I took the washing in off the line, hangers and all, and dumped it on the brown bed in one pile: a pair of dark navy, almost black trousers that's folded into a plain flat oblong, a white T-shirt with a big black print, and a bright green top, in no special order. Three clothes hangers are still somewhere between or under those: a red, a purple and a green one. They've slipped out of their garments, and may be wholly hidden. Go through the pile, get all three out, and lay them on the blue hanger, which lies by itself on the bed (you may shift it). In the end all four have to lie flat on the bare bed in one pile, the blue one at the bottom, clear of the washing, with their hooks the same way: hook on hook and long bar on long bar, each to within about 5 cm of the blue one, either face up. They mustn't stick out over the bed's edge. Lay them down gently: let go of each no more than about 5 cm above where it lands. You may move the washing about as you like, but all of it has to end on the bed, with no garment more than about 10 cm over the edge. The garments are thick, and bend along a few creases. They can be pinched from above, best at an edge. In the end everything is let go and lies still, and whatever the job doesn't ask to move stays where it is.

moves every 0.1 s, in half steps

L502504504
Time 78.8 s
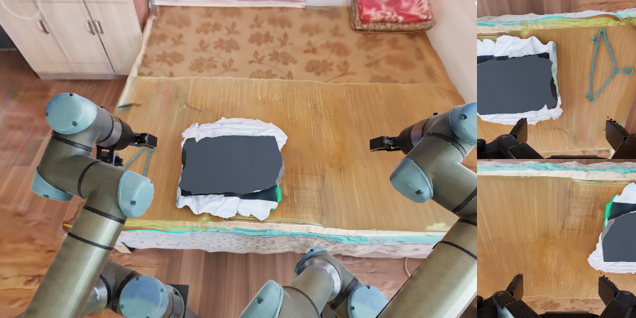C555 R608667373504588548400501505088 L431670380504589546400500509087

L512512515494502499500
L523528532487506495500
L533542549481508492500
L539556564479510488500
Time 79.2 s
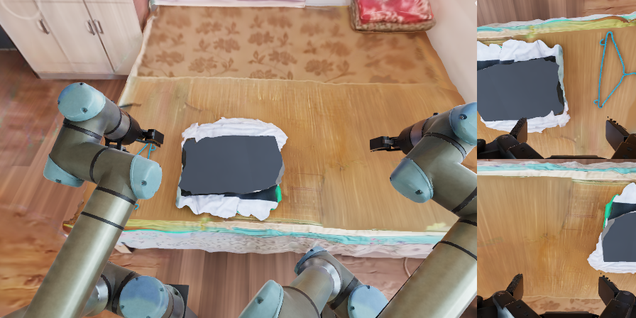C555 R608667373504588548400501505088 L435676386509592538401505512087

L544572578474512487500
L543590588470512481500
L540606596467512477500
L533620603469510471500
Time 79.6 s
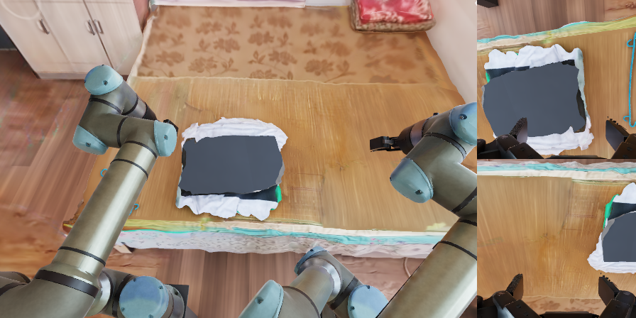C555 R608667373504588548400501505088 L442690400521595521403517517087

L525632606471510469500
L515644605472506465500
L504652600474504460500
L494656593478502458500
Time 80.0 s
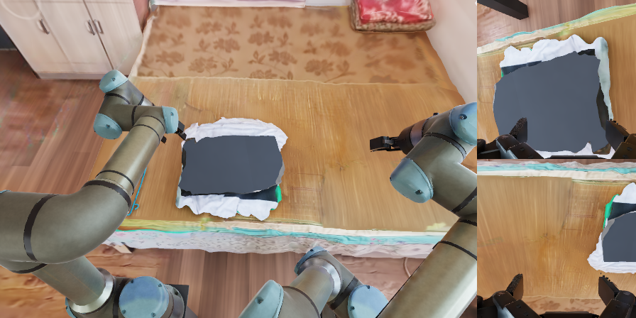C555 R608667373504588548400501505088 L446720421546589501412545515087

L482658582482500458500
L475654573486496459500
L468648560488494461500
L467636548490492465500
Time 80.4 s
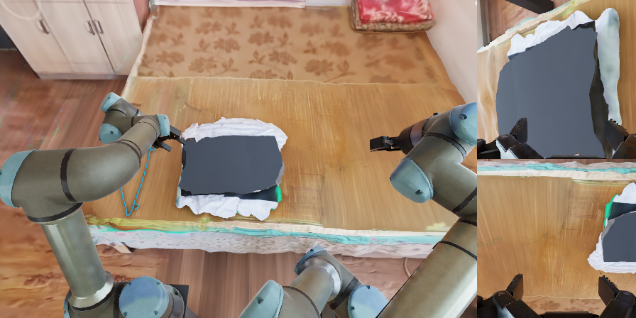C555 R608667373504588548400501505088 L441748434567574494426567508087

L467620536495492468500
L471598527497492474500
L476574519498494480500
L485546510499496488500
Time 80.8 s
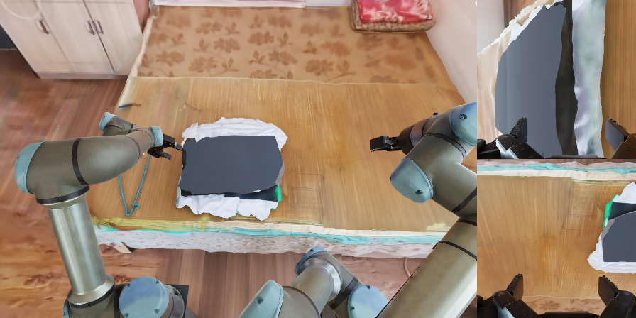C555 R608667373504588548400501505088 L436765438578563496438578503087

L494520505
L498504502
hold
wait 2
R501504508
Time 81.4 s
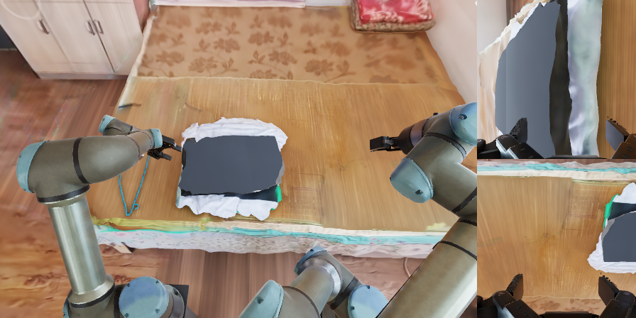C555 R608667373504588548400501505088 L436767439579561496439579503087

R503516528501498508500
R504538556500498516500
R503560586501496526500
R497584609499496530500
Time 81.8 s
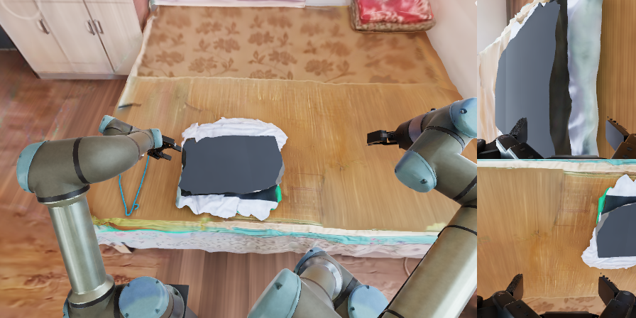C555 R608673382496588548400493504088 L436767439579561496439579503087

R489608626498494538500
R472630634494494543500
R456652635493494547500
R435668627491496547500
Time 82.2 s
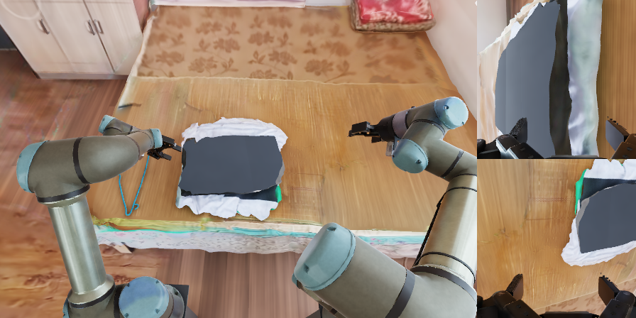C555 R603699409468584545407464501088 L436767439579561496439579503087

R417682615487498550500
R399690597485498550500
R387692574481498550500
R379688551481498546500
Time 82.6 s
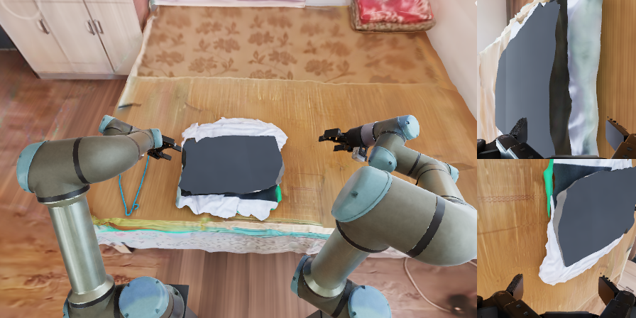C555 R587730425445575538420440503088 L436767439579561496439579503087

R376676529478498542500
R382660510480498538500
R393636495481500532500
R410612487483500526500
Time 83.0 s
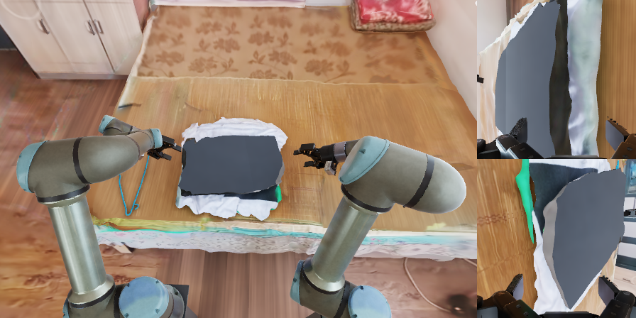C555 R566760428427563528438423512088 L436767439579561496439579503087

R430582485486500520500
R459550488491500513500
R481520494497500506500
R496506498
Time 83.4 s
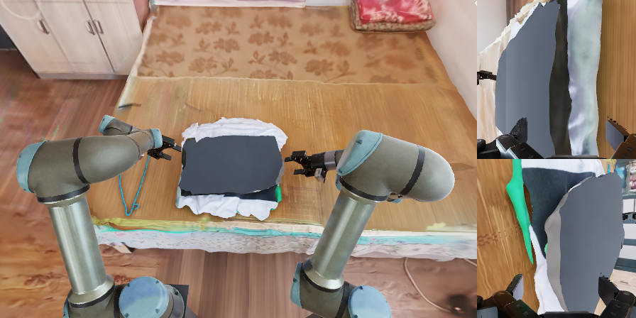C555 R556771426422557524445418517088 L436767439579561496439579503087

hold
hold
hold
hold
R493502511504496500478 L510502499500496496486
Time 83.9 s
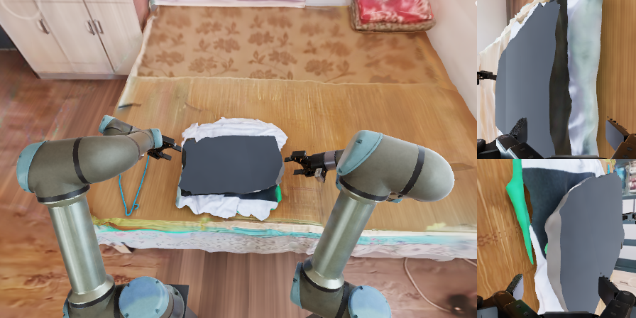C555 R556771426422557524445418517088 L436767439579561496439579503087

R488504521508490499478 L518504498499492492486
R483506528510488499479 L526508497499490490487
R485508526510488499494 L526508497499490490500
R484508524508488499500 L526508497499492490500
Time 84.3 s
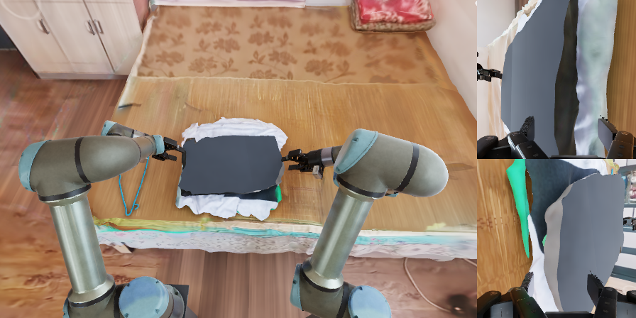C555 R554772430420556522444418509066 L439767439582557501443582500073

R482510518510486499490 L528506497499492490500
R485508510506492499490 L520504498499496494500
R492506501504498500491 L510502499
hold
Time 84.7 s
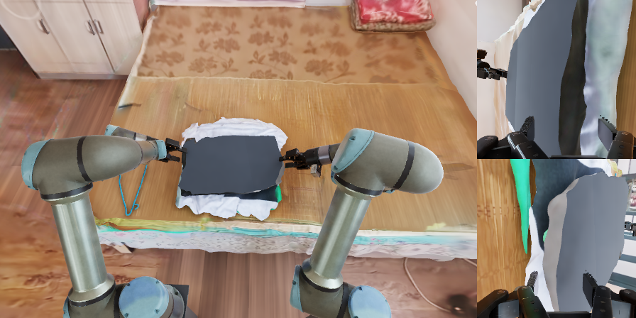C555 R551773432420556520443418502056 L443768439584553503447585498073

hold
hold
hold
R490506501502494500500 L514502499494508497500
R480512504506490499500 L524502498487518495500
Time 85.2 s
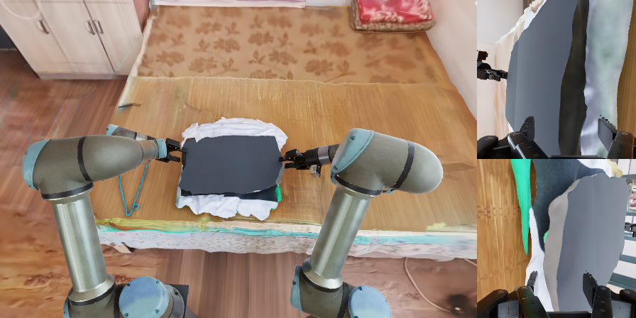C555 R551774432419556519443418501056 L444768438585553499447585497073

R476514504508488497500 L528502497485522493500
R478514504506494497500 L528502497489516495500
R480514504 L530502499492510497500
R479514506 L534500500494508497500
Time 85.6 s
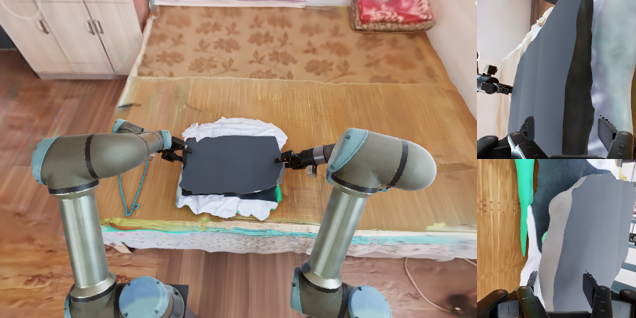C555 R547777433419556518442418496056 L450769438586550487450586496073

R484510504 L524498502496506498500
R490504501500498500460 L512500499498504498460
R498502500500498500460 L502500500500502500460
R498500500500500500460 L500500500500500500460
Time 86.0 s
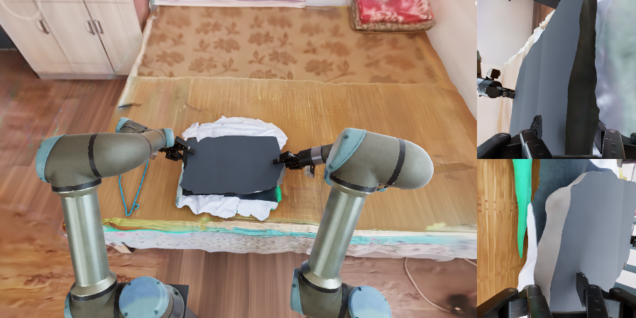C555 R545777433419556517443418496035 L452769438586549485450587496049

R500500502500500500460 L500500500500500500460
R500500500500500500471 L500500500500500500460
R500502498500500500471 L500500498500500500460
R500502498500500500471 L500500500500500500461
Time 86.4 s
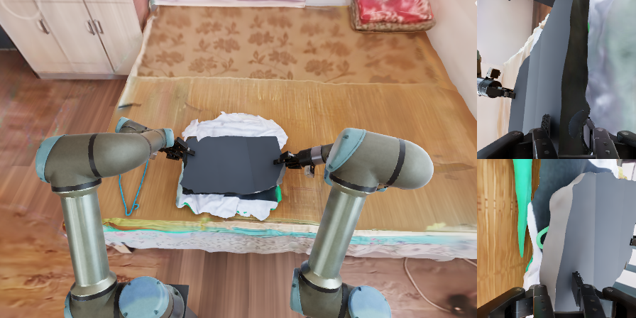C555 R545777433419556518443418496029 L452769438586549485450587496038

L500500500500500500461
hold
hold
hold
hold
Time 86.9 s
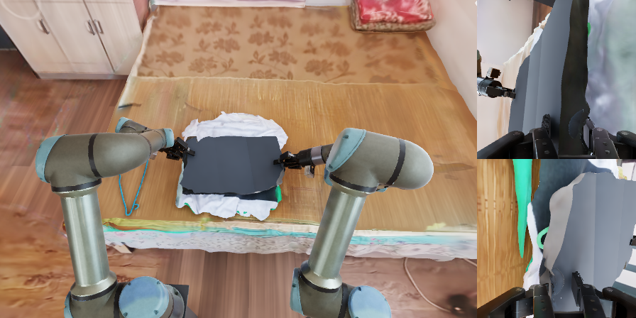C555 R545777433419556518443418496029 L452769438586549485450587496038

R496468500 L506478499
R494436499 L512456501
R476404498 L520434500498500502490
R462396498500500500477 L522430500498500504468
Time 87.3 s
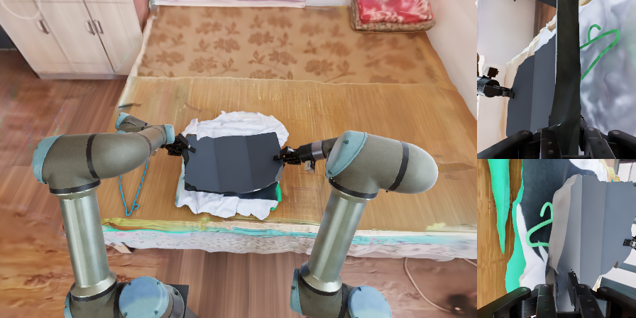C555 R543766433419556518443418496018 L454761438586549485450586496024

R466390500500500500481 L516426500499500508475
R478388498500500500485 L514422501501500508477
R502394500502498500488 L520422500499500510477
R520400502502500500489 L528420499499500510477
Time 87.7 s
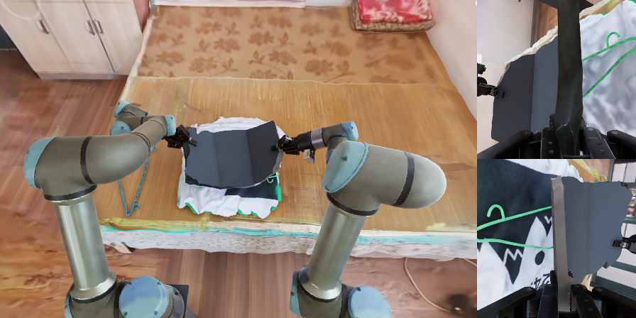C555 R540747433419556517443418496011 L457747438583554484445583495023

R520438502502500500489 L524448500501502508490
R510470503500500500489 L510476499
R500496502
hold
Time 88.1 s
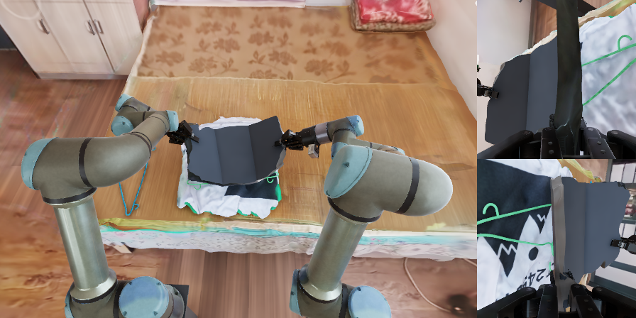C555 R542741433419556517443418496011 L459743438581556484443582495023

hold
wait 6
R534478496 L536478500498500502490
R568456495500502500490 L570454501498500504490
R592436494 L597436500499502506490
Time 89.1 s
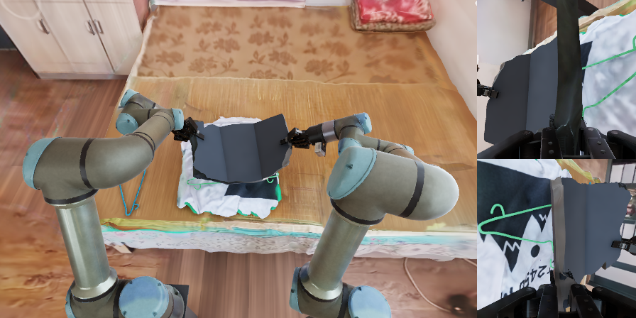C555 R549736432419556517443418497011 L467737439580558484441581496023

R590436495 L594438498499502508490
R590436495502502500490 L594440498499502508490
R592438494 L597438500499502508490
R590438495502504500490 L595438500499502508490
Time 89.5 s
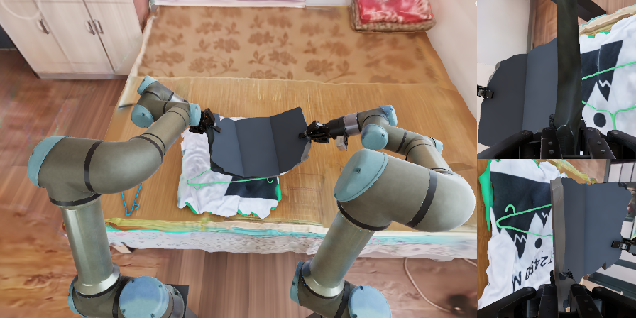C555 R566725431419556518443418497011 L485726438577562482437577496023

R590438495 L595438500499502508490
R590436495 L595438500501502508490
R592438494500502500490 L597438500501502506490
R592438493 L595438500501502506490
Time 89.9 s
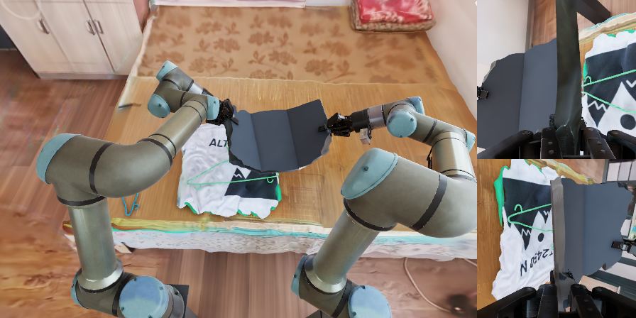C555 R580715430419556519443418497011 L500716438574565481433575497023

R590438493500504500490 L594438498
R568460495 L570460499
R548484497 L548484499498502500490
R532502497 L532502501
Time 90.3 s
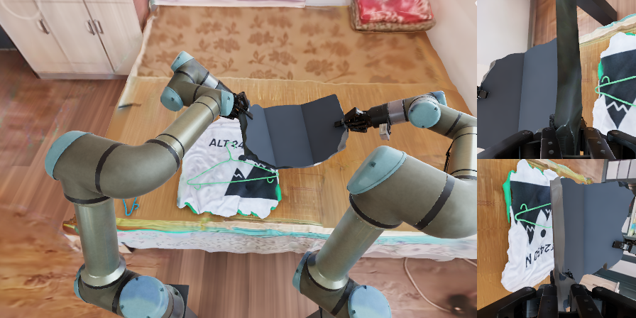C555 R594708429420556521443418498011 L514708438572566480432573498023

R534504496 L534506500
R534504498 L534508500
R534504498500502500490 L534506500
R528502499 L530506501
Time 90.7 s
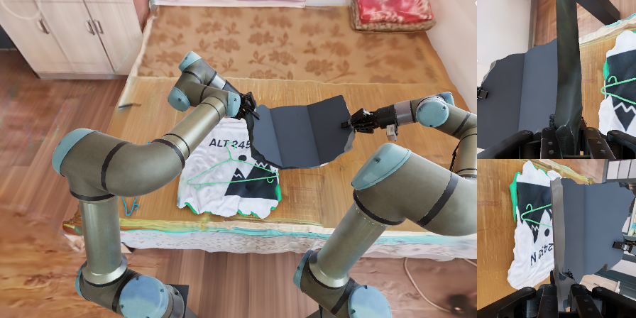C555 R600709429420556521443418499011 L520708438572566480432573498023

R528506497 L528508499
R528510497 L528512501
R530512497 L532514501
R530512497 L530516501500502500490
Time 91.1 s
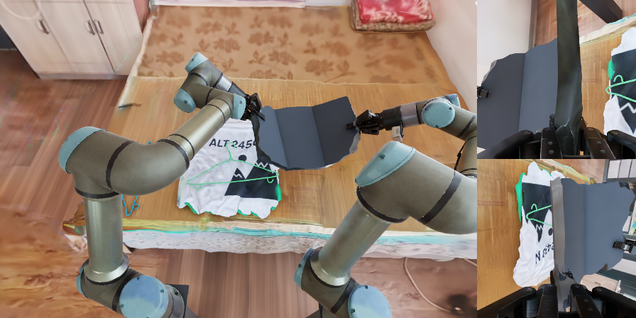C555 R605710428420556521443418499011 L525710438572566480432573498023

R532512499 L532514501
R532514497500502500490 L532516501
R528510499 L528514499
R524514498 L526516499
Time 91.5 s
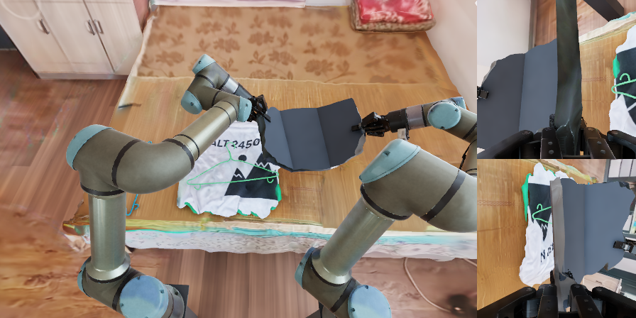C555 R610712428420556522442418499011 L531711438572566479432573499023

R524518500 L524520500
R526520497 L528524501
R526520497 L528524499
R526520497 L528524499
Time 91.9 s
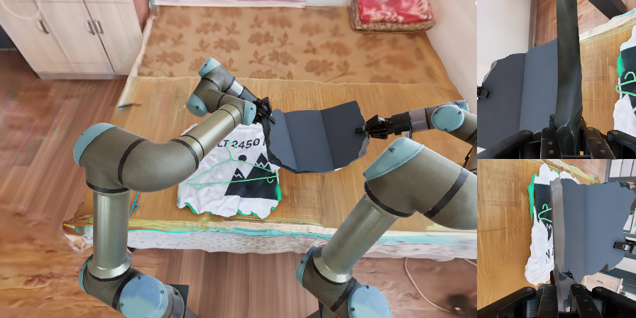C555 R615716428420556522442418499011 L535715438572566479432573499023

R526520497500502500490 L526522499
R524518498 L524522500498502500490
R522520498 L522524500
R522522498 L522526500
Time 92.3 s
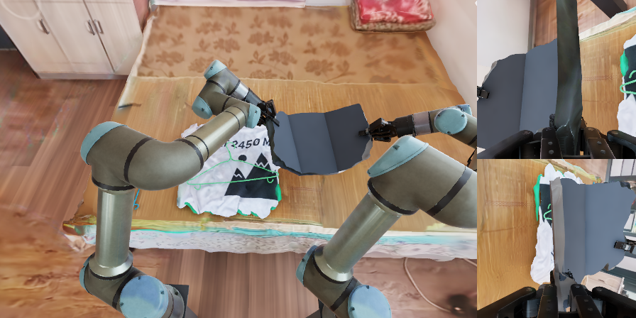C555 R619719427420556523442418500011 L540718438572566479432573499023

R524522500 L524528500
R524524498 L524528500
R522524498 L524530500
R522524498 L522528498
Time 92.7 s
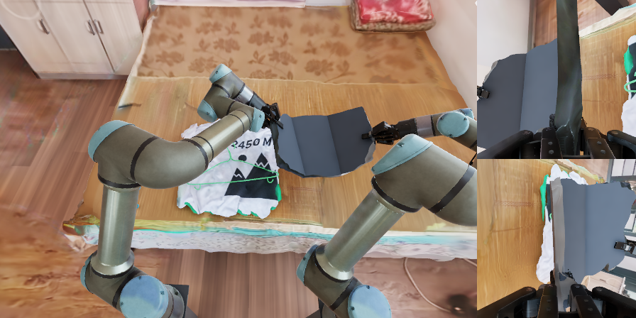C555 R623723427420556523442418499011 L544722438572566479432573499023

R520522498 L520526498
R520522498 L520526498
R522522498500502500490 L522528500
R524524498 L524528500
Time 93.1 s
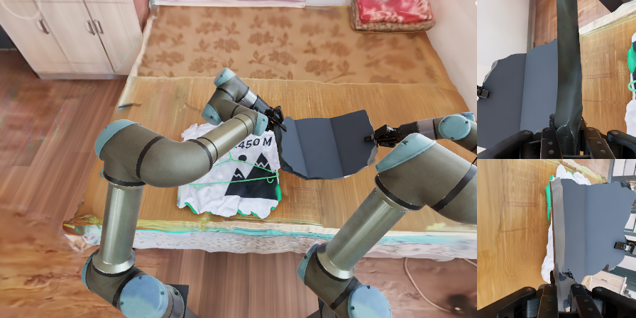C555 R627727427420556523442418500011 L548726438572566479432573499023

R524524498 L524528500500502500490
R522526498 L522528500
R522524498 L522528500
R520522498 L520524500
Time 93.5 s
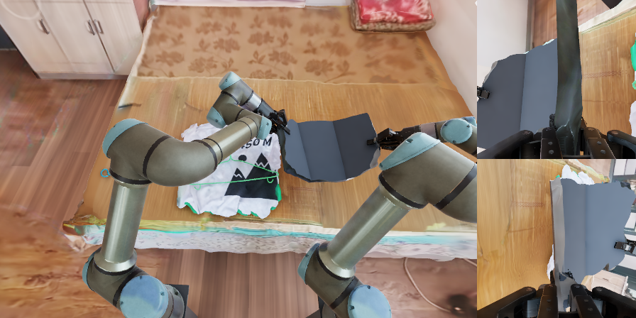C555 R631732426420556523442418500011 L552731438572566478432573500023

R522522498 L522524500
R522522498 L522524500
R524524498500502500490 L524528500
R522524498 L524526500
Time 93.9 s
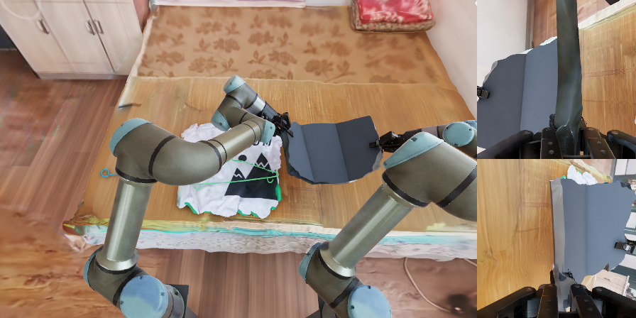C555 R635736426421556524442418500011 L556734438572566478432573500023

R524524498 L524528502
R522526498 L522528500
R520522498 L520524500
R520522498 L520524500498502500490
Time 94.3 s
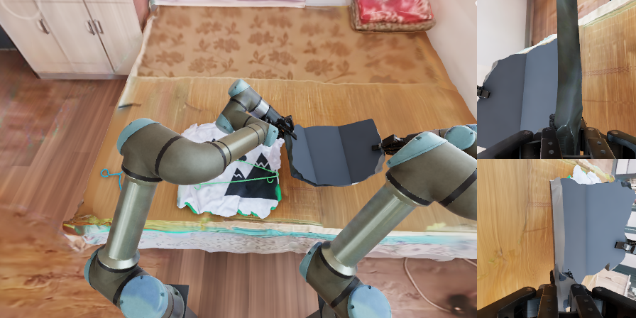C555 R638740426421556524442418500011 L559738438572566478432573500023

R522522498 L522524500
R524524498 L524528500
R524524498 L524528498
R524524498500502500490 L524528500
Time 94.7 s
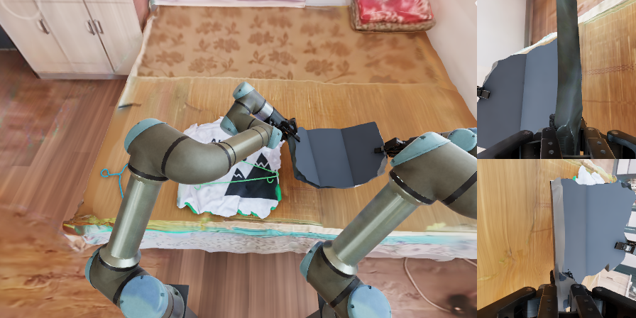C555 R642744425421556524442418500011 L563742438571566477432573501023

R522524498 L524526500
R520522500 L520524500
R520522500 L520524500
R520522498 L522526500
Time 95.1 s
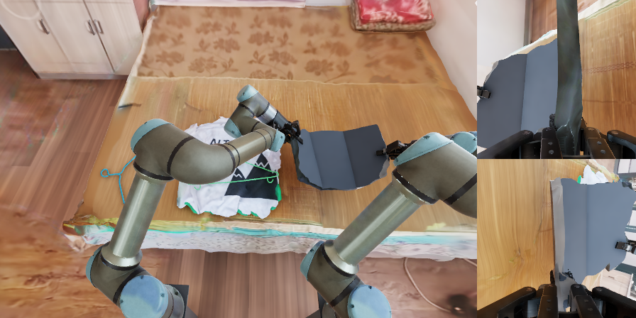C555 R646748425421556524442418501011 L567746438571566477432573501023

R524524498 L524528500
R522524498 L524528500
R522526498 L522526500
R522524498 L522528500500502500490
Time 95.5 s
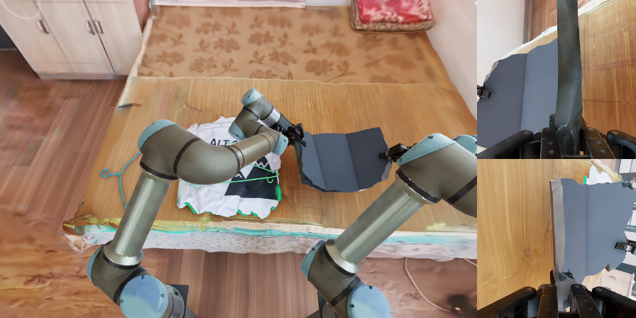C555 R650752425421556525442418501011 L571750438571566477432573501023

R520522498500502500490 L520524498
R522522498 L522524498
R522522498 L522526498
R522524498 L524530500
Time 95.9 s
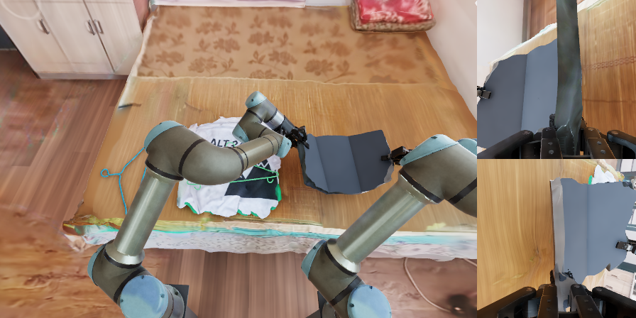C555 R654757425421556525442418501011 L575755438571566477432573502023

R522524498 L522528500
R522526498 L524528500
R522526498 L524526500
R520522496 L520524500
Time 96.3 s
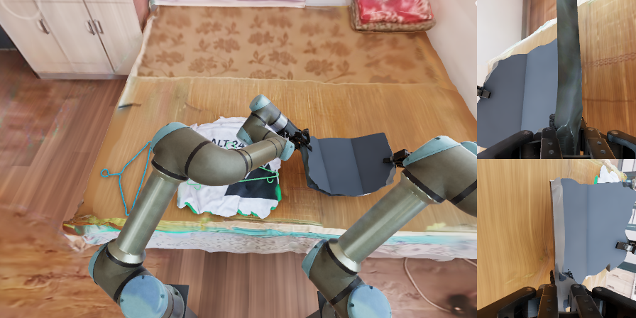C555 R658761424421556525442418501011 L579759438571566477432573502023

R520522496 L520524498
R522522496500502502490 L522526498
R524524498 L524528500
R522524498 L522528500498502500490
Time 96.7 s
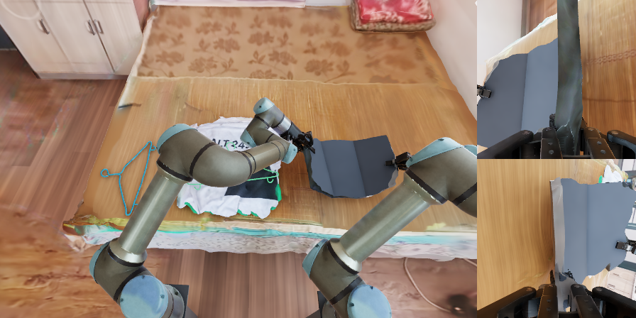C555 R662765424421556526443418501011 L583763438571566477432573502023

R522524498 L522528500
R522524498 L522528498
R520522498 L520526498
R520520498 L518524498
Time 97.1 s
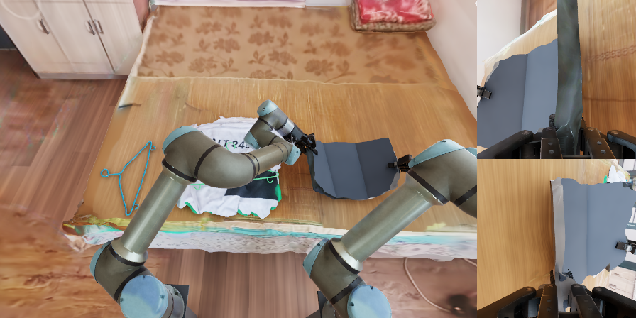C555 R666769424421556526443418501011 L587767438571566476432573502023

R522520498 L518524498
R526522497 L520526498
R526522497500502500490 L518528498
R528522497 L516528500
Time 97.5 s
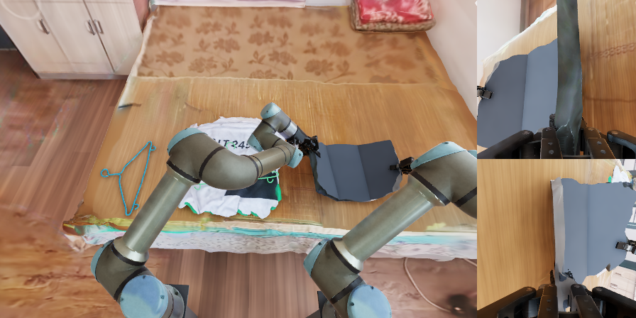C555 R670773423421555526443418502011 L591770438571566476432573502023

R528520497 L516526500
R528522497 L516528500
R524520496 L514528499500502502490
R522520496 L510530497
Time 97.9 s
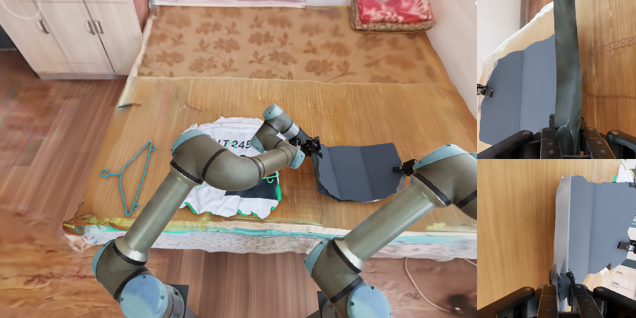C555 R675776423421555527443418502013 L593772439571566476433574502023

R500500500 L500500500500500500490
R500500500 L500500500
R494498499 L496492496
R502502500 L496494496
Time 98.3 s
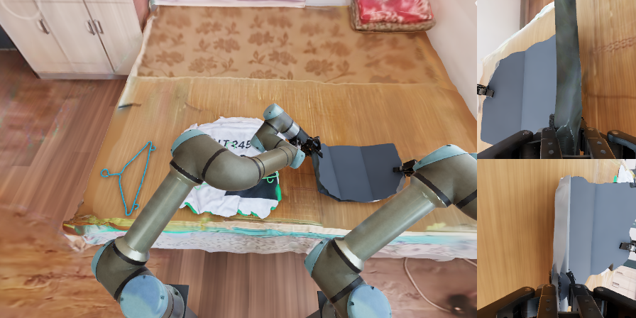C555 R675777423421556526443418502013 L593772439571566476433574503023

hold
hold
hold
hold
R514498499 L510500499
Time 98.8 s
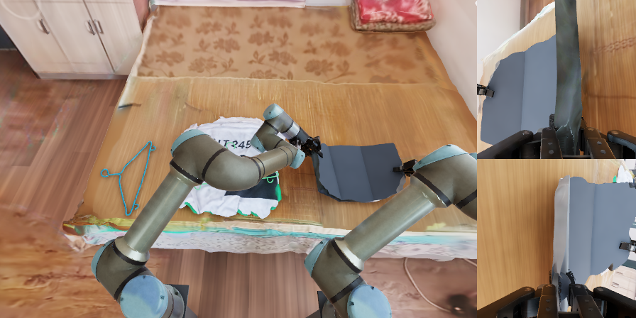C555 R675776423421555526443418502013 L593771439571566476433574503023

R526498497 L520500498
R536496496 L530500499
R534498496 L528506499
R534498498 L528506499
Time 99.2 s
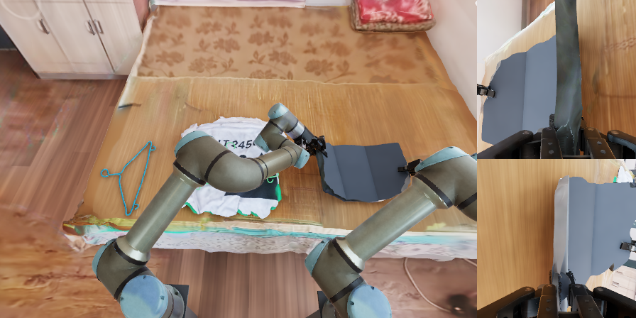C555 R680776423421555526443418502013 L599770439571566476433574503023

R534500496 L528506499
R536500496 L530508497
R534500496 L528508497
R524506498500500500539 L514514499498500500538
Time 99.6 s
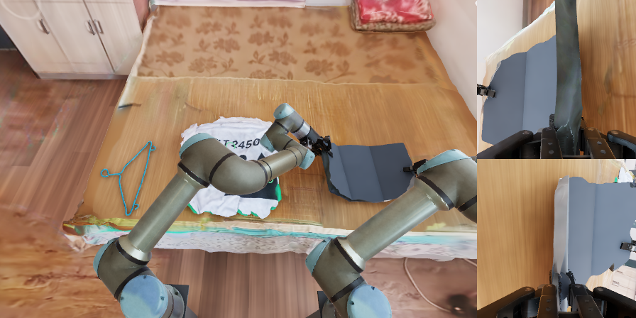C555 R686776423421555526443418502013 L604770438571566476433574503023

R514510499500500500539 L500518500498500500538
R514514499500500500540 L486526501498500500540
R518516498500500500534 L480530502500500500534
R522518496500500500522 L476536500500500502521
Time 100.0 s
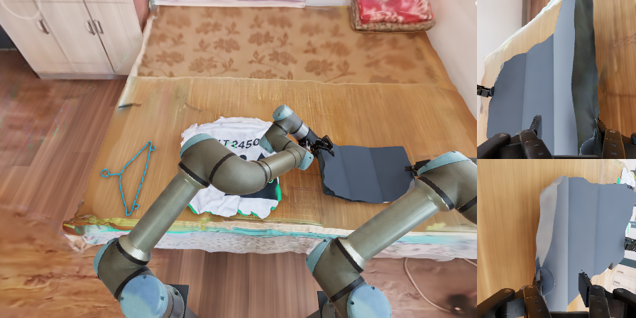C555 R688778423421556526443418502046 L603773439572566476433574503058

R522520496500500500510 L478536498498500502508
R520520498 L478532500
R520518498 L476530500
R522516498 L474530501
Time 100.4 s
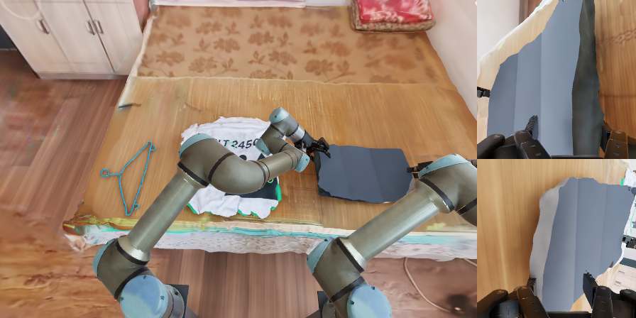C555 R692781422421556526443418502056 L600777439571566476432574503065

R522516496 L472530499
R522516498 L472530501
R522514498 L472528501
R537470490 L461478508
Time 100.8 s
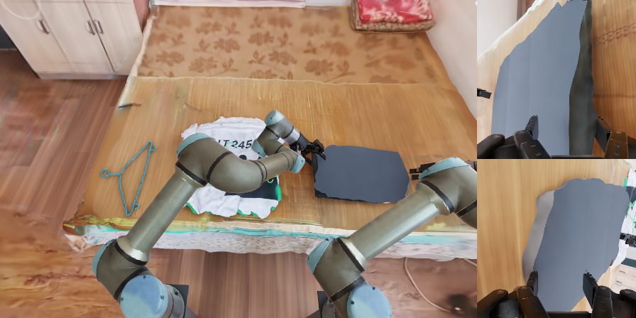C555 R697783422421556526443418502056 L594781439571566476432574503065

R552428481 L449430511
R507412487500500498500 L430408507507496511500
R450424499498500496500 L423426498514494523500
R404434508497500494505 L417442491519492532493
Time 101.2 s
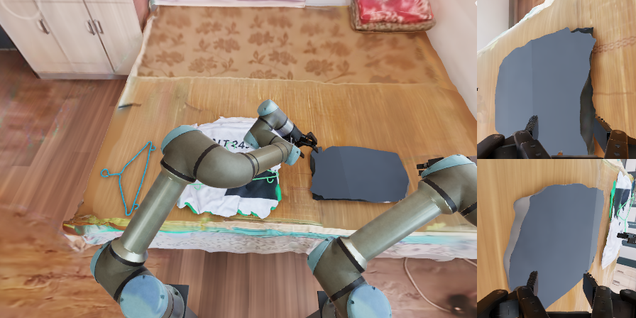C555 R695770420422557526442419502056 L582767440565574481426567505065

R405434510497500494505 L420440488517494532493
R405434510497500494507 L418440486518494534490
R405434510497498494500 L418440488518494534500
R404436508497498494505 L418442488519494532493
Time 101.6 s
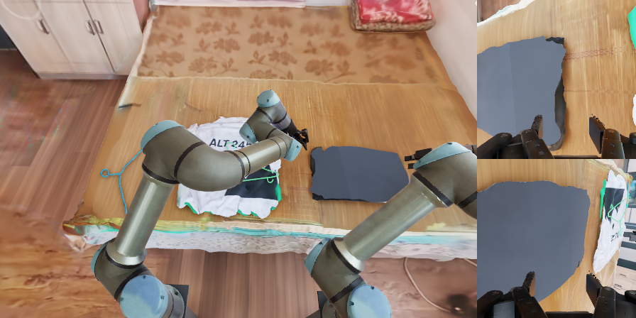C555 R677758422424560524439421503063 L567756438548588493413548509055

R404436508497498494500 L418442488519494532500
R405436510497500494505 L418442486517494532492
R405434510499500494500 L418440488517494532500
R405436510499500494500 L418440488517492532492
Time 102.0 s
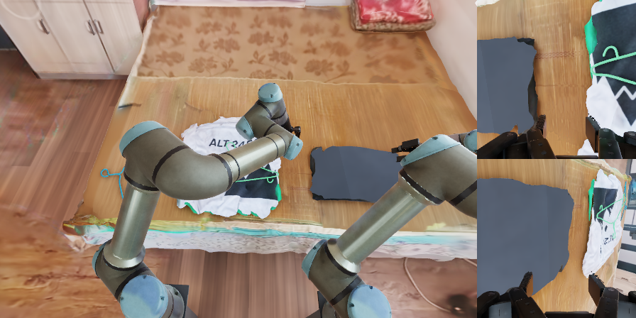C555 R662748424425563523436423504068 L554746436531595504405531510048

R404436508497498494500 L418440488519492532500
R404436508497498494504 L418440486518492534493
R404436508497500494500 L418440486517494532500
R404436508497500494507 L418440488517494532493
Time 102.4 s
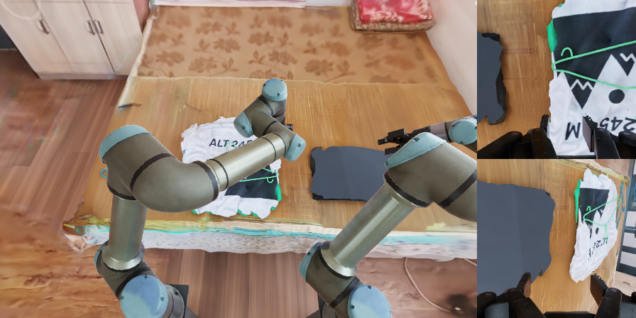C555 R642735425428566521433426505072 L537733434507598519401506508040

R404436508497500494500 L418442488519494532500
R404436508497498494505 L418442488520492534493
R404436508497498494500 L418440486517492532500
R403436510497498494505 L418440488517492532493
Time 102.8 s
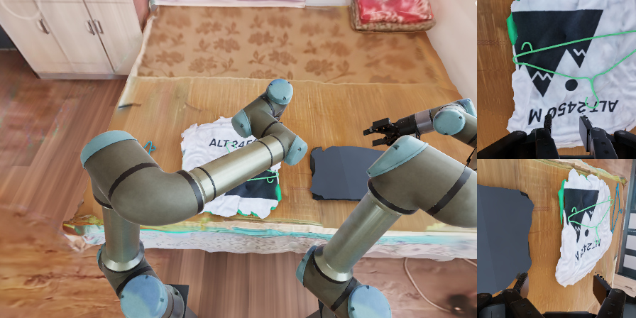C555 R624723427430569519430428505077 L522721432486594530401484503033

R402436508 L416440489517494532500
R438460504 L447464491512496521500
R476484500 L477486496505498508500
L500504498
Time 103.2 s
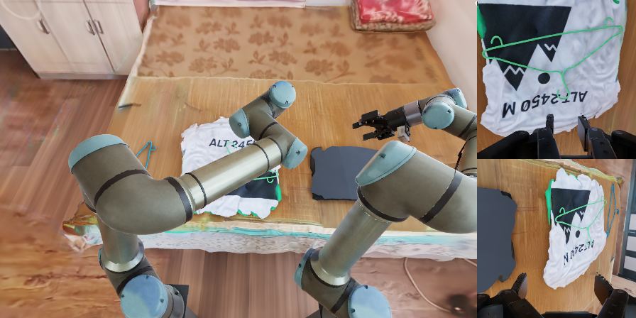C555 R614717428431570518430429505080 L514715431475590536404473500030

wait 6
L500504500498502502500
L498512500496506502500
L498526498492512505500
L496538496490518505500
L493552495487524507500
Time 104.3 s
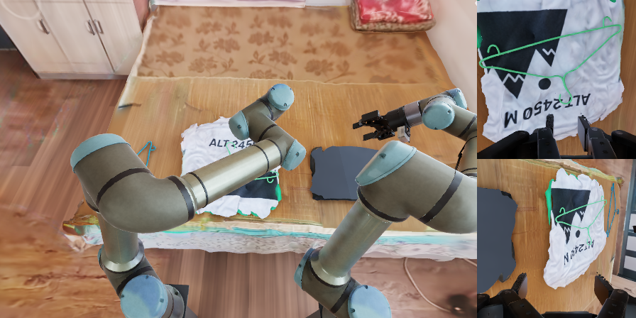C555 R614717428431570518430429505080 L513719430475591534405471507030

L491560493485530508500
L489570491481536508500
L487576487481540508500
L484582486479542506500
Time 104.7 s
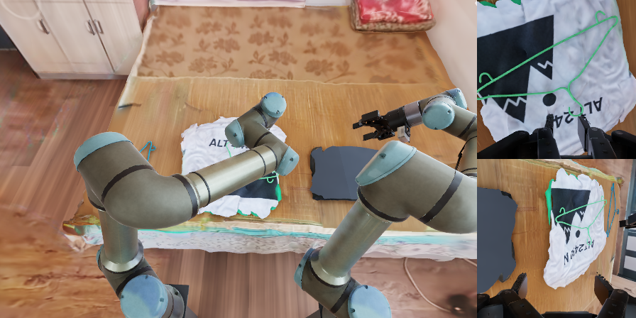C555 R614717428431570518430429505080 L511732428478593528411469534030

L484584484479546506500
L482586482477548506500
L480588478479550506500
L477586476478550504500
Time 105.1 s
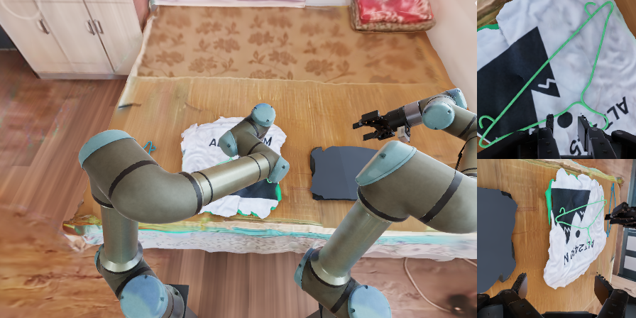C555 R614717428431570518430429505080 L508748425482596521428473564030

L477584474478552502500
L477580472480552502500
L477578470482550500500
L477572470484546500500
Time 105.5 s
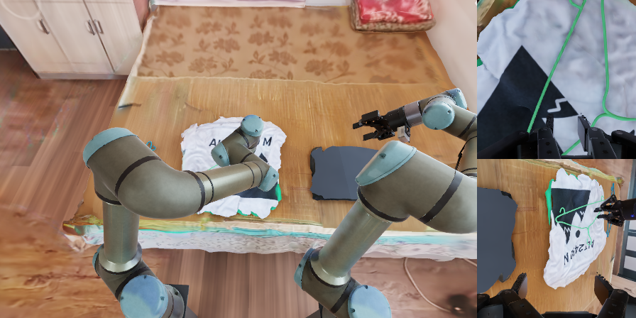C555 R614717428431570518430429505080 L503763419487598514453482586030

L477564472484544500500
L479558472486542499500
L481550474488538497500
L484544478490530497500
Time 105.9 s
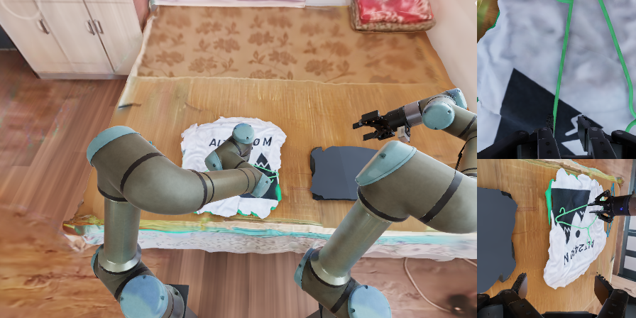C555 R614717428431570518430429505080 L500773414491599508476490597030

L486534481494524497500
L490526485496518498500
L493514491498512498500
L498506496
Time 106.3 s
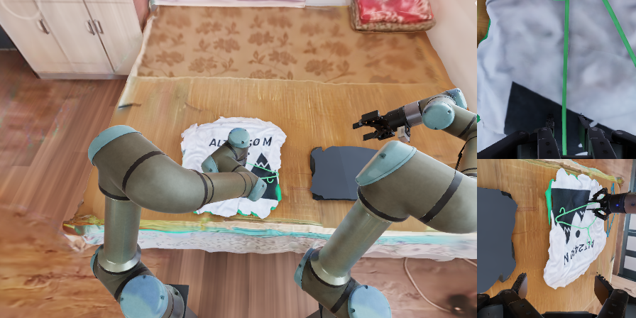C555 R614717428431570518430429505080 L498777412493600506487493599030

hold
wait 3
L500504500
L500506500
L500506500
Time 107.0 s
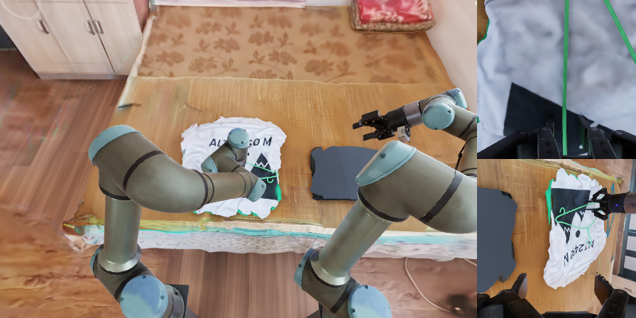C555 R614717428431570518430429505080 L498778412493600506487493599030

L500506500
L498506500
L498506500
L498506500
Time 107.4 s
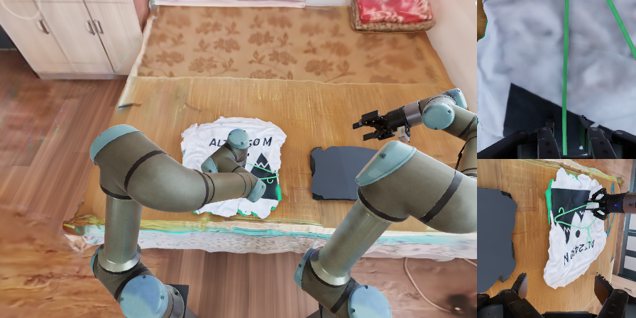C555 R614717428431570518430429505080 L498778412494600506487493599030

L498506500
L498506500
L498506500
L500500500
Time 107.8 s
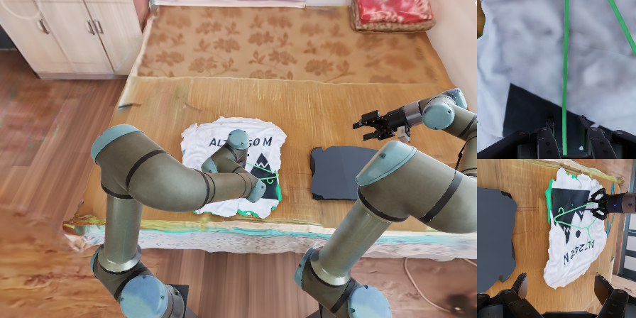C555 R614717428431570518430429505080 L498779412494600506487493599030

L500500500
L500498500
L500496502
L500496502
L500496502500500500470
L502496502500500500470
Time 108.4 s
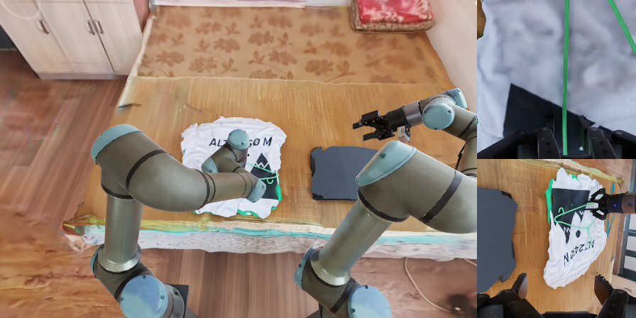C555 R614717428431570518430429505080 L498779412493600506487493599029

L502496502500500500470
L500498502502500500486
hold
hold
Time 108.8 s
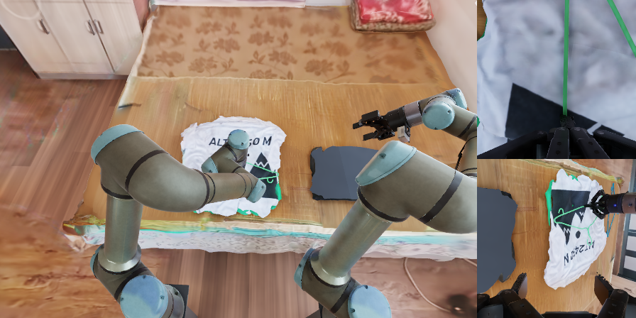C555 R614717428431570518430429505080 L498779412493600507487492599000

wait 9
L500502500
L500504500
L500500500
hold
hold
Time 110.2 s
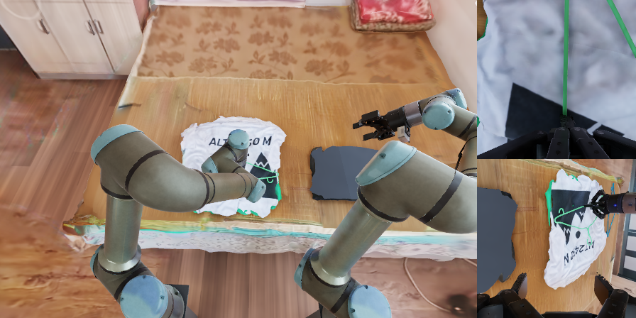C555 R614717428431570518430429505080 L498779412494600507487492599000

hold
hold
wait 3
L502498502500500500519
L504498502500500500519
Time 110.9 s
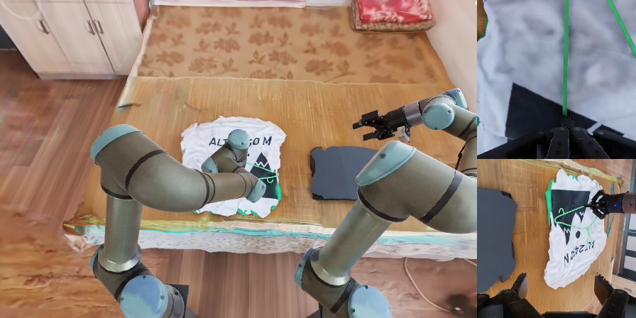C555 R614717428431570518430429505080 L498779412493600507487493599006

L506498501500500500519
L506498501500500500506
L504498502
L504498502
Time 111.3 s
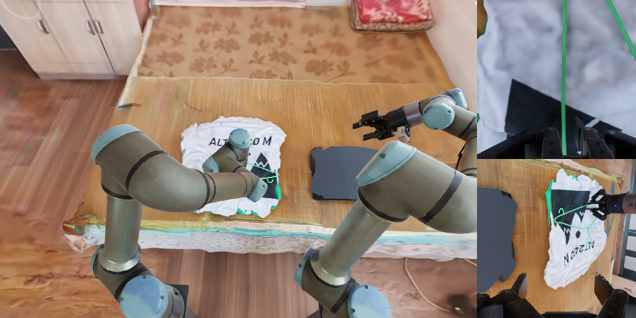C555 R614717428431570518430429505080 L499778413494600507487492599019

L504498500
L504498500
L504498500500498500500
L504498502
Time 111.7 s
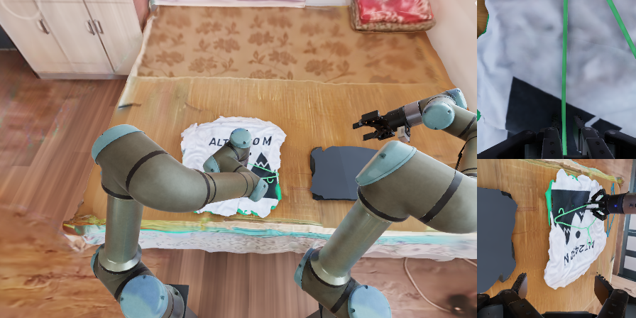C555 R614717428431570518430429505080 L500778413493600507486492599019

L506496501
L504498502
L506498501
L504498502
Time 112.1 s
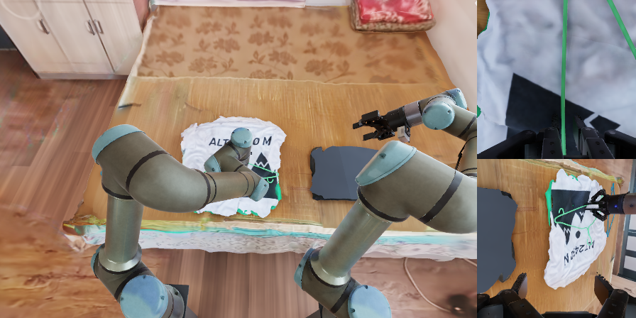C555 R614717428431570518430429505080 L501777413494600507486492599019

L504498500
L504498500
L504498502
L504498502500498500500
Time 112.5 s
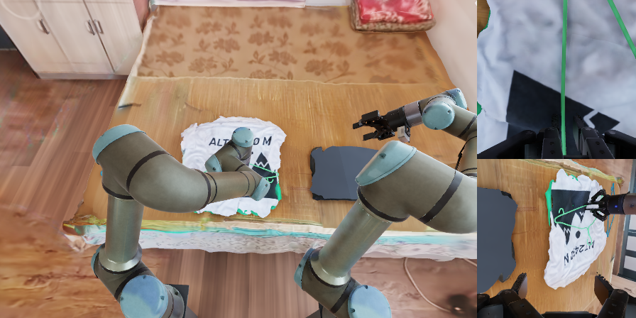C555 R614717428431570518430429505080 L502777413493600507486492599019

L504500502
L506502499
L506502501
L504504500
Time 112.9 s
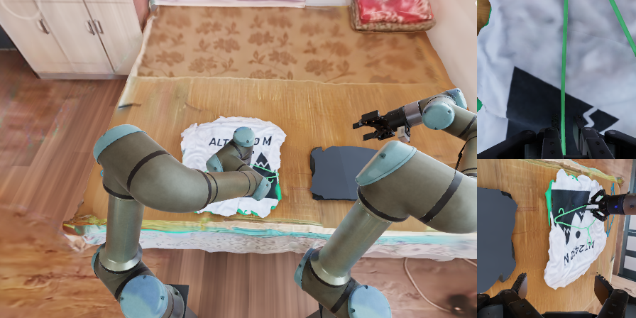C555 R614717428431570518430429505080 L503776413494600507485492599019

L504502502
L504504500
L504504500
L504504500
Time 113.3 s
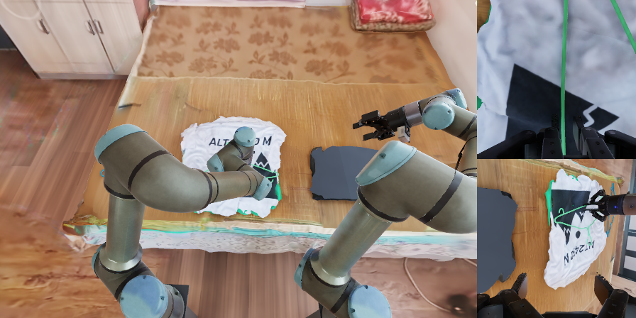C555 R614717428431570518430429505080 L504777413493600507485492599019

L506502501500498500500
L506502501
L504504500
L504504500
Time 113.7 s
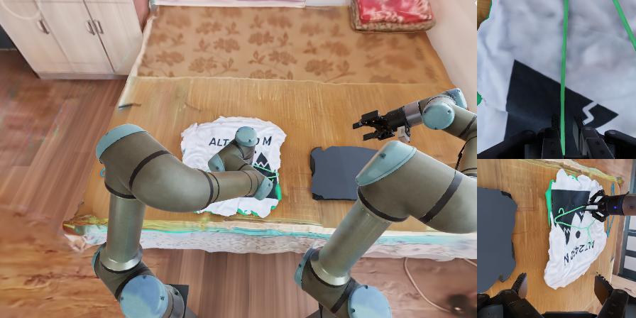C555 R614717428431570518430429505080 L505776414494600507484492598019

L504504500
L506504501
L504504502
L504504502
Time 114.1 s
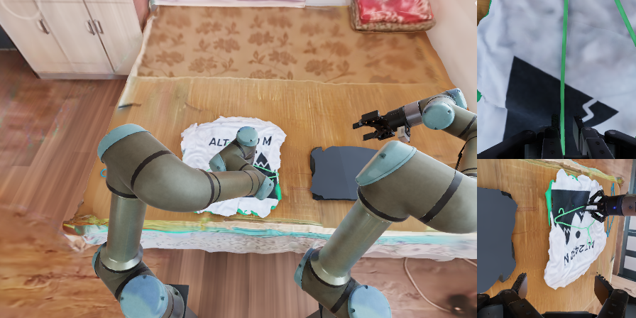C555 R614717428431570518430429505080 L506777414494600507484492598019

L504502500500498500505
L504504500500498500505
L504504500500498500505
L504504502
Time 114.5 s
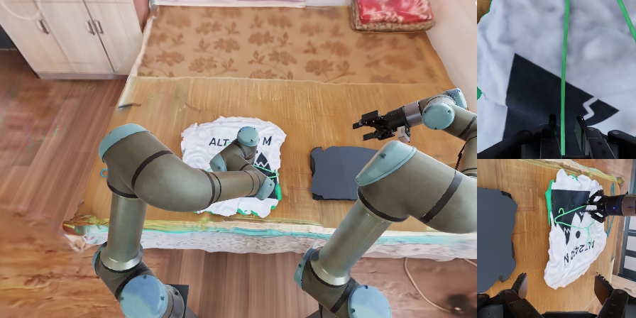C555 R614717428431570518430429505080 L506777414494600507484492598024

L506502501
L506502501
L506504499
L504504500
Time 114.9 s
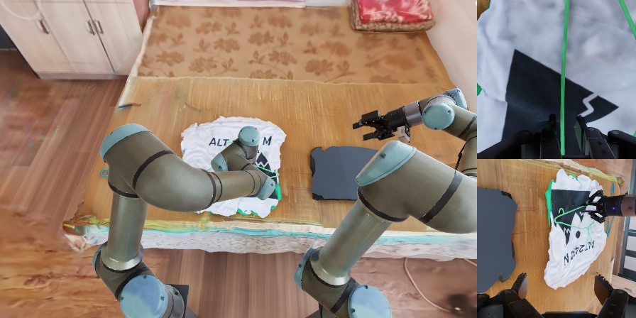C555 R614717428431570518430429505080 L508777414494600507483492598024

L504504500
L504504502
L504504502
L504504502
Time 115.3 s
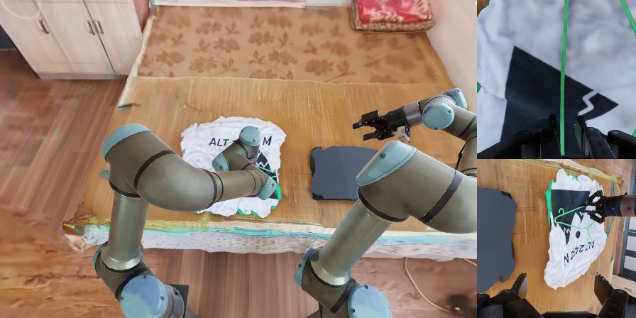C555 R614717428431570518430429505080 L508777414494600507483492598024

L504504500
L506504499500498500500
L506504499
L506504501
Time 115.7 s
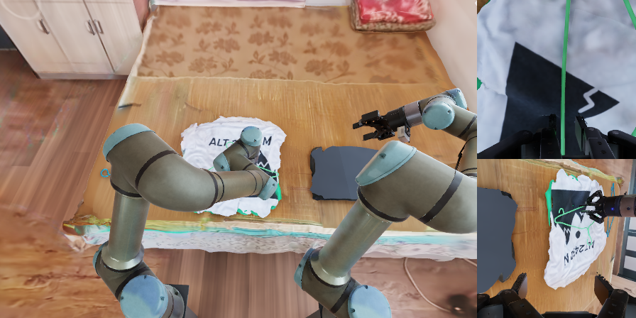C555 R614717428431570518430429505080 L510777415494600507482492598024

L504502502
L504504502
L504504500
L504506500
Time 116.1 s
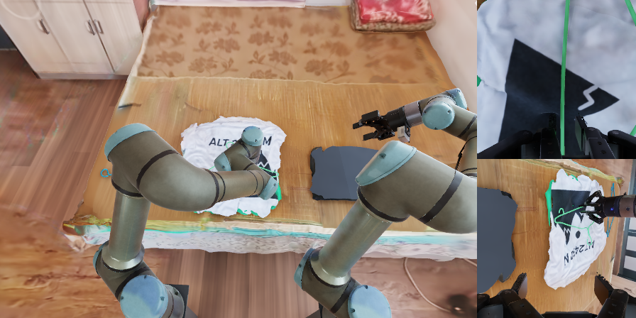C555 R614717428431570518430429505080 L510777415494600507482492598024

L504504500
L504506502
L504504502498498500500
L504506502
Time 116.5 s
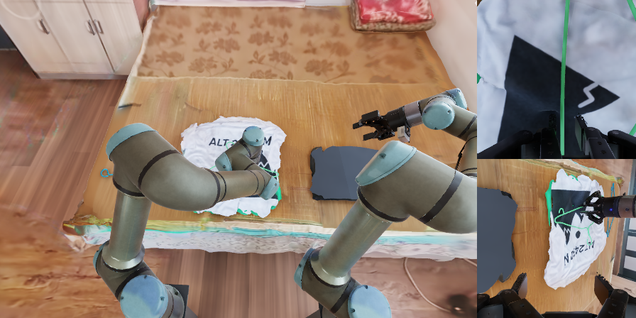C555 R614717428431570518430429505080 L511778415494600507482492598024

L504504500
L504506500
L504504500
L504506500
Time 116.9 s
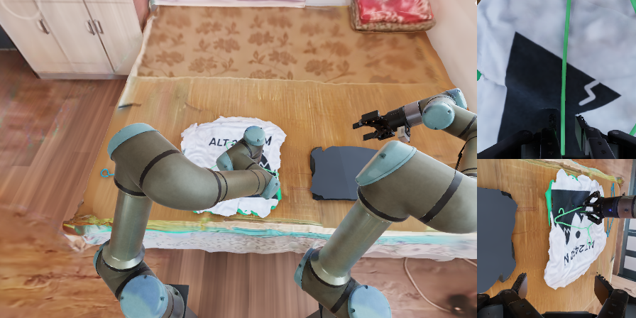C555 R614717428431570518430429505080 L512778415494600506482493598024

L504506502
L504506500
L506504501
L506504499
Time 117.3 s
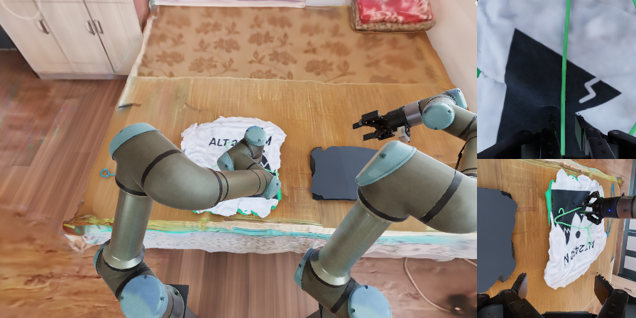C555 R614717428431570518430429505080 L513778415494600506482493598024

L504506502
L502506500
L502506500
L502506500
L502508500
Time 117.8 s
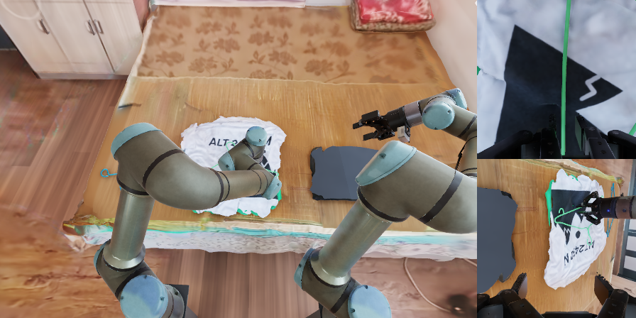C555 R614717428431570518430429505080 L514779415494600506482493598024

L502508502
L504508500
L504508500
L502508500
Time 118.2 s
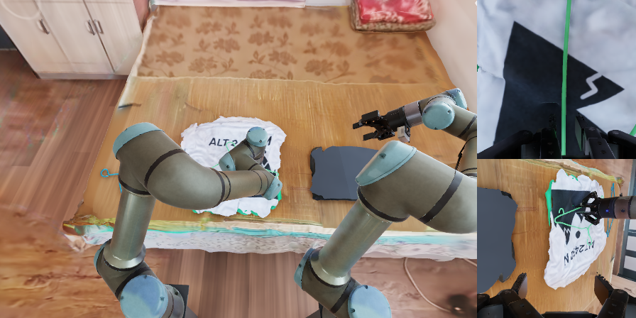C555 R614717428431570518430429505080 L514780415494600506482493598024

L502508500
L502508502
L502508502
L502508502
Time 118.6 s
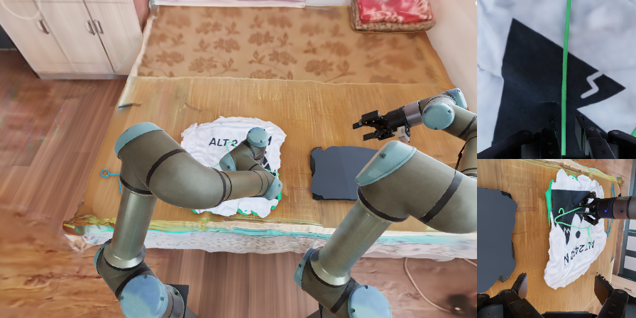C555 R614717428431570518430429505080 L515781416494600506482493598024

L502508500
L502508500
L502508500
L502508500
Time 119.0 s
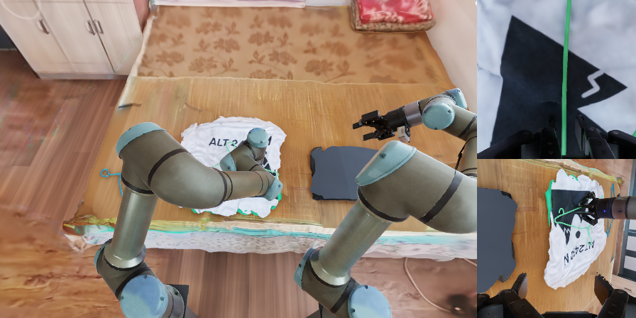C555 R614717428431570518430429505080 L515781416494600506482493598024

L504508500
L502506500
L502504500
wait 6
L500502500500498500491
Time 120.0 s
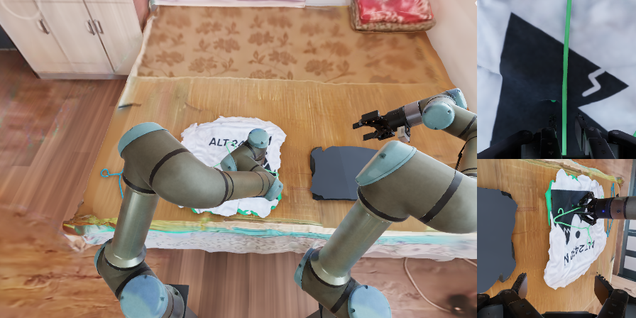C555 R614717428431570518430429505080 L516782416494600506481493598024

L500502498500498500491
L500502498500500500489
hold
hold
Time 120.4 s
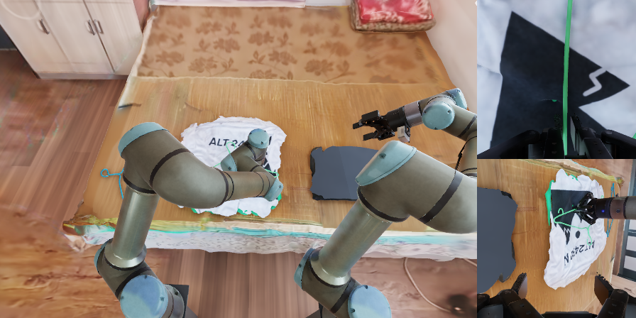C555 R614717428431570518430429505080 L516783416494600506481493598013

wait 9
L500500500
hold
L500502500500500500487
L500502500500500500487
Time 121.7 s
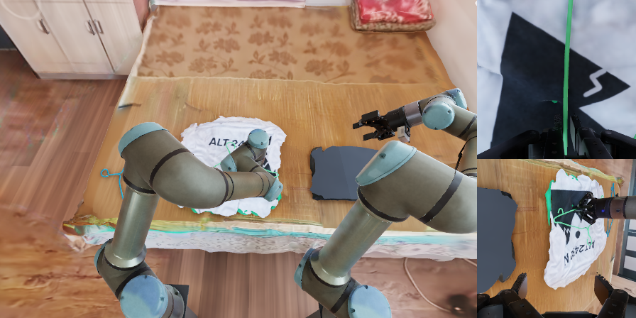C555 R614717428431570518430429505080 L516783415494600506481493598009

L500502500500500500487
L500502500500500500495
L500502500500500500495
L500502500500500500495
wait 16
L494458501
L488418503
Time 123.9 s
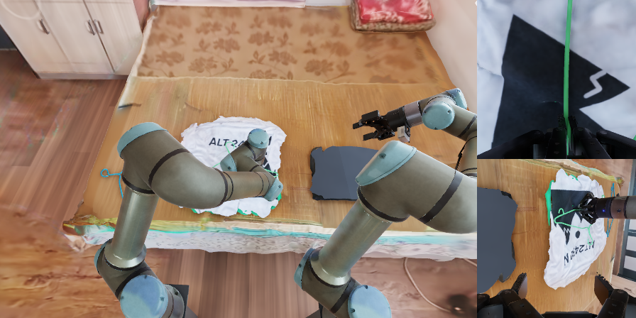C555 R614717428431570518430429505080 L515780415493600506481493598005

L461396512502490498495
L438408521502478498495
L416424525504466498495
L412430525502464498495
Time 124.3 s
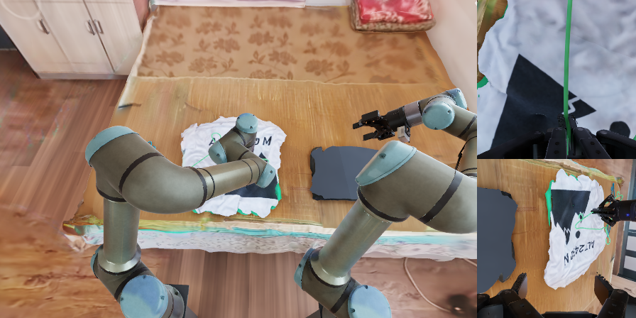C555 R614717428431570518430429505080 L503764418493600506467492594005

L410432527504462498495
L408432526502462496495
L410430527504462496495
L408430528504462496495
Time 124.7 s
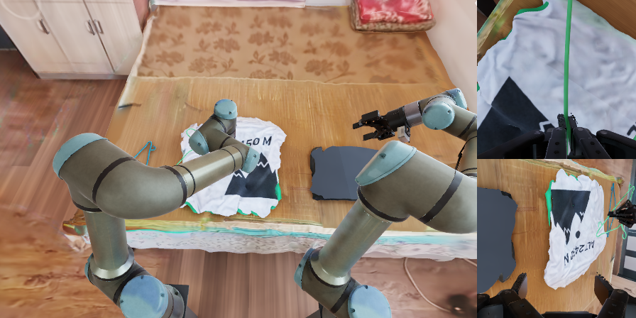C555 R614717428431570518430429505080 L486752423494600505445492583005

L444454518504476498495
L477478510502490500495
L502496502
L502496502
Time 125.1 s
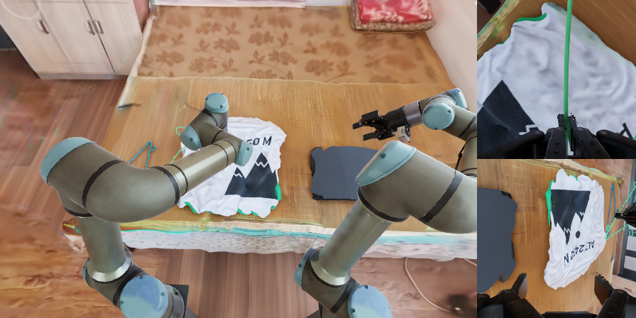C555 R614717428431570518430429505080 L481749425493600506439491579005

L502496502
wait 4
L485506512500496498495
L442528540500480496495
L379562579499458494495
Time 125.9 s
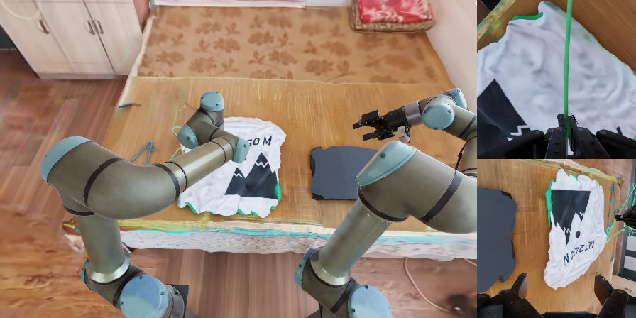C555 R614717428431570518430429505080 L475751429495600506433492574005

L313594602497438490495
L262618605497428488495
L225632587499422486495
L320588549499450492495
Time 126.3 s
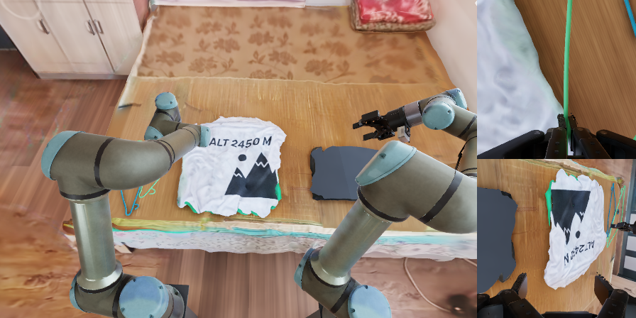C555 R614717428431570518430429505080 L433771447500600503408499538005

L318588527499452492495
L310590514499452492495
L271610504499442490495
L356570493499464494495
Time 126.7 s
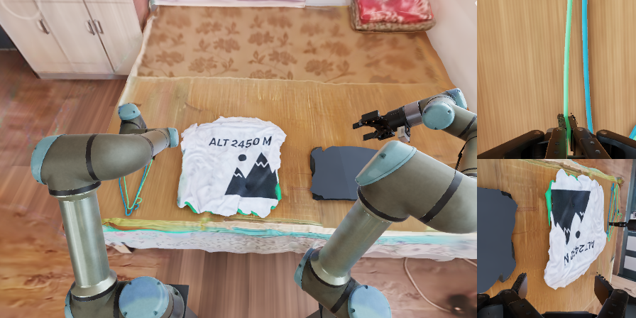C555 R614717428431570518430429505080 L401786449504600503401503512005

L435534495500484498495
L486508497
hold
hold
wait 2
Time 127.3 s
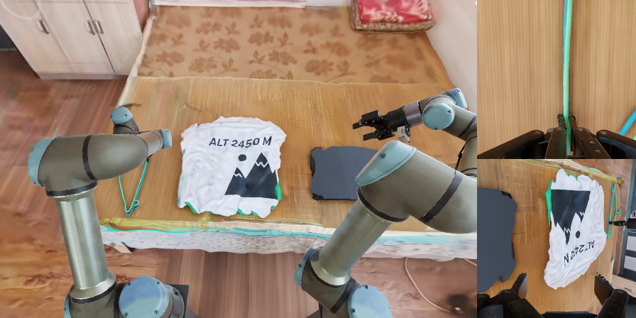C555 R614717428431570518430429505080 L393790449504600504400504505005

L500502498500500500525
L500500500500500500525
L500500500500500500525
L500498500500500500513
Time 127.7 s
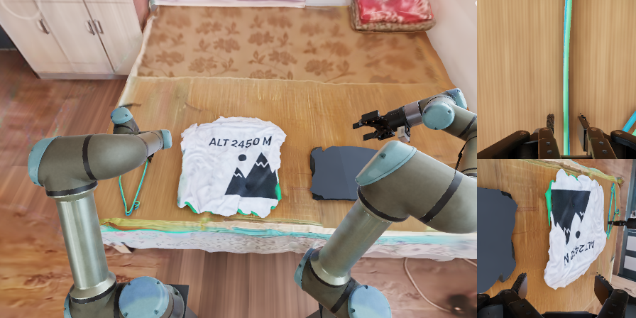C555 R614717428431570518430429505080 L393790448504600504400504505029

L502454500
L506410499
L518380502
L530382503
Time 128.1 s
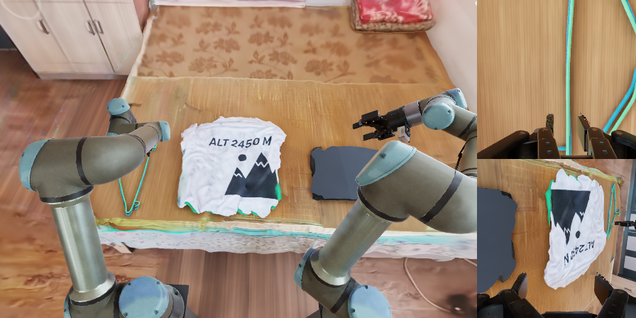C555 R614717428431570518430429505080 L395775448504600503400504505029

L540386502
L542386500
L544388499
L544386499
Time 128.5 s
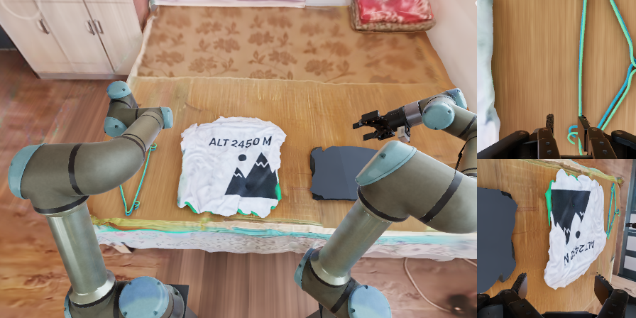C555 R614717428431570518430429505080 L403755448504600503400504505029

L528428501
L512468501
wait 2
R496504504
R490520515
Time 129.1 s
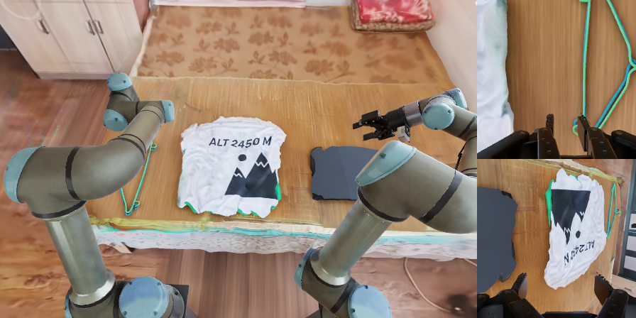C555 R614717428431570519429429505080 L406748448504600504400504505029

R479544530500502500500
R466568542502504502500
R451584551502504504500
R438600557505504506500
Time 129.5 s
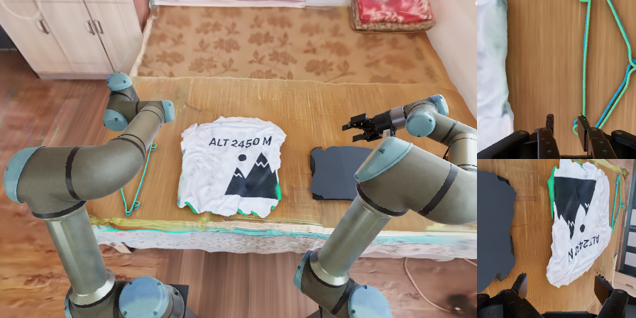C555 R608730436431569521430428506080 L406748448504600504400504505029

R422610558503504508500
R409618554505504508500
R396620545503502510500
R387620534503502512500
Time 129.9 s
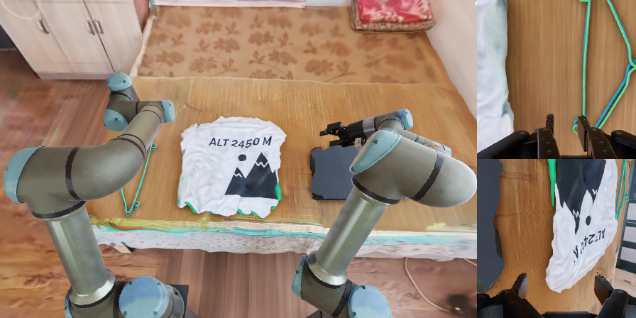C555 R594748445428565525434425505080 L406748448504600504400504505029

R377616521503502514500
R374608507503502512500
R375600495503500512500
R382588484501500512500
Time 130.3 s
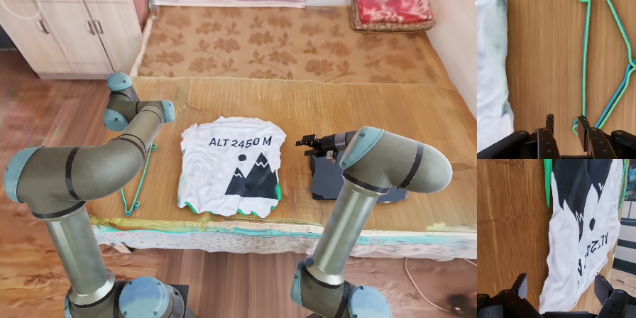C555 R568770447423558527440420504080 L406748448504600504400504505029

R391576477501498512500
R403562472501498512500
R419548472501498510500
R439536474501500508500
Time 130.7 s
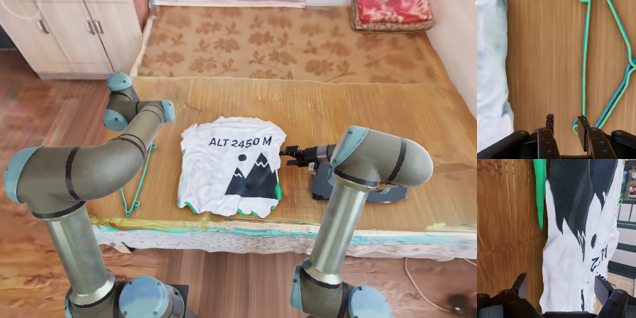C555 R552781443419553527446416502080 L406748448504600504400504505029

R462520484
R483510492
R494502499
hold
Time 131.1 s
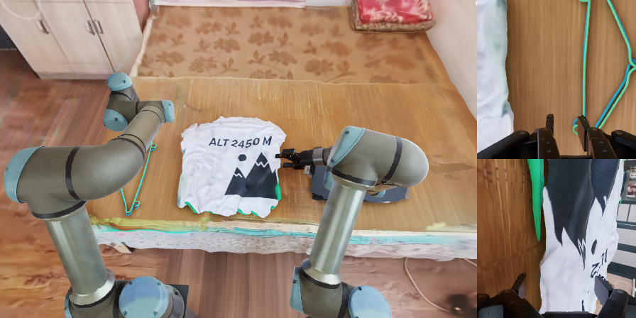C555 R548783441419552527447415502080 L406748448504600504400504505029

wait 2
R486500499
R476500500
R466500502
R466500500
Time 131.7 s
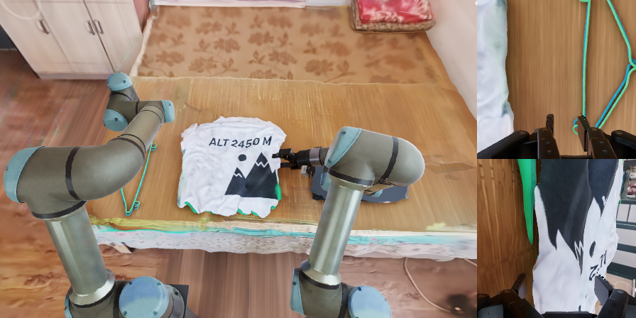C555 R544783441419552527447415502080 L406748448504600504400504505029

R466500500
R468498501
R478500500
R488500501498498500460
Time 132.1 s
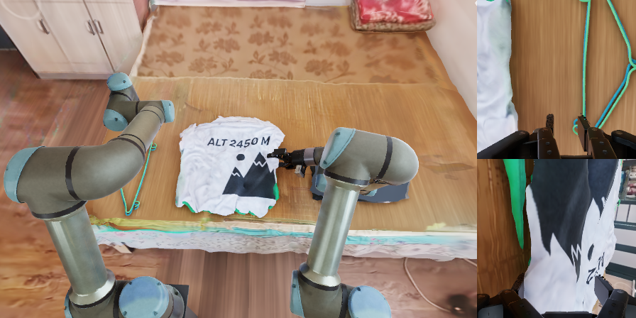C555 R539783442419552527447415503080 L406748448504600504400504505029

R498500500500498500460
R500500500500500500460
R500500500500500500460
R500500500500500500460
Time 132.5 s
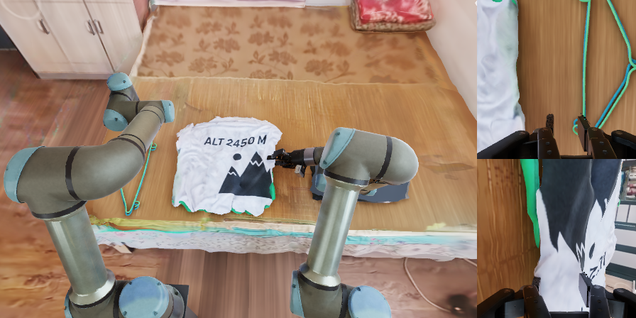C555 R539783442418552526447415503046 L406748448504600504400504505029

R500500500500500500460
R500500500500500500460
R500500498500500500460
R500500500500500500460
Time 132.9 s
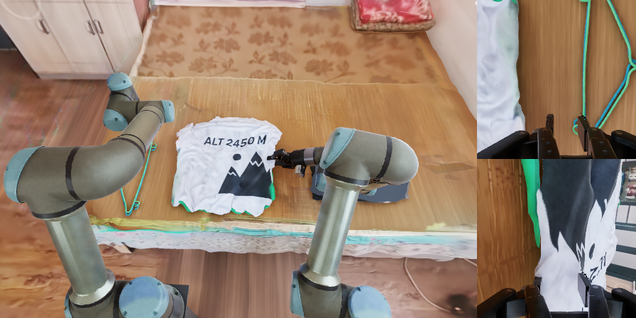C555 R539783441418552526447415502044 L406748448504600504400504505029

hold
hold
hold
hold
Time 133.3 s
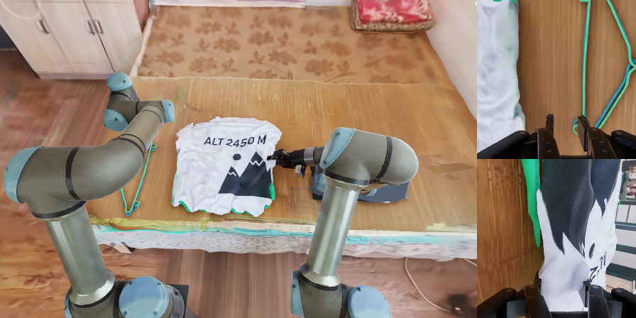C555 R539783442418552526447415503044 L406748448504600504400504505029

R506460499
R510420499
R540400498500502500490
R562414498500504500490
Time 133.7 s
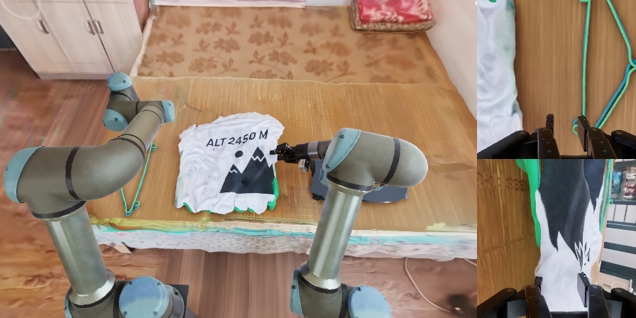C555 R543770441419552527447415503043 L406748448504600504400504505029

R586428495500508500490
R588432495500510500490
R594436494500510500490
R592436496500510500490
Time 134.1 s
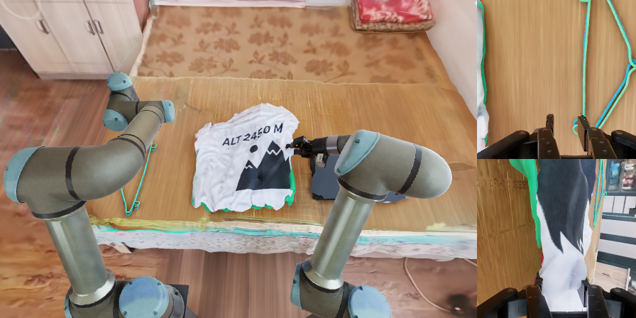C555 R559758441420552531448415506042 L406748448504600504400504505029

R592438494500508500490
R592436496502510500490
R594436496502508500490
R594436496500510500490
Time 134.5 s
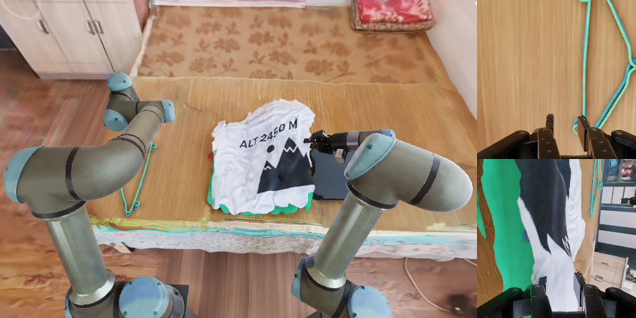C555 R574748440422551535448415509034 L406748448504600504400504505029

R558458498500506500466
R524482500500504498476
R500500500500500498488
R500500500
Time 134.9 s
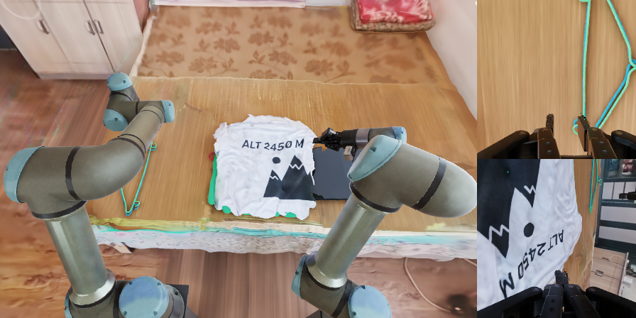C555 R582743440423552538448415510000 L406748448504600504400504505029

hold
hold
hold
hold
hold
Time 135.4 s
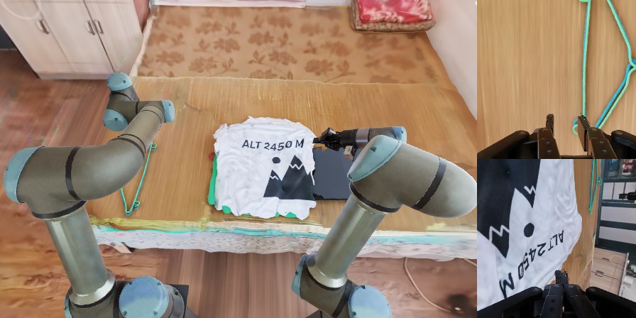C555 R582743440423552537448415510000 L406748448504600504400504505029

L537476492497502486540
L577452486491504473540
L567456491494504477540
L528480499497502490540
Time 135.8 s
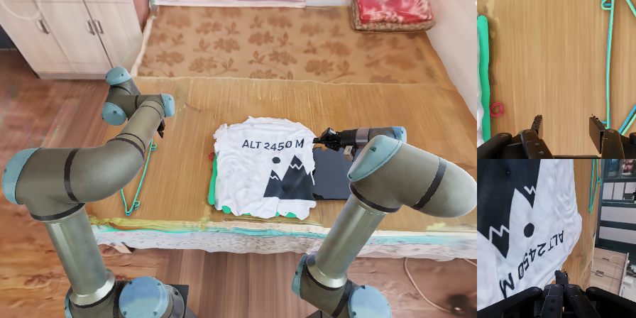C555 R582743440423552537448415510000 L416742446516599500402516506056

L498498500500500500529
L498500500500500500516
hold
hold
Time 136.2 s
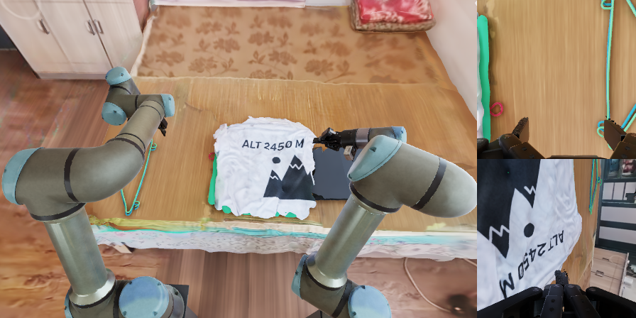C555 R582743440423552537448415510000 L416742446516599500402516506084

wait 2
L510510499500500496500
L542534498495504486500
L586568495489508473500
L626596489484514459500
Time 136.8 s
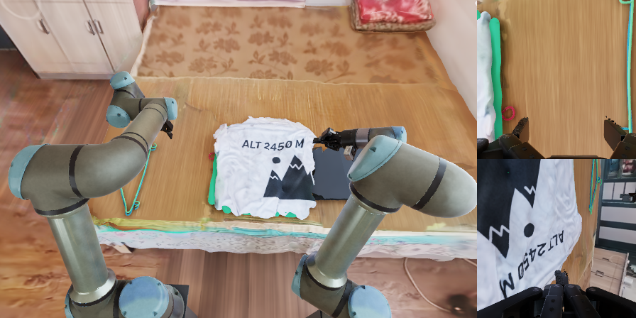C555 R582743440423552537448415510000 L425749446527596495404527508084

L651610480483514450500
L664612471480512442500
L667604467480510440500
L657592464480508440500
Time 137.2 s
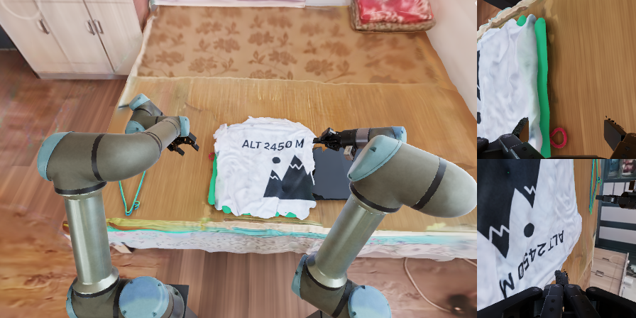C555 R582743440423552537448415510000 L455769441559579481421561510084

L639576461482504446500
L613558466483500453500
L586542473486500463500
L552526482492500477500
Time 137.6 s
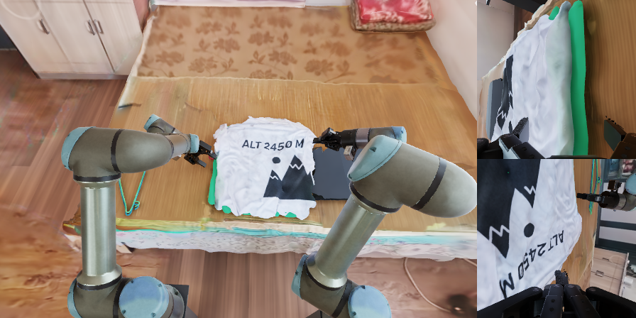C555 R582743440423552537448415510000 L474778435578557474442581503084

L523514490497500490500
L506504497
hold
hold
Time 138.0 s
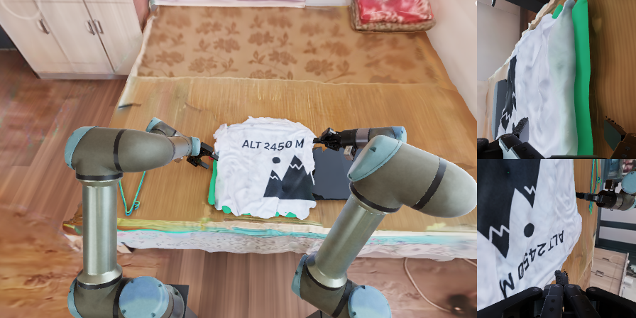C555 R582743440423552537448415510000 L476779434579555474444583503084

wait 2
L510506499
L518510498
L524512498
L520512498
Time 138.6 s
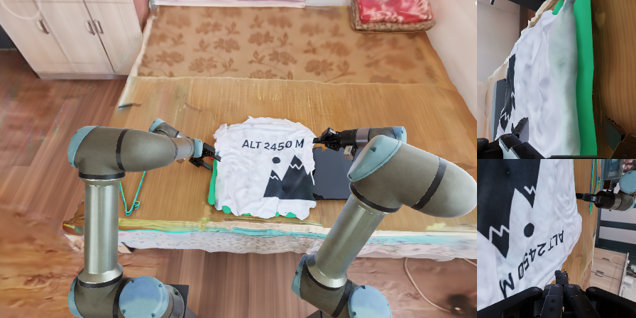C555 R582743440423552537448415510000 L479781435579555474444583503084

L518506498
L516504498
L518500496
L516500496
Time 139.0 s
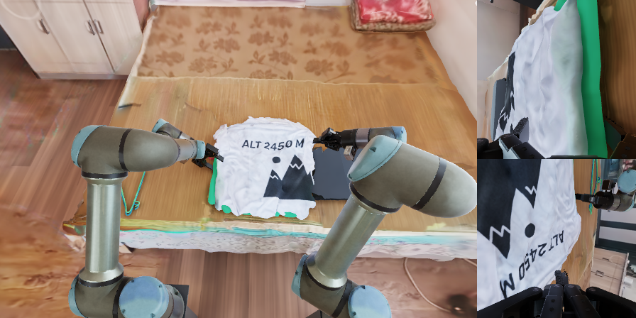C555 R582743440423552537448415510000 L482781434579555474444583503084

L514500497
L512500499
L512500499
L512500499
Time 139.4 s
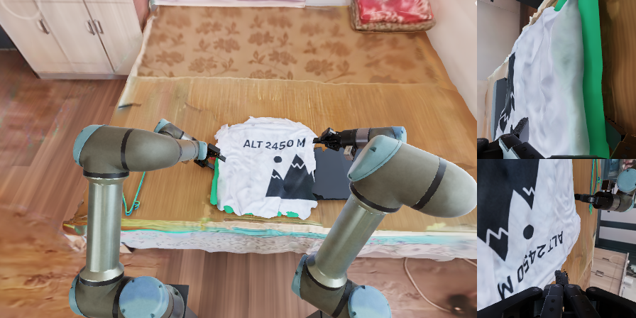C555 R582743440423552537448415510000 L484781434579555474444583503084

L512502497
L510502497
L508502497
L508500499
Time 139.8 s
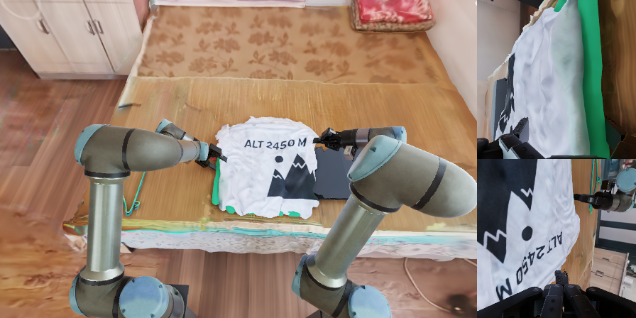C555 R582743440423552537448415510000 L486781434579555474444583503084

L508500499
L508500497
L506500497
L506500497
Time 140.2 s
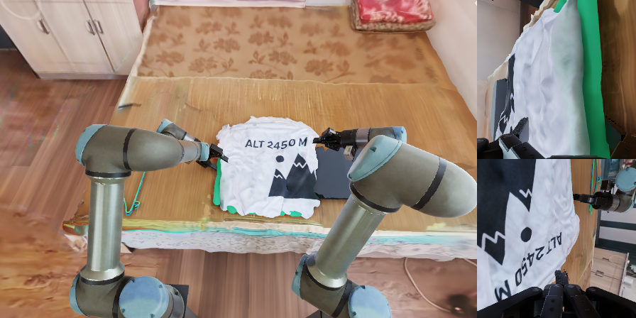C555 R582743440423552537448415510000 L487781434579555474444583503084

L506500499
L508500499
L508500499
L508500497
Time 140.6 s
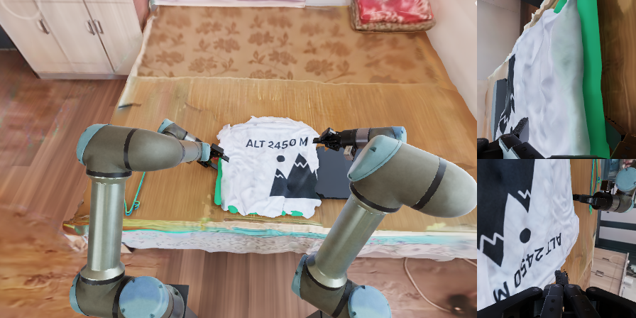C555 R582743440423552537448415510000 L488781434579555474444583503084

L504498498500500498460
L502498498500500498460
L500498500500500500460
L500498500500500500460
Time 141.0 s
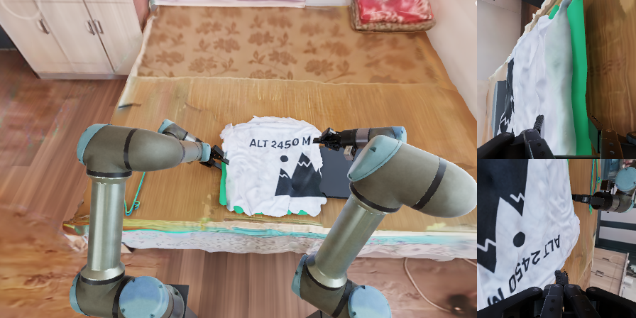C555 R582743440423552537448415510000 L488781434580555474444583503048

L500498500500500500460
L502498500500500500460
L500498500500500500469
L500498500500500500485
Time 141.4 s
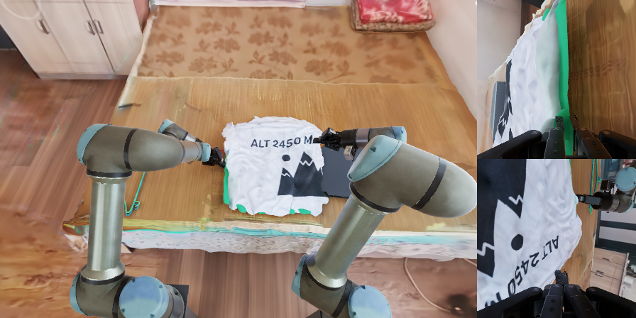C555 R582743440423552537448415510000 L488781434579555474444583502009

L500498500500500500490
L500498500500500500490
L500498500500500500490
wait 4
L510480501498502502490
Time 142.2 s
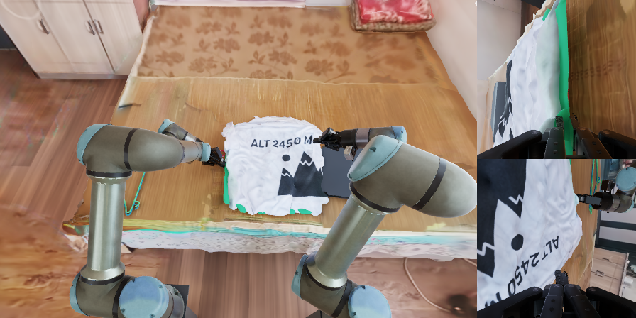C555 R582743440423552537448415510000 L488781434579555474444583502009

L520460500496506504490
L534446500495508507517
L536448500495510507517
L540454498495510507534
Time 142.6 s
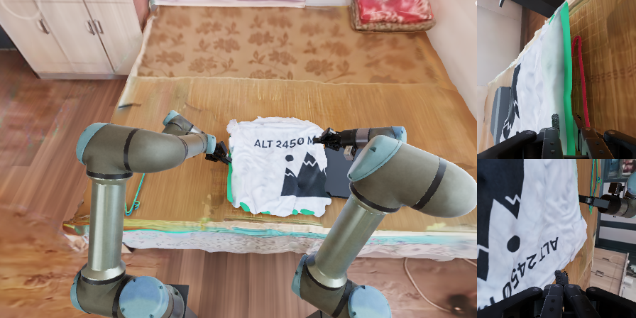C555 R582743440423552537448415510000 L494772434576557468441581502022

L538460498495510507525
L536472496496506504535
L530482499496504502526
L526488497498502502518
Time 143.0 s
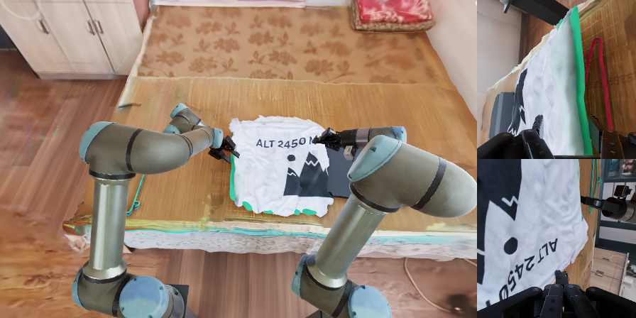C555 R582743440423552537448415510000 L500767433573558463439579503058

L522490498498502502508
L518500498
L516508498
L516512500
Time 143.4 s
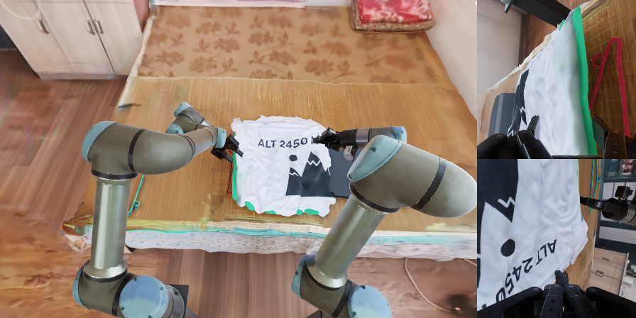C555 R582743440423552537448415510000 L503766433572558463438579503062

L514514501
L512514499
L510512499
L510510499
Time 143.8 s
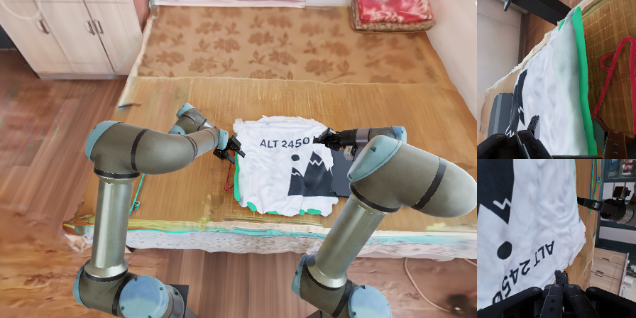C555 R582743440423552537448415510000 L505768433572558463438579503062

L510510499
L510510499
L508510499
L508510499
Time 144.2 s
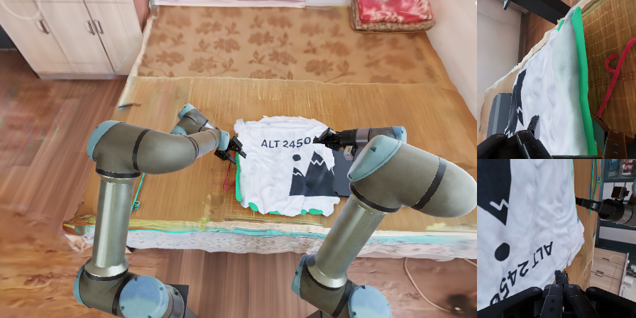C555 R582743440423552537448415510000 L506769433572558463438579503062

L508510499
L508508499
L506508497
L506508497
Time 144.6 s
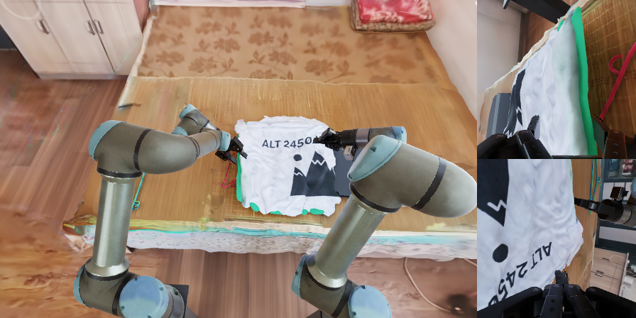C555 R582743440423552537448415510000 L507770433572558463438579503062

L502508498498500500460
L500510498498500500460
L498510498500500500460
L496508500500500500460
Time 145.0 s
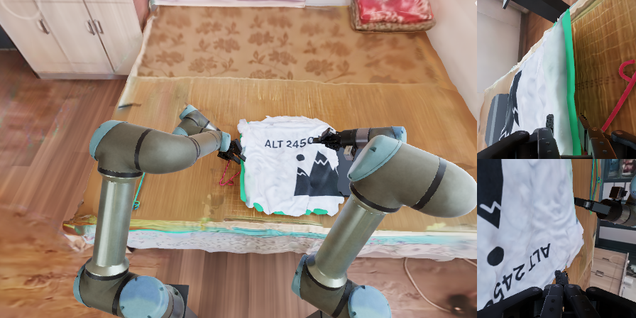C555 R582743440423552537448415510000 L507770433572558463438579503029

L496508500500500500470
L496510500498500500478
L496510500500500500491
L496510500500500500491
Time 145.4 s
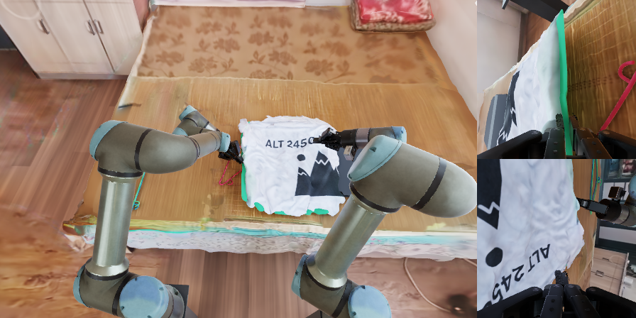C555 R582743440423552537448415510000 L507771433572558462438579503009

L498506500500500500491
L498506500
L498504500
L498504500
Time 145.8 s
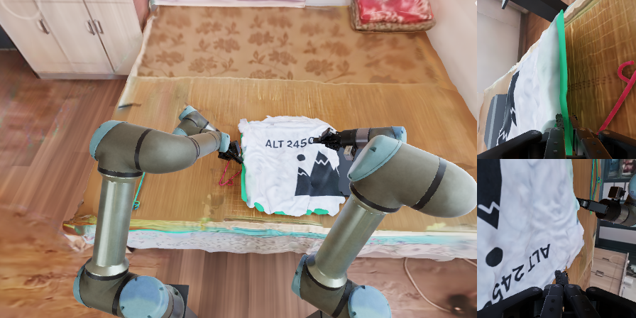C555 R582743440423552537448415510000 L507772433572558462438579503009

L498504500
hold
hold
hold
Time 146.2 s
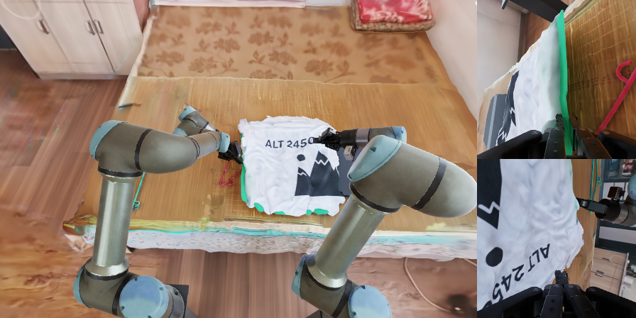C555 R582743440423552537448415510000 L506772433572558462438579503009

hold
hold
hold
hold
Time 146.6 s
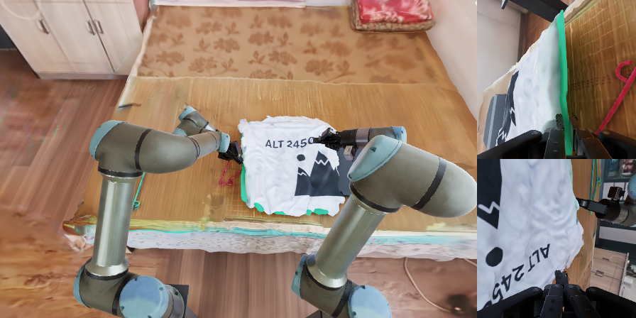C555 R582743440423552537448415510000 L506772433572558462438579503009

hold
hold
hold
hold
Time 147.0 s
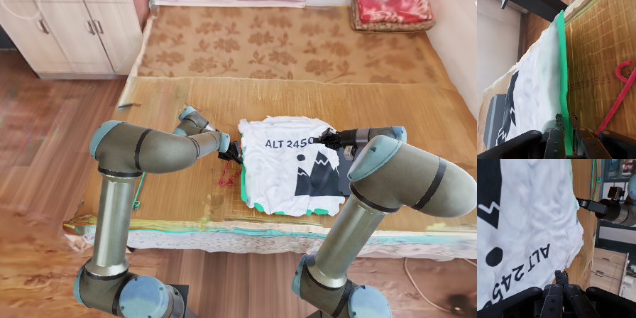C555 R582743440423552537448415510000 L506772433572558462438579503009

L508508499
L514516499
L518520498
L518518498500500502491
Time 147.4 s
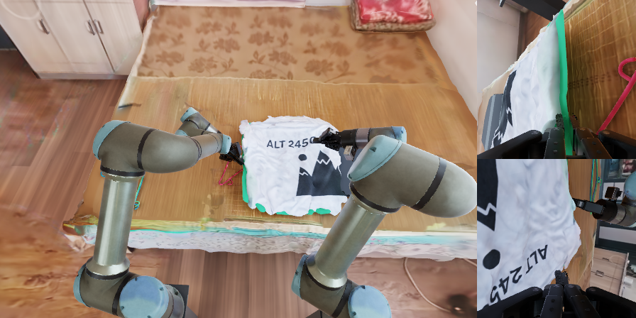C555 R582743440423552537448415510000 L508775433572558463438579503009

L516514498
L514514497
L512514497
L510514497500502502491
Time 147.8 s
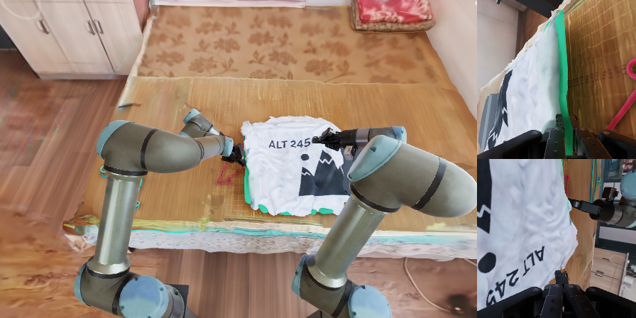C555 R582743440423552537448415510000 L510777433572559463438578503009

L510512497
L510510499
L510508499
L508508499
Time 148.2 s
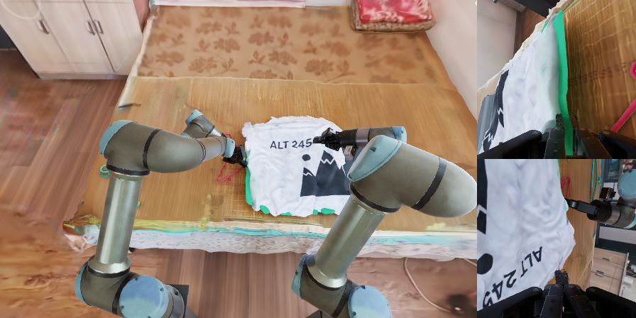C555 R582743440423552537448415510000 L511779432571560462437577504009

L506506499
L506506499
L508506499
L508506499
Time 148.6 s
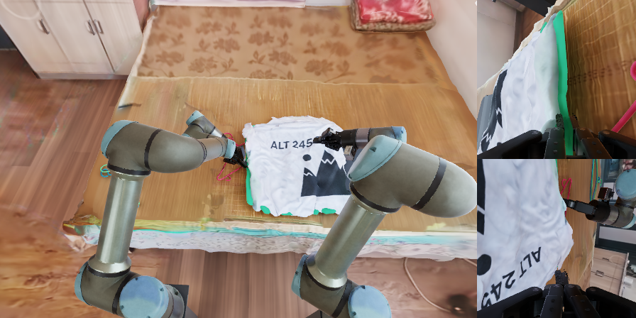C555 R582743440423552537448415510000 L512780432571560462437577504009

L506504499
L506502499
L506504499500500502491
L506504499
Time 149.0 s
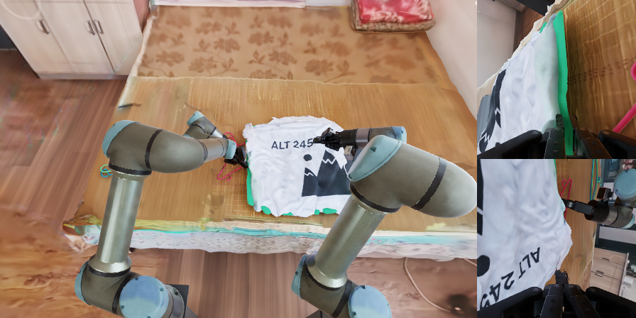C555 R582743440423552537448415510000 L513781432571560462436577504009

L504504500
L506504499
L506504499
L504504498
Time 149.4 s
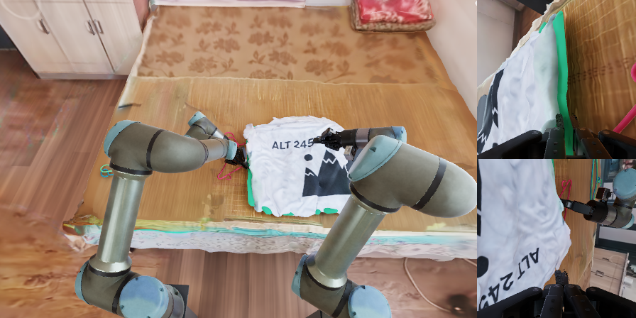C555 R582743440423552537448415510000 L513782432570560462436577504009

L504504500
L504504500
L504504498
hold
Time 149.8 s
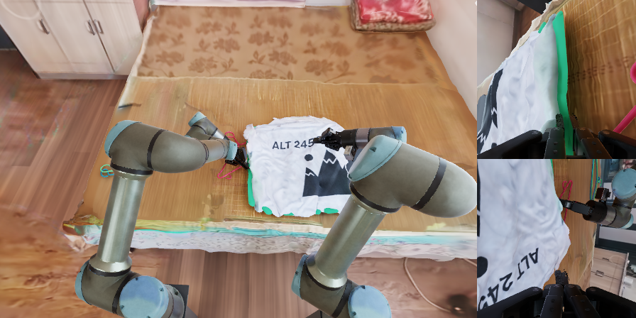C555 R582743440423552537448415510000 L514783432570560462436577504009

hold
hold
hold
L500500498500500500517
L500500498500500500517
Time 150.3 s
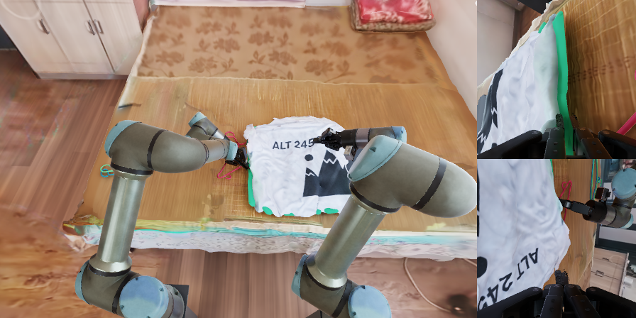C555 R582743440423552537448415510000 L514783432570560462436577504009

L500500500500500500517
L500498502500500500508
hold
hold
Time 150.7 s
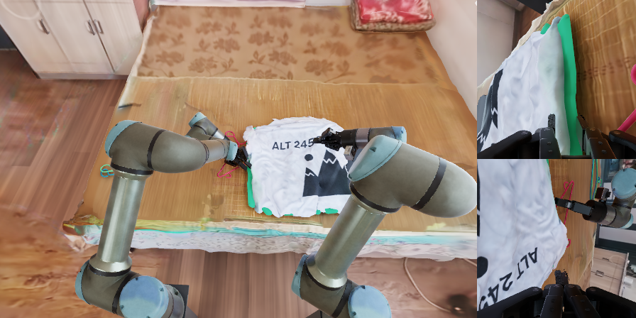C555 R582743440423552537448415510000 L514783432570560462436577504026

hold
hold
hold
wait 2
L481484510
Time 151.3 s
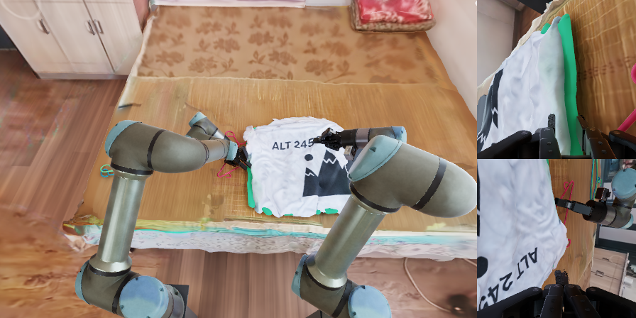C555 R582743440423552537448415510000 L514782432570560462436577504026

L462468520
L446454524502500502500
L446452522504500504500
L441448514510500517500
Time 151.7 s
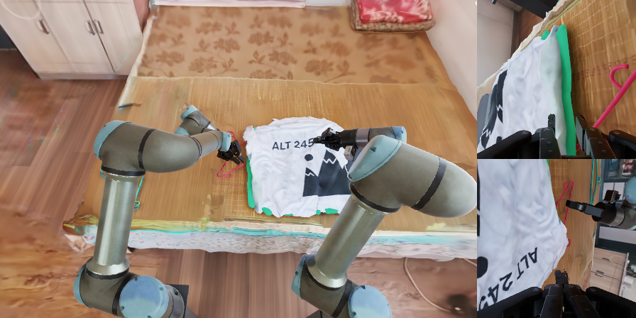C555 R582743440423552537448415510000 L505775436569562463434575505026

L437446511515502527500
L434444505520502534500
L434446503520502534500
L436446503520500536500
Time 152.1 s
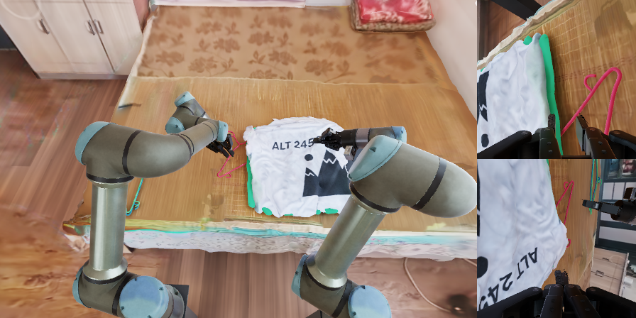C555 R582743440423552537448415510000 L492765438554579471420559514026

L436446503518500536500
L434448505518500534500
L432450505518500534500
L430454507520500534500
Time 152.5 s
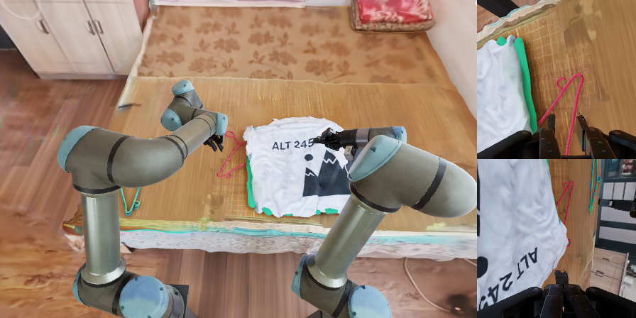C555 R582743440423552537448415510000 L480755439534592481409538520026

L428456507520502536500
L444468506515502527500
L462478504510500519500
L474488503505500512500
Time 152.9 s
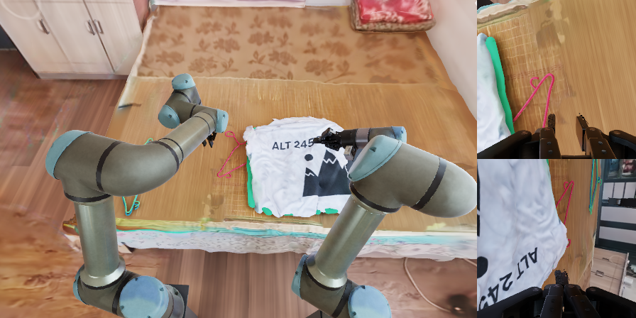C555 R582743440423552537448415510000 L470750440519598490405520523026

L476488502505500512500
L478490502505500510500
L480488502507500509500
L484492502505500508500
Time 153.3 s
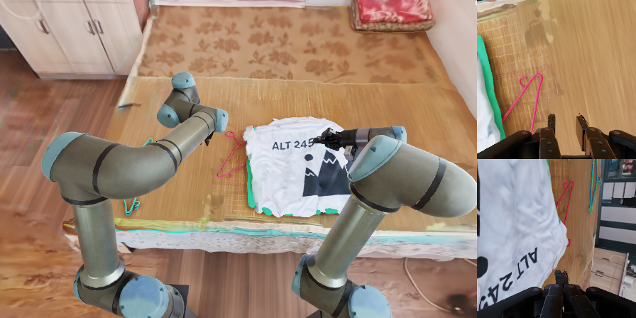C555 R582743440423552537448415510000 L466748441512599493404514524026

L486492501503500508500
L488494501503500506500
L488492503505500506500
L490494501505500506500
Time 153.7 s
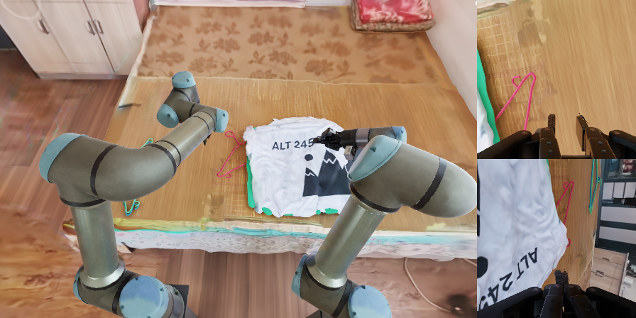C555 R582743440423552537448415510000 L464747441509599495403510524026

L490496501
L490496499502500504500
L490496501502500504500
L492494501
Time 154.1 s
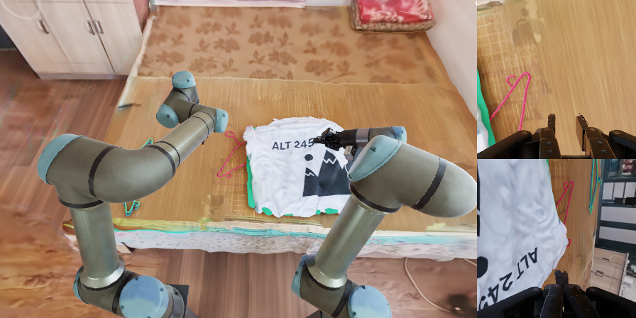C555 R582743440423552537448415510000 L462746442506600497403506524026

L494496501500500504500
L494496499
L494496501502500504500
L496496500
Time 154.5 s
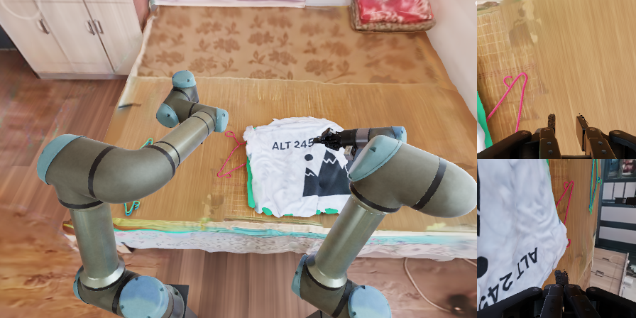C555 R582743440423552537448415510000 L461745442504600498403504524026

L496498500
L496498500500500502500
L494498501502500504500
L494496501
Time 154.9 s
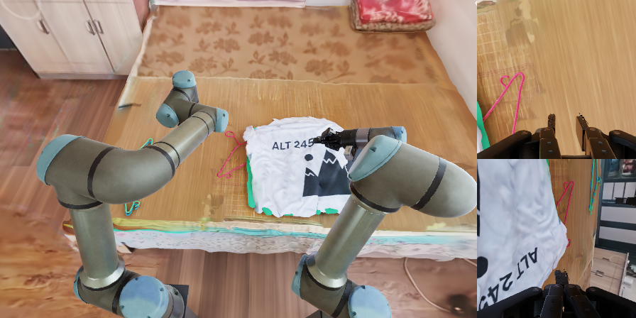C555 R582743440423552537448415510000 L460745442502600499403502524026

L496496500
L496498498500500502500
L494498499
L494498501502500504500
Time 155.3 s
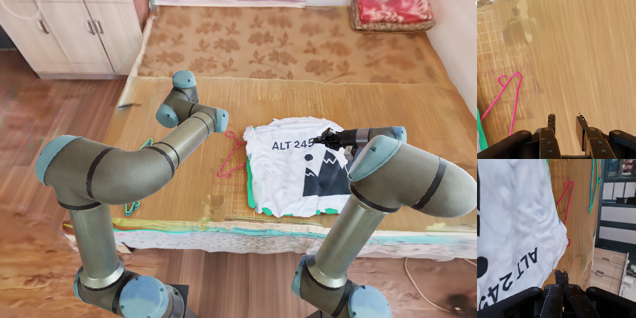C555 R582743440423552537448415510000 L459744442501600499403501524026

L496498500
hold
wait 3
R498502500
R494506501496500500500
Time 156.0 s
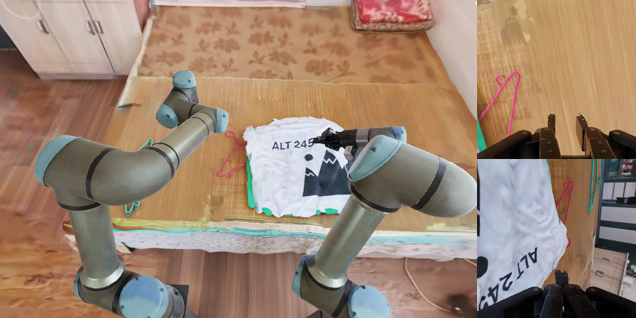C555 R581743440423552537448415510000 L459744442500600500403500524026

R486510501490500499500
R480516502484502498500
R472518503479502496500
R468524501476502497500
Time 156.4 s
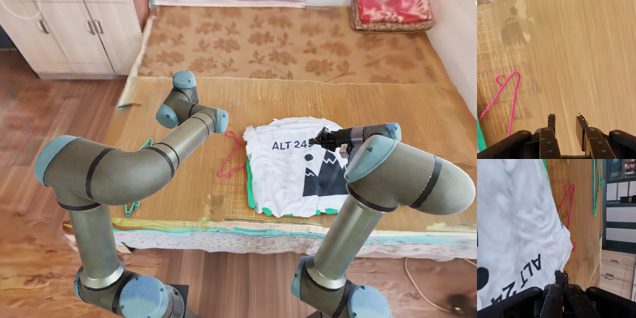C555 R577745440424557532446418519000 L459744442500600500403500524026

R462526502471504495500
R458530500467506493500
R452532501465508490500
R450534501463508488500
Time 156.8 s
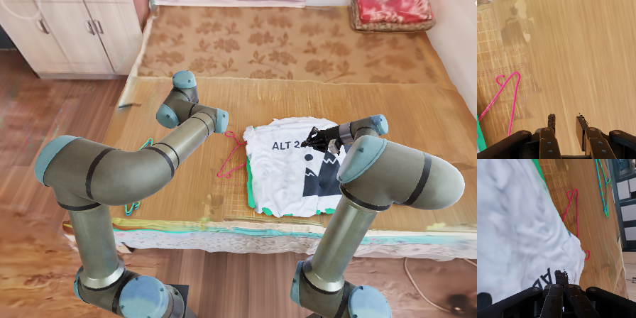C555 R569751440429566522444427538000 L459744442500600500403500524026

R446536502460510486500
R446536502460512484500
R444536500460514480500
R442534500462518478500
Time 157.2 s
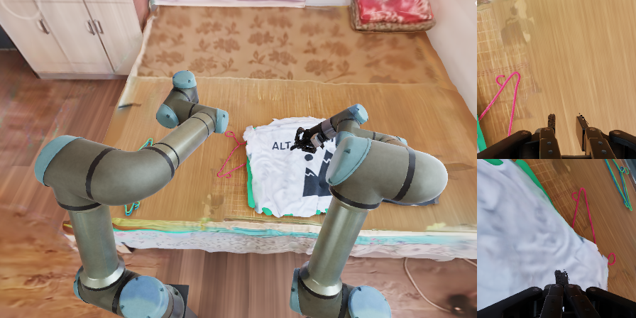C555 R559757440438578509440446559000 L459744442500600500403500524026

R442532500463520474500
R442532502467522473500
R442528502469524471500
R440526502473526469500
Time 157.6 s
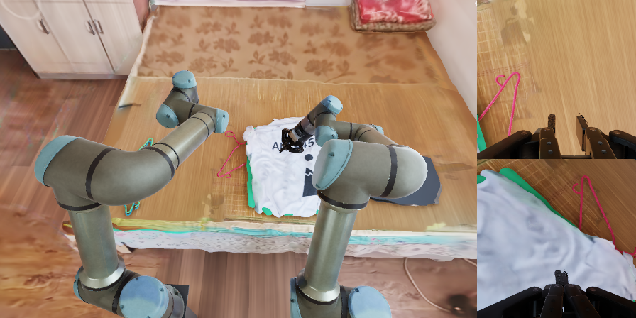C555 R548763440453588499443471577000 L459744442500600500403500524026

R440522502474528466500
R440520502480530466500
R440516504485530467500
R440512504489530467500
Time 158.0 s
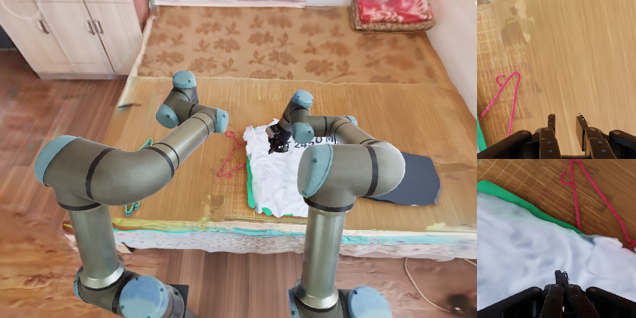C555 R539765441471595495453490588000 L459744442500600500403500524026

R442508506491532467500
R442504504495532468500
R442502504499532470500
R442500504503530472500
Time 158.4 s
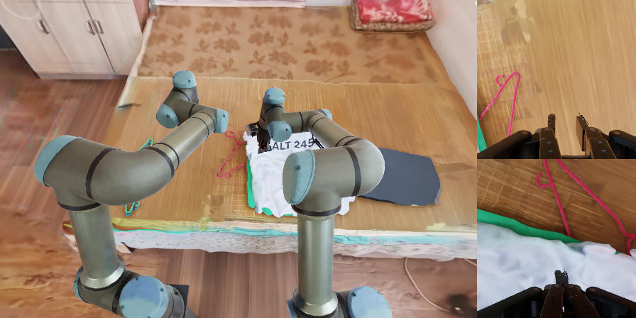C555 R528766442490599495471502596000 L459744442500600500403500524026

R444498504505528473500
R446494504508526477500
R450492503510526479500
R454492503510524481500
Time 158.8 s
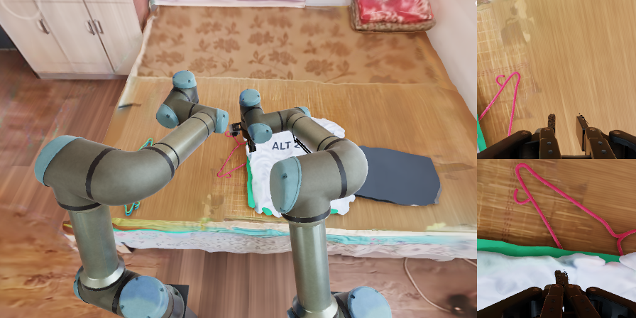C555 R517765442507600501491499600000 L459744442500600500403500524026

R458492502510520483500
R462492500509518487500
R466492500509516489500
R472494501507512491500
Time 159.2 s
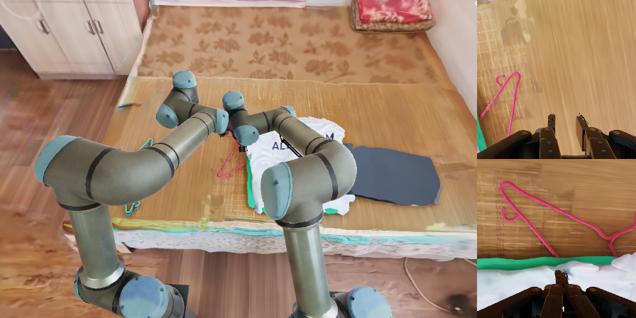C555 R511763443515599505501494600000 L459744442500600500403500524026

R480496500505508493500
R490500501504504498500
R496502500
hold
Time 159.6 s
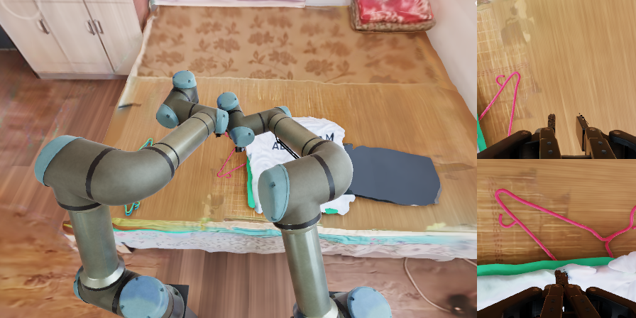C555 R508763443517598508504491600000 L459744442500600500403500524026

hold
hold
hold
R498514498500500500540
R498524498500500500540
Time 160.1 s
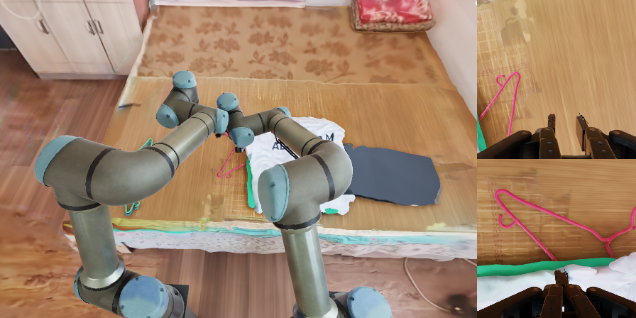C555 R508764443517598508504491600007 L459744442500600500403500524026

R498532500500500500540
R498532500500500500540
R498534500500500500540
R498532500500500500540
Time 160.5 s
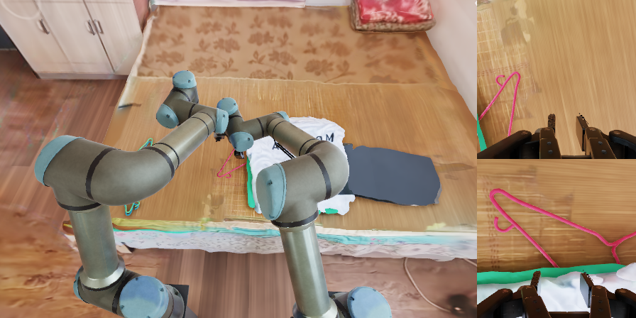C555 R507770443517598508504491600055 L459744442500600500403500524026

R500532500500500500538
R500532500500500500526
R500534500500500500514
R500534500
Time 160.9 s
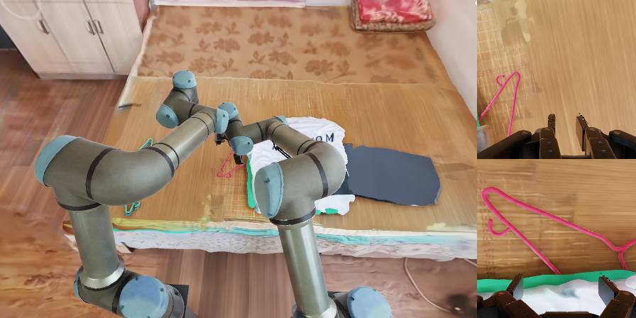C555 R507775443517598508504491600088 L459744442500600500403500524026

R500532500
R500532500
R500532500
R500534500
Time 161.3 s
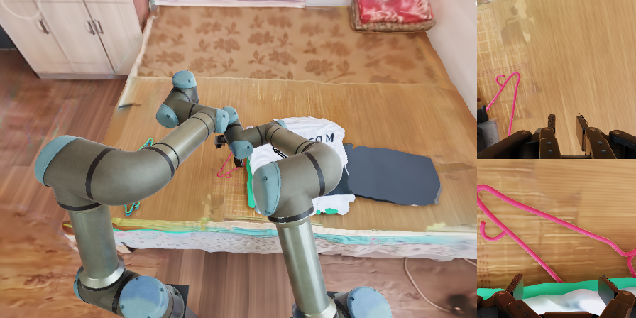C555 R507781443517598508504491600088 L459744442500600500403500524026

R502534500
R502532500
R512524499
R524516500
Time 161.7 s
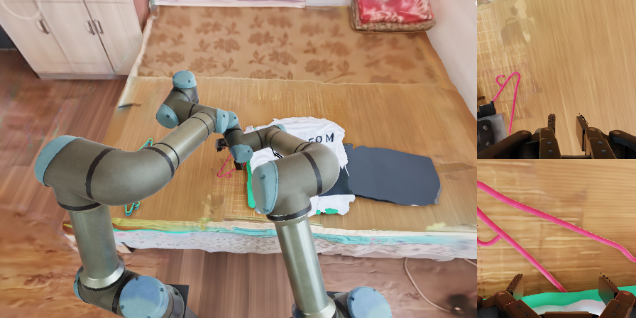C555 R508786443517598508504491600088 L459744442500600500403500524026

R532512499
R528508501
R528502501
R532498501
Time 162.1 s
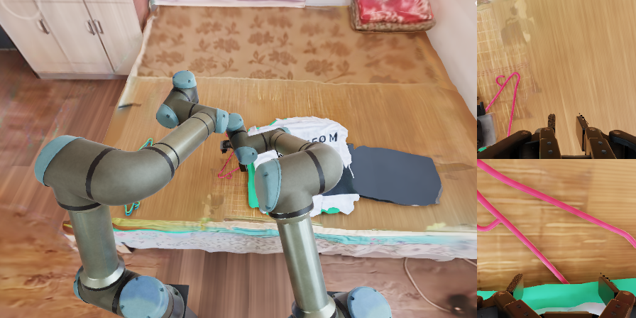C555 R513789442517598508504492600088 L459744442500600500403500524026

R536496500
R534496500
R534496500
R534496500
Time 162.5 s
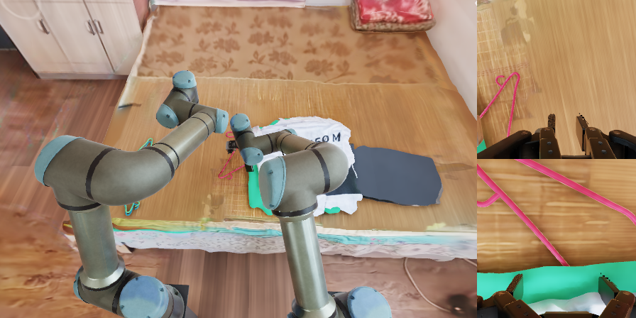C555 R519789442517598508504492600088 L459744442500600500403500524026

R524496502
R524496502
R526496501
R534496500
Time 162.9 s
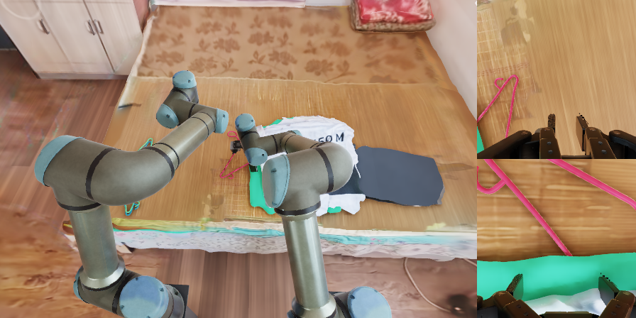C555 R523789441517598508504492600088 L459744442500600500403500524026

R534496500
R532496501
R530496501
R526496501
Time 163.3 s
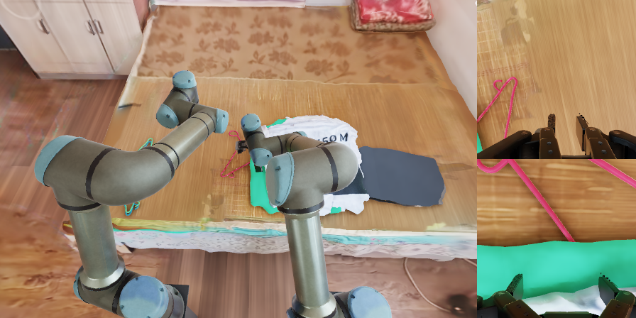C555 R529789441517598508504491600088 L459744442500600500403500524026

R524496502
R522496502
R520496502
R518496500
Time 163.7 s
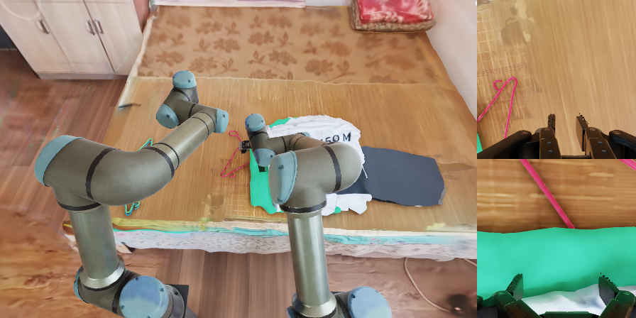C555 R533789441517598508504491600088 L459744442500600500403500524026

R516496500
R514496501
R514498503
R512498503
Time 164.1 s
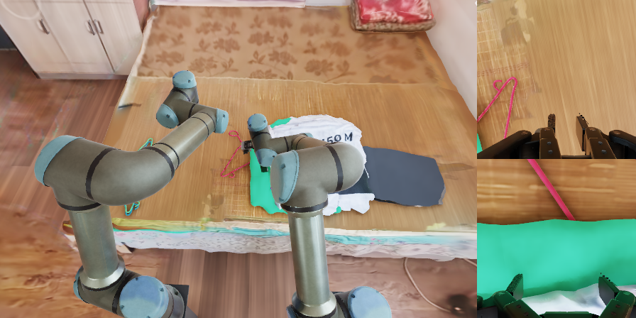C555 R535789441517598508504491600088 L459744442500600500403500524026

R512496501
R510496501
R510496501
R508498503
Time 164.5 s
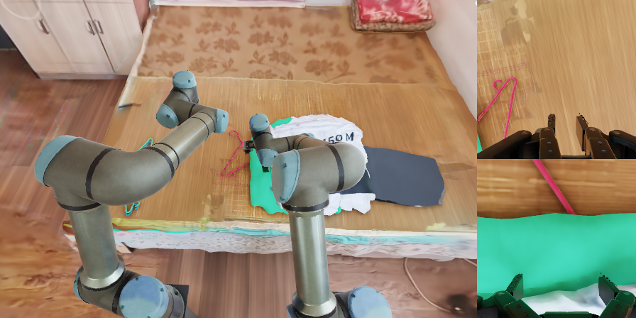C555 R537789441517598508504491600088 L459744442500600500403500524026

R508496501
R508496501
R508496501
R508498501
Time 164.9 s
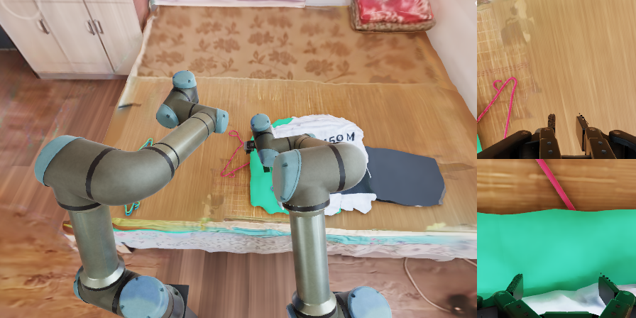C555 R538789441517598508504491600088 L459744442500600500403500524026

R508498501
R508496501
R508496501
R506496501
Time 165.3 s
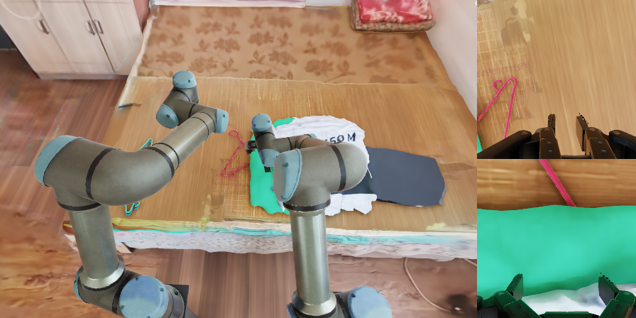C555 R539789441517598508504491600088 L459744442500600500403500524026

R506498501
R508498501
R508496501
R506496501
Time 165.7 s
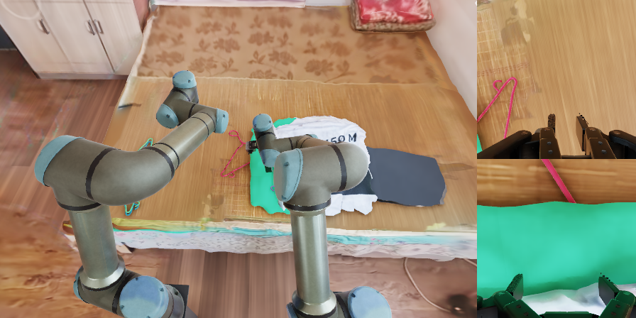C555 R540789441517598508504491600088 L459744442500600500403500524026

R502496502
hold
hold
R514498501
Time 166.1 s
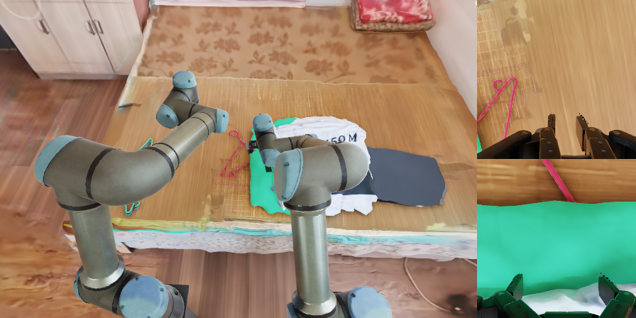C555 R540788441517598508504491600088 L459744442500600500403500524026

R524500500
R534500498
R532500499
R532500499
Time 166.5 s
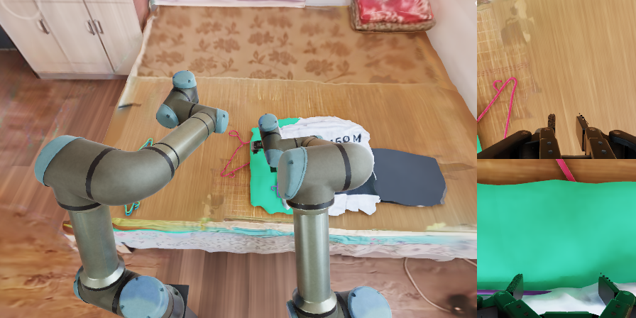C555 R546788441517598508504491600088 L459744442500600500403500524026

R532500499
R532500499
R530500499
R530500499
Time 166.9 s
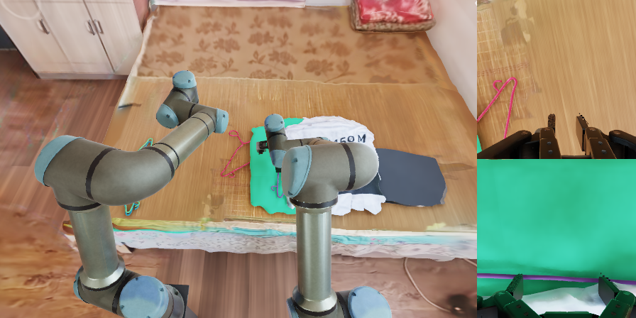C555 R552788440517598508504491600088 L459744442500600500403500524026

R532500499
R532500501
R532500499
R532500499
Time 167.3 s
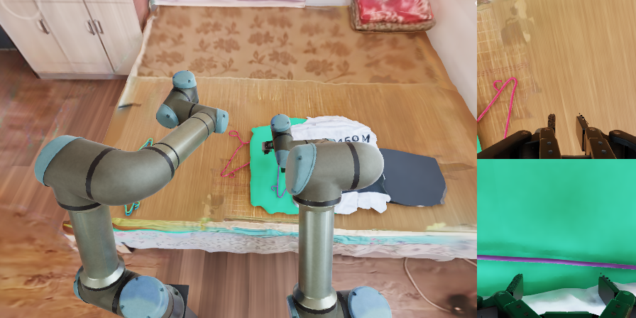C555 R557789440517598508504491600088 L459744442500600500403500524026

R532500499
R532500501
R530500499
R530500499
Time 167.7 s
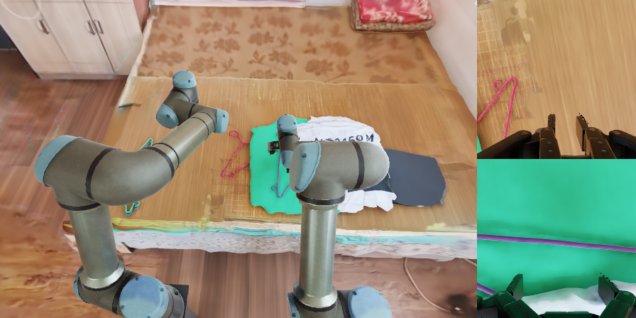C555 R563789440517598508504491600088 L459744442500600500403500524026

R530500499
R532500499
R532500499
R532500499
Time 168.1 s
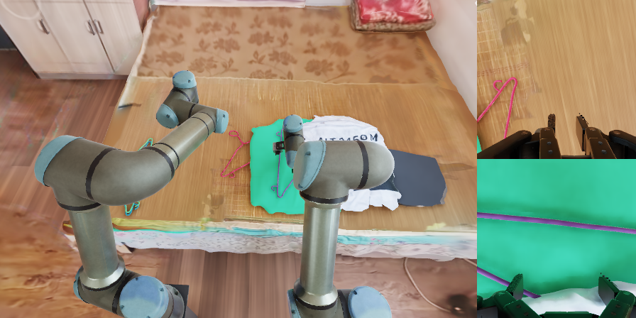C555 R569789440517598508504491600088 L459744442500600500403500524026

R532500501
R532500499
R530500499
R528500499
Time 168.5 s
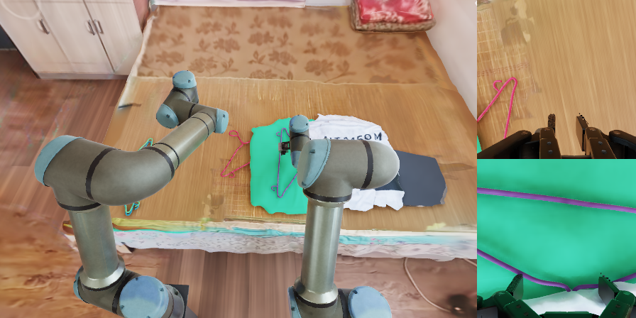C555 R575789439517598508504491600088 L459744442500600500403500524026

R524500500
R522500500
R520500500
R518500500
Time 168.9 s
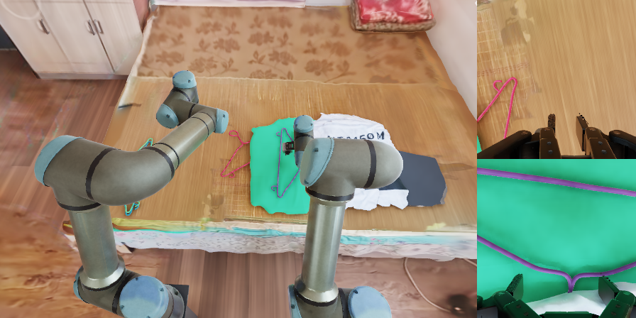C555 R579789439517598508504491600088 L459744442500600500403500524026

R516500498
R514498499
R514498501
R512500501
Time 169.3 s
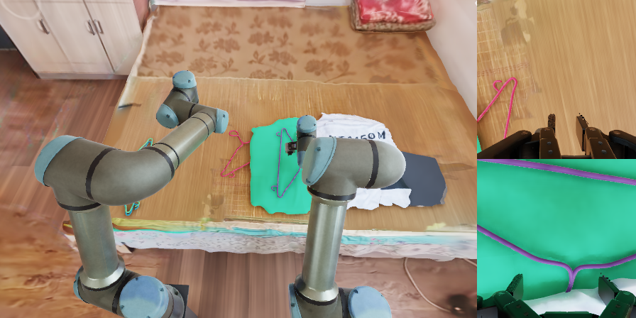C555 R582789439517598508504491600088 L459744442500600500403500524026

R510500501
R508500499
R508500499
R508500501
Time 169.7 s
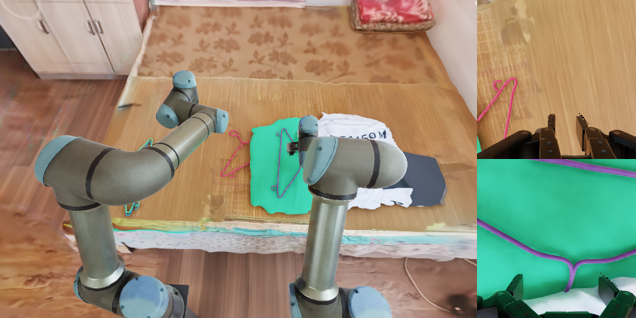C555 R583789439517598508504491600088 L459744442500600500403500524026

R508500501
R506500501
R506500501
R506500499
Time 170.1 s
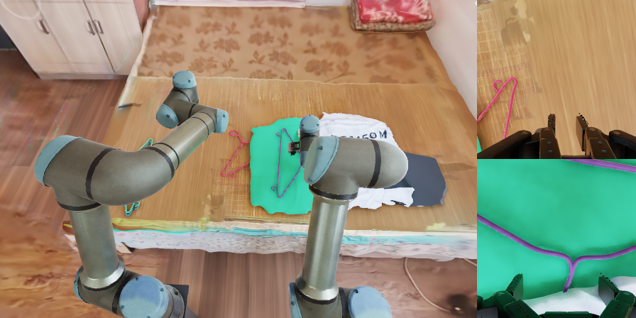C555 R585789439517598508504491600088 L459744442500600500403500524026

R506500499
R504500500
R504500502
R506500501
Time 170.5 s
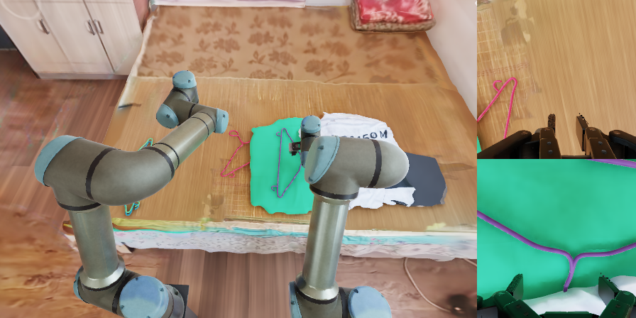C555 R586789439517598508504491600088 L459744442500600500403500524026

R506500499
R506500499
R504500500
R504498502
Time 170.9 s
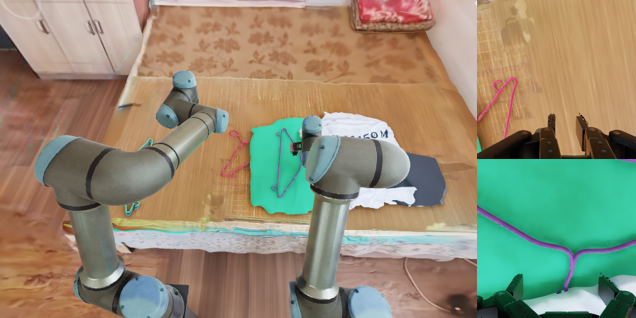C555 R587789439517598508504491600088 L459744442500600500403500524026

hold
hold
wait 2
R512500499
R524500500
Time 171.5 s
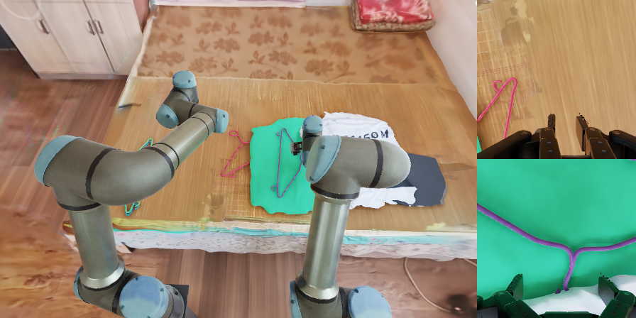C555 R587789439517598508504491600088 L459744442500600500403500524026

R532500499
R528500499
R524502498
R522502498
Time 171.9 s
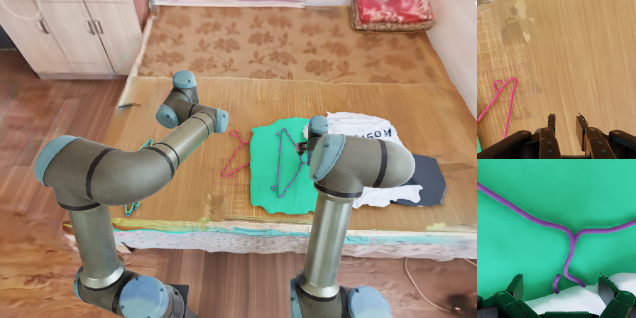C555 R593789439517598508504491600088 L459744442500600500403500524026

R518502498
R516500498
R516500498
R516500498
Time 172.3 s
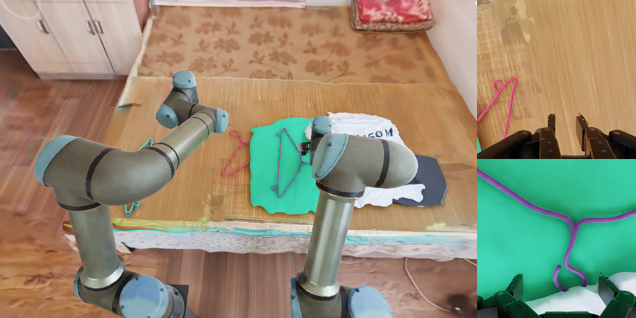C555 R596789439517598508504491600088 L459744442500600500403500524026

R516502498
R514502499
R512502499
R510502499
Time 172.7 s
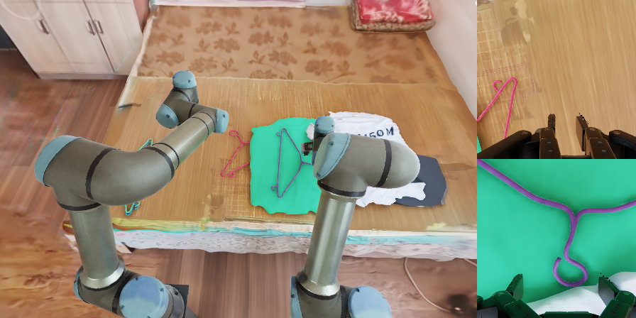C555 R598789439517598508504491600088 L459744442500600500403500524026

R508502499
R508502497
R508502497
R508502497
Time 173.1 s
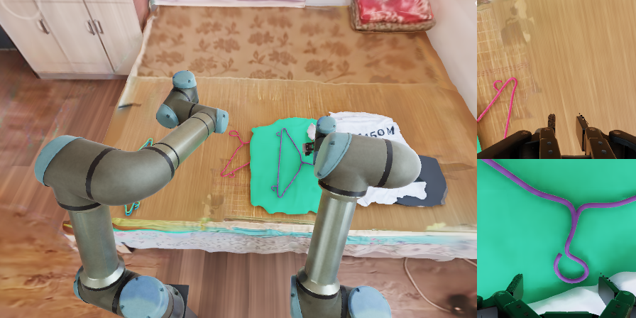C555 R600789438517598508504491600088 L459744442500600500403500524026

R506500499
R506500499
R506500499
R506500499
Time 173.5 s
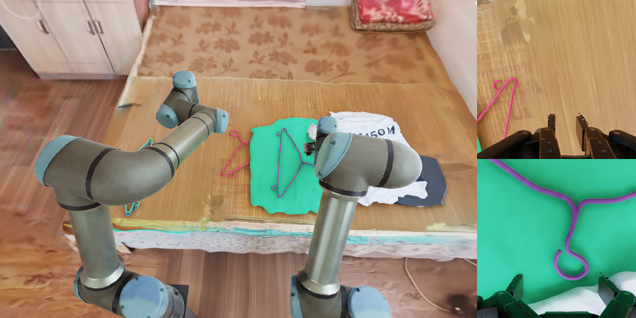C555 R601789438517598508504491600088 L459744442500600500403500524026

R506500499
R506500499
R506502499
R506502499
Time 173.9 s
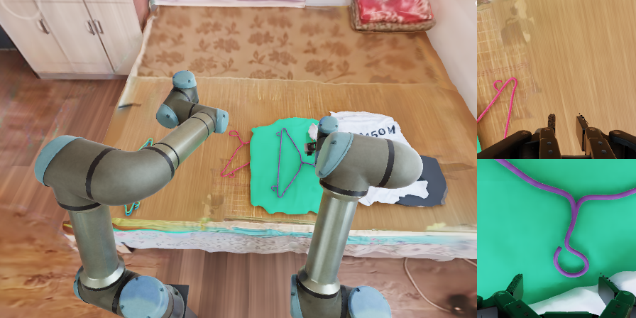C555 R602789438517598508504491600088 L459744442500600500403500524026

R506502499
R506502497
R504502498
hold
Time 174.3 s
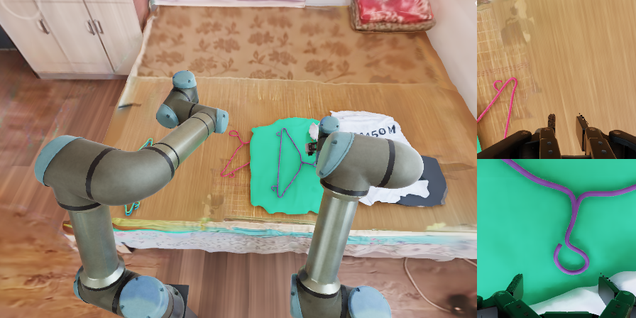C555 R603789438517598508504491600088 L459744442500600500403500524026

hold
hold
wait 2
R496456500498500502500
R488412501497500506500
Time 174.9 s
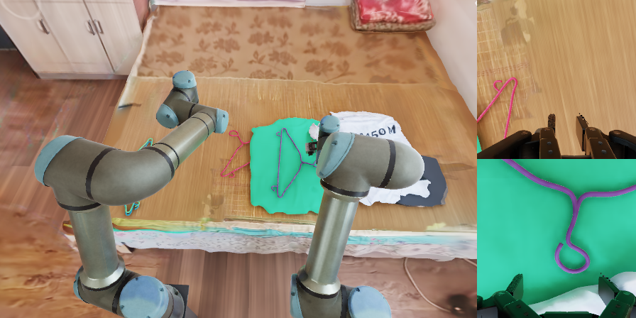C555 R602785438516598507504492600088 L459744442500600500403500524026

R500380502497500508500
R518384498497500508500
R554398494497500508500
R574410494497500510500
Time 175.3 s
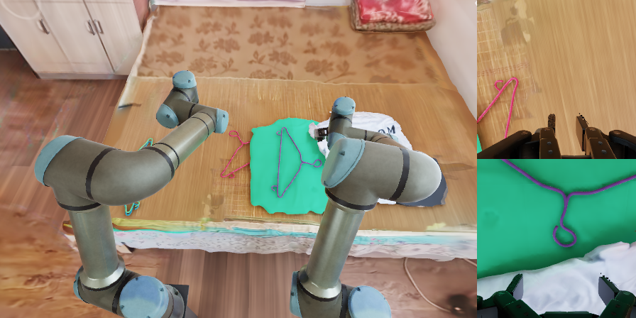C555 R605767437512599505505495600088 L459744442500600500403500524026

R590422493497500510500
R592424491495500509500
R592424491495500509500
R593424490497500508500
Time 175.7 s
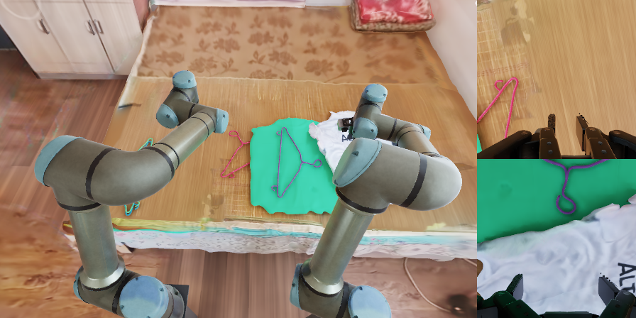C555 R625751435505600501505498600088 L459744442500600500403500524026

R592424493497500510500
R593424490497498508500
R558450496499498506500
R524478498
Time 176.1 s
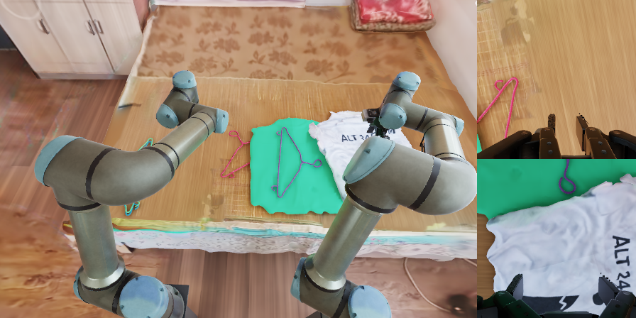C555 R639740434500600500504500600088 L459744442500600500403500524026

hold
hold
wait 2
L523508510
L588532533500498500500
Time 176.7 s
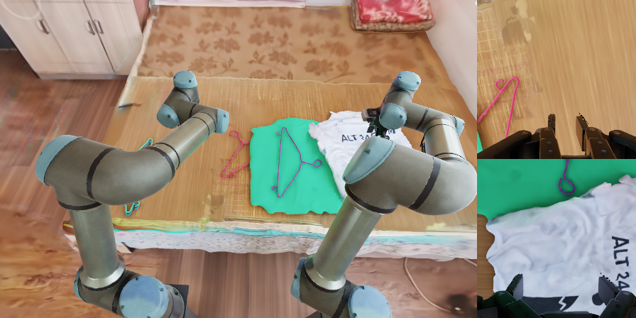C555 R638740434500600500504500600088 L461745443500600500403500524026

L677568560498494500500
L758604568498492498500
L683578541
L707594521500494500500
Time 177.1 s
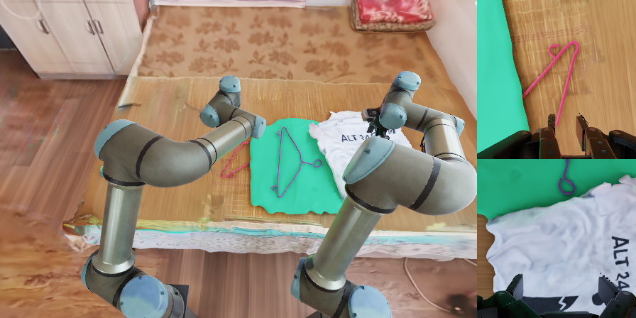C555 R638740434500600500504500600088 L496759453501600499402501521026

L741616501500492500500
L713602498
L681598479498494500500
L666592469
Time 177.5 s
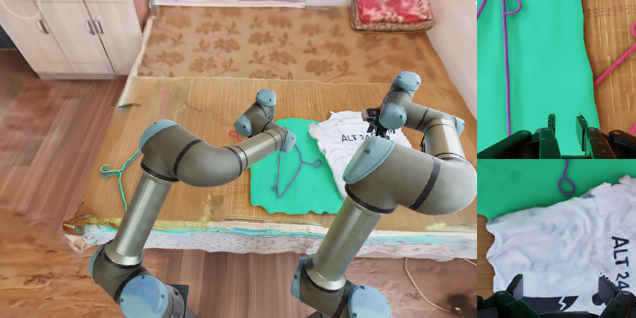C555 R638740434500600500504500600088 L536778452501600499401501516026

L667594463498496500500
L570544481
L516512494
hold
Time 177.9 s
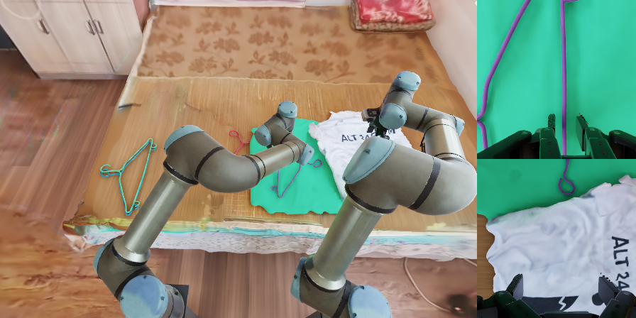C555 R638740434500600500504500600088 L551786448501600499401501515026

hold
hold
hold
L500504500
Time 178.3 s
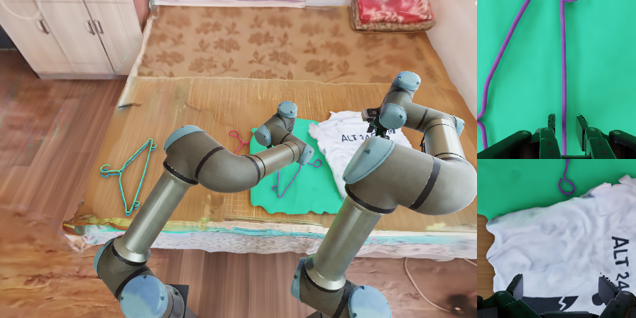C555 R638740434500600500504500600088 L551786448501600499401501515026

L500506500
L500508500
L500506500
L500506500
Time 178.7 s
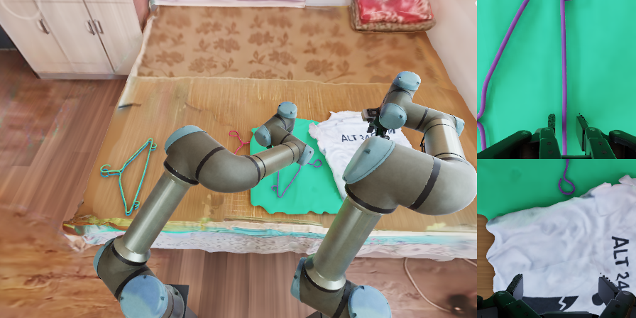C555 R638740434500600500504500600088 L551787448501600499401501515026

L500508500
L500508500
L500508500
L500506500
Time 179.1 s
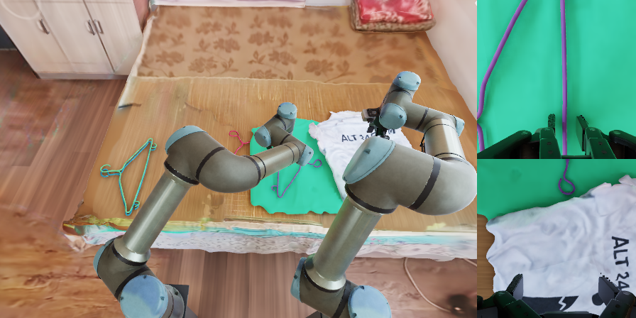C555 R638740434500600500504500600088 L551788448501600499401501515026

L500508500
L498508498
L498508498
L498508498
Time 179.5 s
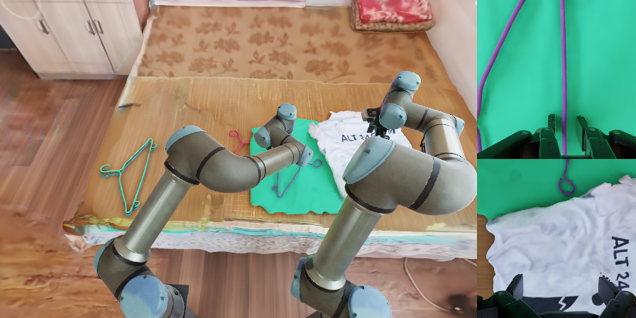C555 R638740434500600500504500600088 L551789448501600499401501515026

L500506500
L500508500
L500508500
L500508500
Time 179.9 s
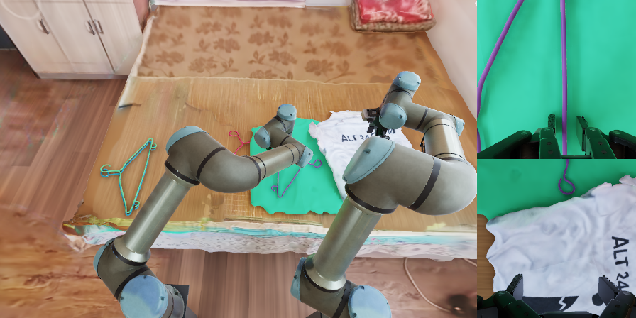C555 R638740434500600500504500600088 L551790448501600499401501515026

L500500500
hold
hold
L500496500
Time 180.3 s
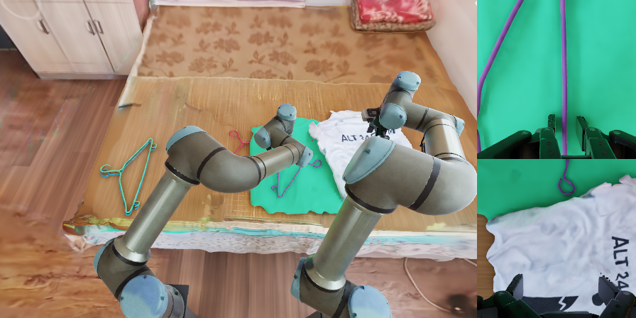C555 R638740434500600500504500600088 L551790448501600499401501515026

L500494500
L500492500
L500494500
L502494502
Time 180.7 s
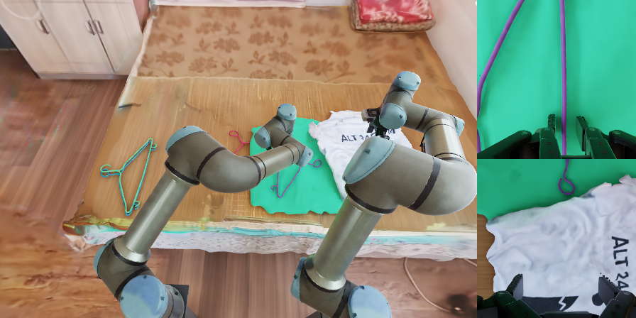C555 R638740434500600500504500600088 L551790448501600498401501515026

L502496502
L502496502
L500496500500500500489
L500498500500500500489
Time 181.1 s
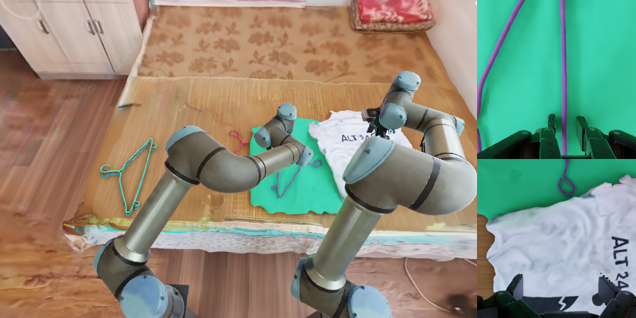C555 R638740434500600500504500600088 L551789448501600498401501515021

L500498500500500500489
hold
hold
hold
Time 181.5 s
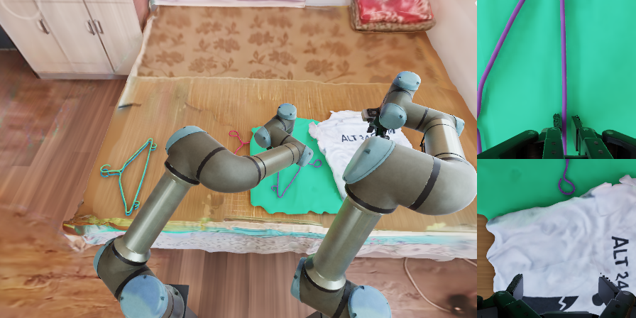C555 R638740434500600500504500600088 L551789448501600498401501515015

hold
hold
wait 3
L502508500
L502510500
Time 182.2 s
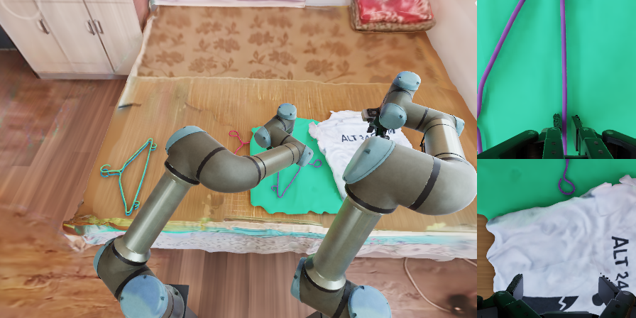C555 R638740434500600500504500600088 L551789448501600499401501515015

L500510500
L498508498
L498506498
L500506498
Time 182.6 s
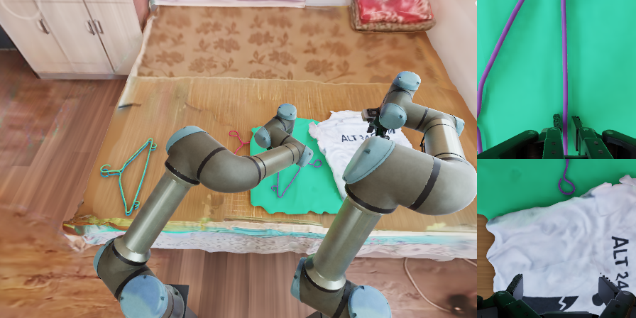C555 R638740434500600500504500600088 L551789448501600499401501515015

L500506498
L498506498
L498504498
L500510498
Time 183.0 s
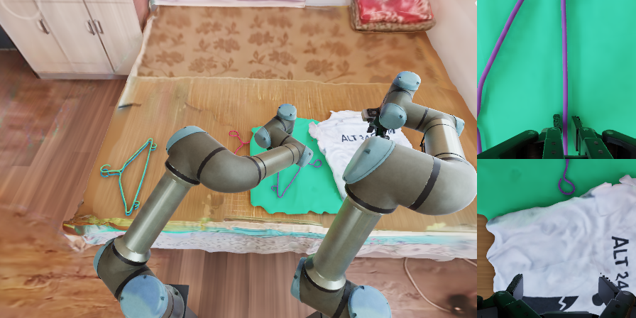C555 R638740434500600500504500600088 L551790448501600499401501515015

L500510498
L500508498
L498506498
L498504498500500500485
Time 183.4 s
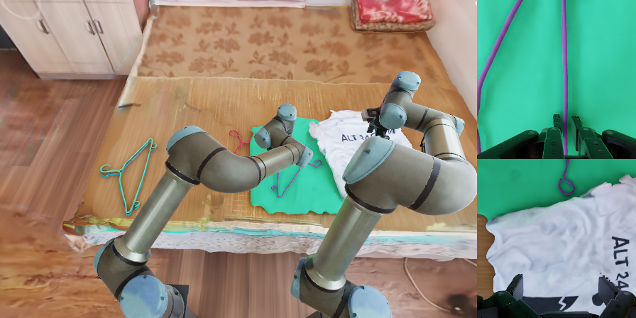C555 R638740434500600500504500600088 L551790448501600499401501515015

L498504498500500500485
L498504498500500500485
L495500494500500500494
L496500496500500500494
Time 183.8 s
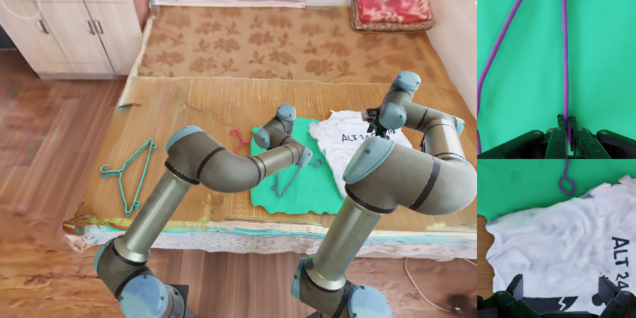C555 R638740434500600500504500600088 L550790448501600499401501515005

L496500496498500500494
hold
hold
hold
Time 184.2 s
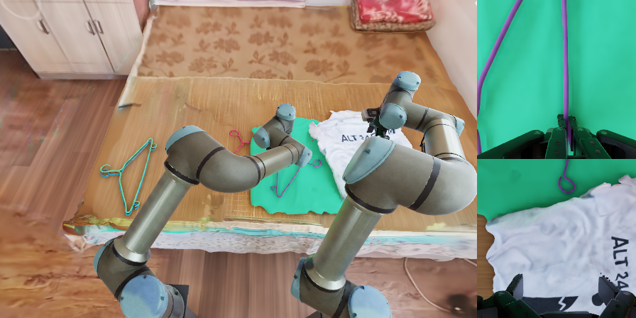C555 R638740434500600500504500600088 L550790448501600499401501515005

hold
hold
hold
hold
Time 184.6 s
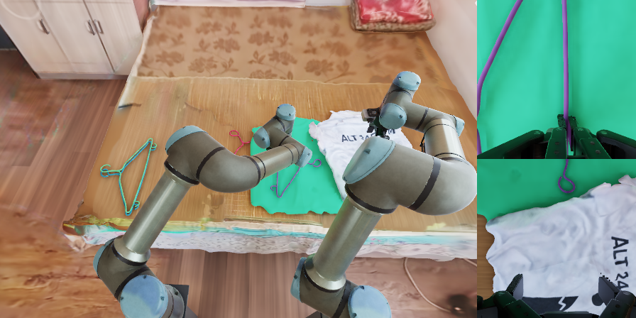C555 R638740434500600500504500600088 L550790448501600499401501515005

hold
L500500500
hold
hold
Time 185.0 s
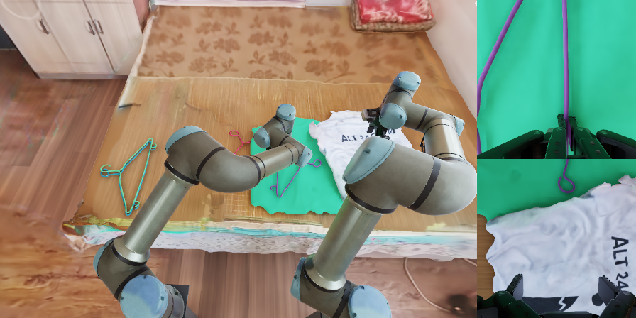C555 R638740434500600500504500600088 L550790448501600498401501515005

hold
hold
hold
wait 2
L496462500
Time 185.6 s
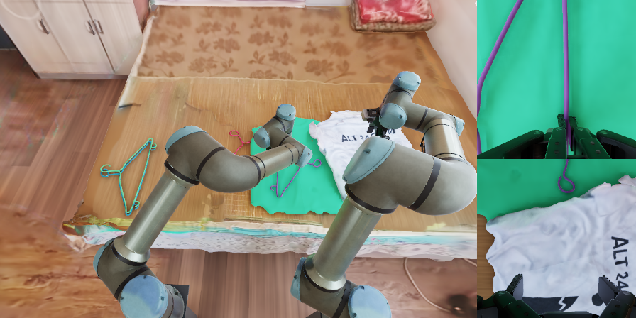C555 R638740434500600500504500600088 L550790448501600498401501515005

L490422499
L466400498502490500494
L443408496502480498494
L421426494500470500494
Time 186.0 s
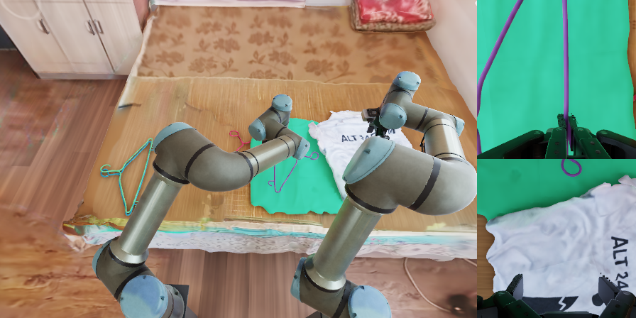C555 R638740434500600500504500600088 L543775447501600498400501507005

L417430495500466500494
L415434491500464500494
L413434491502464500494
L445456496500478500494
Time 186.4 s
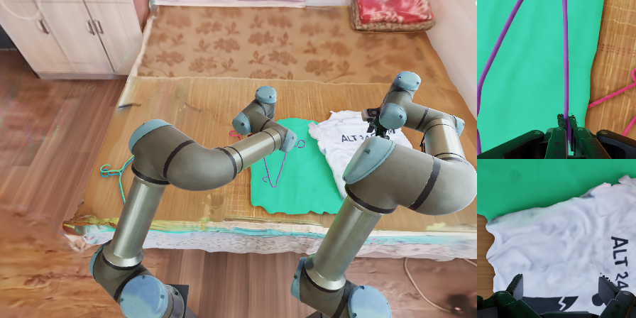C555 R638740434500600500504500600088 L527764445501600498401501485006

L478480498500490500494
L500496502
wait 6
L498498500
L488500503500494500494
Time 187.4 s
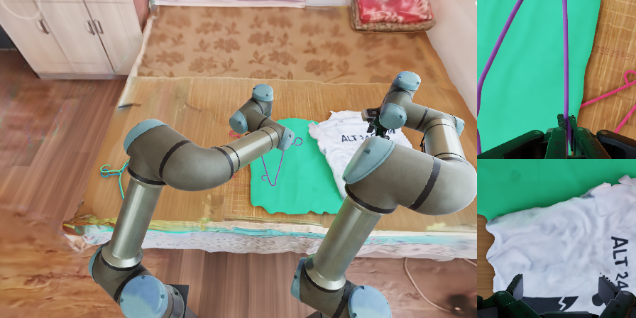C555 R638740434500600500504500600088 L526763446501600498402501483006

L475504509500484500494
L459508512500474500494
L445512516500468500494
L433514517500462502494
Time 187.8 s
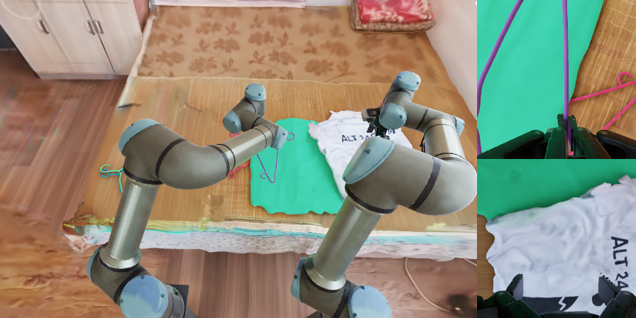C555 R638740434500600500504500600088 L519764448501600499405501470006

L422516520500454502494
L410518521500448502494
L400520520498442502494
L391522517498438502494
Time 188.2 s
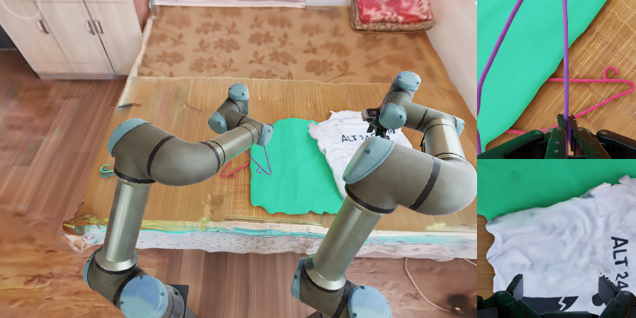C555 R638740434500600500504500600088 L501768452500600498422499437006

L385522516498432502494
L377524513500430502494
L370524509500426504494
L366526504500424504494
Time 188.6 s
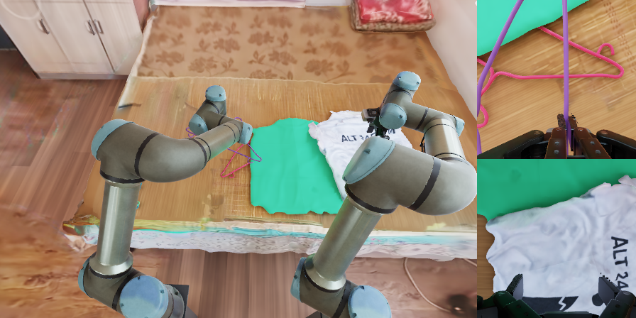C555 R638740434500600500504500600088 L482772454500600498453498412006

L365526498498420504494
L364526492500420502494
L364524488500420502494
L363524482500420502494
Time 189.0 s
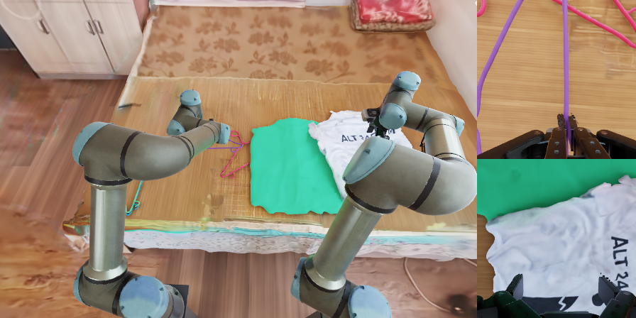C555 R638740434500600500504500600088 L453777453499600498509498400006

L365524478498420504494
L368524471500420504494
L372524467500422504494
L379522462500424504494
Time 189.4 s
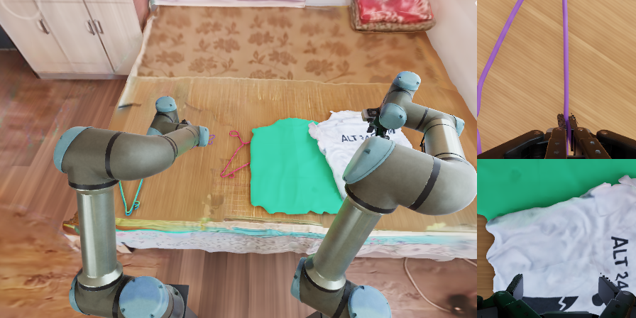C555 R638740434500600500504500600088 L429781448498600497557498418006

L385522460500426504494
L393520459500430504494
L399518458500434502494
L409516457500438502494
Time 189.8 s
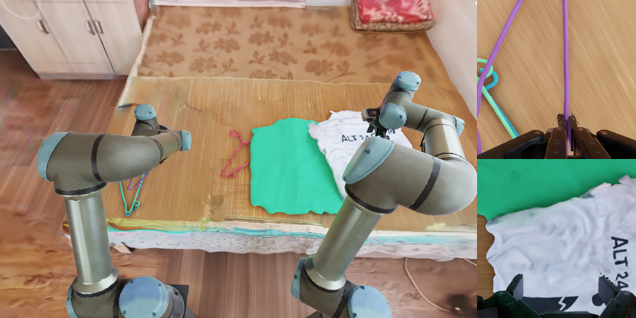C555 R638740434500600500504500600088 L410785441498600496587500451006

L419514458500444502494
L430514461500450504494
L438512464500456502494
L446510467500462502494
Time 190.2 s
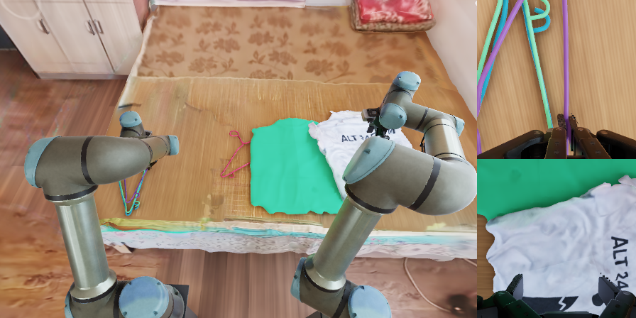C555 R638740434500600500504500600088 L398787435497600496597502478006

L459506474500470502494
L472504481500478502494
L483504488500488502494
L491502493
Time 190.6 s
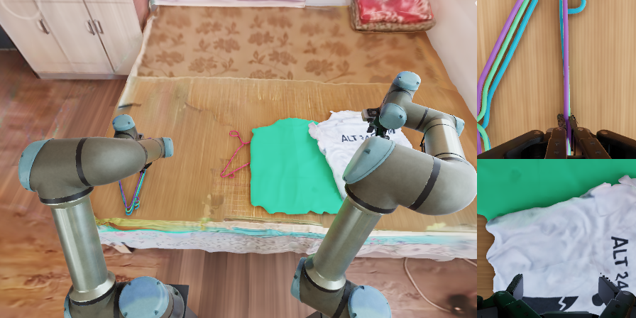C555 R638740434500600500504500600088 L392788431497600496600503493006

L498500496
hold
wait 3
L500500500500500500524
L500500500500500500524
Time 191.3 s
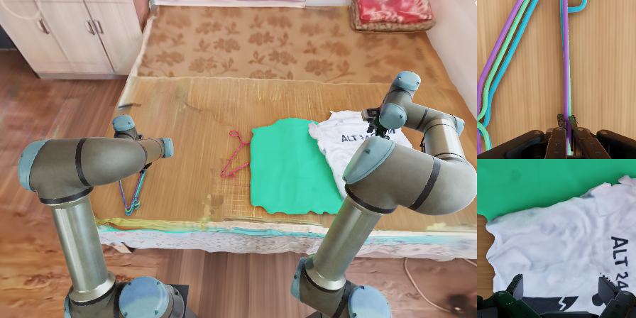C555 R638740434500600500504500600088 L392788431497600496600503493006

L500498500500500500524
L500498500500500500513
L506458501
L510420503
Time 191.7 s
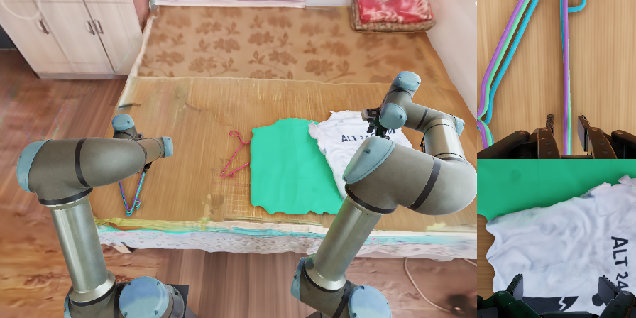C555 R638740434500600500504500600088 L392787430497600495600503494029

L537402508
L560416514
L582430518
L586434519
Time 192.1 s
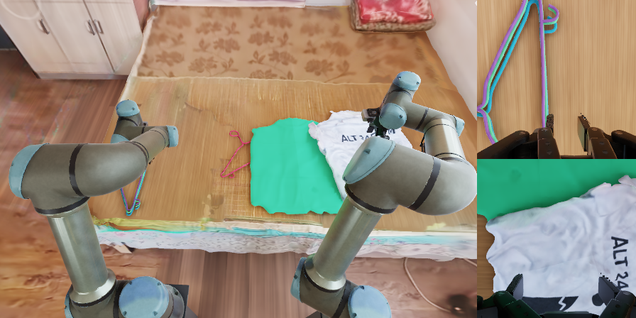C555 R638740434500600500504500600088 L401771432497600495600503494029

L590438519
L590438519
L558460512
L525482505
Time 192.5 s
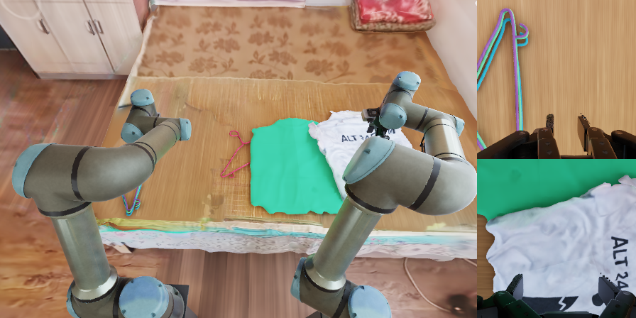C555 R638740434500600500504500600088 L416760435497600496600503493029

hold
hold
L532508521500504500500
L615532566500516502500
L731568613499532506500
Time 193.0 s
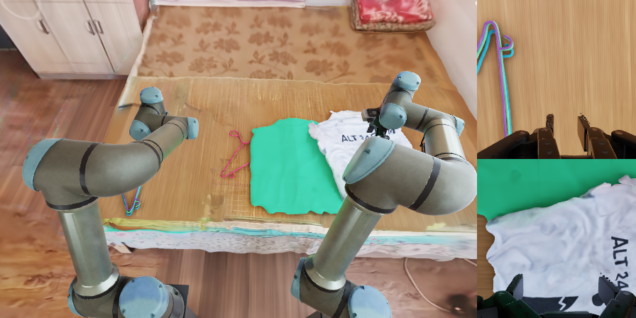C555 R638740434500600500504500600088 L429763442496600496599504487029

L684556584499526506500
L733572572501530508500
L777588554503534510500
L746578543503530508500
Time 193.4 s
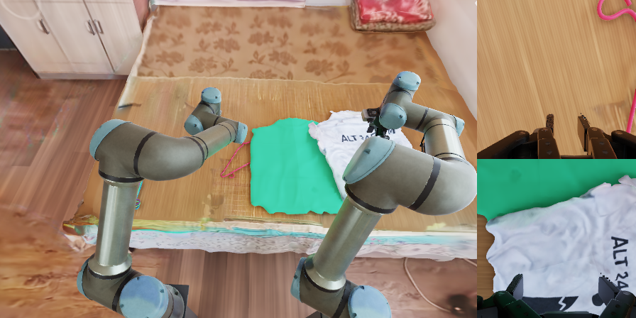C555 R638740434500600500504500600088 L469775455491600498595508469029

L696568512501522506500
L639550500500516504500
L617542500500514504500
L526514497
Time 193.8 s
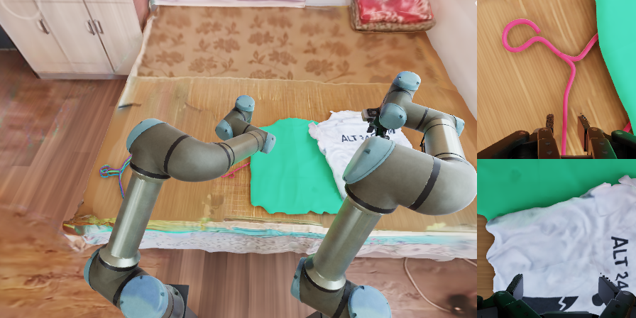C555 R638740434500600500504500600088 L499785457488599500590511458029

hold
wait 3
L500504498500500500494
L500506498500500500494
L498506498500500500494
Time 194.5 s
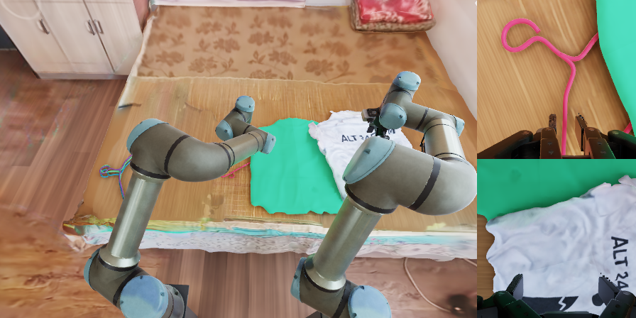C555 R638740434500600500504500600088 L499786457488599500590511458024

L498506500
L498506500
L498508500
L498506500
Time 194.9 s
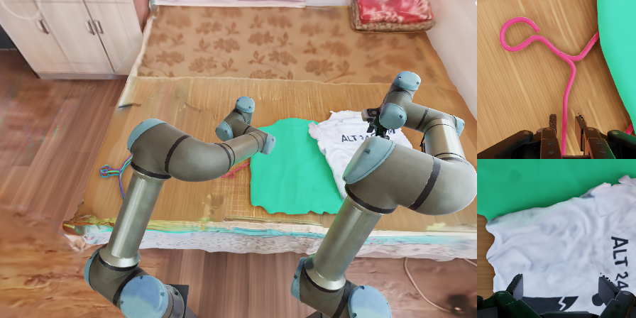C555 R638740434500600500504500600088 L499787457488599500590511458023

L498506498
L498506498
L498508498
L498508500
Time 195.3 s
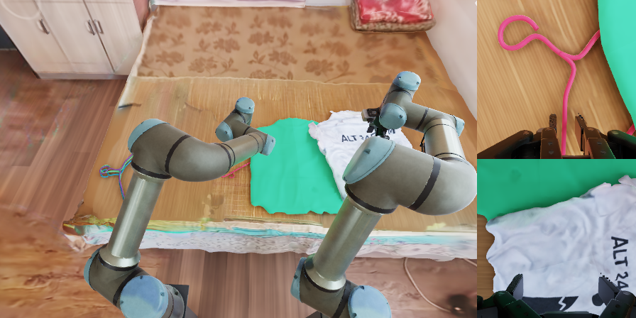C555 R638740434500600500504500600088 L499788457488599500590511458023

L498506500
L498506500
L498506500
L496506500
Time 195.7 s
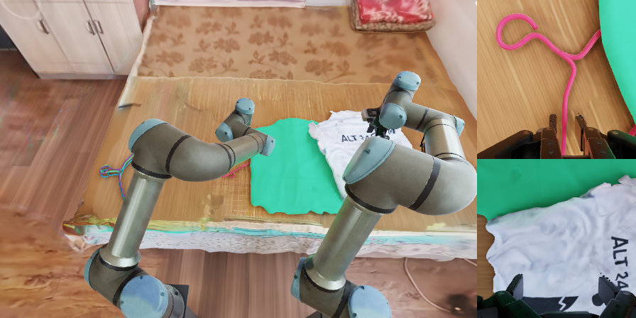C555 R638740434500600500504500600088 L499788457488599500590511458023

L496506498
L496506498
L498508498
L498508500
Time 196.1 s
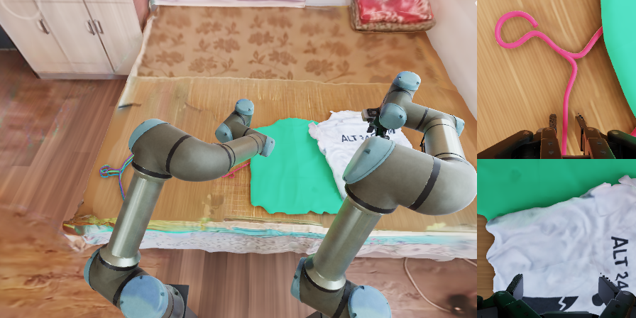C555 R638740434500600500504500600088 L498789456488599500590511458023

L498506500
L498506500
L498506500
L498508498
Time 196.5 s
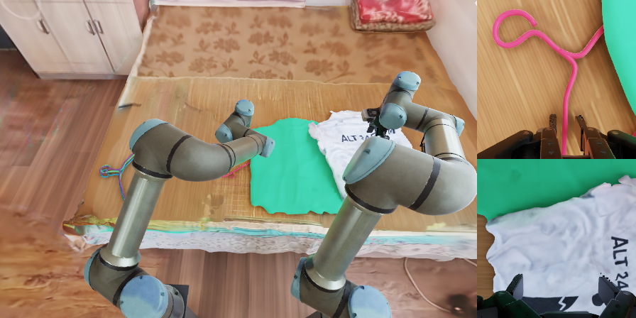C555 R638740434500600500504500600088 L498790456488599500590511458023

L496506498
L496506498
L496506500
L498508500
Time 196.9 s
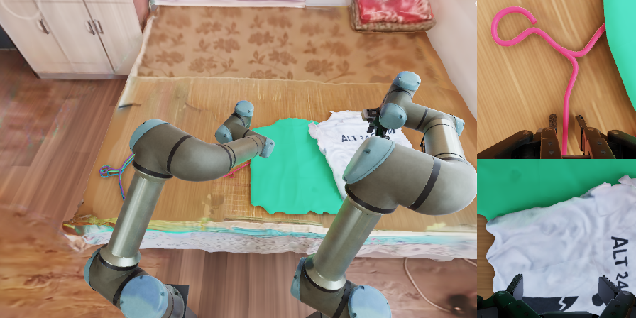C555 R638740434500600500504500600088 L498791456488599500590511458023

L498506500
L498506500
L498506498
L498508498
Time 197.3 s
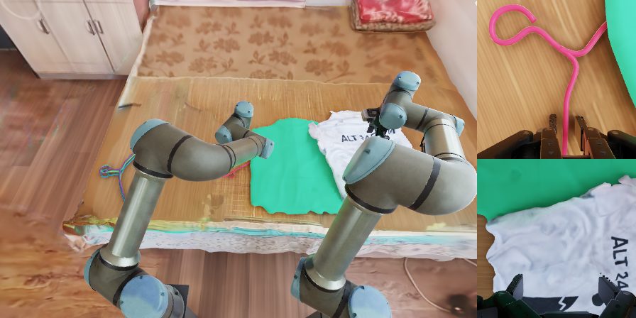C555 R638740434500600500504500600088 L498792456488599500590511458023

L498504498
L500500500
hold
L500498500
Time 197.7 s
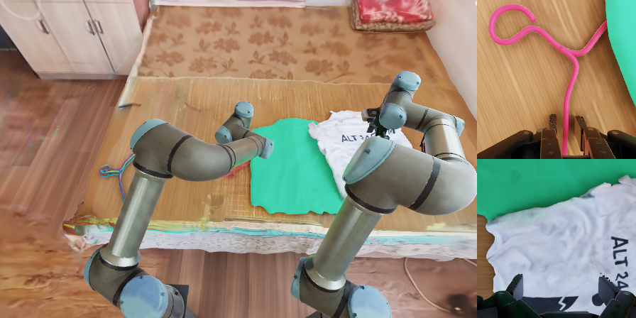C555 R638740434500600500504500600088 L498792456488599500590511458023

hold
hold
L500498502500500500476
L500498502500500500476
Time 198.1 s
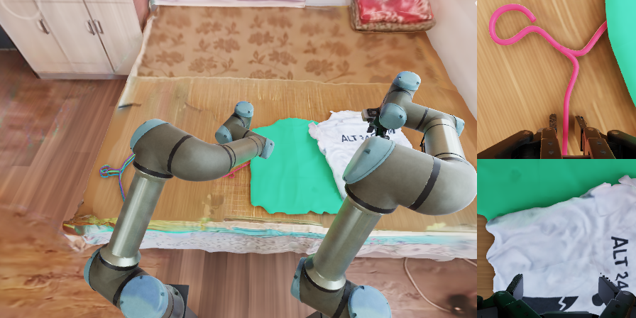C555 R638740434500600500504500600088 L498792456487599500590511458023

L500498500500500500477
L500500500500500500493
L500500500500500500494
L500500500500500500494
L488498497500500500494
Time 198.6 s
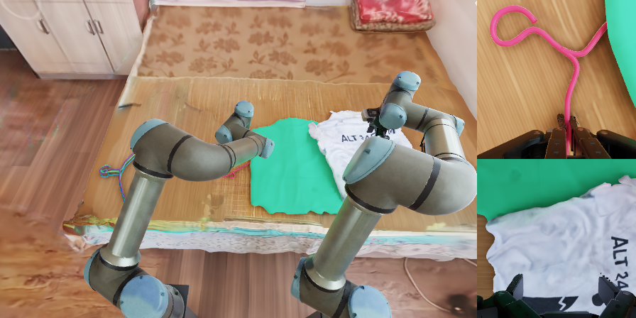C555 R638740434500600500504500600088 L498792456487599500590511458006

L477496494
L467494491
L477492496502498498494
L477492496
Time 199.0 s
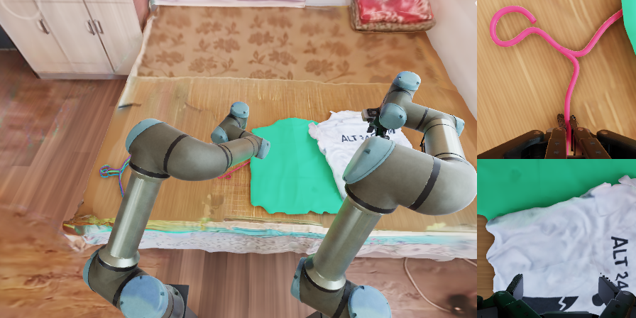C555 R638740434500600500504500600088 L493792455488599500590511459006

L476494497
L467492493
L477494496
L477494496500496500494
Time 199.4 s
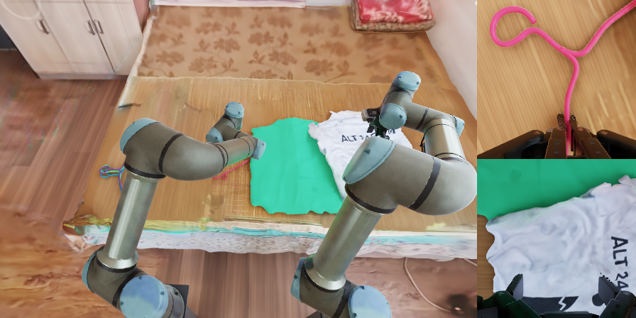C555 R638740434500600500504500600088 L489791454488599500591511459006

L476494497500492498494
L467494493500488498494
L469494495502490498494
L471494495502490498494
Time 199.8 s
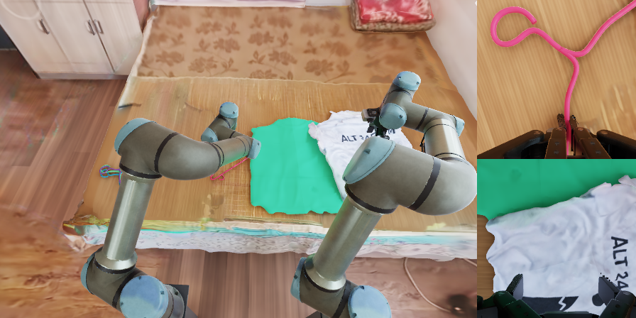C555 R638740434500600500504500600088 L483791453489599500593510465006

L471494495502490498494
L469494495500488498494
L469494495500490498494
L469494495500488496494
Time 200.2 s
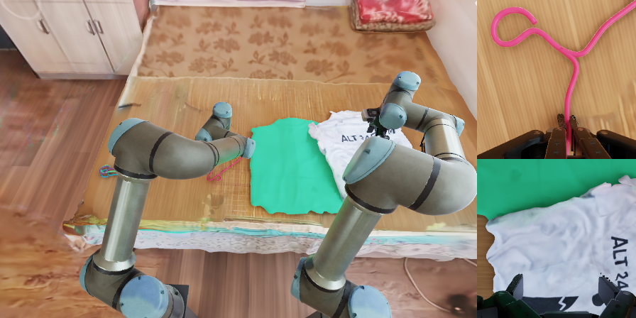C555 R638740434500600500504500600088 L478790452490599499595509470006

L469494493502488496494
L477494496502492498494
L477494496502494498494
L476494497500492498494
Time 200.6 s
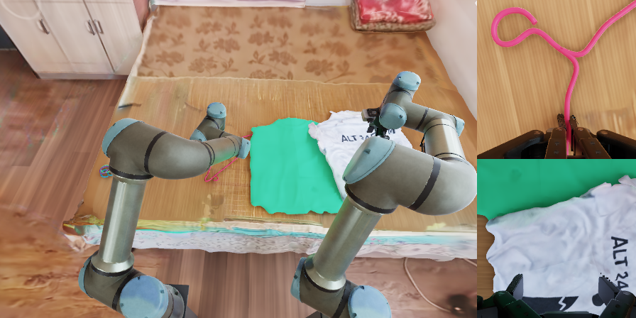C555 R638740434500600500504500600088 L474790451491600499597508476006

L467494495500488498494
L469494495500488498494
L469496493502488498494
L479496496502492498494
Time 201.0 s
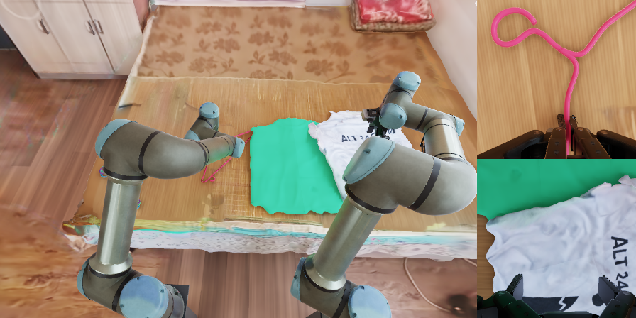C555 R638740434500600500504500600088 L468790450493600498598507483006

L479492496502492498494
L477490494500492498494
L469488493502488498494
L469488493502490498494
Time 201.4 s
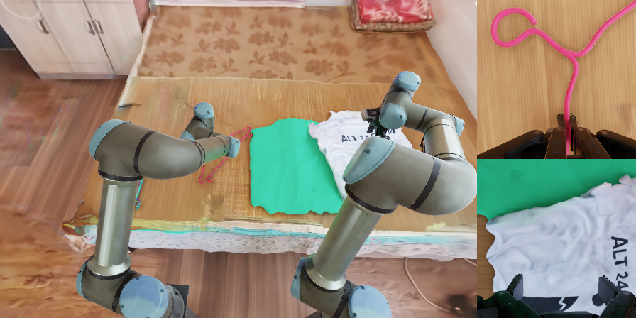C555 R638740434500600500504500600088 L463788449494600499599506489006

L469488493502488496494
L473488493500490496494
L450464485502482496494
L427440475503474494494
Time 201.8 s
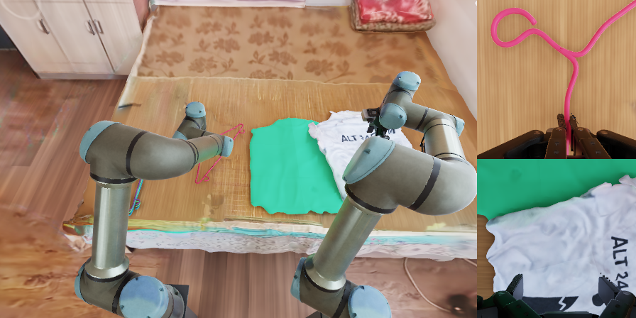C555 R638740434500600500504500600088 L456784447497600499600503498006

L408420467505466493494
L410420465503466492494
L443448478502478496494
L477478490502490498494
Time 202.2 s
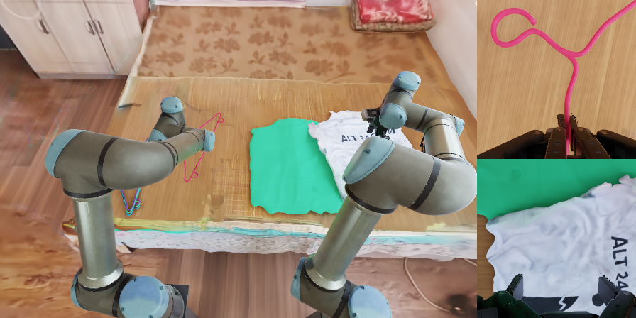C555 R638740434500600500504500600088 L442772442501600501599499516006

hold
hold
hold
hold
L463506496500498500494
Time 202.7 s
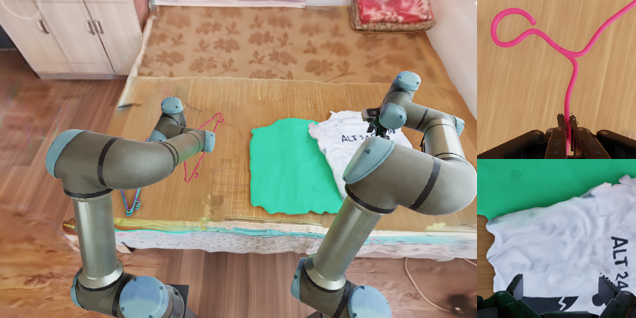C555 R638740434500600500504500600088 L442773442500600501599499516006

L374526483500490502494
L260550452500480502494
L185570410498472504494
L287550428498480502494
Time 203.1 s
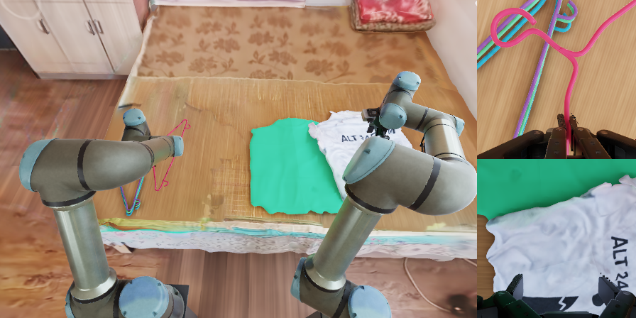C555 R638740434500600500504500600088 L401781432499600501596501528006

L303546408498482504494
L318544394498482502494
L315544386498482502494
L422522446500492500494
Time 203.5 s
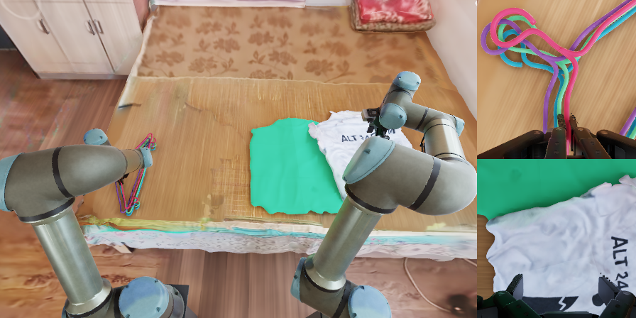C555 R638740434500600500504500600088 L370788415497600500592502538006

L482508484
hold
hold
hold
hold
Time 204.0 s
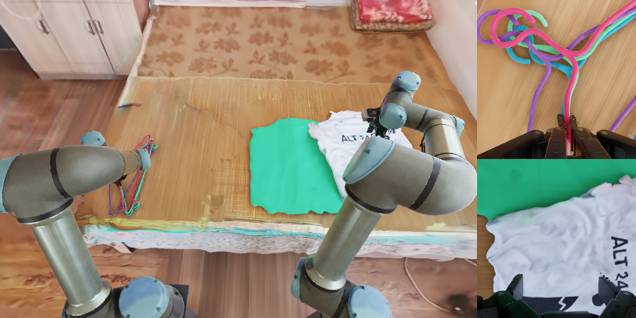C555 R638740434500600500504500600088 L369788414497600501592502539006

L500500500498500500524
L500500500498500500524
L500498500500500500524
L500498502500500500513
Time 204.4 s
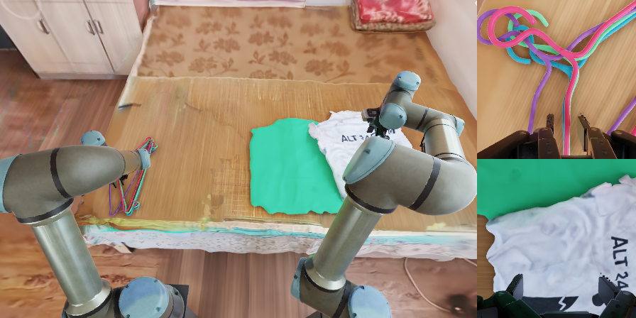C555 R638740434500600500504500600088 L369788414497600500592503539029

L508454501
L513410505
L544390518
L569408525
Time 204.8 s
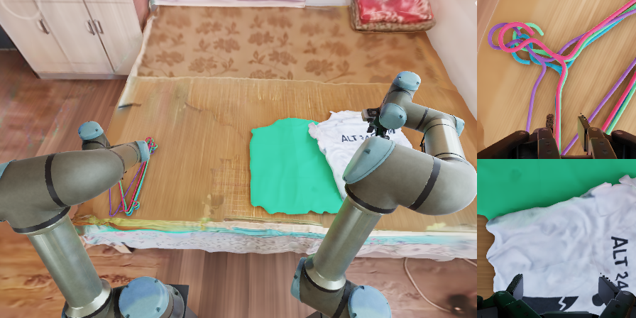C555 R638740434500600500504500600088 L372777414497600499592503539029

L592422531
L592426533
L596428534
L596428532
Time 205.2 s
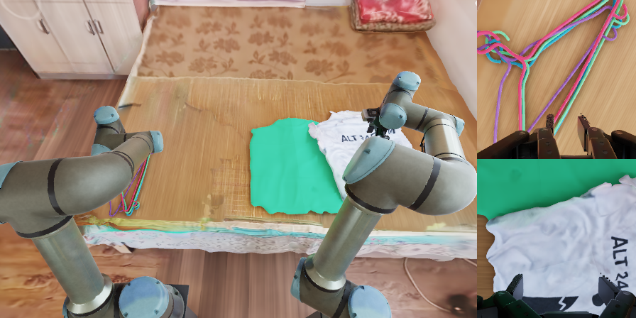C555 R638740434500600500504500600088 L389763420497600499592503538029

L596428530
L596428532
L596428532
L596428532
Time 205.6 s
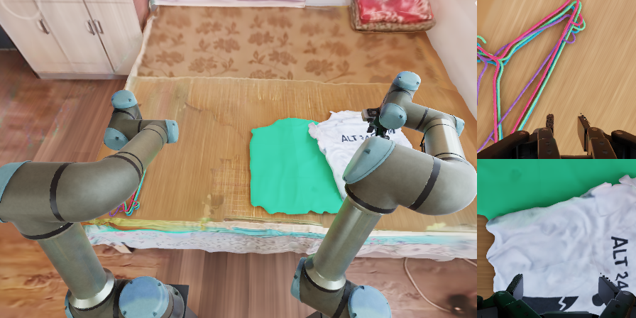C555 R638740434500600500504500600088 L407751426497600499592503538029

L560454520
L527478509
hold
hold
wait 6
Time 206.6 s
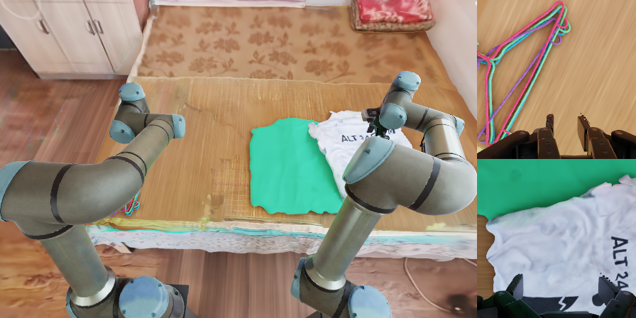C555 R638740434500600500504500600088 L414745428497600500592503539029

hold
L486510497
L449536489500504500500
L399572474500510500500
L356604453498514498500
L332622431498514496500
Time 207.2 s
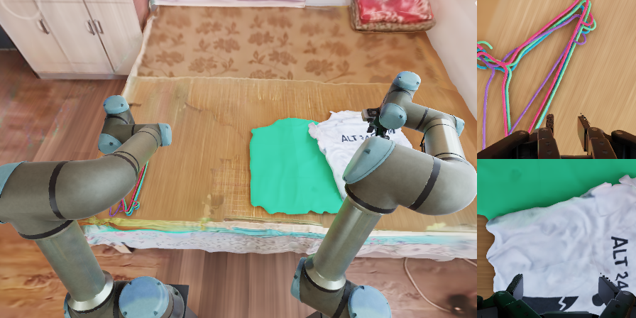C555 R638740434500600500504500600088 L399755425497600500594502534029

L326628409498516496500
L336624394500516498500
L360610392500514498500
L391588403500510498500
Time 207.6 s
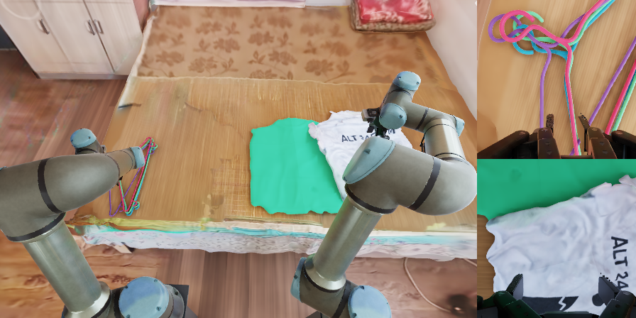C555 R638740434500600500504500600088 L366779405499600500597501524029

L435556434500508498500
L472526467
L495510490
L500506496
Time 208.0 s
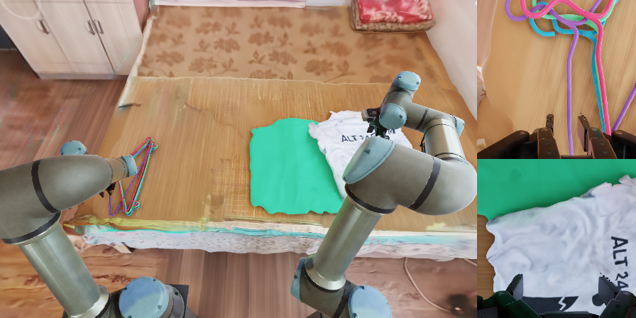C555 R638740434500600500504500600088 L360783399500600501598500521029

L500506496
L500504496
L500504496
L500502498
L500502498
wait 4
L502504500500500500494
L504508502500500500494
L506512501500500500494
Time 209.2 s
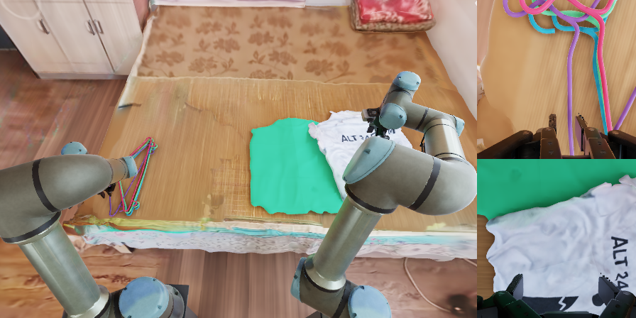C555 R638740434500600500504500600088 L361785399500600500598500521024

L506510501
L504510502
L504508502
L504508502
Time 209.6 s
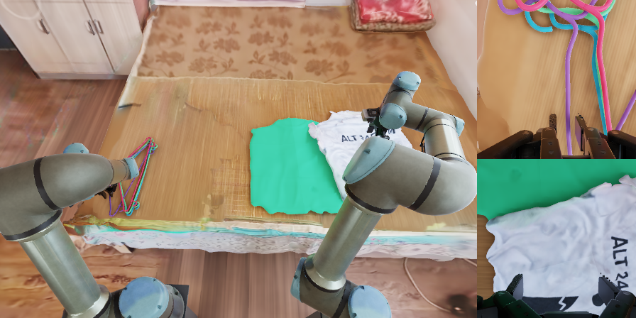C555 R638740434500600500504500600088 L361787399500600500598500521023

L502506502
L502506502
L502506502
L502504502
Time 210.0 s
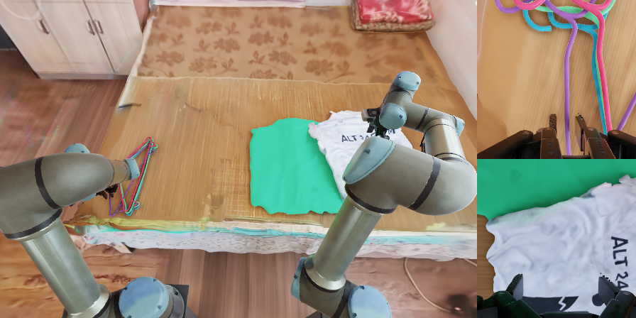C555 R638740434500600500504500600088 L362788399500600500598500521023

L500504500
L500504500
L500506500
L502506500
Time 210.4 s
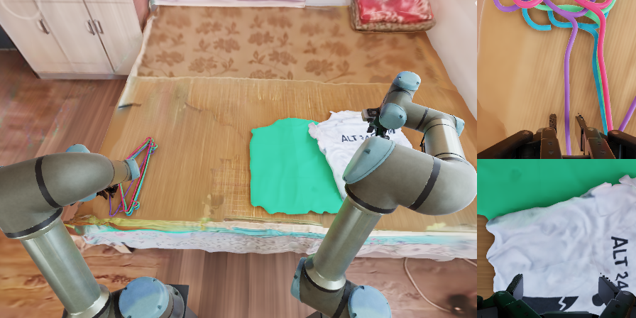C555 R638740434500600500504500600088 L362789399500600500598500521023

L502506500
L502506500
L502506502
L502504502
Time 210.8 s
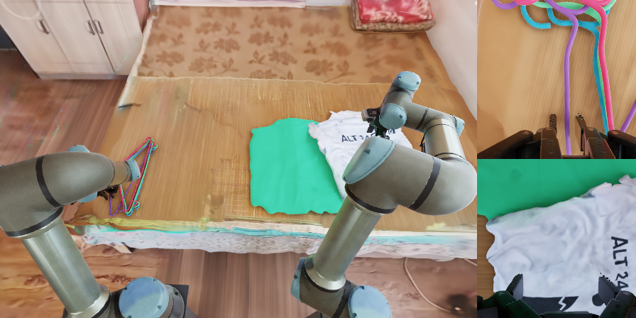C555 R638740434500600500504500600088 L362790399500600500598500521023

L500502502500500500476
L500500502500500500476
L500500502500500500477
L500500502500500500493
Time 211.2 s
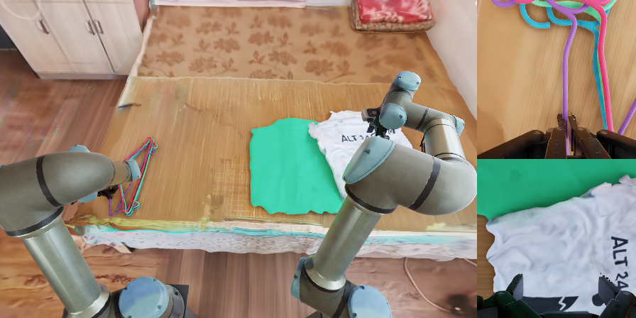C555 R638740434500600500504500600088 L362790399500600500598500521006

L500500500500500500494
L500500500500500500494
L500500500500500500494
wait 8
L504492500
L506482499
L512484499500496500494
L514492497
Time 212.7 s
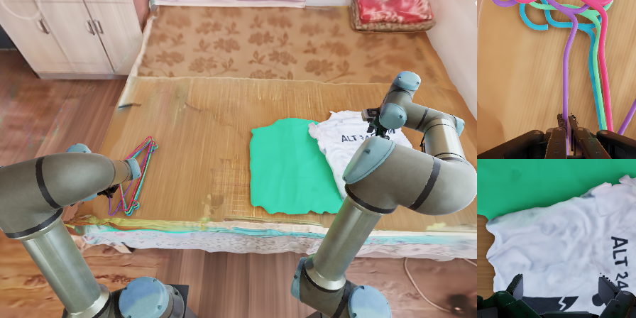C555 R638740434500600500504500600088 L363788399500600500597500522006

L516498496500494500494
L514496499500494500494
L512496499500494500494
L512498499
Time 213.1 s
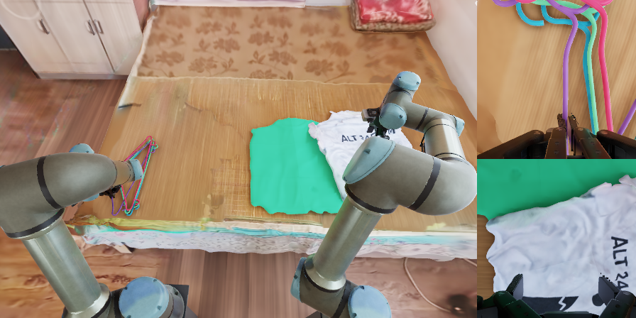C555 R638740434500600500504500600088 L366788399500600500597500526006

L508498497500498500494
L508498499500496500494
L508496499
L508498497500496500494
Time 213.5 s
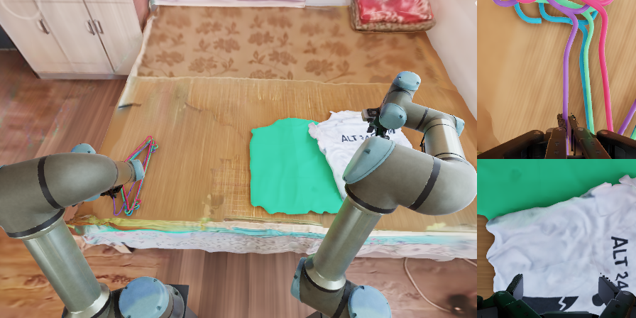C555 R638740434500600500504500600088 L367788399500600500596500528006

L508498497
L506498497
L506498499502498500494
L506498499
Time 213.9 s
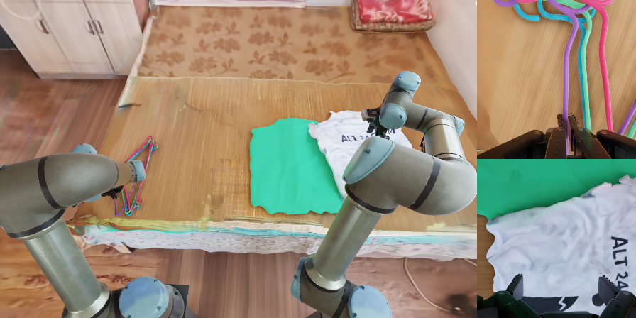C555 R638740434500600500504500600088 L368788398500600500596500529006

L506498499500496500494
L506498499
L506498497
L504498500502498500494
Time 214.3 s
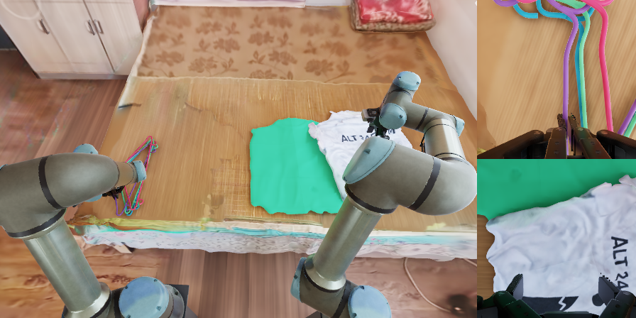C555 R638740434500600500504500600088 L369788398500600499595500531006

L504498500
L506498499500496500494
L506498499
L506498497
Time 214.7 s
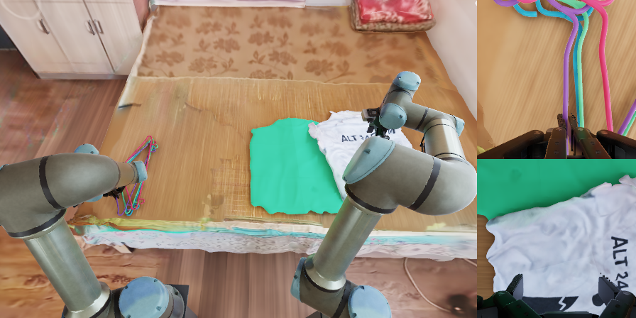C555 R638740434500600500504500600088 L370788398500600499595500532006

hold
hold
hold
hold
L498498500502500502514
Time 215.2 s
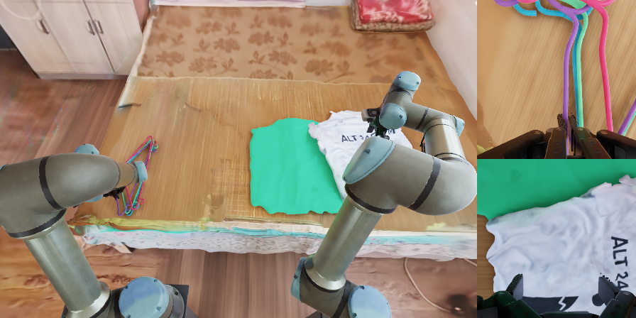C555 R638740434500600500504500600088 L371787398500600499595500532006

L500498500500500500512
L500498500500500500516
L500498500500500500507
L500454502502500500507
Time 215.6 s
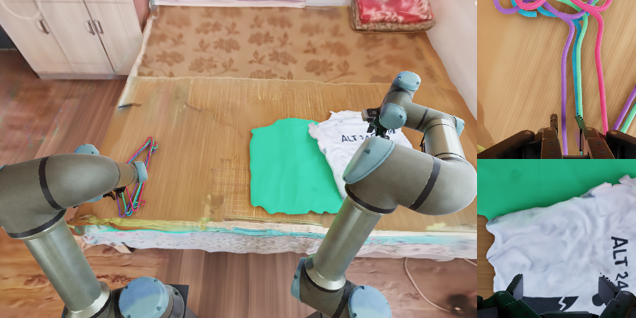C555 R638740434500600500504500600088 L371786398500600500595500532021

L502408502
L518380520500500500507
L532388537
L548396551500500500507
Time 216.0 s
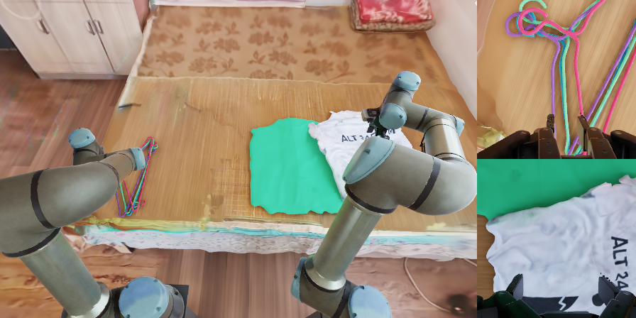C555 R638740434500600500504500600088 L373769401500600500595500532028

L552400555
L554402557500500500507
L554402557
L554400557500500500508
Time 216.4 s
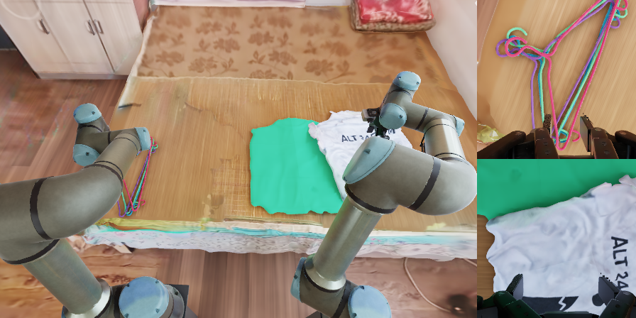C555 R638740434500600500504500600088 L383751411500600500595500532035

L554402557500500500505
L534438537
L514474515
hold
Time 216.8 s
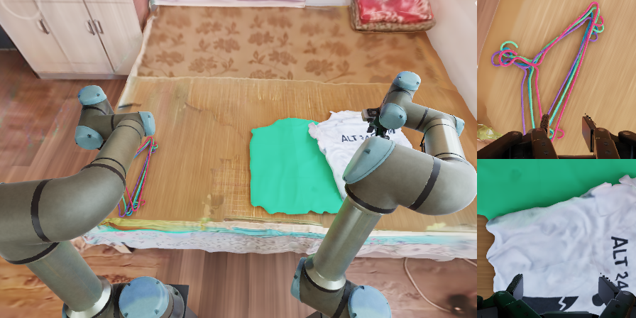C555 R638740434500600500504500600088 L390739418500600500595500532040

hold
L495512490500502500500
L483544468500508500500
L469588435500518500500
L457624398500526500500
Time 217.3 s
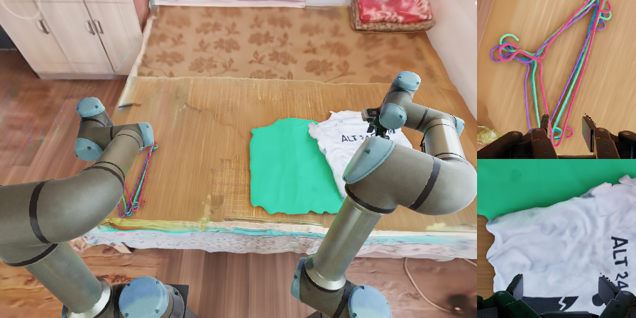C555 R638740434500600500504500600088 L386749410500600500597500525040

L456640366500532500500
L459642341500534500500
L471628334500534500500
L482606341500530500500
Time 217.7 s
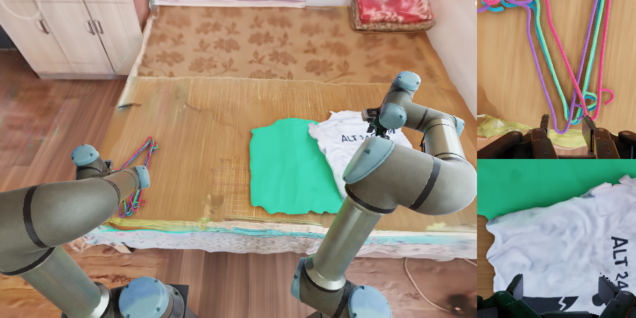C555 R638740434500600500504500600088 L380774382500600500600500505040

L492578368500524500500
L499548412500516500500
L500520460498508500500
L501506490
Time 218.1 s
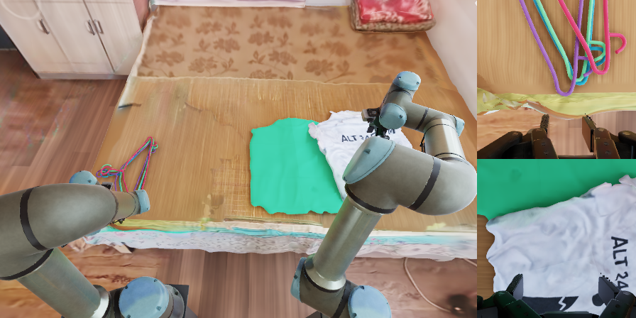C555 R638740434500600500504500600088 L379782367500600500600500495040

hold
hold
hold
L500512502500500500467
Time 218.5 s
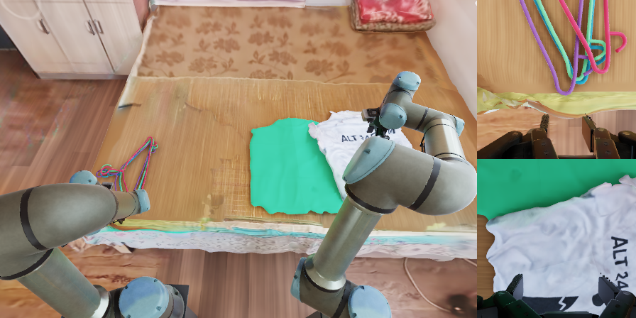C555 R638740434500600500504500600088 L379782367500600500600500495040

L502522504500500500467
L502524504500500500468
L504524502500500500484
L502522504
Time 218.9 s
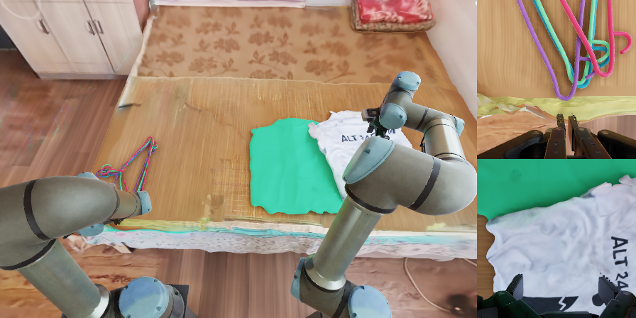C555 R638740434500600500504500600088 L379786368500600500600500495007

L502522504
L500516504
L501510508
L501508512
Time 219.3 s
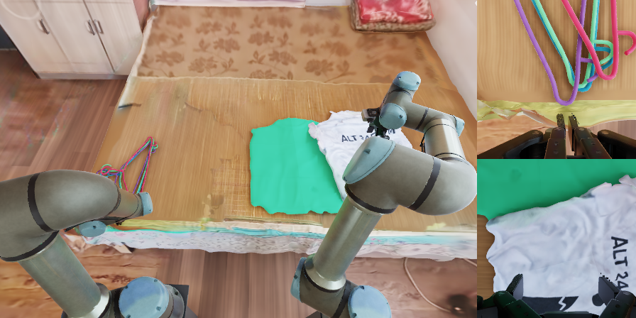C555 R638740434500600500504500600088 L379789369500600500600500495007

L501506514
L501506510
L501502510
L499502510
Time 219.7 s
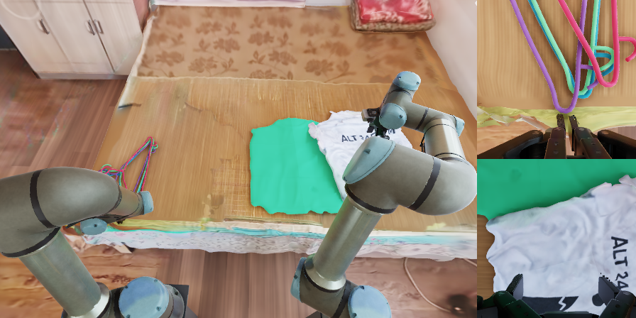C555 R638740434500600500504500600088 L380790371500600500600500495007

L499500510
L499502508
L501500508
L499500508
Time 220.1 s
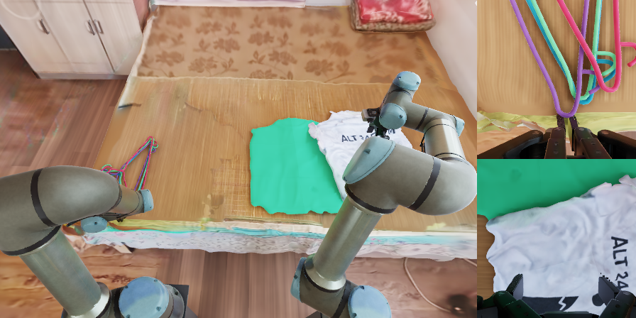C555 R638740434500600500504500600088 L379790373500600500600500495007

L500500504
L498502504
L498502504
L499500506
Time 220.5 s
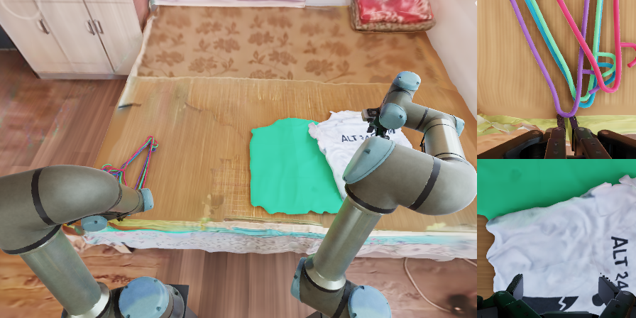C555 R638740434500600500504500600088 L379790374500600500600500495007

L498500504
L498500504
L498500504
L498500504
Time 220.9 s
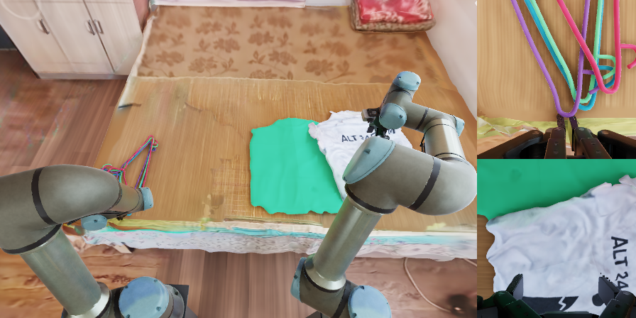C555 R638740434500600500504500600088 L379790375500600500600500495007

L498502504
L499502506
L498500504
L498500504
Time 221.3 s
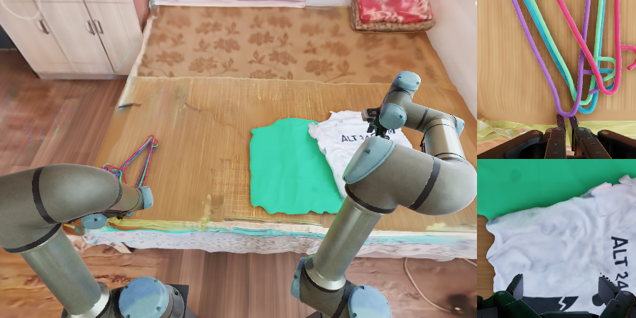C555 R638740434500600500504500600088 L379790376500600500600500495007

hold
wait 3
L499460494
L499418488
L501390510502500500509
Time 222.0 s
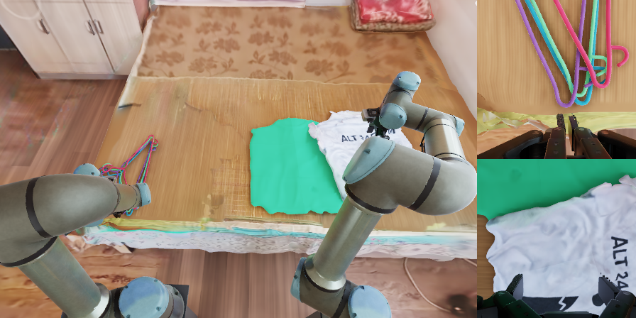C555 R638740434500600500504500600088 L379783375500600500600500495007

L505396534500500500509
L510404557500500500523
L513408565500500500515
L511412569502500500528
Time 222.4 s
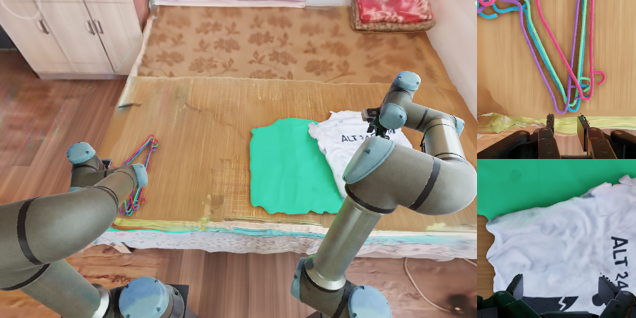C555 R638740434500600500504500600088 L380763384500600499600500495030

L511412569502500500516
L511410569500500500528
L513410569500500500516
L513410571500500500528
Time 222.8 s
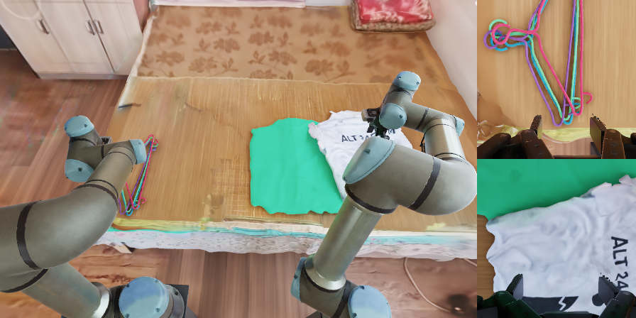C555 R638740434500600500504500600088 L382747397500600499600500495058

L511412569502500500516
L511412569500500500528
L513414567500500500516
L509446543500500500514
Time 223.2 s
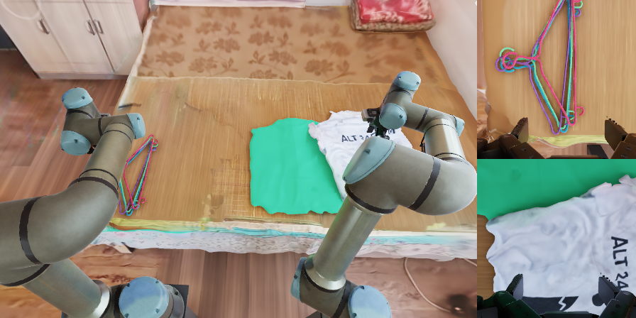C555 R638740434500600500504500600088 L384731410500600500600500495086

L504478518
hold
hold
hold
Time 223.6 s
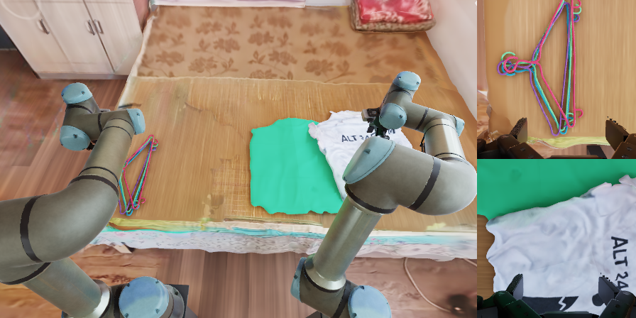C555 R638740434500600500504500600088 L384730411500600500600500495087

hold
hold
hold
hold
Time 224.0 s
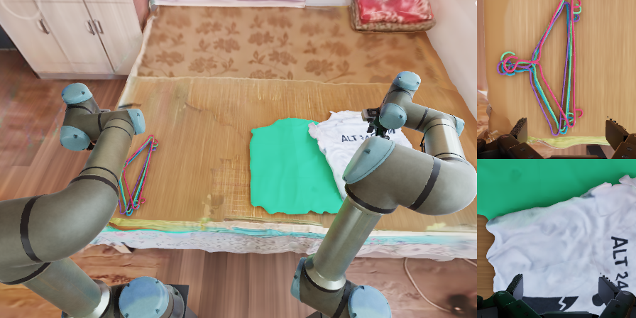C555 R638740434500600500504500600088 L385730411500600500600500495087

hold
hold
hold
hold
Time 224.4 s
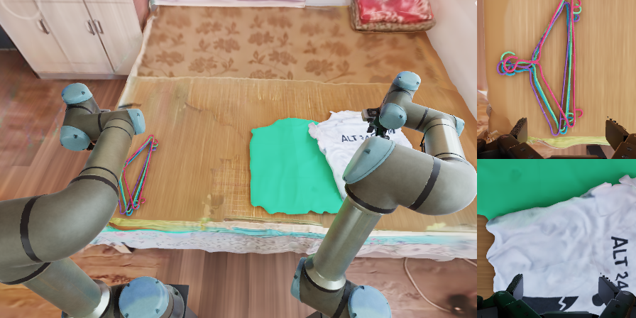C555 R638740434500600500504500600088 L385730411500600500600500495087

done
